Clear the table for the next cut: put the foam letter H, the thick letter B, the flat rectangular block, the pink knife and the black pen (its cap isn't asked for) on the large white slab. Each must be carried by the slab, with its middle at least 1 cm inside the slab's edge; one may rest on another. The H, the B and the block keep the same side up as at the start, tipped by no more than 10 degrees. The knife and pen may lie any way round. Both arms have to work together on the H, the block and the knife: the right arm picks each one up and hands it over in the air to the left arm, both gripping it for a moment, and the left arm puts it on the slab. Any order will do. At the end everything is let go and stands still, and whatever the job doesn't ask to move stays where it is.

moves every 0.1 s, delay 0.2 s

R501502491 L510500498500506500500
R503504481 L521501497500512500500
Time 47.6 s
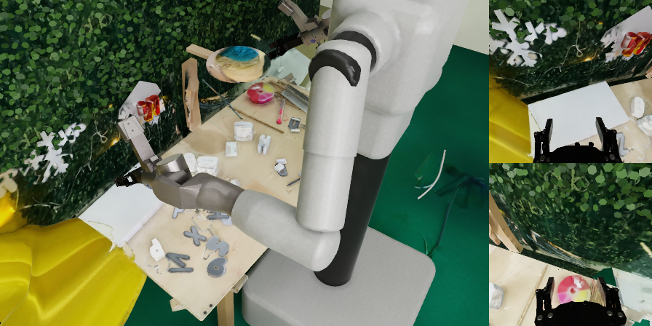C545 R518712591422557527532499595070e618673507 L426714452448558563576499565070e528663365

R504507470 L525503493499514500500
R505509464499498500500 L526503492499514500500
R504508470 L520502493499511500500
R505508471 L518502494500511500500
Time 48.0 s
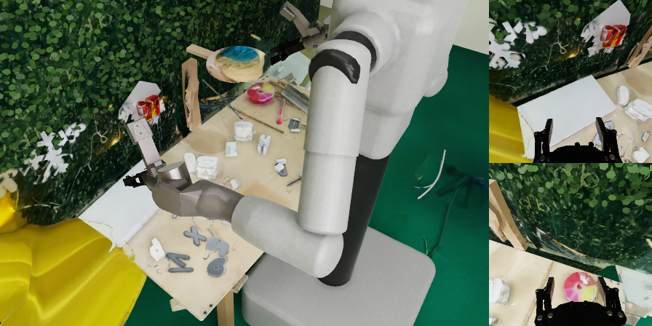C545 R519713583422556527532499595070e620673501 L434714451459557571586499551070e527658359

R505508467e521492483 L521502495500512500500
R505510465e523491486 L520504493499511500500
R507513465500498499500 L521504493499512500500
R506512464500498499500 L521505493499513500500
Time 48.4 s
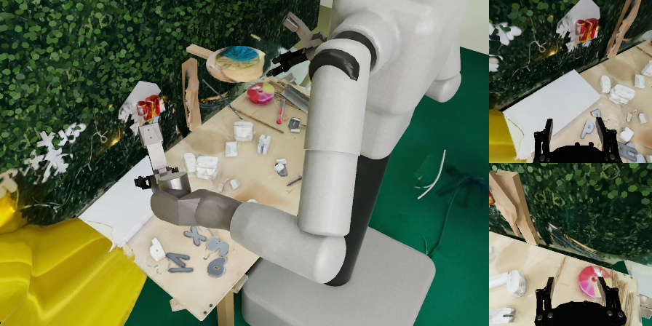C545 R520716571422556526532500595070e626671493 L443715450471557577593499535070e526653354

R506512465 L520505493499511500500
R505512466499499500500e519490490 L520506494499511500500
R506514465e521489494 L523507494499513500500
R507515466499497499500 L521506493499512500500
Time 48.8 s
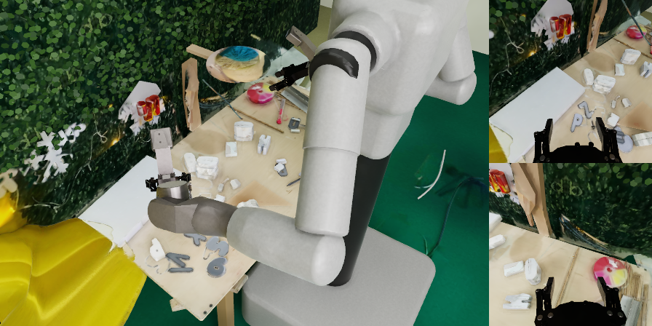C545 R522720558421556525530499595070e632667486 L451716448485557581598500519070e525649350

R506515466 L521507493500512500500
R506516468 L522508494500513500500
R505517468e514491498 L519508494499511500500
R506517468499499499500e515492503 L520506495499513500500
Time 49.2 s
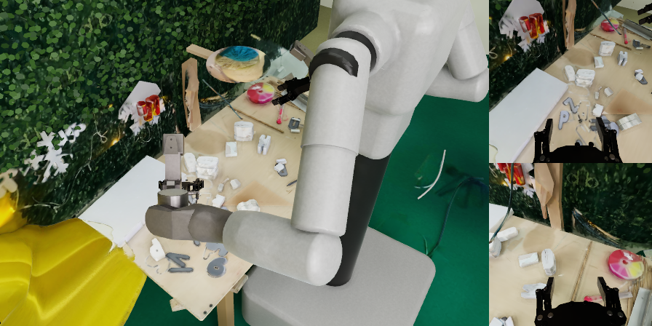C545 R524725545421556524528499596070e638663483 L460718446500557582600500500070e523646349

R506518466500497499500 L524508494500515500500
R505515474 L517507495500511500500
R505515476 L519508495499512500500
R504516475499499500500e507497505 L524508494500515501500
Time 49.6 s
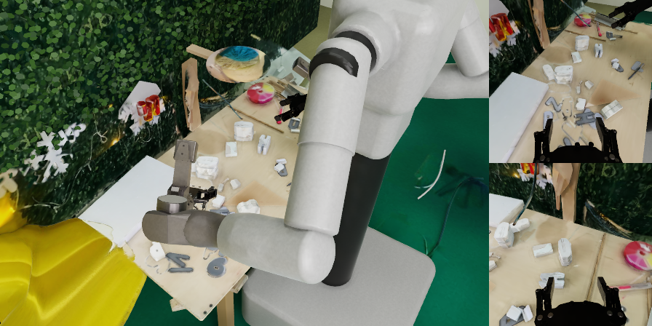C545 R526731533421557522527499596070e642660482 L470721444515557581598499482070e520645349

R504513480e508498510 L516506496500510500500
R502512485 L513506497500509500500
R500512487 L516506498500511501500
R500513487 L516507498500510500500e488497502
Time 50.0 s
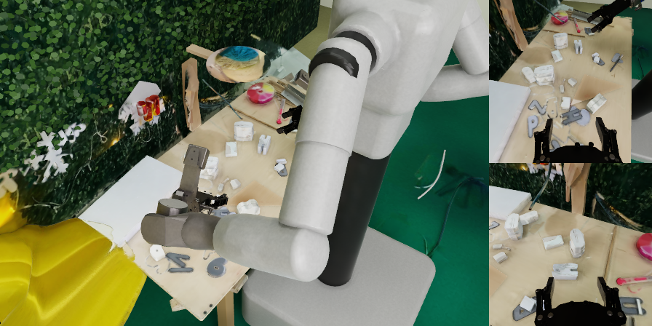C545 R527737525421557521526500597070e644659482 L478723442529557577594500465070e517645350

R498510492e499503509 L512504502500508500500e487495502
R496509496e499504513 L509503502499506500500
R496508498 L507502504500505501500
R496507498 L507502503500504501500
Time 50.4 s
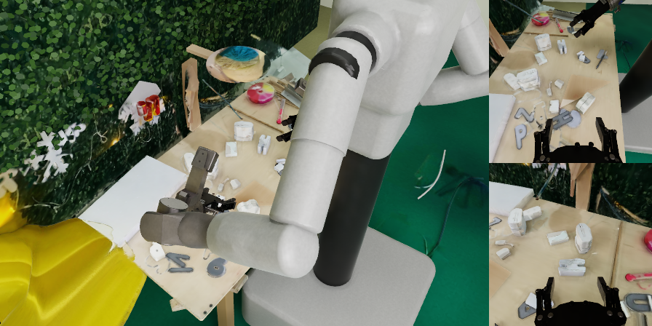C545 R527741521421557521526500597070e643660483 L484726442538557573589499454070e514645351

R498504499 L505500503
R498504500 L505500505e492495500
R496505500e498503509 L505500506e491495500
R496506500e497504510 L505500505
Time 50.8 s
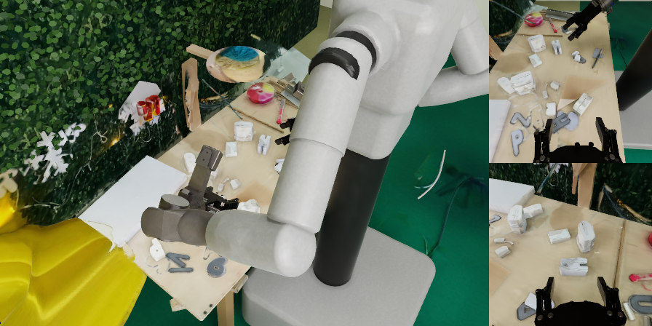C545 R526743521421557521525500597070e642661485 L486726443541558571587500450070e513645351

R497503500 L502499504
hold
hold
hold
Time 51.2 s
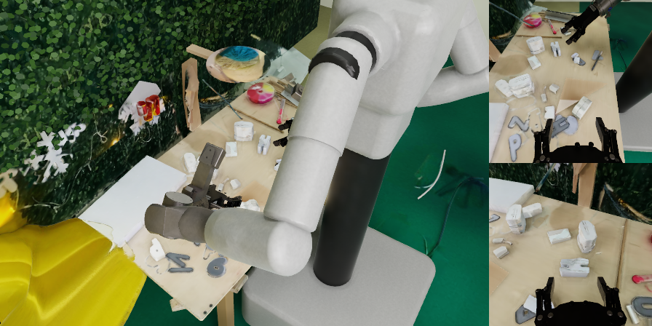C545 R525745521421557521526500597070e642663487 L488726445541558571586500450070e511644351

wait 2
L500502512
L500503523499498500500
L500502534499496500495
L500502537499496501495
L501502538500496501500
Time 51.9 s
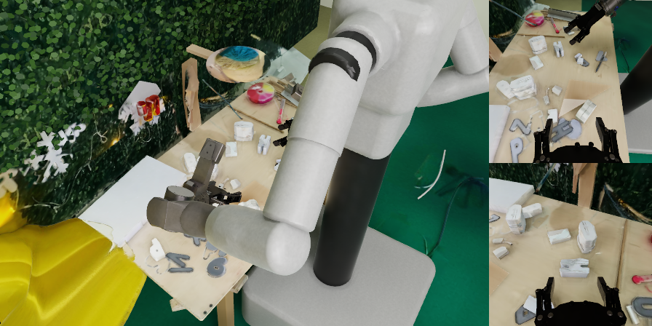C545 R525745521421557521526500597070e642663487 L487728450539559570588499452070e511647354

L501503538500496501500
L501504538500496500500
L501504539500495500500
L500503526500497500500
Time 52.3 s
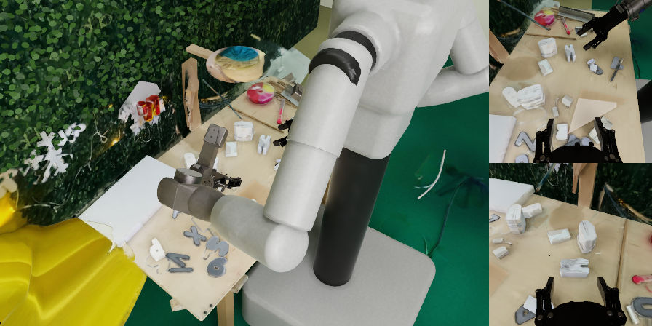C545 R525745521421557521526500597070e642663487 L487730465534561571590500457066e512653359

L501504525500498500494
L499508530498496501494
L501508537499495500500
L501505526
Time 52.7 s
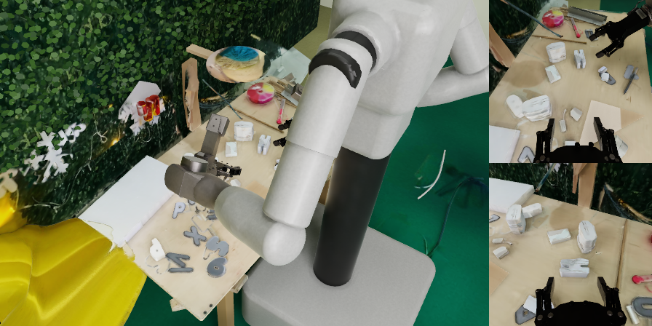C545 R525745521421557521526500597070e642663487 L487732477529563572593500462062e512659366

L501507525500497500500
L499511529498496501500
L502510535499496500500
L500511535499496500492
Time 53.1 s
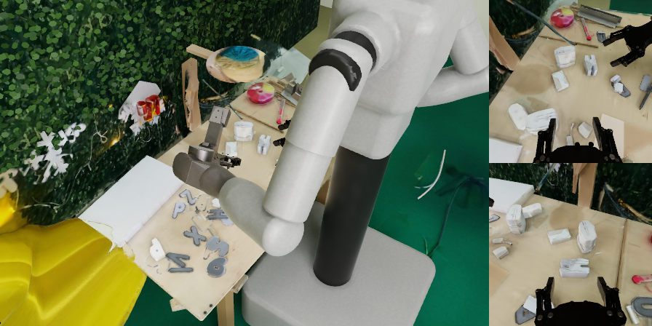C545 R525745521421557521526500597070e642663487 L486736488525564573595500468060e513664375

L501514535499496500492
L501510527499497500495
L502510522499497499500
L500511520499497500500
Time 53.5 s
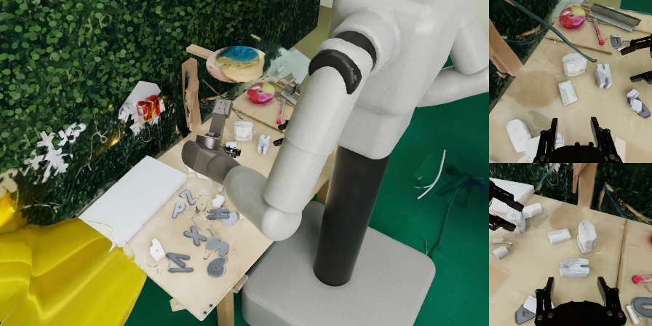C545 R525745521421557521526500597070e642663487 L486740501520566573596500473053e513669386

L502511519
L502510514500498500500
L501509510
L502508508
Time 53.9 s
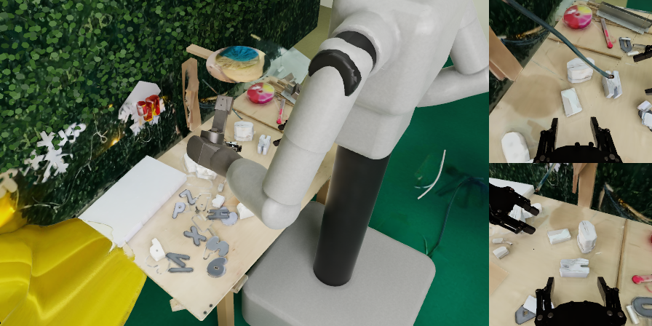C545 R525745521421557521526500597070e642663487 L486745509517567573597500477053e514671394

L501506507499499500500
L501504505
L502505504
L501507504
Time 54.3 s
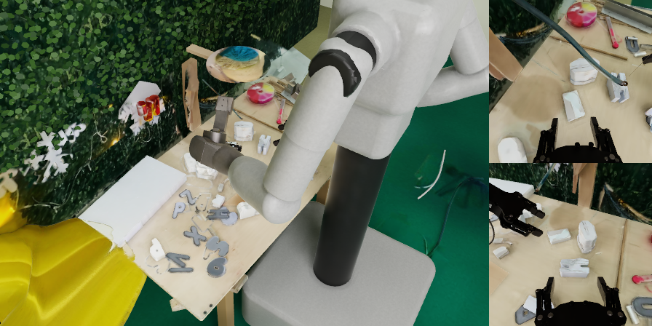C545 R525745521421557521526500597070e642663487 L487748512516567572598500478053e514671397

L502507504
L502504504
L501502502
hold
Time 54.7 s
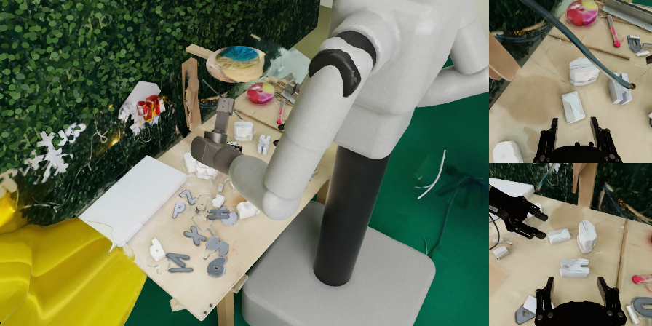C545 R525745521421557521526500597070e642663487 L487750513516567572598500479053e514672399

hold
hold
L501507504
L502514507
L503516507
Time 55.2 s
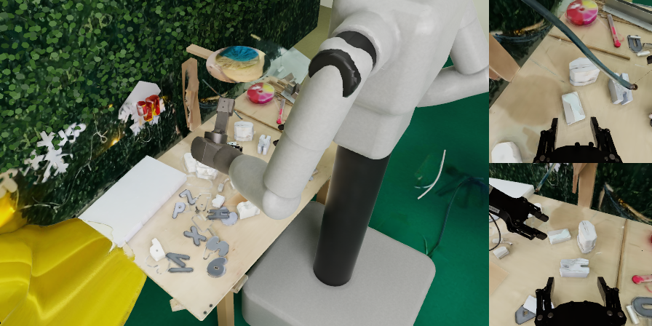C545 R525745521421557521526500597070e642663487 L487751514516567572598500479053e514672401

L502514507
L501511506
L501509505
L501505503500500499460
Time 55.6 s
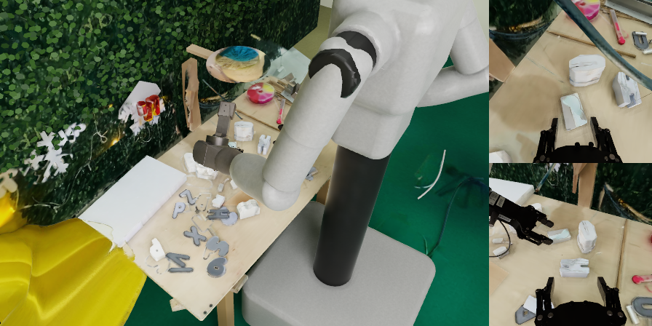C545 R525745521421557521526500597070e642663487 L488756516516567572598500479053e514672406

L501502501500500499460
L500500500500500500460
L501500500501500500464
L501500500501500500464
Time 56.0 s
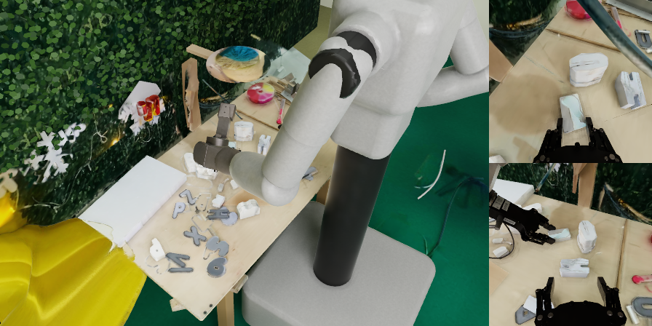C545 R525745521421557521526500597070e642663487 L488758517516567572598500479037e514672408

L501501499500500500464
L500491495
L498481491
L496471482500505500490
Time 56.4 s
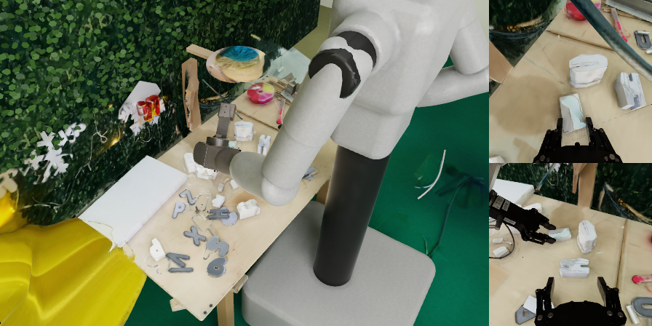C545 R525745521421557521526500597070e642663487 L488757517516567573598500478037e514672407

L495466475500509500490
L497475469500512501490
L503486466500514501490
L504495474500510501490
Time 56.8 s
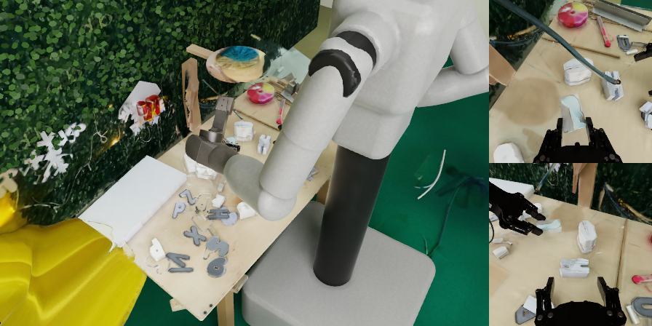C545 R525745521421557521526500597070e642663487 L488746510523567571595499469037e511670397

L512503480500511500490
L525509480500515500490
L525514482499515501490
L521515487500514500490
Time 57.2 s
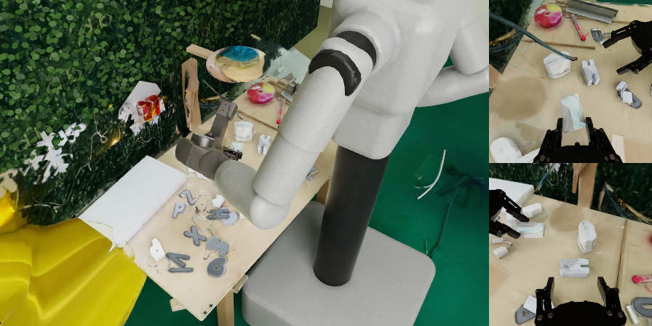C545 R525745521421557521526500597070e642663487 L492744500535566566588500453037e508668391

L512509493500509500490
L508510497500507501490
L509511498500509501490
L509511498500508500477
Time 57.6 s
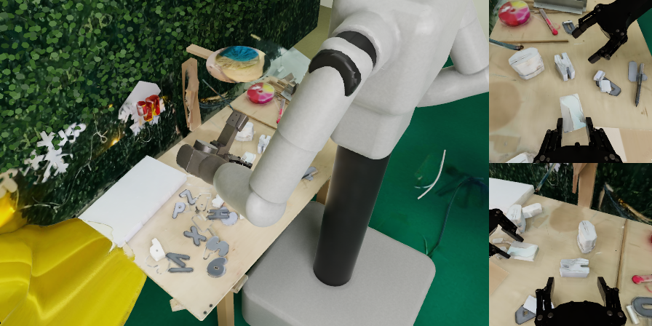C545 R525745521421557521526500597070e642663487 L500749495545567559579500439030e506667392

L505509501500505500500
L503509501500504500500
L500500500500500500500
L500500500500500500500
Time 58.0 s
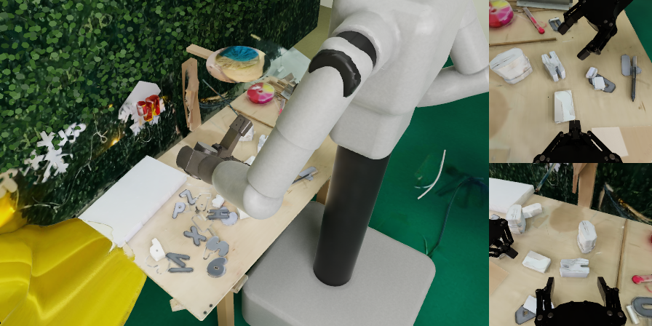C545 R525745521421557521526500597070e642663487 L503754495551567554573500432000e505668397

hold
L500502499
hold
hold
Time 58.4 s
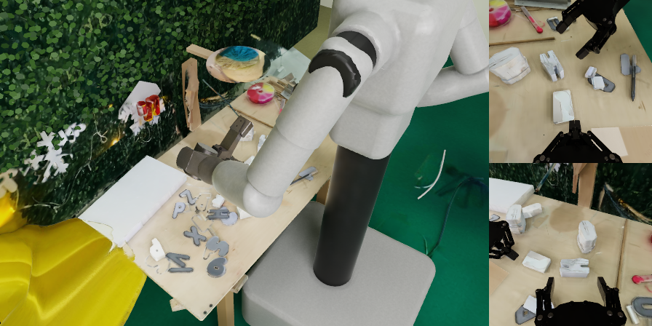C545 R525745521421557521526500597070e642663487 L503754495551567554573499432000e505668397

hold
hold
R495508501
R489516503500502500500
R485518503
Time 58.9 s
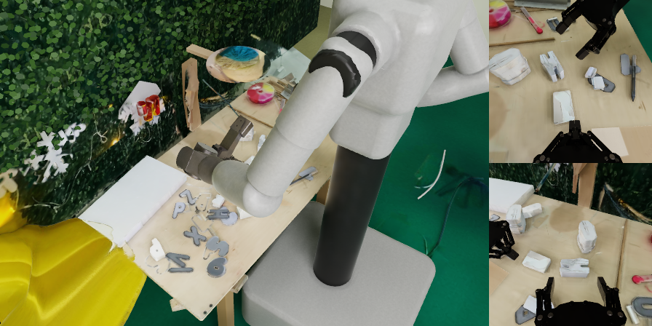C545 R525746521421557521525500597070e641663487 L503754495551567554573500431000e505668398

R483517501500502500500
R486515502500502500500
R488513501e486508510
R491511502e490506512
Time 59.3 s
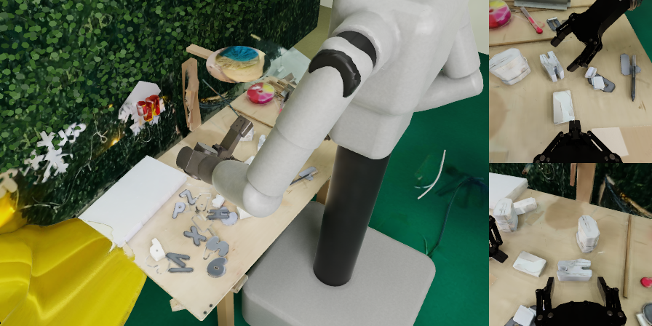C545 R520753522422558523528500596070e634667488 L503754495551567554573500431000e505668398

R493509502
R496504501500501500460
R498501500500501500460
R498500498500500501460
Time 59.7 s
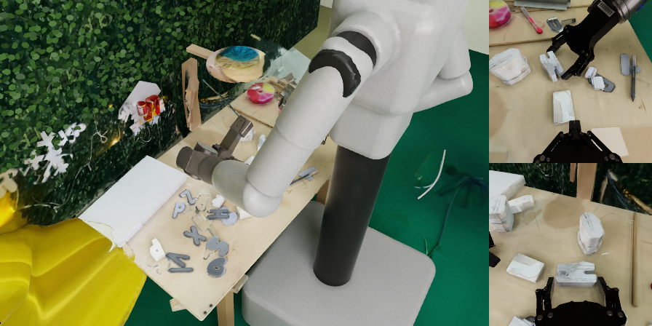C545 R517757523422558524529500596065e630669491 L503754495551567554573500431000e505668398

R499500499500500501460
R499500499499500500460
R499499499
hold
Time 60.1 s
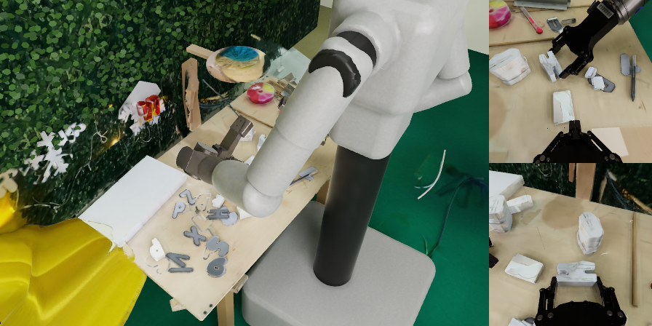C545 R517758523422557524529500596059e630669491 L503754495551567554573500431000e505668398

hold
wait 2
R504490498500499500490 L500496496500499500514
R507481496500497500490 L500493492500499500508
R508480490501489500490e523491516 L499490484500498500511
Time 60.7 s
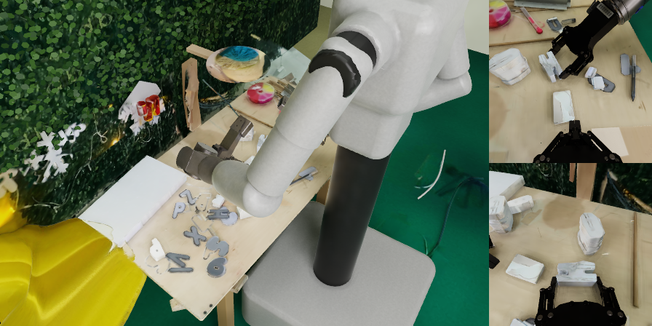C545 R516757523422557524529500596059e630669492 L503754495551567554573500431001e505668397

R506483485501482500490e521492526 L499487480500497499505
R503487481501480500490 L500483476500496499516
R501489480501480500490 L500481473500496500513
R501491478501480499490 L500481471501497500520
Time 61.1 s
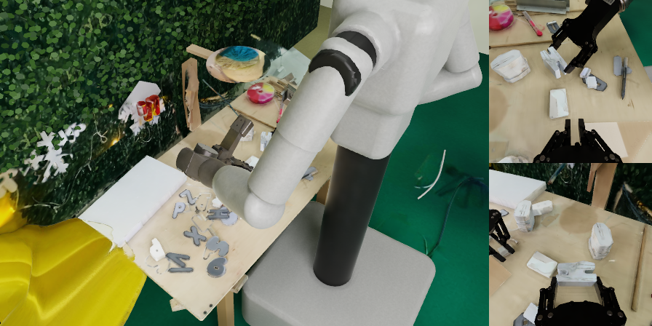C545 R518749518418557510512501599059e637666497 L503749489550566556574500433015e506666388

R500491480501480500490 L500482471501496499513
R499491479501480500490 L499484472500496500518
R499491480501480500490 L499486473500497500512
R499491479501479500490 L499487475500497500529
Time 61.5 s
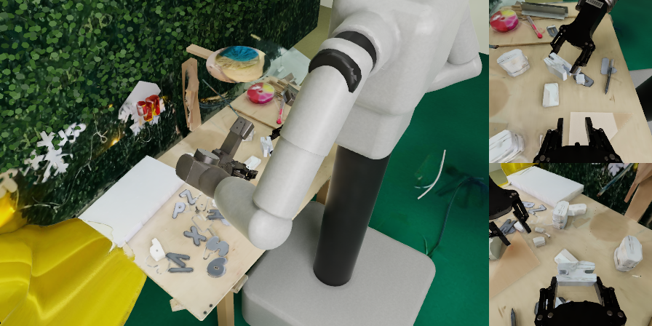C545 R519745508419557486483501599059e640665506 L503741479548565559578500437038e508662375

R499492480501480500490 L499488475500497500524
R499492480501480500490 L500489477500497499514
R500492479501480501490 L500490478
R499494480501480501490 L505495490500498500500
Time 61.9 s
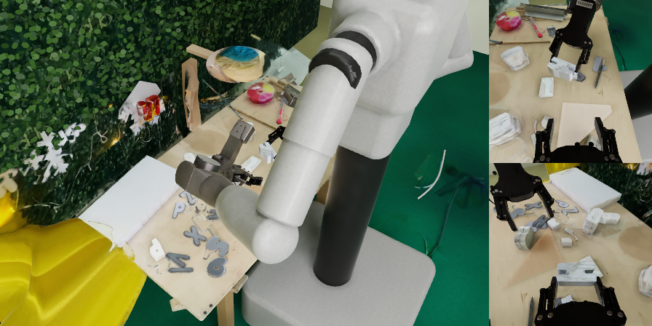C545 R519742498427557463455501589059e637665515 L503735470545564561580500440068e509656365

R500496479501480500490 L510500501500497500500
R497497480501480500490 L512503507
R495498482501482500490 L510503508
R494498490501489500490 L506502506
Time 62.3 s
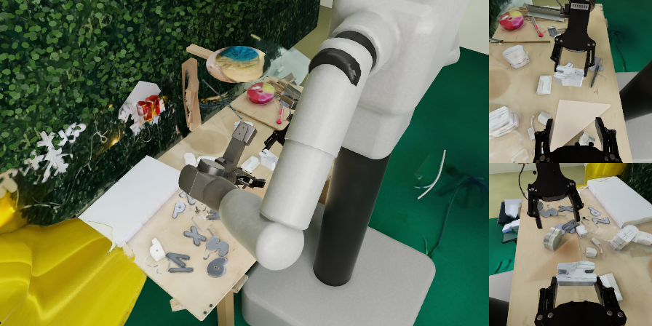C545 R519739488441557443431501572059e631666522 L505734467544564563582501443069e511653360

R493498492501493501490 L503501505
R494501491501495500490 L502501505
R494501491500496500490 L502501505
R496500492500496500490 L502501504
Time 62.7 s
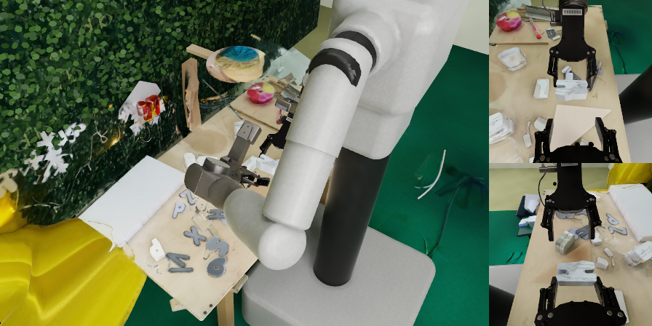C545 R517739483450557435421500561059e624668525 L508735469544564563582500443069e512655361

R497501495501497500490 L501501502
R497500495 L501501502
R497501495 L501501503
R496501494 L501501503
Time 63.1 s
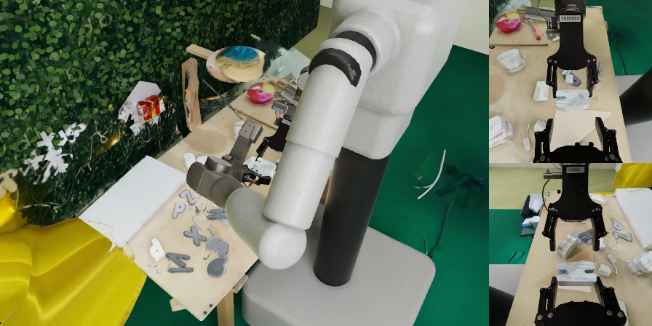C545 R515738480453557433418500557059e621669525 L509735471544564563582500443069e512656362

R496501495 L501501503
R499501498
hold
hold
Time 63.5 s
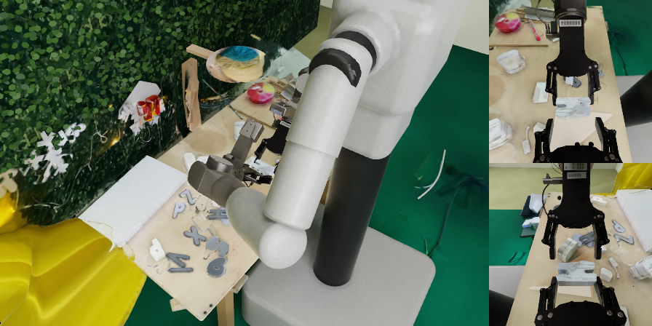C545 R514738478453557433418500557059e620669524 L509735472544564563582500443069e512656363

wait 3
L502504504500501501500
L505507509
L506506510500501501500
L505505509
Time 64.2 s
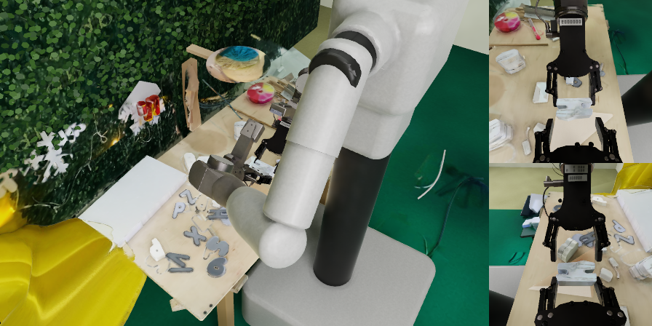C545 R514739478453557433418500557059e619669524 L510736473543565563582501442069e512657364

L503503505500501500460
L501501502501501500460
L499500500501500500460
L500500500500500500460
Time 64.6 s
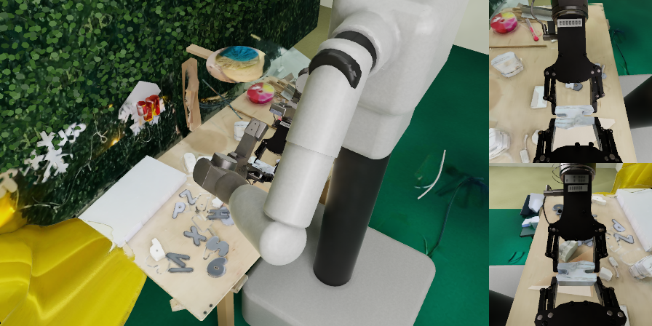C545 R514739478453558433418500557059e619669524 L511738475544565562581501441060e513659366

L500500500500500500460
hold
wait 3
R500500499499500500514
R500500499499500500512
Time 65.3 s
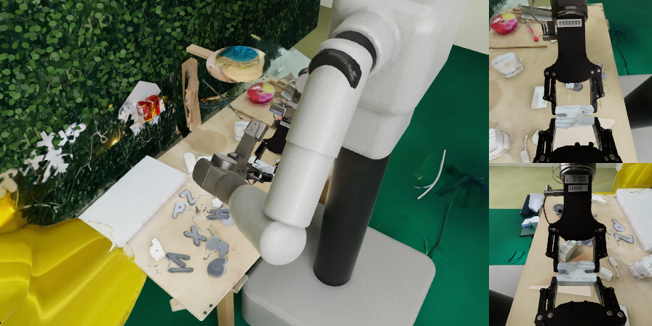C545 R514739478453558433418500557059e619669524 L511738476544565562581502441059e513659366

R500500500500500500509
hold
hold
hold
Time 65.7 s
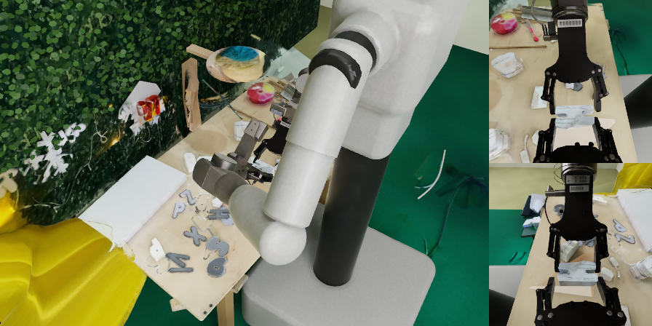C545 R514739478454557432418500557069e620669524 L511738476544565562581502441059e513659366

hold
R502498504 L493496491
R505497507 L486493482
R507497511 L475493479499495500490
R508497512 L469493484499491500490
R507497513 L467493486499490500490
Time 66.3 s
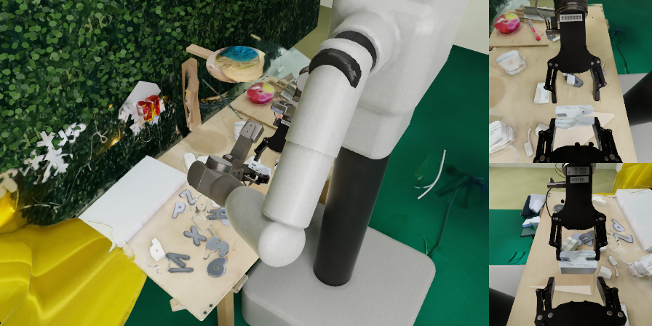C545 R515738480453557433418500557069e621669525 L507736472543564563582502442059e512657364

R507497515 L466495492499489500490
R507498516 L464497497500488500490
R506498517 L463498500500488500490
R504499512 L475499499499492500490
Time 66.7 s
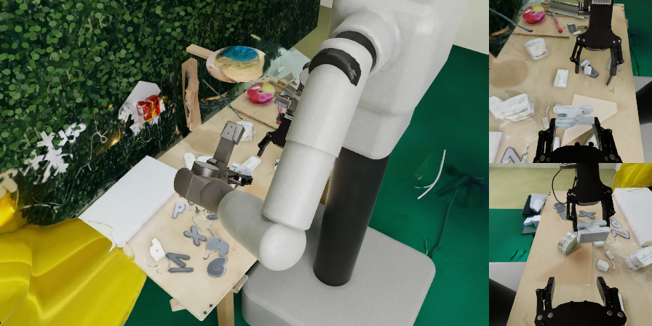C545 R518737484453557432418500557069e623667527 L494733468533564569589502455059e511654360

R499501513500501500494 L475498502500492500490
R496504516500501500494 L468499504500489500490
R494506520 L461499504500487500490
R495503514 L474499503500492500490
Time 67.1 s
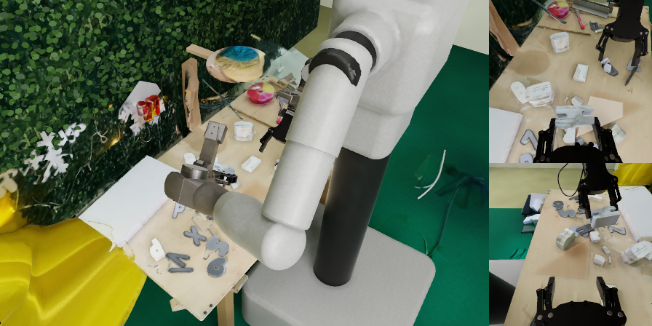C545 R519737489453557433418500557066e623666529 L482733468523565572595501468059e511654361

R494503512 L474500503500492500490
R493504512 L468501503501489499490
R491505515 L462501503501488500490
R493503510 L474501502500492500490
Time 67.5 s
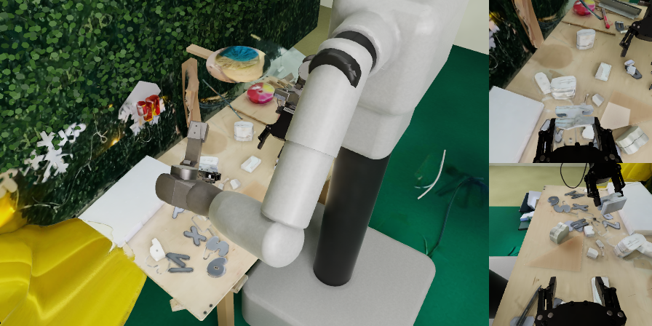C545 R517739495453557433418500557064e621666531 L469733470513565575598501482059e511656363

R494503510500501500493 L474501503500492500490
R495504511500501500493 L468503503500489499490
R494504514 L462503503500487499490
R495502510 L476501503501492500490
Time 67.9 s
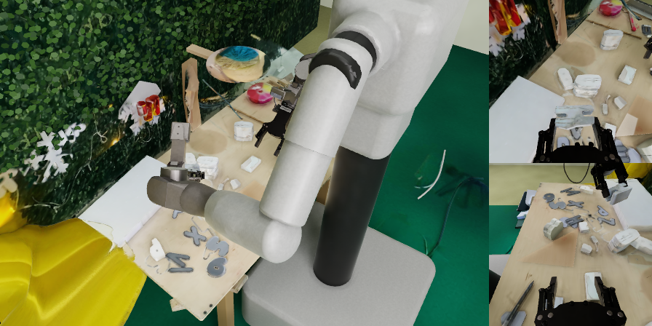C545 R515741499453558433418500558059e618667531 L457735470503565576600501496059e510658367

R494502510 L476502503501493500490
R494504511 L469505502500490500490
R494504512 L466504502500489500490
R494504512500501500492 L467505503501489500490
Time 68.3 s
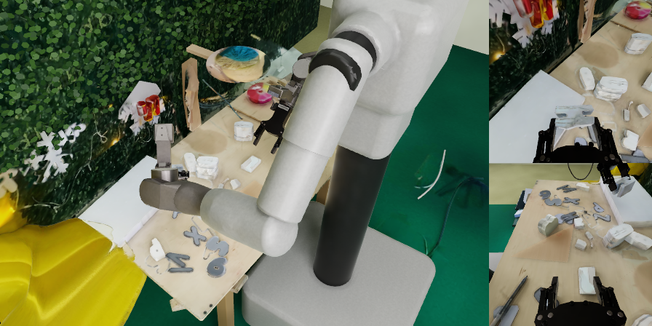C545 R513742503453558434419500558057e615667532 L445736471492565576600501509059e509661372

R494505513499501500492 L465507503501488500490
R495504510499500500495 L475505503500491499490
R494506508 L475506503500492499490
R493508505 L472508503501491500490
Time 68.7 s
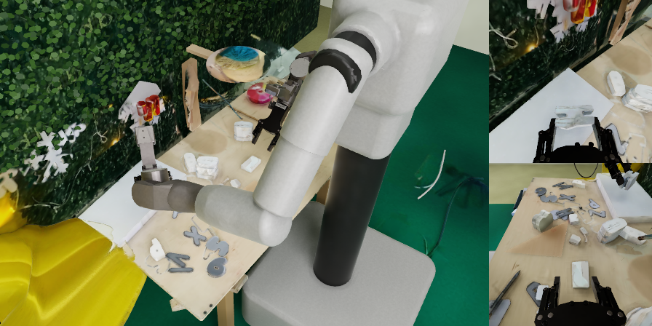C545 R512745508452557433419501559050e611667533 L432739471480564574597501525059e507663378

R496507503 L480505503501493500490
R497506499 L485506503500494500490
R497506498 L485509503500494500490
R496506497 L487509503500495499490
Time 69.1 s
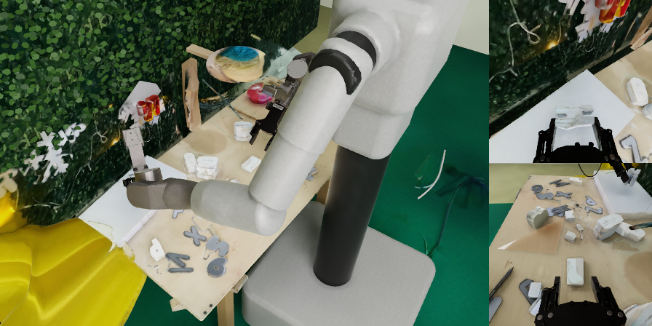C545 R510747510452557433419501559049e607667533 L423742472473564572594501535059e505665385

R497505498 L491508504500497500490
R498504498 L494507504
R498503498 L497508504500499500490
R498502498 L497507503
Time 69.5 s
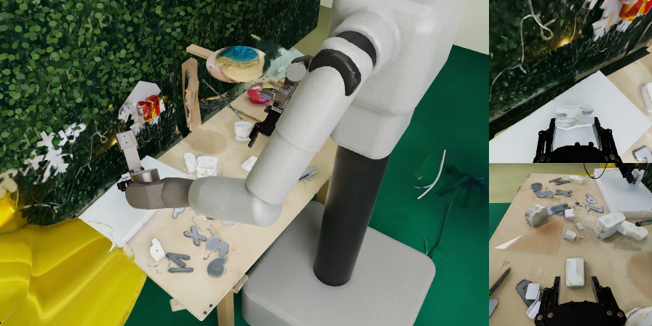C545 R509750509452557433419501559049e605668532 L419745473468564570591501541059e503665390

R498501499 L498504503
R498502499 L499504502
R498503499 L500505503
R498503498 L500507503
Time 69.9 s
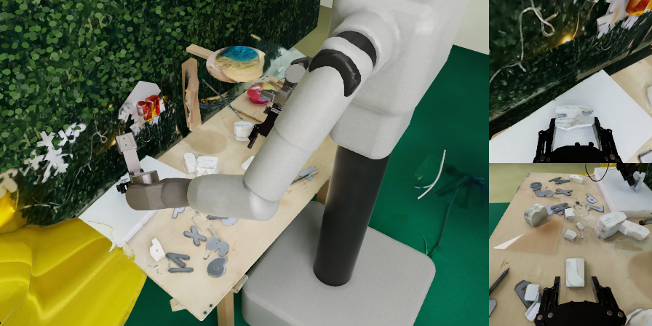C545 R508751509452557433419501559049e604668532 L417748474467564569591501542059e502666393

R499502499 L500504503
L500501502
hold
hold
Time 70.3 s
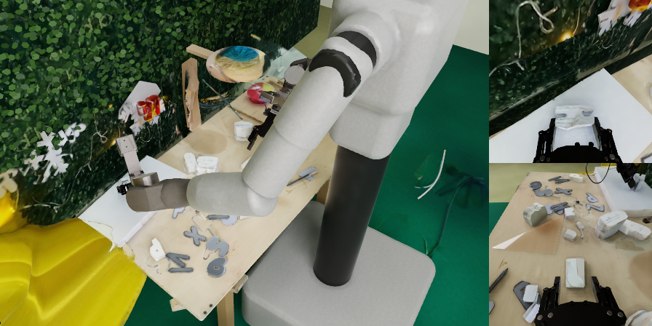C545 R508752508452557433419501559049e603668531 L417750474467564569591501542059e502665395

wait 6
R498505497 L500500500500499500514
R496510495 L500500500500499500512
R495512493 L501501500500500499510
R495511494 L500501498
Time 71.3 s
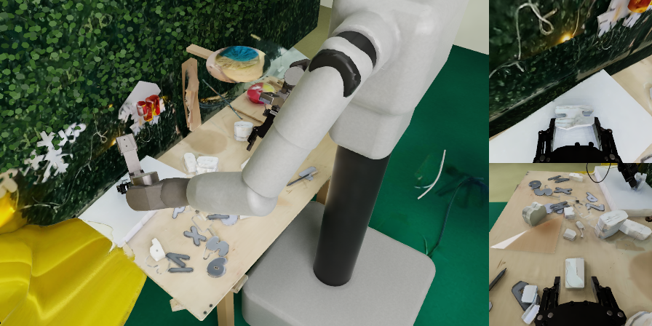C545 R508753508452557433419500559049e602668531 L417750475467564570591501542063e502665395

R496509495 L502491494
R497507497 L504481490
R498504499500501500460 L514477487500504501500
R499501500500501500460 L523478487500509501500
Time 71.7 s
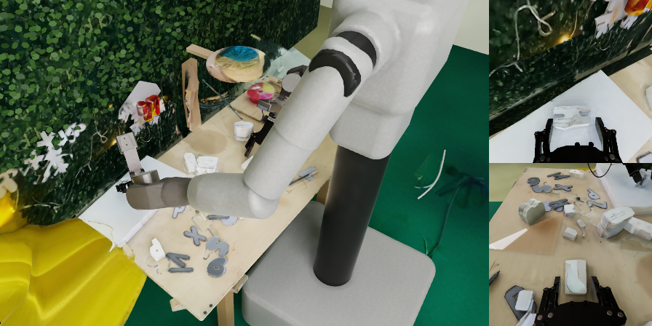C545 R506757505452557433419501558049e597669529 L418747474468564570591500542069e503665392

R501500499500500500463 L523482489500509500500
R501500499500500500468 L526487491500509500500
R501500500500500500468 L532489494500511500500
R501500501500500500468 L536491494499512500500
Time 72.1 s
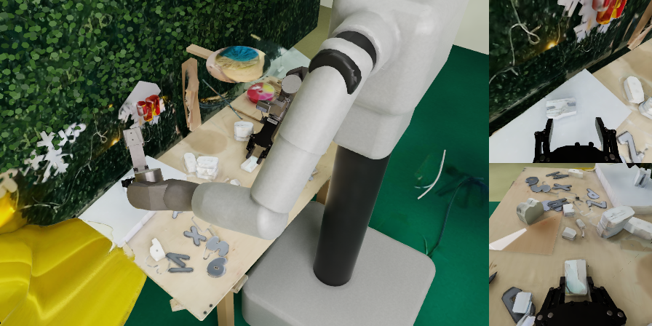C545 R505758505452557434419500559033e596669529 L427739470475564573595500532069e506664380

L536492494499512500496
L538494496500513500495
L538495496500513500500
R502495502 L537496495499512500500
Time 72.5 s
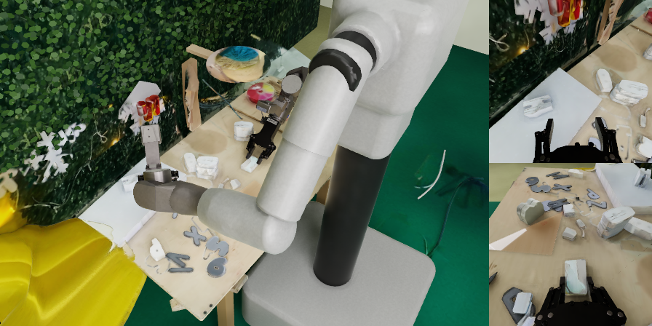C545 R505758505452557434419500559033e597669529 L440735469488564576599500516067e509661372

R503490504 L538496495499512500500
R504488505 L538497495499513500500
R506486498 L538498495499513500500
R509483492 L538498494500512500500
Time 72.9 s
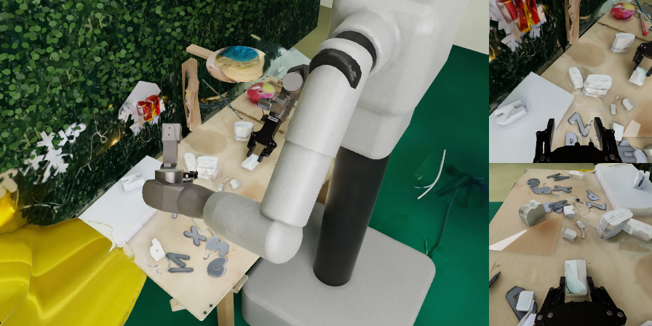C545 R506755506452557434419500559033e600669529 L455733468501564577600501498065e511658365

R510482489 L538499494500512500500
R511485485 L538501493499513500500
R511487480500499500490 L538501494499513500500
R512488478 L538501494499512499500
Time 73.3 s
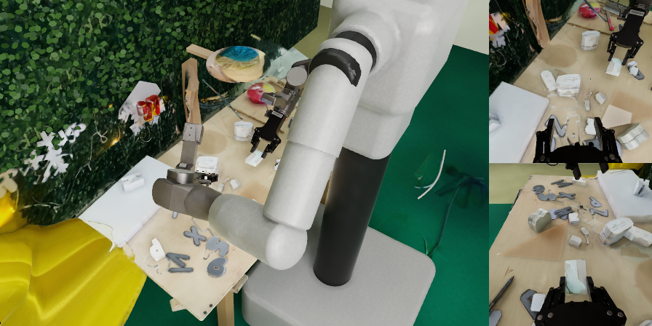C545 R509749503452557434419500559033e608669530 L470731466514564576598501481065e512654361

R512488479 L539502494499512499491
R513489478 L538503494499513500491
R512491482500499500490 L532503495500511500494
R511492481 L532503497500511500500
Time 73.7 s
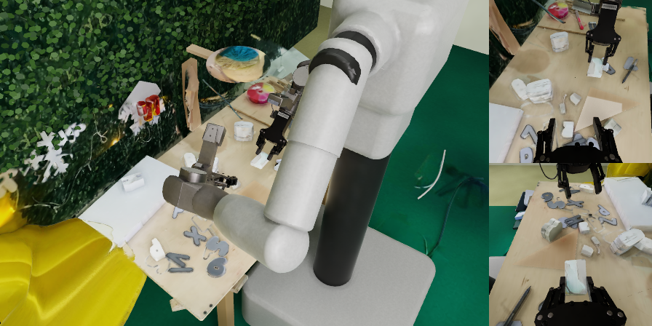C545 R513743495452557433419500559033e616668529 L486732465527564572593501464060e512652358

R510492480 L534505498499511500500
R508494484 L525503499500508499500
R502497486500499500490 L519503504500507499500
R497499487 L517505508500507500500
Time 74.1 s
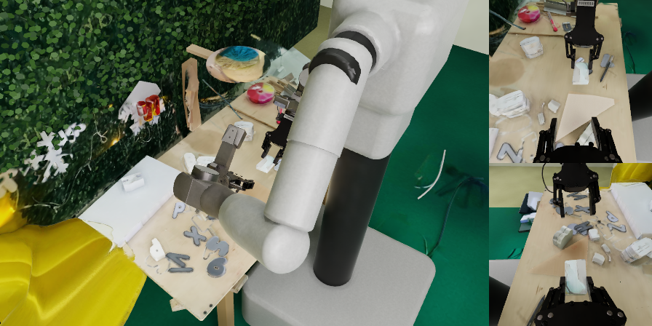C545 R517740487453557433418500558033e621667527 L498733464538564567587501451056e512652358

R495497486 L516504510500506500500
R495498488 L511504509500503500500
R495499490 L508503508
R495499491 L506503507
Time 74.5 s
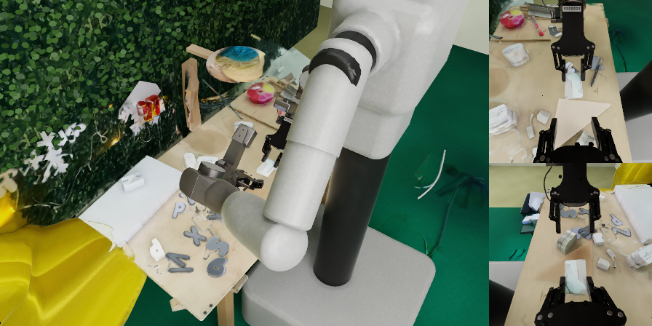C545 R517739483453558433418500557033e622668526 L505735466543564563582500443056e512654360

R495499493 L505502506
R496499495 L503501505
R496499496 L503502505
R496500495 L504502506
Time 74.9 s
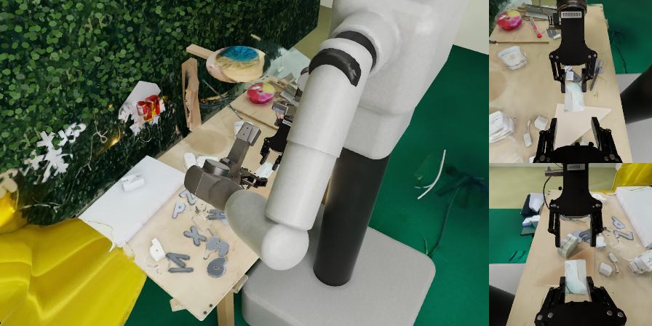C545 R515739480453558433418500557033e621669525 L507736469544564563582500443056e513656362

R495500494 L504502506
R497500496 L502502504
R498499498
hold
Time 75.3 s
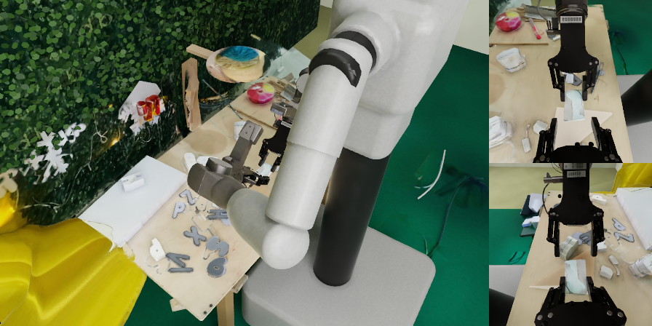C545 R514739479453557433418500557033e620669524 L509736471544564563582500443056e513657363

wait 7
L504503505
L508507511502500499500
L509507512
L507506509
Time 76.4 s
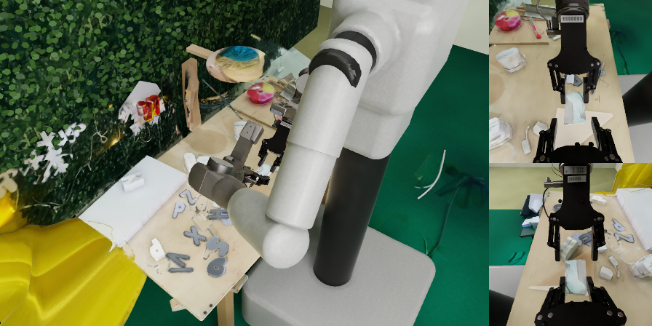C545 R514739478453557433418500557033e620669524 L510738473543564563582501443056e514658364

L503503505501500500460
L501501502501500500460
L500500500500500500460
L500499500500500500466
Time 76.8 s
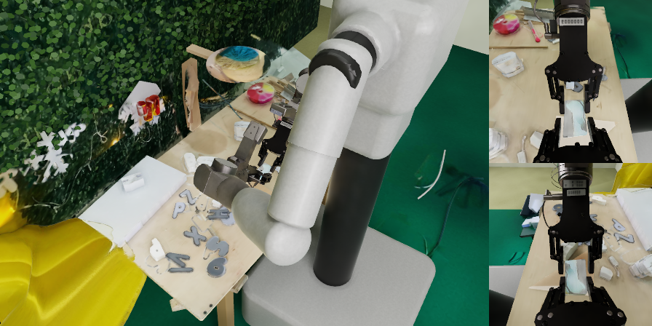C545 R514739478453557433418500557033e620669524 L512740476544562565582501443039e515660367

L500500500500500500465
L500500500500500500465
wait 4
R500500500500499500521
R500500500500499500521
R500501500500500500517
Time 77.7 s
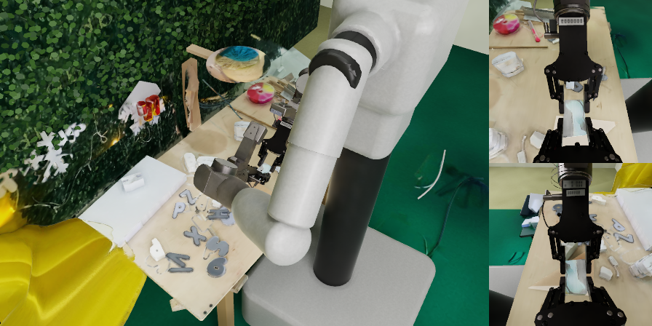C545 R514739478453557433418500557034e620669524 L512740476544562565582501443035e515660367

hold
hold
hold
hold
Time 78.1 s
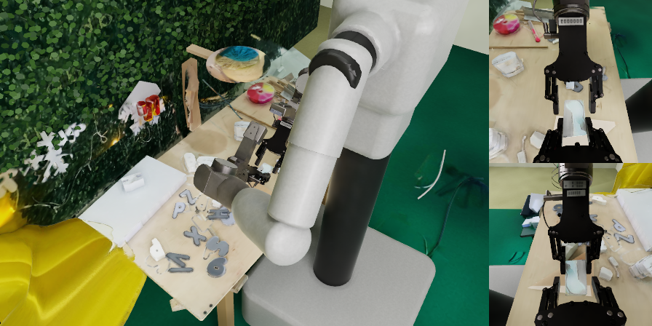C545 R514739478453557433418500557052e620669524 L512740476544562565582501443035e515660366

R506497509 L497498495
R512493518 L494496490
R516493530498504499500 L490496486
R516493534496508498500 L488496485500499500490
R516496532497509497500 L488496486
R515497532497511497500 L485497489499495500490
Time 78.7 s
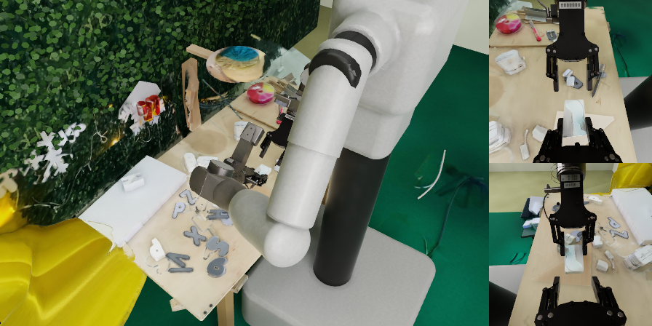C545 R518736486451555433420502560052e624667527 L509738473544562565582501443035e514658365

R513498535496513496500 L480496492499491500490
R512500531496511496500 L481497493500492500490
R510500532497512497496 L479498497500492500490
R511500535497515497500 L475498501499490500490
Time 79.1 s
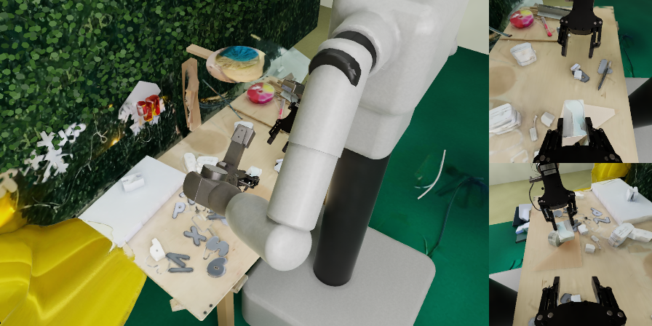C545 R523735498443554438431510572052e633663528 L502736469538562568587501450035e514656361

R510501528498511497500 L480499501499492500490
R509502527498512497500 L480499503500492500490
R507502534498517496500 L475500505500489500490
R508503523499511497500 L482500503500492500490
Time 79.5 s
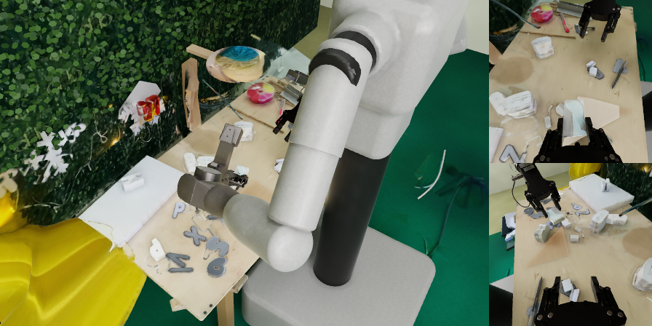C545 R526734510434553446445516582049e638660527 L494736470530563572592501461035e514656361

R507502521499510497500 L482500504500492500490
R505502529499516495500 L475501506500489499490
R506504533500519494495e511499484 L470501507500488499490
R506504529500518494495e509501481 L468501508500488500490
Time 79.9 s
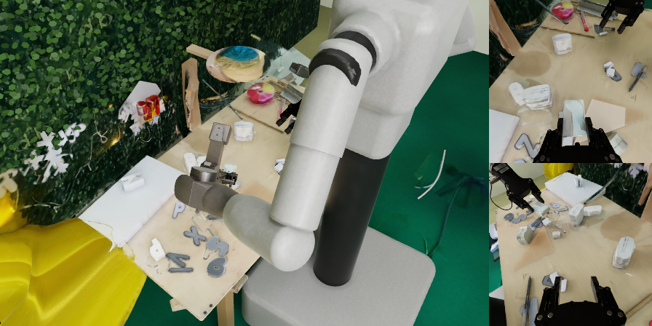C545 R528736521428556459464520591049e642658525 L485736471520563575596501473035e515657362

R504504528499518494500 L468501508500487500490
R503503528500518494500 L469501507500487500490
R502503526500518493500 L469502507500488500490
R502503524500517492500 L468503507500488500490
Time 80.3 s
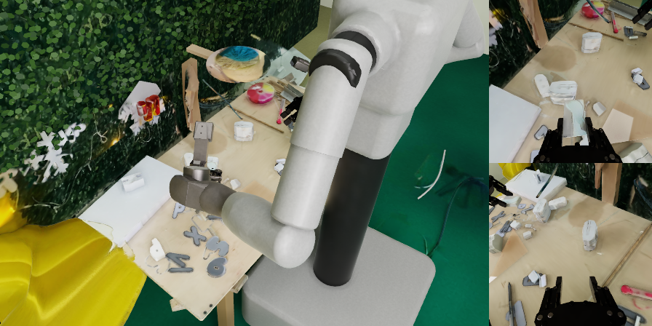C545 R531738534425563479492523597044e646659519 L472737474507564577600501491035e516660366

R501503524500517492500 L469503506501487500490
R500502524500517492500 L470504506501488500490
R499502524499517492500 L472505506500489499490
R498500524499517492500 L472504506500489500490
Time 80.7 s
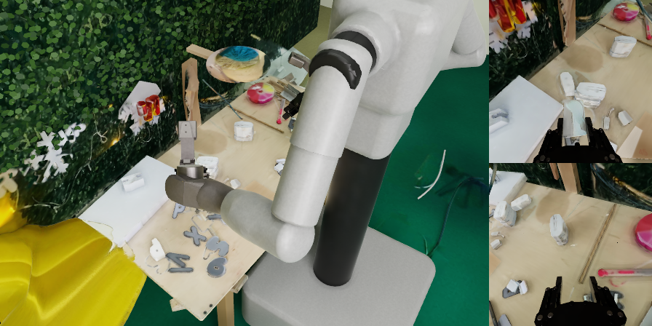C545 R533741544431573498519522596044e644661513 L460738477493564577600501508035e516663370

R497500523499516492500 L474504506500489500490
R496500522499516492500 L476505505500490499490
R496500523498517491491 L478505505501491500490
R496500523498516491490 L479505504501491500490
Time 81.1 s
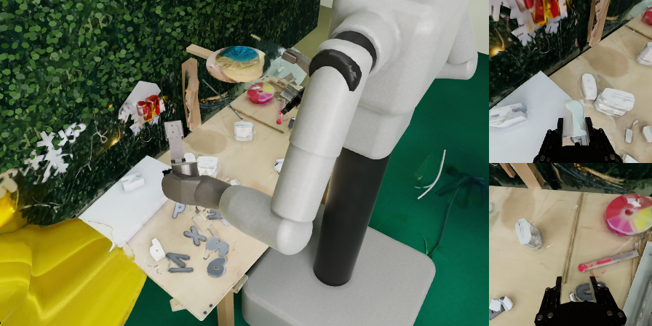C545 R534743553444582512545518588044e637666507 L449741479482564575597501523035e516666376

R495500523498516492494 L482507505500492499490
R496502522497516491500 L483507505500493500490
R496502521496516491500 L486508505500493500490
R495501522495516492500 L489510504500494500490
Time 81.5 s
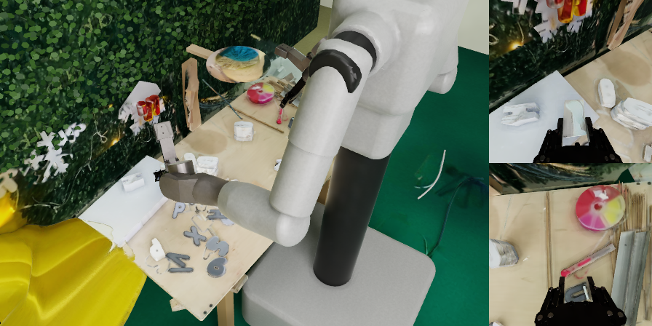C545 R534745562461590521566512574035e623672502 L442743480473564572594500535035e516669382

R495502521495516492500 L492511504500496500490
R495502520495515492500 L495510503500497500490
R494500512496510495500e479500516 L497506502
R498501513498507496500 L499504503
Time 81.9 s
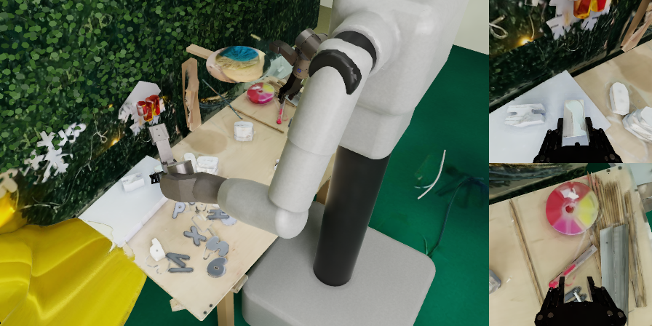C545 R534747570479595521583506556035e605675500 L437747482468564570591500542035e516670387

R500504511497507495500 L499504502
R498504509497508496500 L499504502
R499502511498506496500 L499504501
R498501506498504498500 L499502502
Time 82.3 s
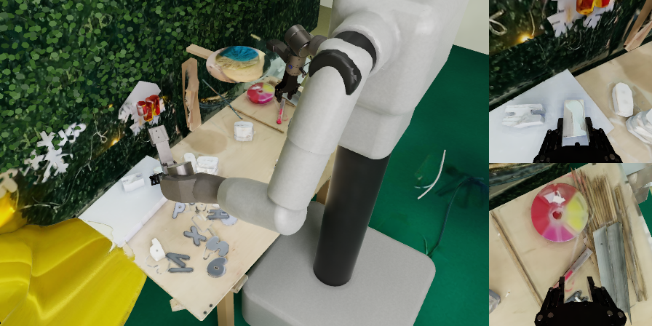C545 R534748573489598518589502545035e597675505 L437749482467564569591500542035e515670389

R498502503 L500502502
R499505502e508500512 L500502502
R500507502e511500516 L500503501
R505505505 L500502501
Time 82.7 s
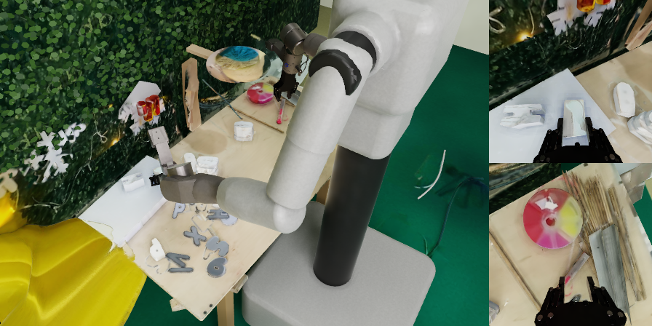C545 R533750575491598516591501541035e593674508 L437750483467564569591500542035e515671390

R503503503
R501500502
hold
R500499502
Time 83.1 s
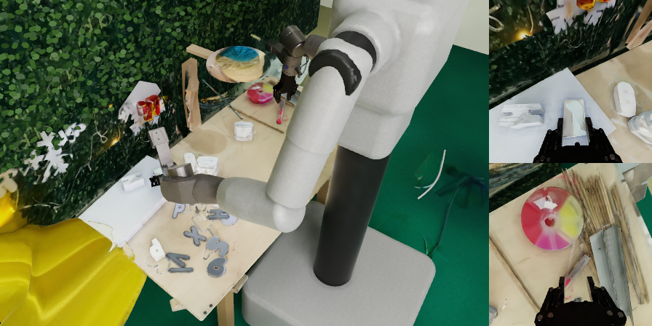C545 R534751575492598516591500541035e595674511 L437751483467564569591500542035e515671390

hold
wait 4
R500503499498508499500 L500501500500500500519
R499505498496516498500 L500500500500500500519
R495506495494519499500 L500500500500500500516
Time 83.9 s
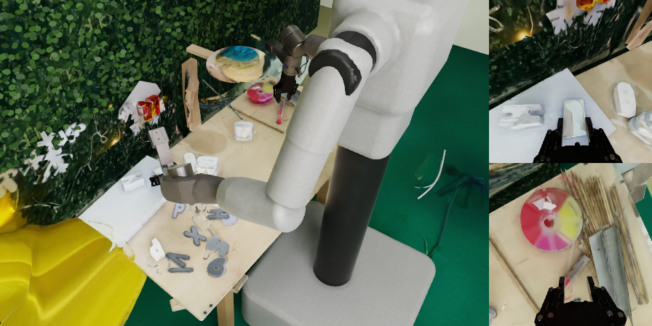C545 R534751576493598517592500539035e594674511 L437751483467564569591500542036e515671391

R494506495493518500500e481495504
R496507496493518500500e487496509 L501495497
R501507500495518499500 L502490495
R499506500495518500500 L507486492500501501500
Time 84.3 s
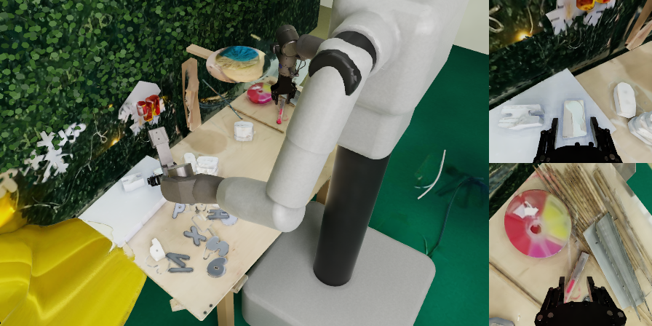C545 R533754575498600510599501514035e585672510 L437751483467564570591500542053e515671390

R497507496494518500500 L512484490500503501500
R498508497495515501500 L522485494500506503500
R498510497496512501500 L528487498500508504500
R499509497497506500500 L535491502500509505496
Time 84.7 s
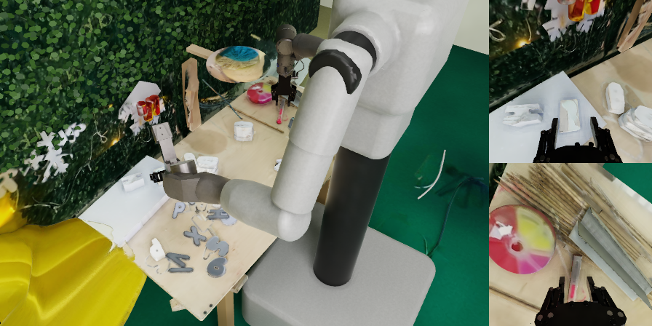C545 R533756575500600503599500489035e580670512 L441745482468563571592502539053e518670384

R499507498e505500508 L536493504500510505500
R500506500500501500484e507501507 L538495505500510504495
R504506501501500499484 L536495504500510505500
R502504498500500500471 L537496505501510505500
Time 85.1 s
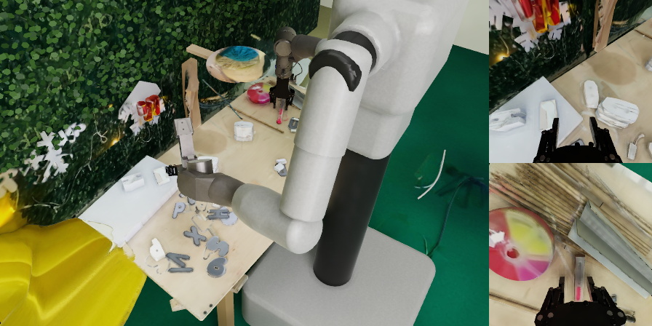C545 R532759575499600500598501481032e579669515 L453740483473561575596509527049e522668377

R502502499500500499479 L537497505501509504500
R502501500500500499487 L537498504501509504500
R502501499500500500487 L537498504501510505500
R502501499500500500487 L538499504501509505494
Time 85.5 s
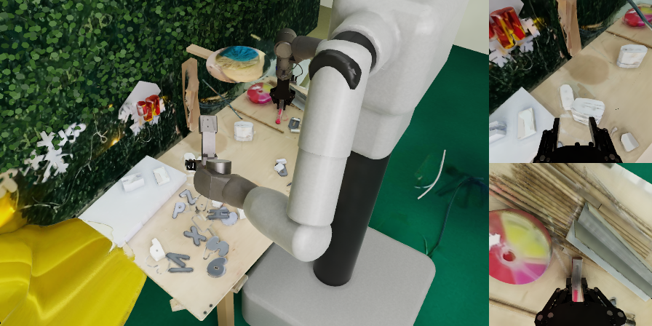C545 R533760575499600501598501481014e580669515 L468738486479558579598516514047e525667372

Re505501505 L538499504501509504494
R501490498e506502499 L539501504501510504494
R503480498 L537502503502509504500
R494477485501501504490 L533502502502508503500
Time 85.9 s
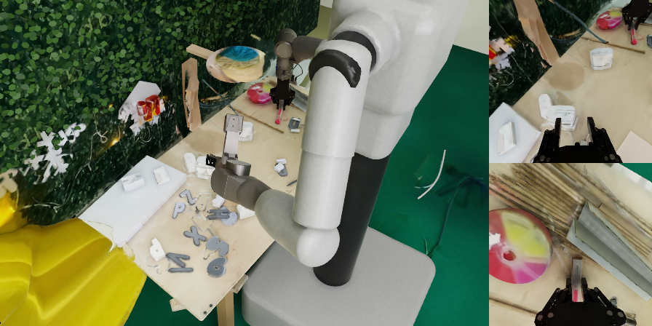C545 R533760574500600500598500481014e581670515 L482737489486555583597523502042e528665369

R489481472501501507490 L529503501501507503500
R491487469500501507490 L522502501501506503500
R492490468500501507490 L522503501501505502492
R491492465500501507490e524506476 L520504501501505502492
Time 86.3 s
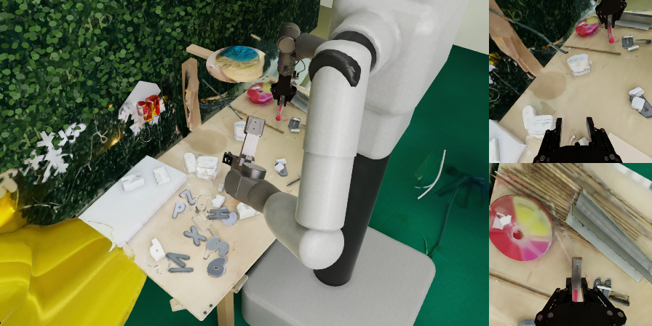C545 R532752569495600502598505480014e584672507 L494737490492552585596528492040e529665367

R489493461500501507490e528505478 L522504501501505502495
R493494463502500506490 L520504502501504502500
R491494461501500507490 L520504503501504501500
R490495459500500507490 L518504504501505501500
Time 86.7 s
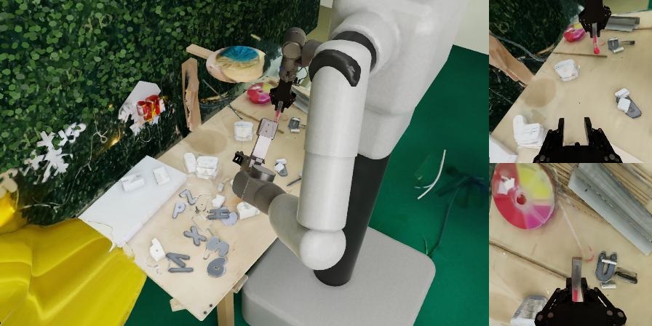C545 R528748556486599504597514478014e591674496 L502738491496550587593533486032e530664367

R490496460500501507490e529500484 L517503506501505502500
R490497459501501507490e532499488 L515503508501504502500
R494499467501499505490 L512502508501503501500
R494500465500499505490 L510503509501503501500
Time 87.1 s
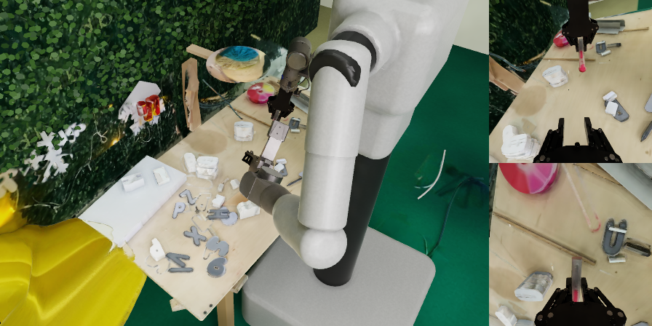C545 R524746542477597506594524476014e600673487 L509739493500549587591535480032e531665368

R491499465501501506490e523497491 L508503512502504502500
R493500470499500505490e522499501 L506502510501503501500
R496500477500499503490 L503502509
R494499479501500504490 L502503508
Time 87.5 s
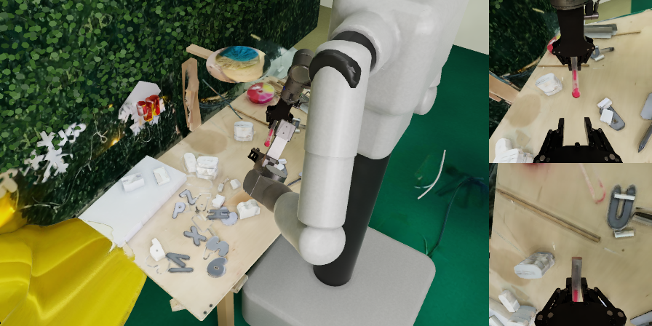C545 R522746530470595509592531476014e608672482 L513740497503547588590538477032e531667371

R492499476499500504490e515499505 L503503508
R493500480499500503490e514501513 L502502507
R495500487 L502502506
R495500487 L501502504
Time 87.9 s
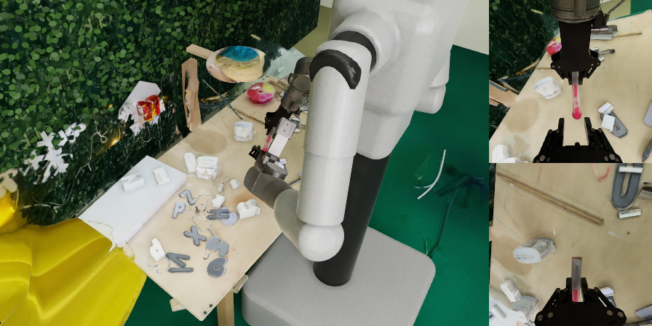C545 R520746523466593510590536476014e613672483 L514741500504547588590538476032e531668374

R495500488499500501490e507502513 L501502503
R495499489e509502519 L500501503
R497499493 L501501503
R496499491 L501502503
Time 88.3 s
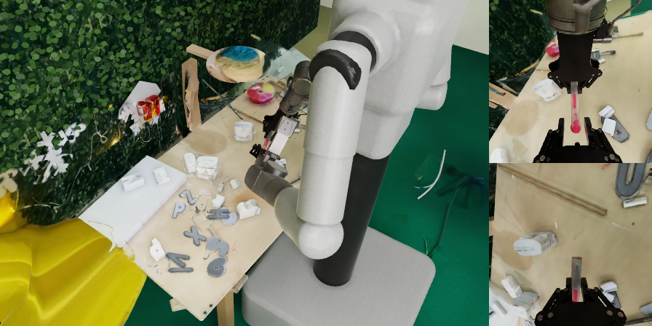C545 R518747519464593510590537476014e615672486 L515741502504547588590538476032e531669376

R495500490e503502514 L501502504
R496500491e504502519 L500501503
R498499496
R499499496
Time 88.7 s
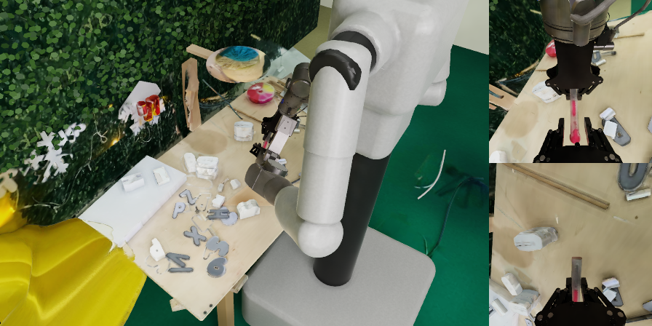C545 R517747517464593510590537476014e616673491 L515741504504547588590538476032e531670377

R499500496
R500500496
R500500496
R500500498
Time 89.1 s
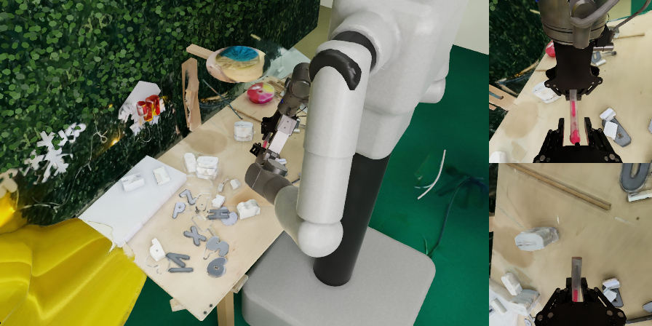C545 R516746517464593510590537477014e617673493 L515742504504547588590538476032e531670377

R500500498
R500500499
hold
hold
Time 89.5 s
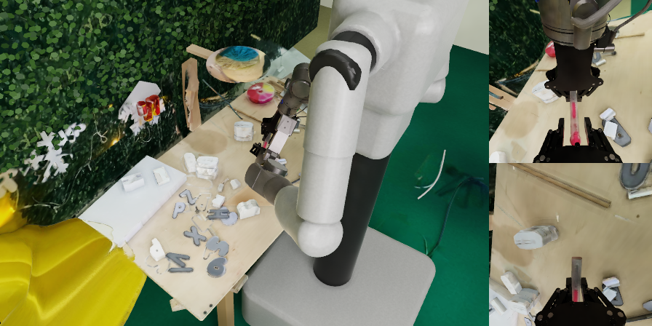C545 R516747516464593510590537477014e617673494 L515742504504547588590537476032e531670377

hold
L501503506
L501507513
L501506514
Re504500515 L500504512
Re504500515 L500502506501500500467
R499499503 L499500502501500500467
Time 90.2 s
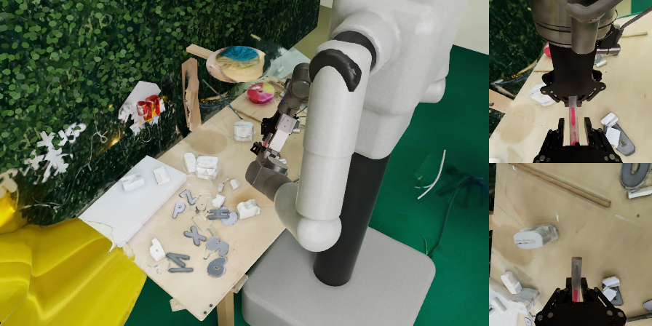C545 R516747516464593509590537476014e617673494 L515744508504547588590537476032e531671381

L499500500500500500481
L499500500500500500487
L499500500500500500487
L500500500500500500487
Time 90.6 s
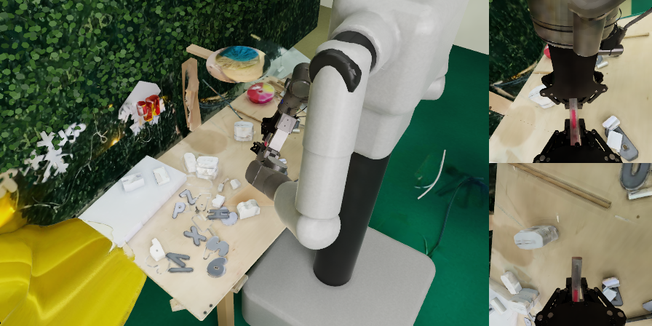C545 R516746516464593510590537477014e617673497 L515744509504547588589538476013e531672382

hold
hold
hold
hold
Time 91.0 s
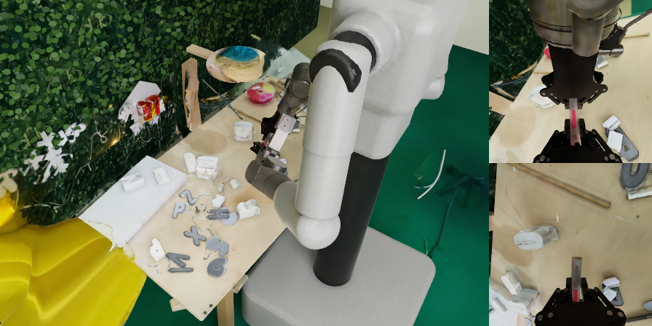C545 R516746516464593510590537476014e617673497 L515744509504547588589538476014e531672383

R500500499500500501518
R500500499500500501518
R501500499500500500514
hold
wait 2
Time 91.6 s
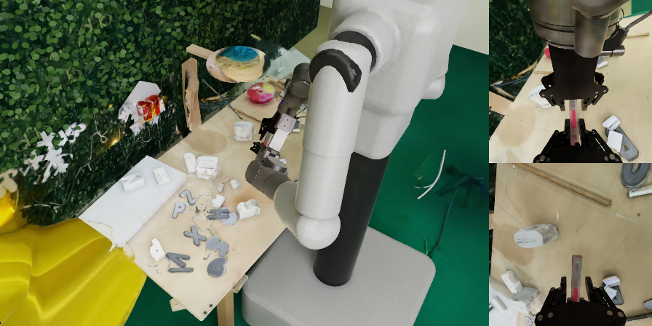C545 R516746516464593509590538477030e618673497 L515744509504547588589538476014e531672382

hold
R501498503 L497498489
R502496505 L495495479
R504496506 L486496471499496499490
R505496506 L479495470499492498490
R504496505e505499512 L478495473499492498490
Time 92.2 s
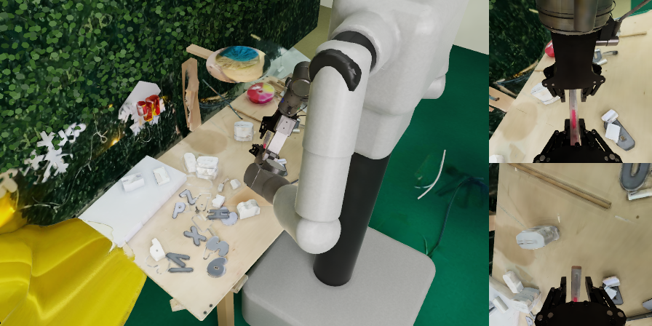C545 R517745517464593510590538477030e618673498 L514743504504547588590537477014e531670378

R506496507e506499513 L472496477499491498490
R507496509 L464496479499489498490
R504494507 L466497480499489497490
R503497504 L480499487499494498490
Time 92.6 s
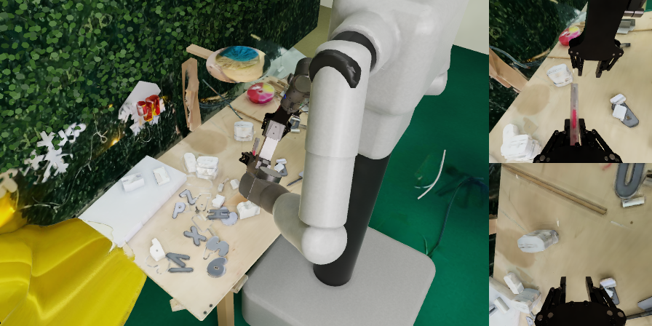C545 R518743519464593510590538477031e620673501 L504741495495548588593533487014e532667371

R504496505 L479499488499494498490
R506495506 L472498485499491497490
R508494509 L465497481499490498490
R505497505 L479498488500494499490
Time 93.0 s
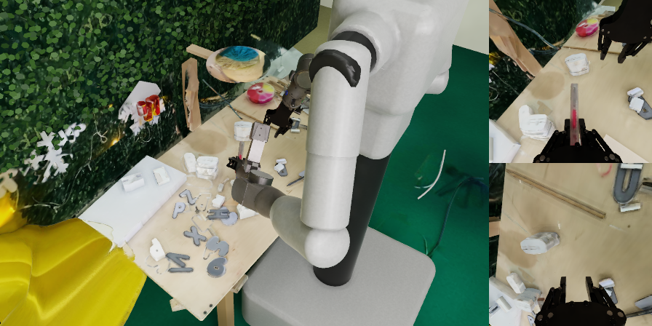C545 R520741521464593510590538477031e622673502 L494740489487549586596529498014e532665369

R506498506 L479499488500494498490
R508498506 L473499484499491497490
R510498508 L465498480499490497490
R506499505 L479498487500494498490
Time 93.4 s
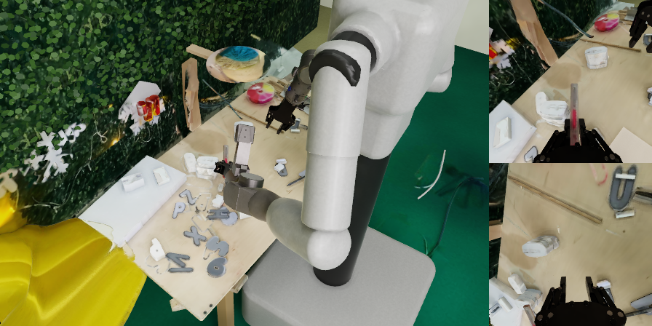C545 R522740523463593510590538477031e624672503 L484739484479550584596526508014e532665367

R506500505 L479499486500494499490
R508500505 L474500482500492497490
R510500506 L466499479499490497490
R506500504 L478500486499494499490
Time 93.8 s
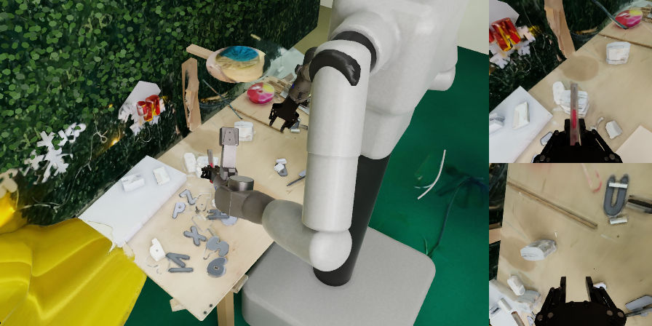C545 R525739525464593510590538477031e626671504 L474738479472550582596522519014e532664366

R506500504 L480499486500494498490
R507500505 L473500482500492497490
R509501506 L466500478500491497490
R505500504 L478500486500494499490
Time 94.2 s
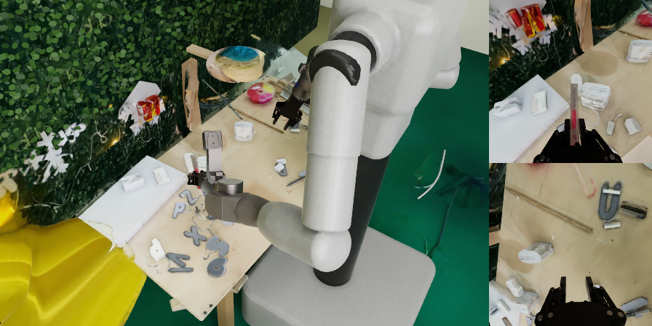C545 R527739527464593510590538477031e629670505 L464738473466552578594518529014e531663365

R505500503e506497507 L477499487500494499490
R506500504e507496508 L472500484500493497490
R508501505 L465500480501491497490
R505500503 L477499487500494499490
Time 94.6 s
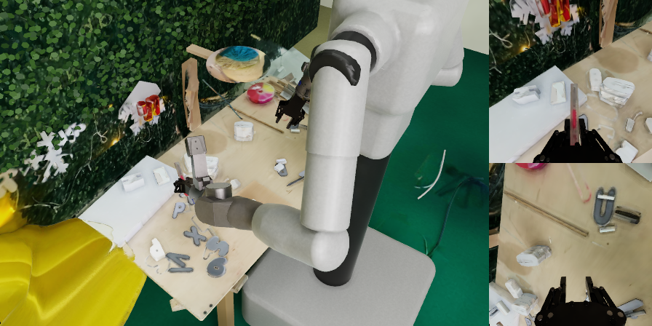C545 R530739529464593510590538476031e631669506 L454738466460553575591515538014e530663365

R505500504 L478501487500494499490
R506500504 L471501486501493498490
R507501505 L466502483501492498490
R507501505 L466502484501491498490
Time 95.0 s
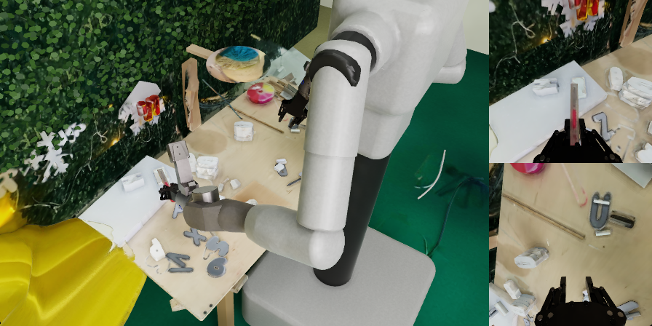C545 R532739530464593510590538477031e633668508 L444739460455554571588511547014e528664367

R507500506 L466504484502491497490
R506500505 L472502488502493498490
R506500504 L471503488501493498490
R507501504 L469505488502492497490
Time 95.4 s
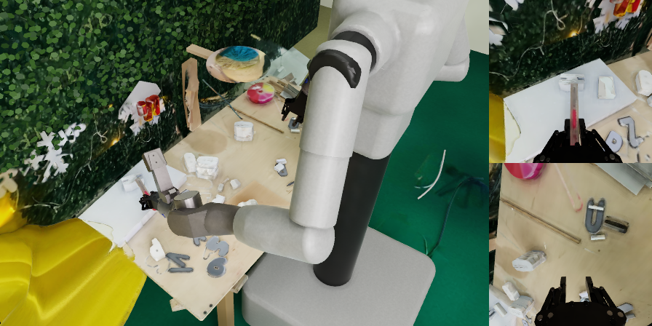C545 R535740532464593510590537477031e635667508 L431740454449554567582507557014e525665370

R505501504 L477503491501494498490
R505501504e505496507 L479504493501495499490
R505500504e506496508 L477507492502494498490
R505500503 L481504494501496499490
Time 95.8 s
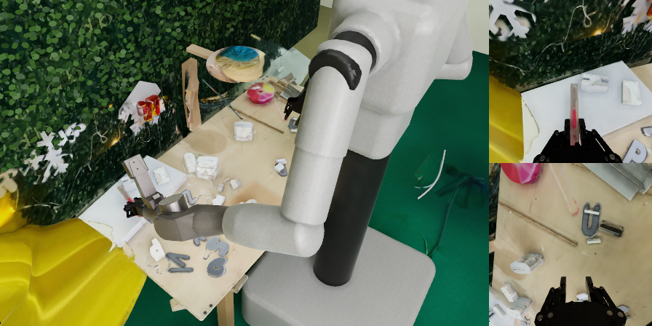C545 R537740533464593510590538476031e637666509 L421742450445555563577504564014e521666374

R503500502 L484504496501497499490
R503500503 L485507497501496499490
R503501503 L487508497501496499490
R503501502 L491507500
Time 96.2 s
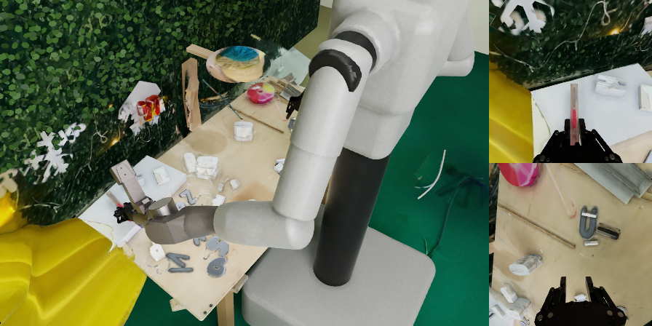C545 R538740534464593510590537477031e639665511 L414745447443556560573501568014e517667378

R503500502 L494507501
R503500502 L496507502
R502500502 L496507502500499500490
R502500501 L497507503
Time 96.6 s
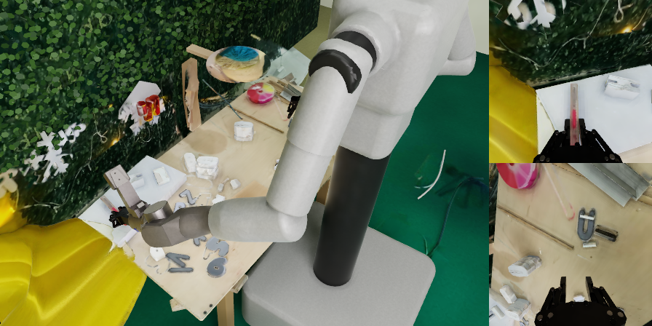C545 R539740535464593510590537477031e639665511 L410748446441556559571500570014e514668382

R502500502 L498506503
R502500502 L498506502
L498503502
Re501498505 L500501502
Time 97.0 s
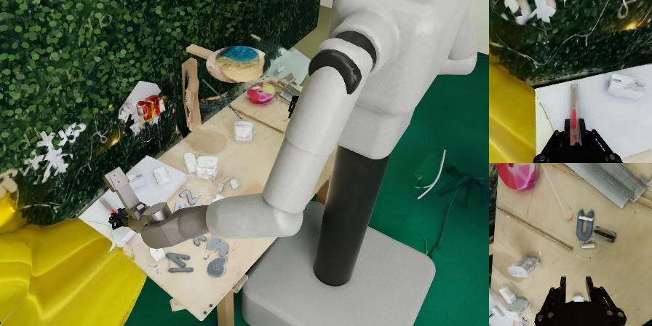C545 R540740536464593510590537477031e640664511 L409751447441556558570500571014e512668385

Re501498505
hold
hold
hold
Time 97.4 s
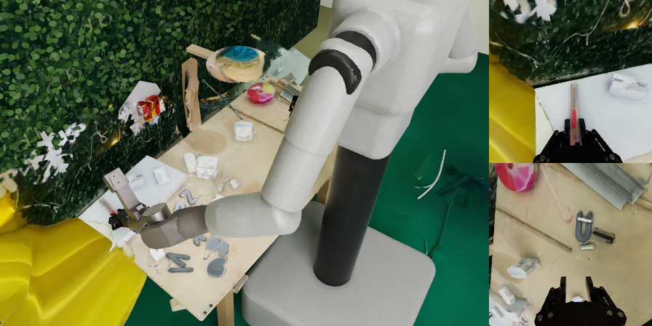C545 R541740536464593510590537477031e640664512 L409752447441556558570500571014e512668386

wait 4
L500500500500500500514
L500500500500500500512
L500500500500500500509
hold
hold
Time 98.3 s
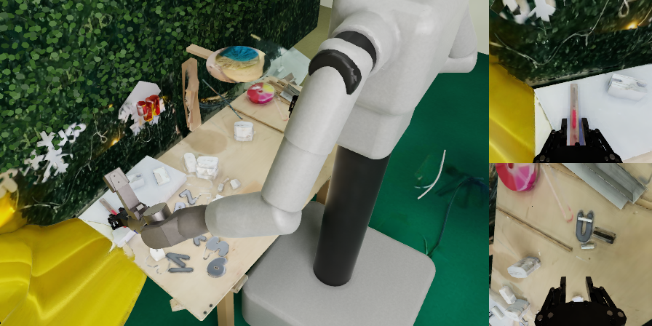C545 R540740536464593510590537477031e640664512 L409751448441556558571500571024e512668385

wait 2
L505491496
L510482493500501500500
L516481491499509499500
L522484493498516498500
L524487494496518498500
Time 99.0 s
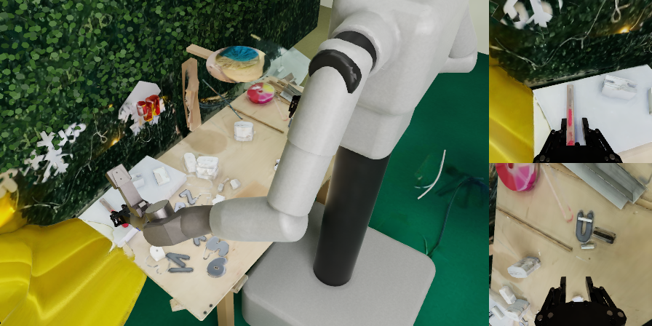C545 R540740536464593510590537477031e640664512 L412747447444556561573500568024e515667381

L527491497496518499500
L528493500496519499505
L528495500496519499505
L527494500496518499505
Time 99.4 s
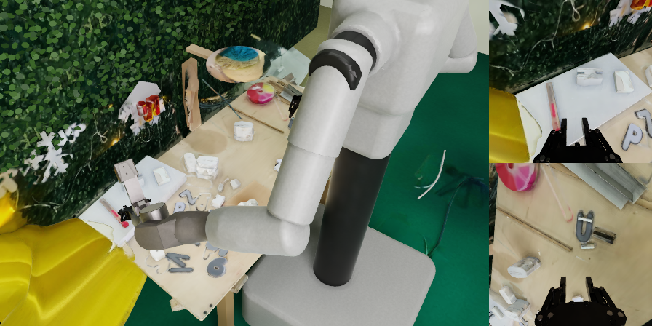C545 R540740536464593510590537477031e640664512 L423742447462559571588500547025e514662371

L528495500496518499500
L527495501496519500500
L527496501496519500500
L526495502496519500500
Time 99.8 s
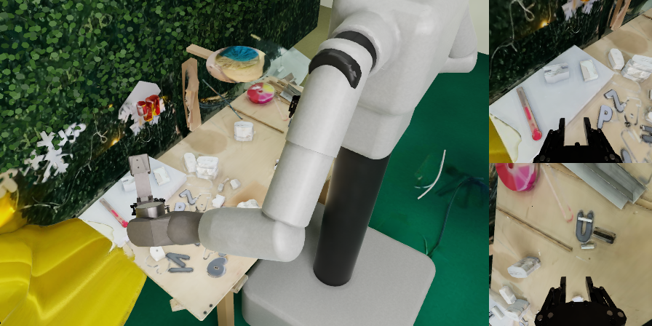C545 R540740536464593510590537477031e640664512 L435740448484563576598500521030e511658365

L526495503496519501500
L525495503496518501500
L526496503496518501500
L526496502497519501506
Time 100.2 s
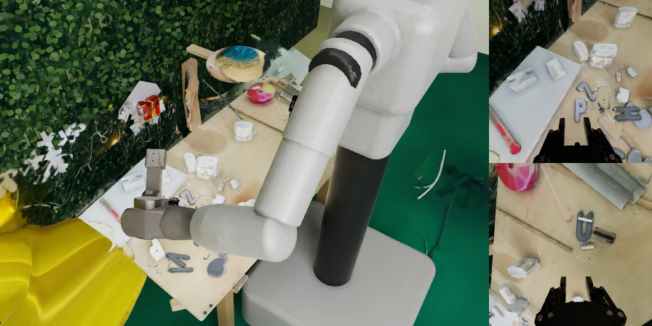C545 R540740536464593510590537477031e640664512 L448739449505568573600500494030e507654364

L527497502497519501506
L525498502496518502505
L526497503497519502500
L526497503497519502500
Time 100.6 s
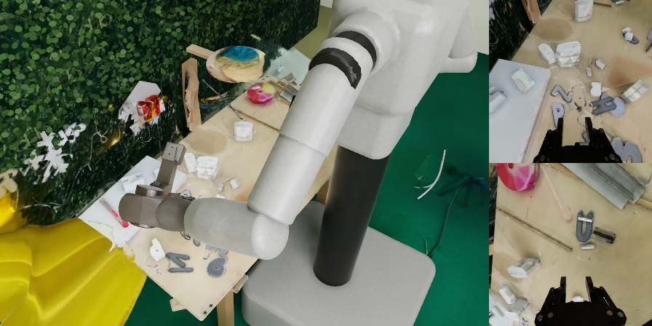C545 R540740536464593510590537477031e640664512 L460738450523571566594500467036e504652364

L526499503497518502500
L527499503498519502500
L527500503498519503500e487493504
L527500505498518503508e486492505
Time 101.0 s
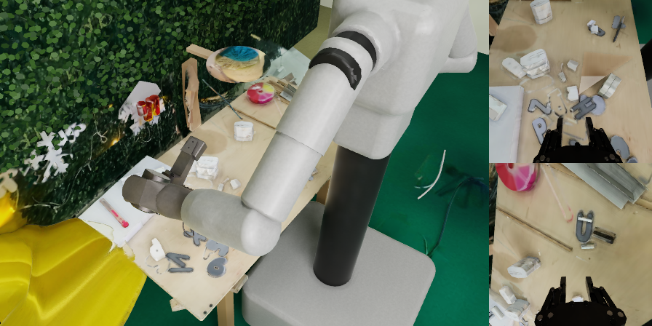C545 R540740536464593510590537477031e640664512 L472738451539575554581500442037e501651365

L527501502497519503508
L527502502497519503505
L527502505498519503500
L526503506499518502500e488497511
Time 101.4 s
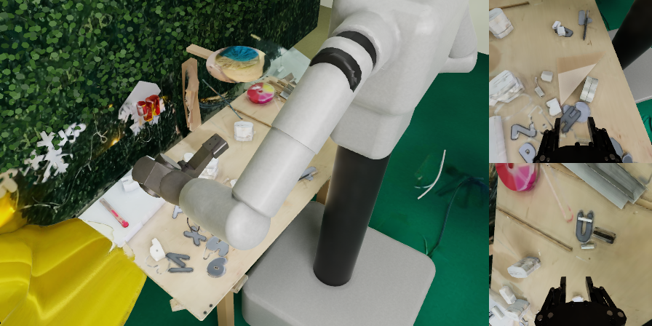C545 R540740536464593510590537477031e640664512 L483738451548579539563500422044e497650368

L522504505500515502500e486495510
L515504502499512502500
L510506501499508502500
L508507503500506501500
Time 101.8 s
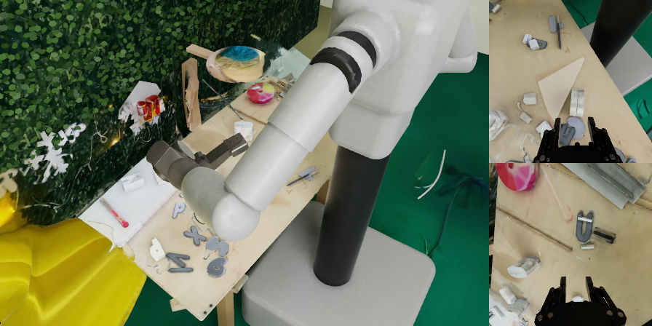C545 R540740536464593510590537477031e640664512 L494740453554581525542500409044e493650372

L507507502500505501500e491496507
L505506502500504501500e489493506
L501504499
L500504499
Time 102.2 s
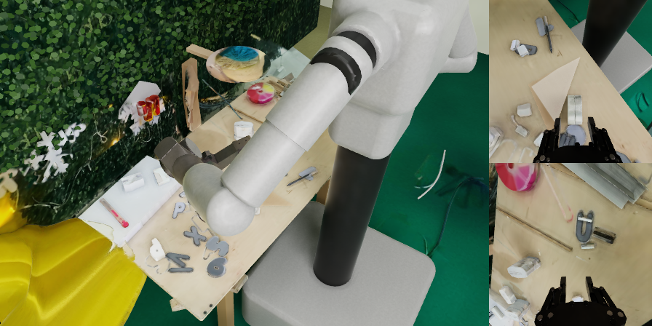C545 R540740536464593510590537477031e640664512 L498743454554581520534501406044e491650374

L501506500
L502507501
L502505500e493495504
L501503500e493494502
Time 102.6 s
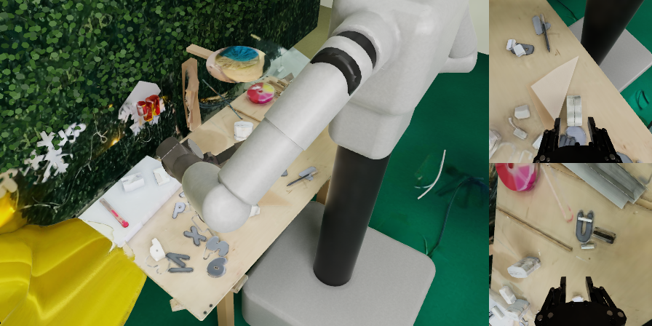C545 R540740536464593510590537477031e640664512 L498745454554582519533501405044e490649376

L497501497
L496500498
L497500498
L498500499
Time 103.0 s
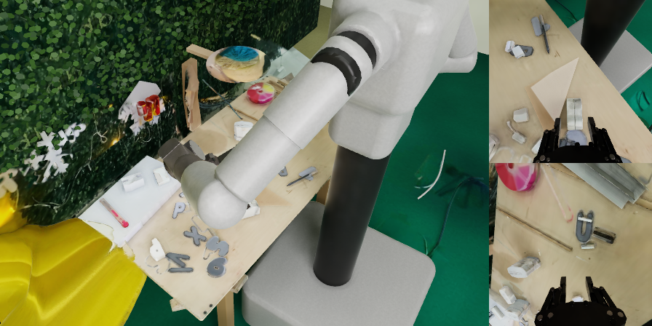C545 R540740536464593510590537477031e640664512 L499746454554582519532501405044e489649376

hold
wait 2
L505505503
L510511505
L510516503
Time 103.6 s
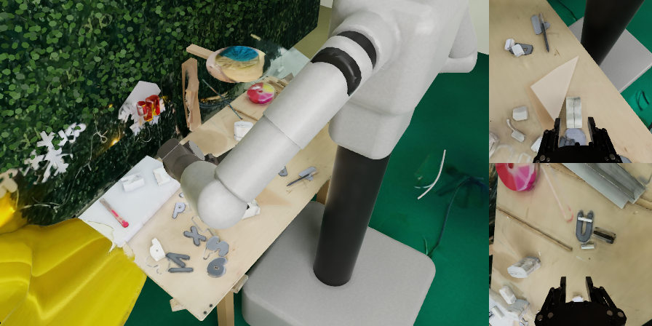C545 R540740536464593510590537477031e640664512 L499746454554582519533501406044e489649376

L506518500
L505517500
L507515501
L508512501e499503507
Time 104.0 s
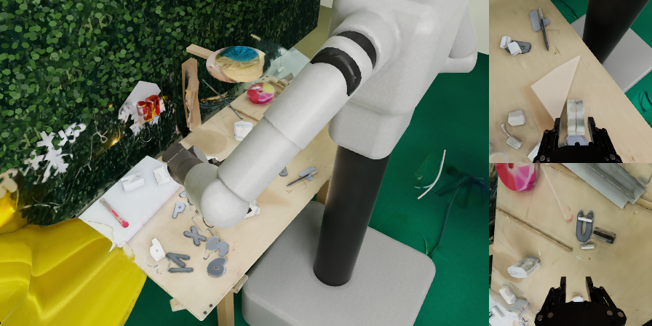C545 R540740536464593510590537477031e640664512 L500752455553582520533501406044e490651379

L506510501e498501506
L503505501500501500460
L502501502500501500460
L501500501500501500469
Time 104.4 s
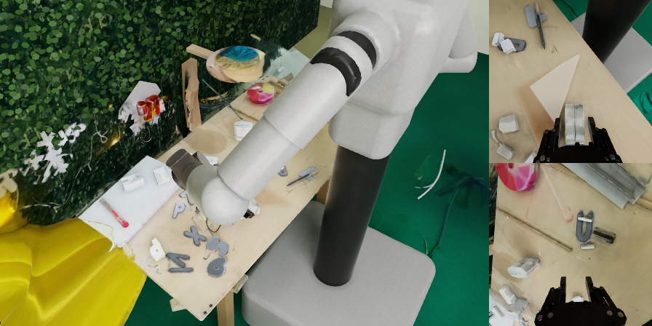C545 R540740536464593510590537477031e640664512 L502756455554582519533500406038e490652381

L501500501500500500473
L501500501500500500474
L502500500500500500474
L501494500
L501488500
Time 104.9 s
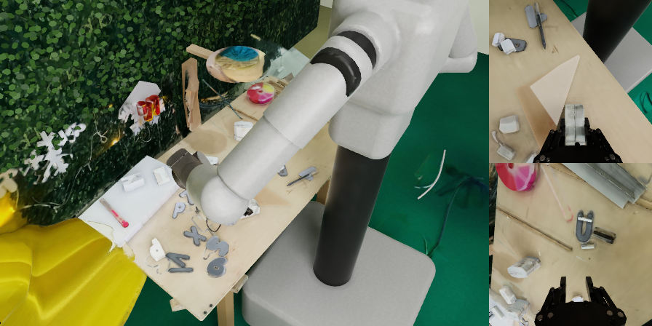C545 R540740536464593510590537477031e640664512 L502756456554582519533501406027e490652381

L499480499
L499474500
L498482500
L498494501
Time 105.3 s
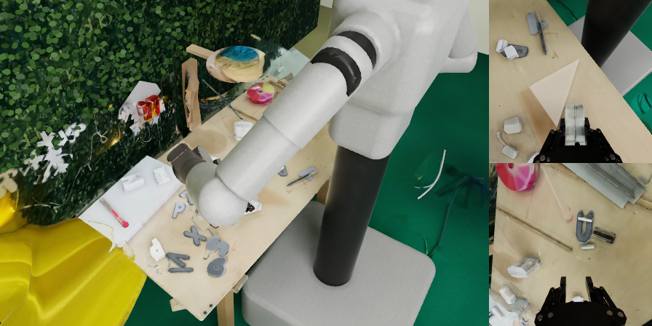C545 R540740536464593510590537477031e640664512 L503751456554582519533500406027e489650379

hold
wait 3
L491493501500496500490
L483486502500492500490
L471485502500487500490
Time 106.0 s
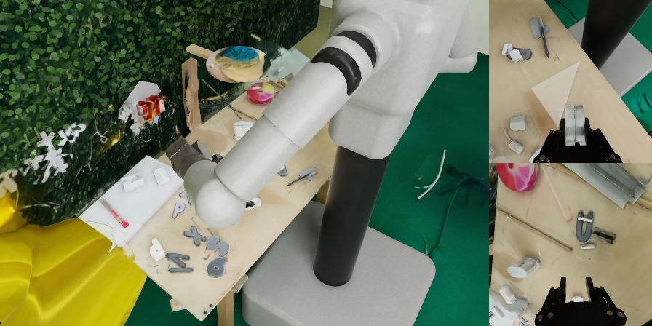C545 R540740536464593510590537477031e640664512 L503747456554582520534500406027e488648377

L465489503500483500490
L473494502500488501490
L475496501500488501490
L470495503500484500490
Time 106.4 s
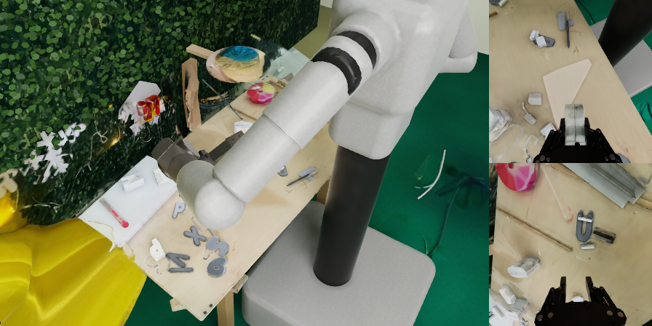C545 R540740536464593510590537477031e640664512 L492742458550582529550500414027e488645374

L474497500500488500490
L474497501500488500490
L469497503500484500490
L474498500500488500490
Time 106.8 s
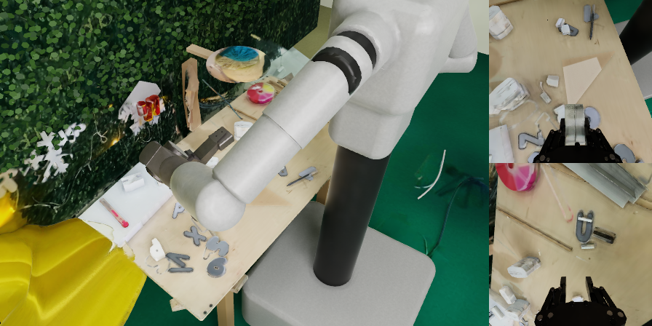C545 R540740536464593510590537477031e640664512 L482740459544582538565501424027e488644372

L475499500500488500490
L469498502500484500490
L475498501499488500490
L474500500499488500490
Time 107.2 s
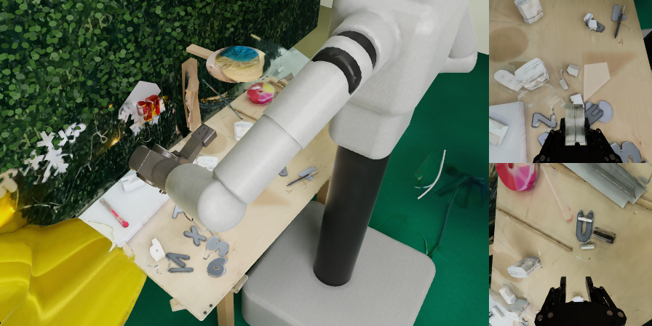C545 R540740536464593510590537477031e640664512 L470739461535581546579500439027e488644371

L468500503500484500490
L474499503501488501490
L476500503501488500490
L470502504500484499490
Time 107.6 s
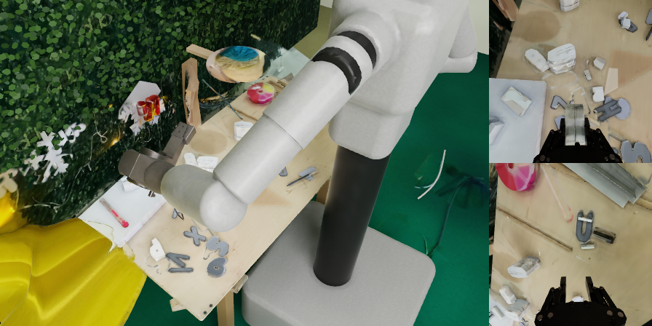C545 R540740536464593510590537477031e640664512 L458739461525582552589500455027e488644371

L476501503500488500490
L476501504500488500490
L469502505500484500490
L476501504501489500490
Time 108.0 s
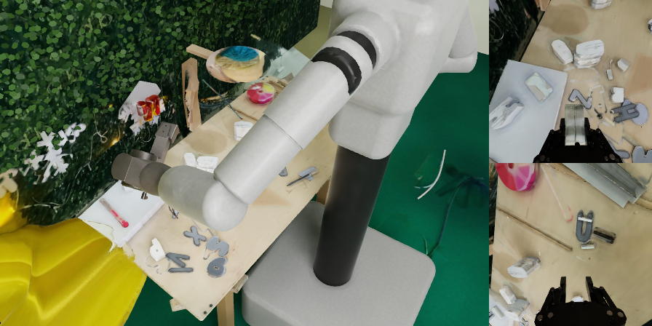C545 R540740536464593510590537477031e640664512 L448739462516582555596500472027e488645373

L477502504501489500490
L473504504500486500490
L480503504500491500490
L485505505501493500490
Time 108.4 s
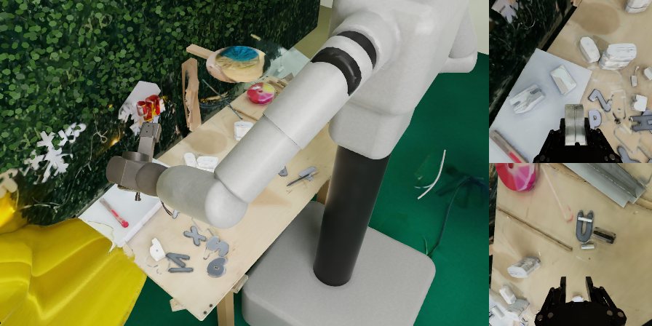C545 R540740536464593510590537477031e640664512 L437740463505582557600500491027e488647376

L484508505501491500490
L487508504500492500490
L492508504500495500490
L495508504501497500490
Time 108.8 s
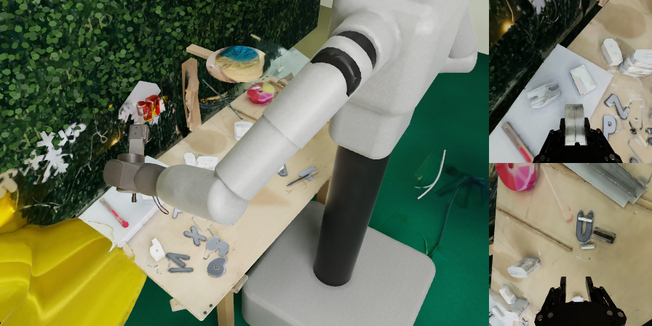C545 R540740536464593510590537477031e640664512 L431743464498582558600500504027e488650379

L497508504501498500490
L497507503500498501490
L498503503
L500504502
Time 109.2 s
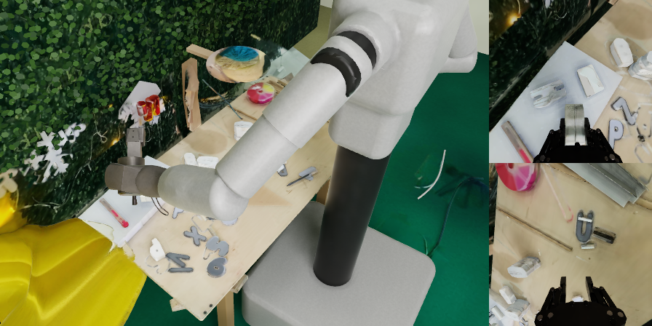C545 R540740536464593510590537477031e640664512 L428746465495582558600500508027e488651382

L500507502
L500508503
L500504503
hold
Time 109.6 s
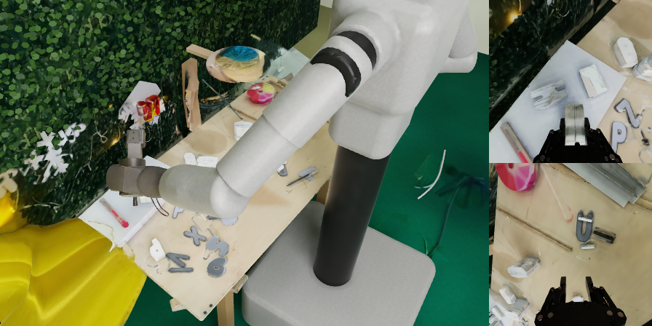C545 R540740536464593510590537477031e640664512 L428748466495582558600500509027e488652384

hold
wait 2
L500500500500500500518
L500500500500500500518
L500500500500500500515
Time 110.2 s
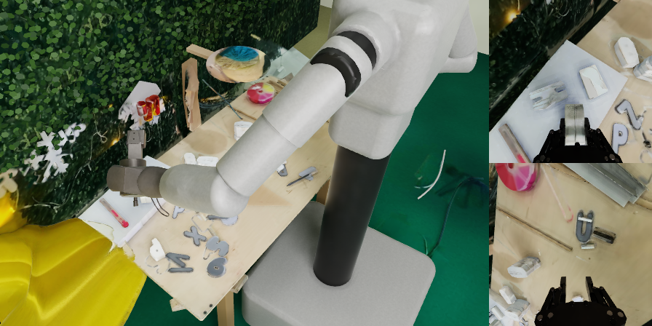C545 R540740536464593510590537477031e640664512 L428749466494582558600500509028e488653385

hold
hold
hold
hold
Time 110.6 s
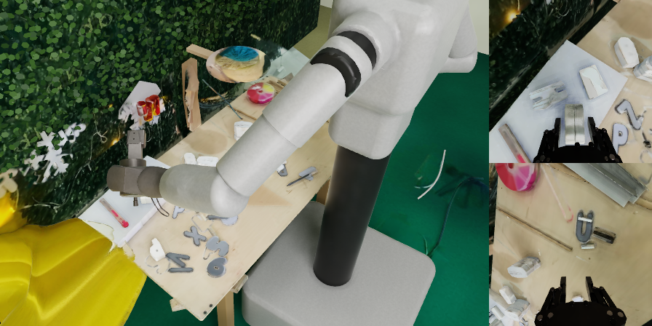C545 R540740536464593510590537477031e640664512 L428749466494582558600500509044e488652384

L501489495
L502478491
L512471492501505500500
L524470498501511500500
L533484504501512500500
L535497506501511500500
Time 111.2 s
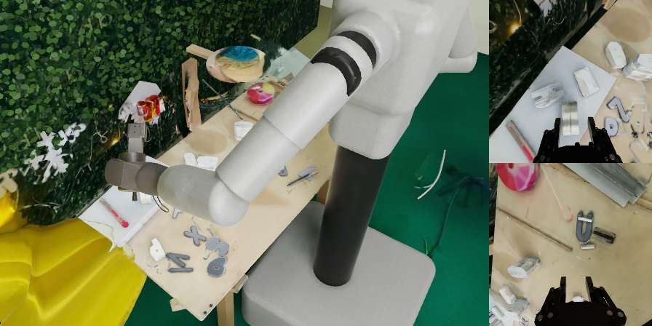C545 R540740536464593510590537477031e640664512 L431740465497581559600501504044e489649378

L539505506500511499500
L526504503500507499500
L526503503500507499494
L533504503500509500494
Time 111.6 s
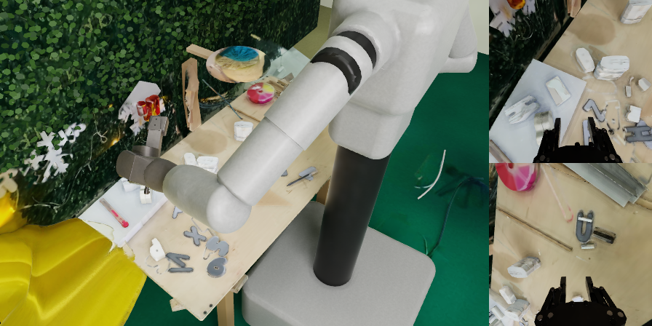C545 R540740536464593510590537477031e640664512 L444738468506580560599501489044e490647373

L539505505501510499500
L527504502501507499500
L526504501500507500500
L532504502500509500500
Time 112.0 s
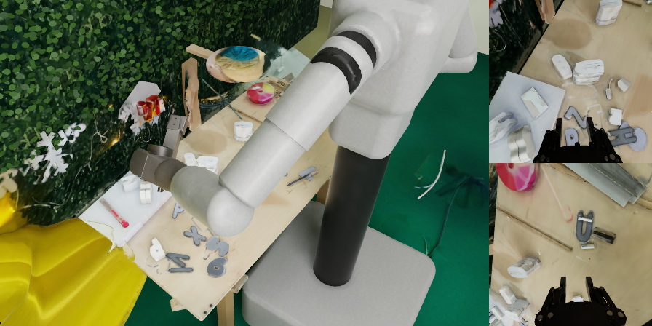C545 R540740536464593510590537477031e640664512 L457739471514579560597501477039e491648372

L539505504501511499500
L527504502500507499500
L527503502500507499495
L533503504501509499495
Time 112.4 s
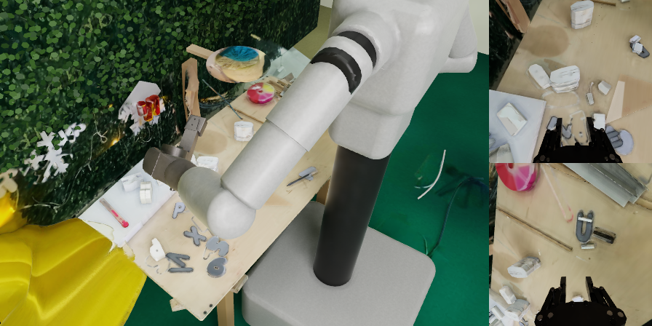C545 R540740536464593510590537477031e640664512 L468740472521579558594501465039e492648371

L540504505501511498500
L529504504500507499500
L528503504500507499500
L534503504501509499500
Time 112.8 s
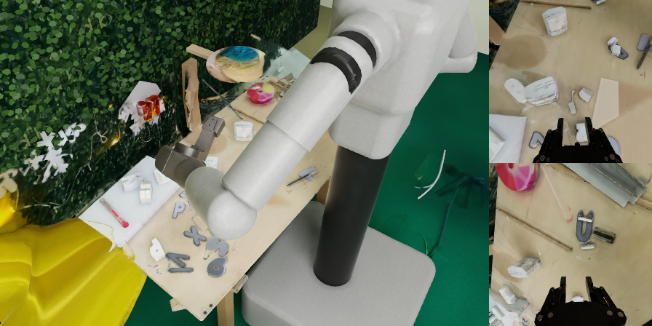C545 R540740536464593510590537477031e640664512 L480741474528578556589501454035e492649371

L540504506501511499500
L529503504500508499500
L528502504501507498495
L532502505501509499495e506509505
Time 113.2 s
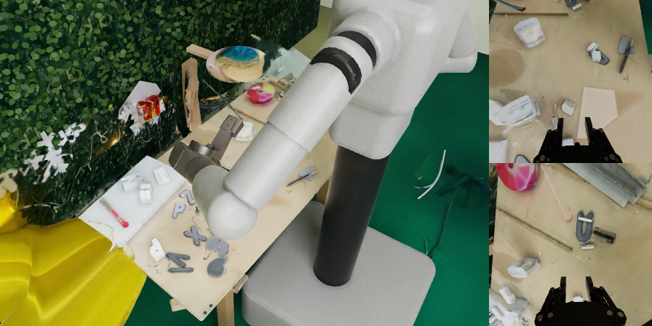C545 R540740536464593510590537477031e640664512 L492743475535578553583501444035e493651373

L539503506501511499500
L529501505501507498500
L527502504500507499493
L533504505500509499493
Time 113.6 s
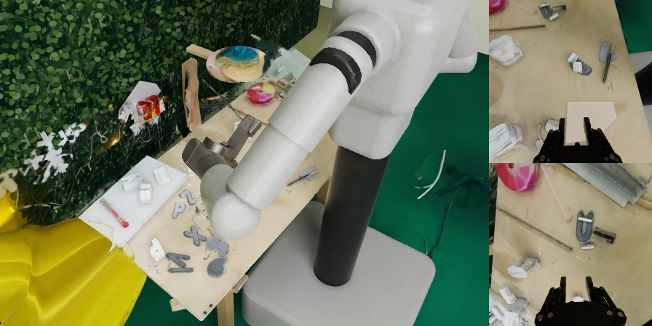C545 R540740536464593510590537477031e640664512 L504743478542577549575501434030e495653375

L540503507501511498500
L538503508501511499500
L537504507501510499500
L529502506500508499500
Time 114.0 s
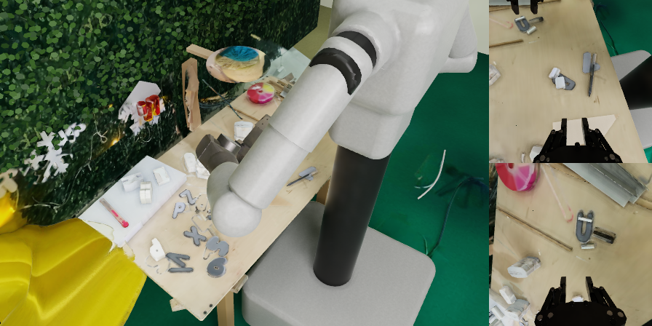C545 R540740536464593510590537477031e640664512 L517745480549576543566501425024e496656378

L524504504500507499500
L521505505500506499500
L521505504500506499500
L516506504500505500500
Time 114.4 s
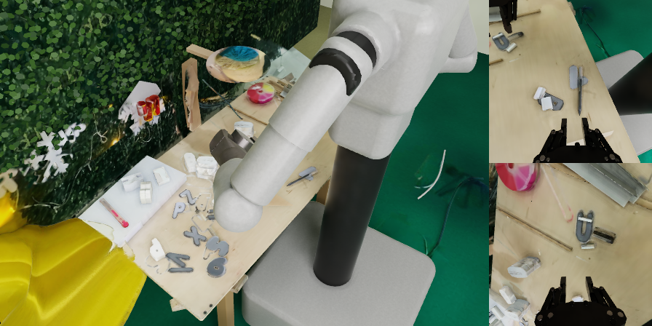C545 R540740536464593510590537477031e640664512 L529747482554575538557501418024e497659383

L512507503500503500500
L509507502500502499500
L507506502500502499500
L505504501
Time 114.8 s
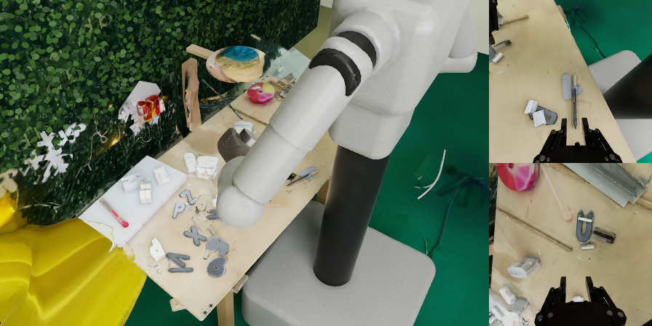C545 R540740536464593510590537477031e640664512 L535749484557575535552500415024e498661387

L504504501
L503506501
L504507501
L504505501
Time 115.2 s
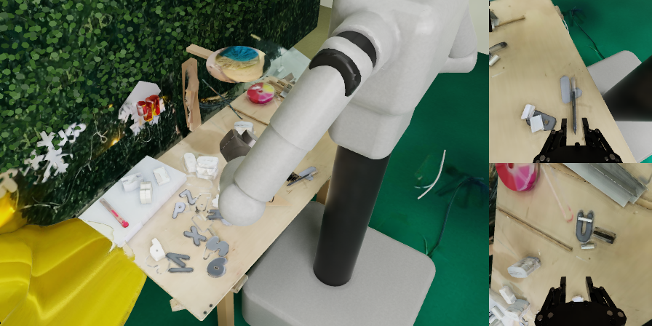C545 R540740536464593510590537477031e640664512 L536751484558574534551500414024e499662389

L503503500
L502501499
L501501499
L501501499
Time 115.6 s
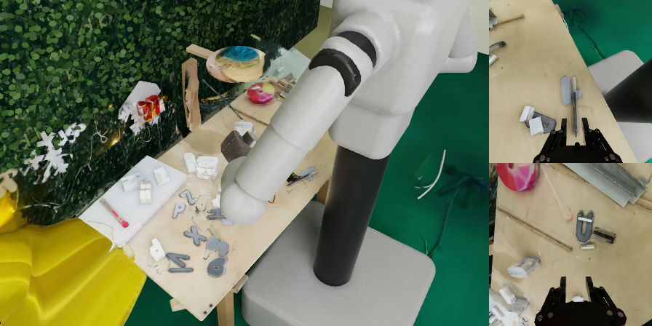C545 R540740536464593510590537477031e640664512 L537752485557574534551500414024e499663390

L502501499
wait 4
L502505501
L505511502
L506513502
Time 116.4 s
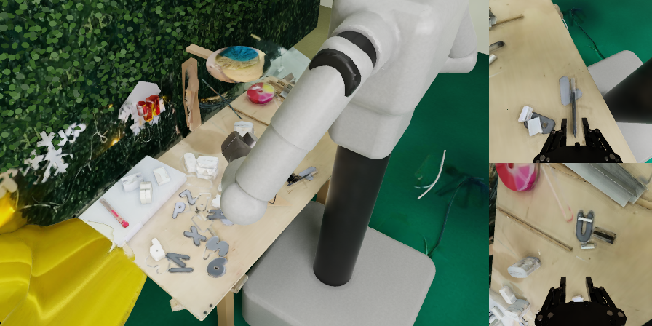C545 R540740536464593510590537477031e640664512 L538753485558574534551500414024e500663390

L506512502
L504508502
L503506501
L501505501500501500489
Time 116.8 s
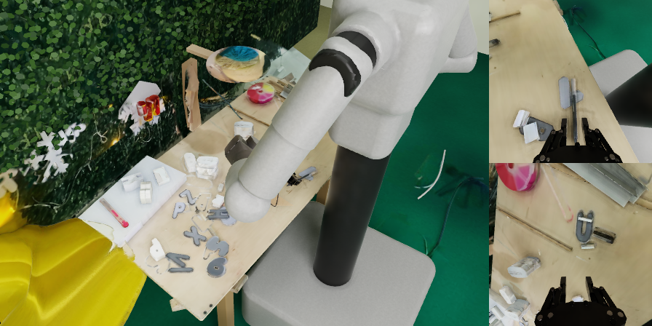C545 R540740536464593510590537477031e640664512 L540757486558574534551500414024e501665393

L501504500500501500489
L500502500500500500480
L498501500500500500486
L499500500500500500495
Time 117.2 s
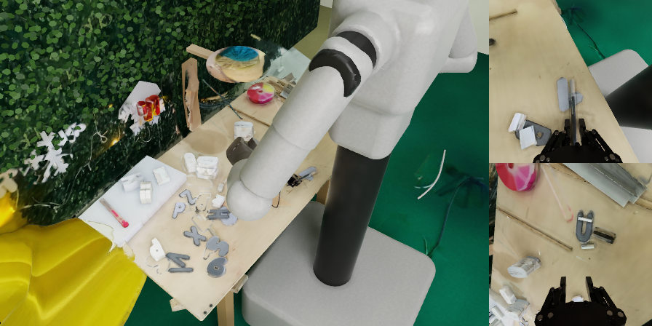C545 R540740536464593510590537477031e640664512 L541759486558574534550500413010e502666394

L499500500500500500495
L499500500500500501495
L499493500
L499487500
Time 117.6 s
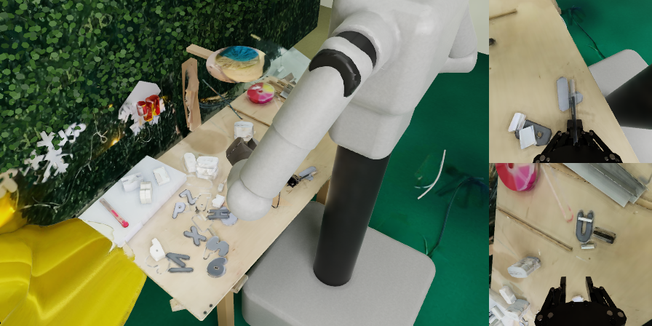C545 R540740536464593510590537477031e640664512 L541759486558574534550500413006e502666394

L498479499
L497474500
L497482501
L498494501
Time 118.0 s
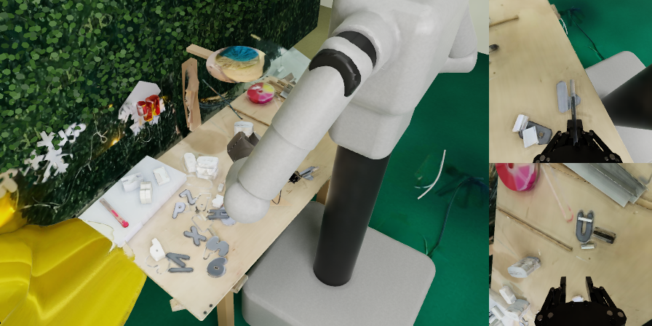C545 R540740536464593510590537477031e640664512 L541753486558575533550500413006e501664391

L498500499
L498500499
L498500499
L498500499
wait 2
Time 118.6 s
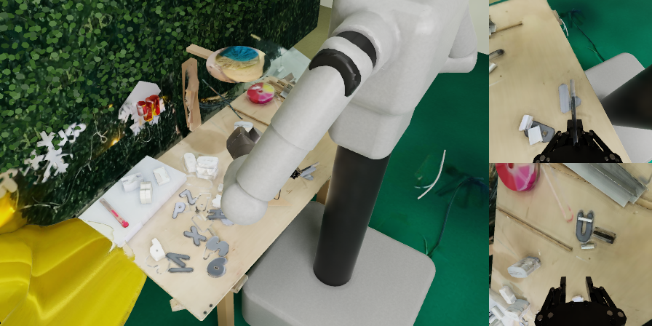C545 R540740536464593510590537477031e640664512 L541750486558574534550501413006e500663390

hold
L490494498500497500495
L482488496500494500495
L472489493500490500495
L469492491500488500495
L468495489499488500495
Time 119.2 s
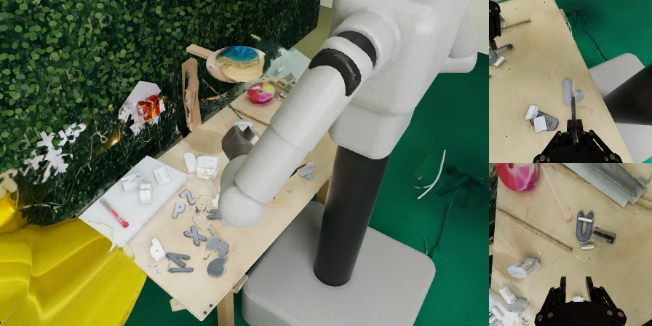C545 R540740536464593510590537477031e640664512 L535747485555574537555501417006e499661386

L468495489500488500495
L467496489500487500495
L466497488499487501495
L480498492500492501495
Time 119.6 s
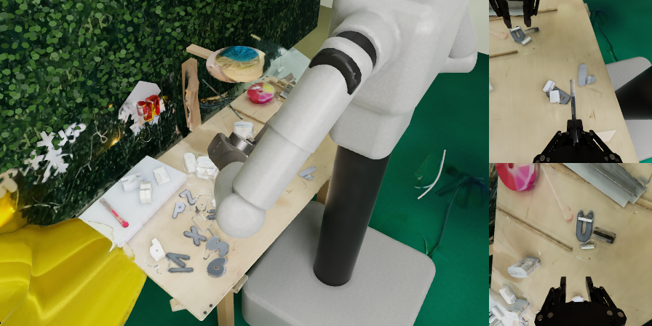C545 R540740536464593510590537477031e640664512 L522744482548574546569500428006e498657378

L480498492500492500495
L474497490500489499495
L464497487499488500495
L478499491499493500495
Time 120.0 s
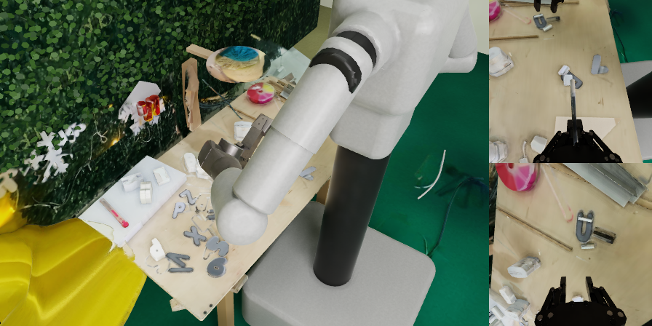C545 R540740536464593510590537477031e640664512 L511743478541574553579500439006e498654372

L478499492500492501495
L473499489500489500495
L466499485499487500495
L478500490499492500495
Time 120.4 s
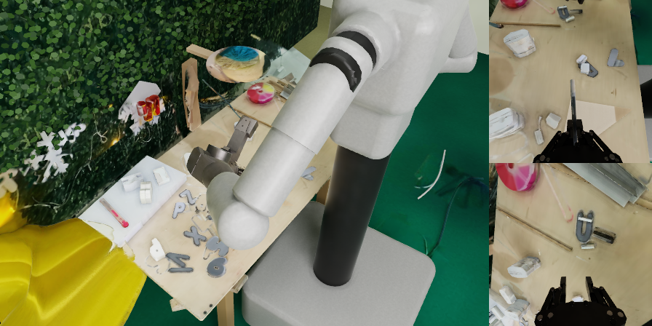C545 R540740536464593510590537477031e640664512 L500741475533575558587500450006e498651368

L478500489499492501495
L472499487500489500495
L465499484499488500495
L477500489499492500495
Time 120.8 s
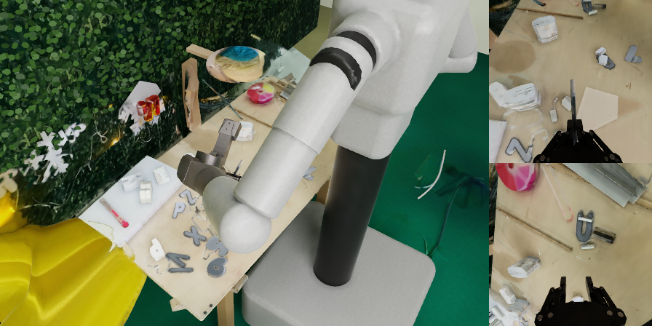C545 R540740536464593510590537477031e640664512 L489741471524575562593500463006e498649364

L477500490499492501495e505499494
L472499487500489500495e506499493
L466499485500487500495
L478501488499492500495
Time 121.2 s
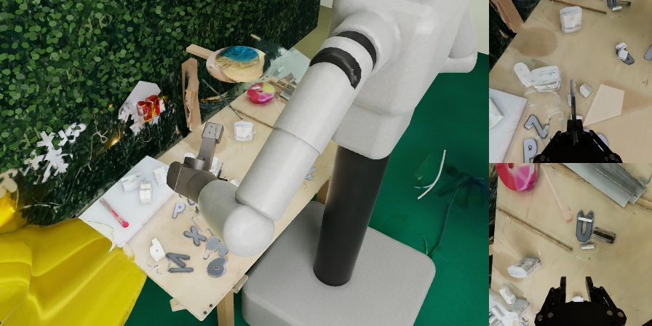C545 R540740536464593510590537477031e640664512 L477740467516575564597500476006e499647362

L478501489499492500495
L472500487500489500495
L465499484499488501495
L478501488499492500495
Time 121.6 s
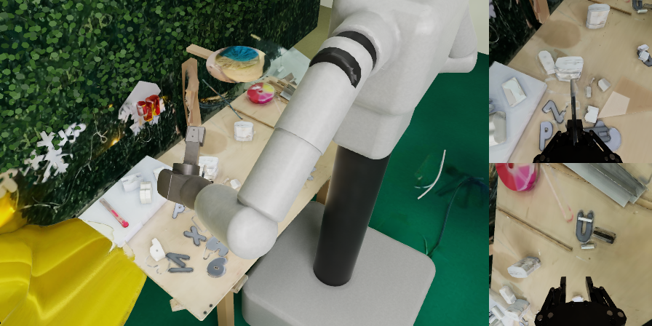C545 R540740536464593510590537477031e640664512 L466739463506575566600500490006e500646360

L477500489499492500495
L471500487499490500495
L465499485499488500495
L476500489500492500495
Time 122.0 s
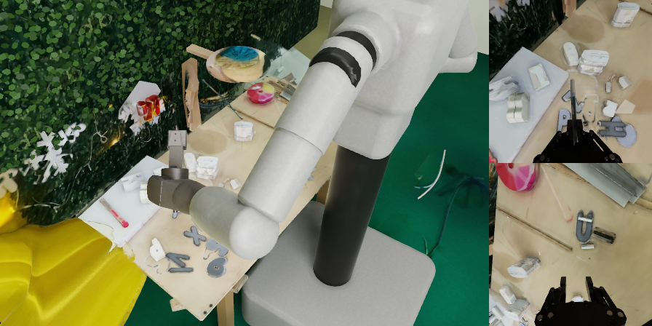C545 R540740536464593510590537477031e640664512 L455738458498576565600500504006e500645359

L476500490500492501495
L470500489500490500495
L465500487500488500495
L478499493500493500495
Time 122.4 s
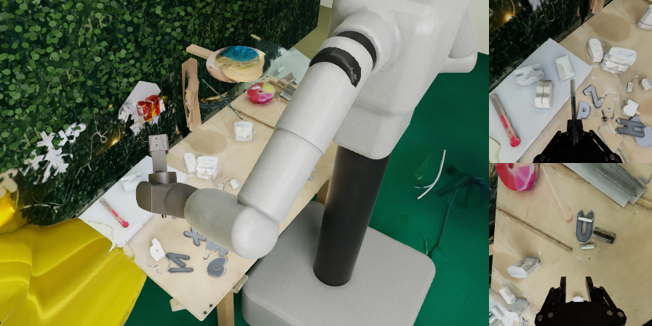C545 R540740536464593510590537477031e640664512 L444738453489576564598500517006e500645359

L479500494500493500495
L472501492500490500495
L470500490500490500495
L469501493500490500495
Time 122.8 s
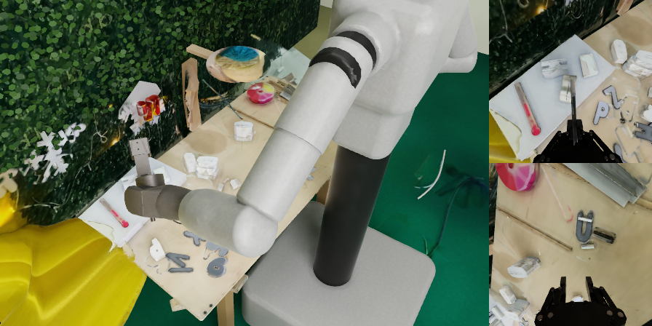C545 R540740536464593510590537477031e640664512 L433738449481576562596500530006e499646361

L466503494500489500495
L476502497500492500495
L484508506500492500495
L487516515500491500495
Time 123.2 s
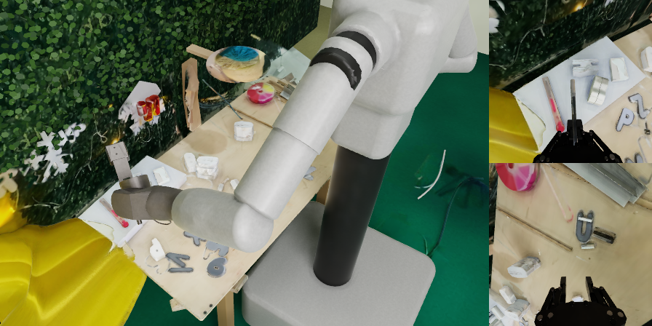C545 R540740536464593510590537477031e640664512 L421738445473577558590500543006e498649365

L494512513500494500495
L500511511500496500495
L502514510500495500495
L504514512500495499495
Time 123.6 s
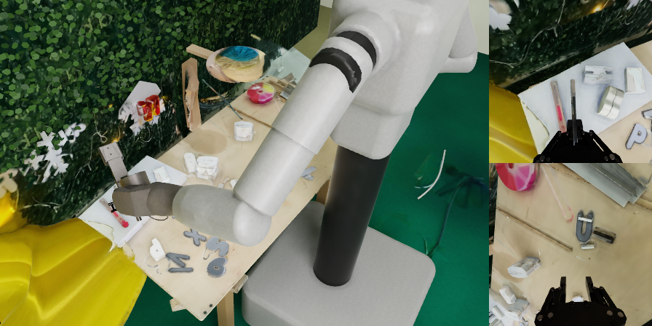C545 R540740536464593510590537477031e640664512 L416742449466577555585501552006e498653371

L503512508500497499495
L501510505
L500510503
L500509504500499500495
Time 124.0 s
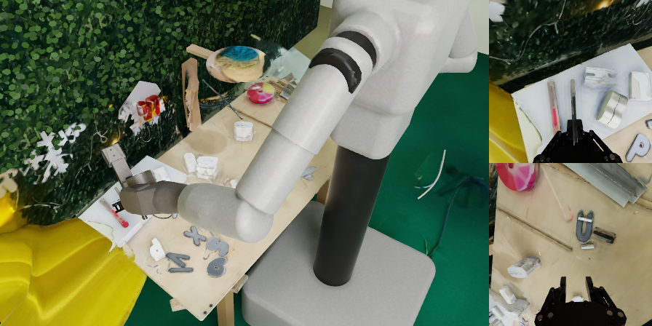C545 R540740536464593510590537477031e640664512 L416747452464577553582500557006e499656375

L501506504e504506506
L501506503
L501508502
L501509502
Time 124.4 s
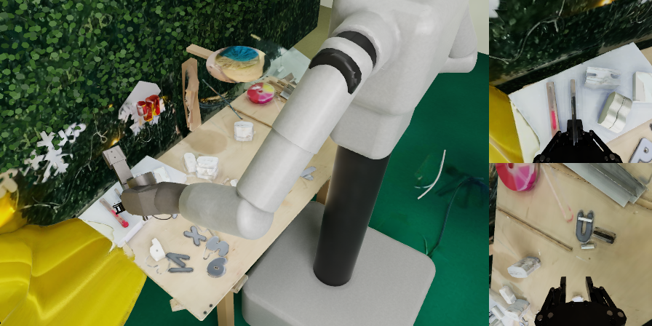C545 R540740536464593510590537477031e640664512 L416749453463577552582500557006e499658377

L501505503
L501503502
L501501502
L502501502
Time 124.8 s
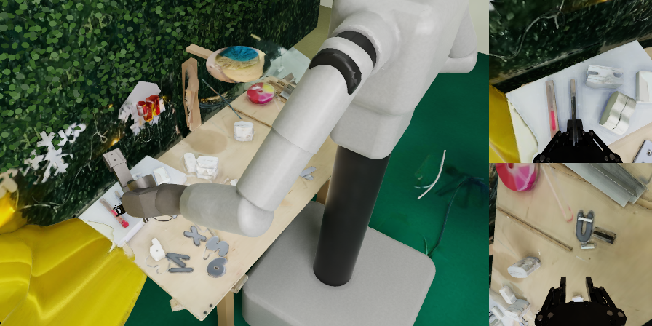C545 R540740536464593510590537477031e640664512 L416752453463577552582500558006e499659379

L502501502
L502501502
L502501501
hold
hold
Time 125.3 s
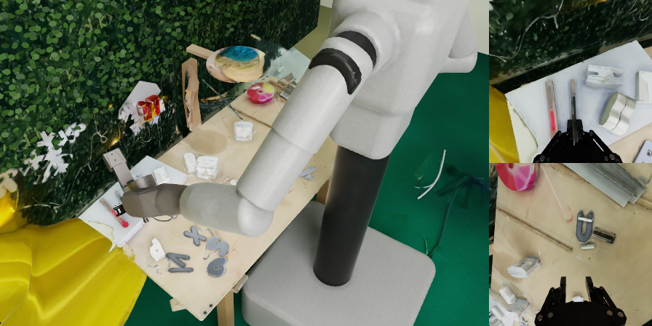C545 R540740536464593510590537477031e640664512 L416752453463577552582500558006e499659379

hold
L500501500500500500514
L500501500500500500512
L500500500500500500509
hold
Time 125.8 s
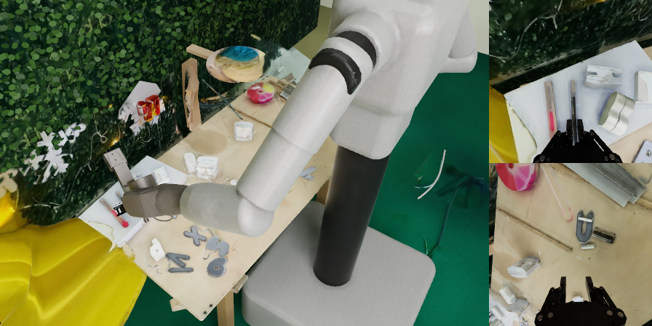C545 R540740536464593510590537477031e640664512 L416752454463577552582500557012e499659379

hold
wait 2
L502491496
L505481492
L506472487
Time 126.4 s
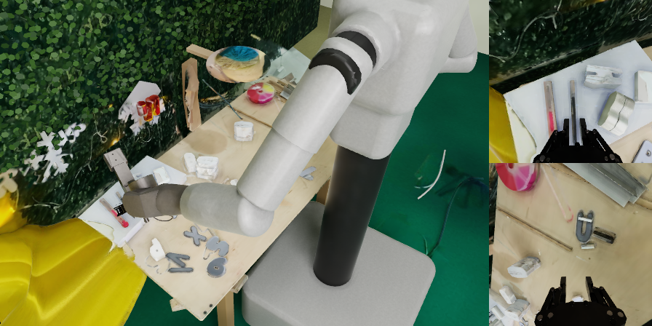C545 R540740536464593510590537477031e640664512 L417751454464577553582500557017e499659378

L508468486
L508469487
L508473488
L507478490
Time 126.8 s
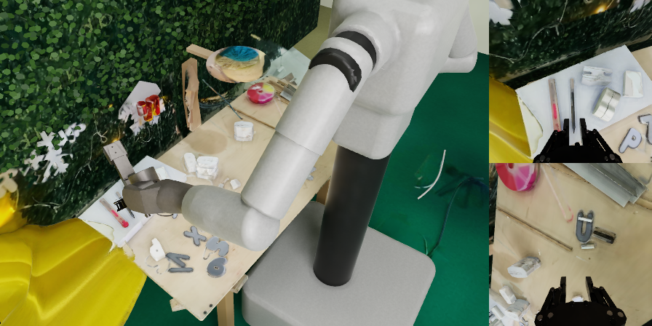C545 R540740536464593510590537477031e640664512 L419740450463577553582500557017e501654369

L506481491
L505485493
L503488493
L502494496
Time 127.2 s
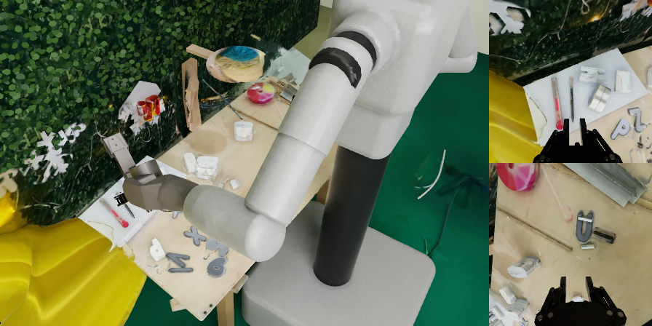C545 R540740536464593510590537477031e640664512 L422732446463577553582500557017e503650362

L500498498
hold
hold
hold
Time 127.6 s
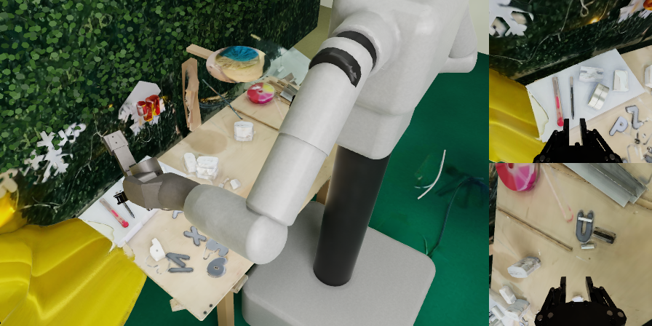C545 R540740536464593510590537477031e640664512 L422729445463577553582500557017e503648360

hold
hold
hold
hold
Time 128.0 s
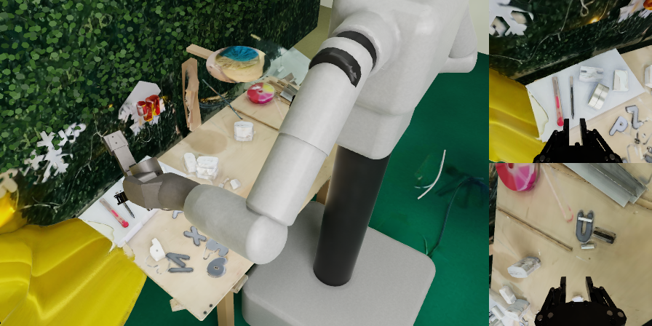C545 R540740536464593510590537477031e640664512 L422729445463577553582500557017e503648360

hold
hold
hold
hold
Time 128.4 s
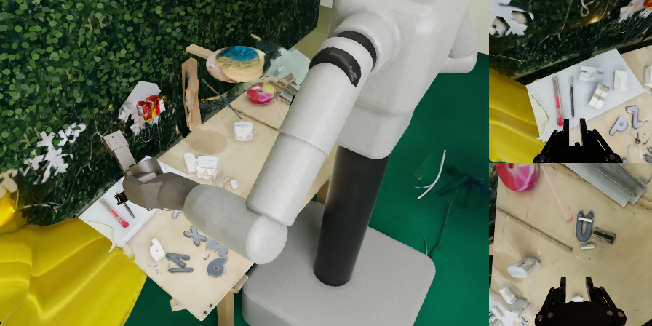C545 R540740536464593510590537477031e640664512 L422729445463577553582500557017e503648360

hold
hold
hold
hold
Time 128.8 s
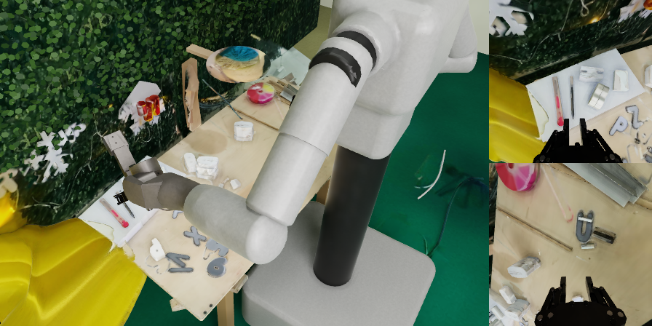C545 R540740536464593510590537477031e640664512 L422729445463577553582500557017e503648360

done
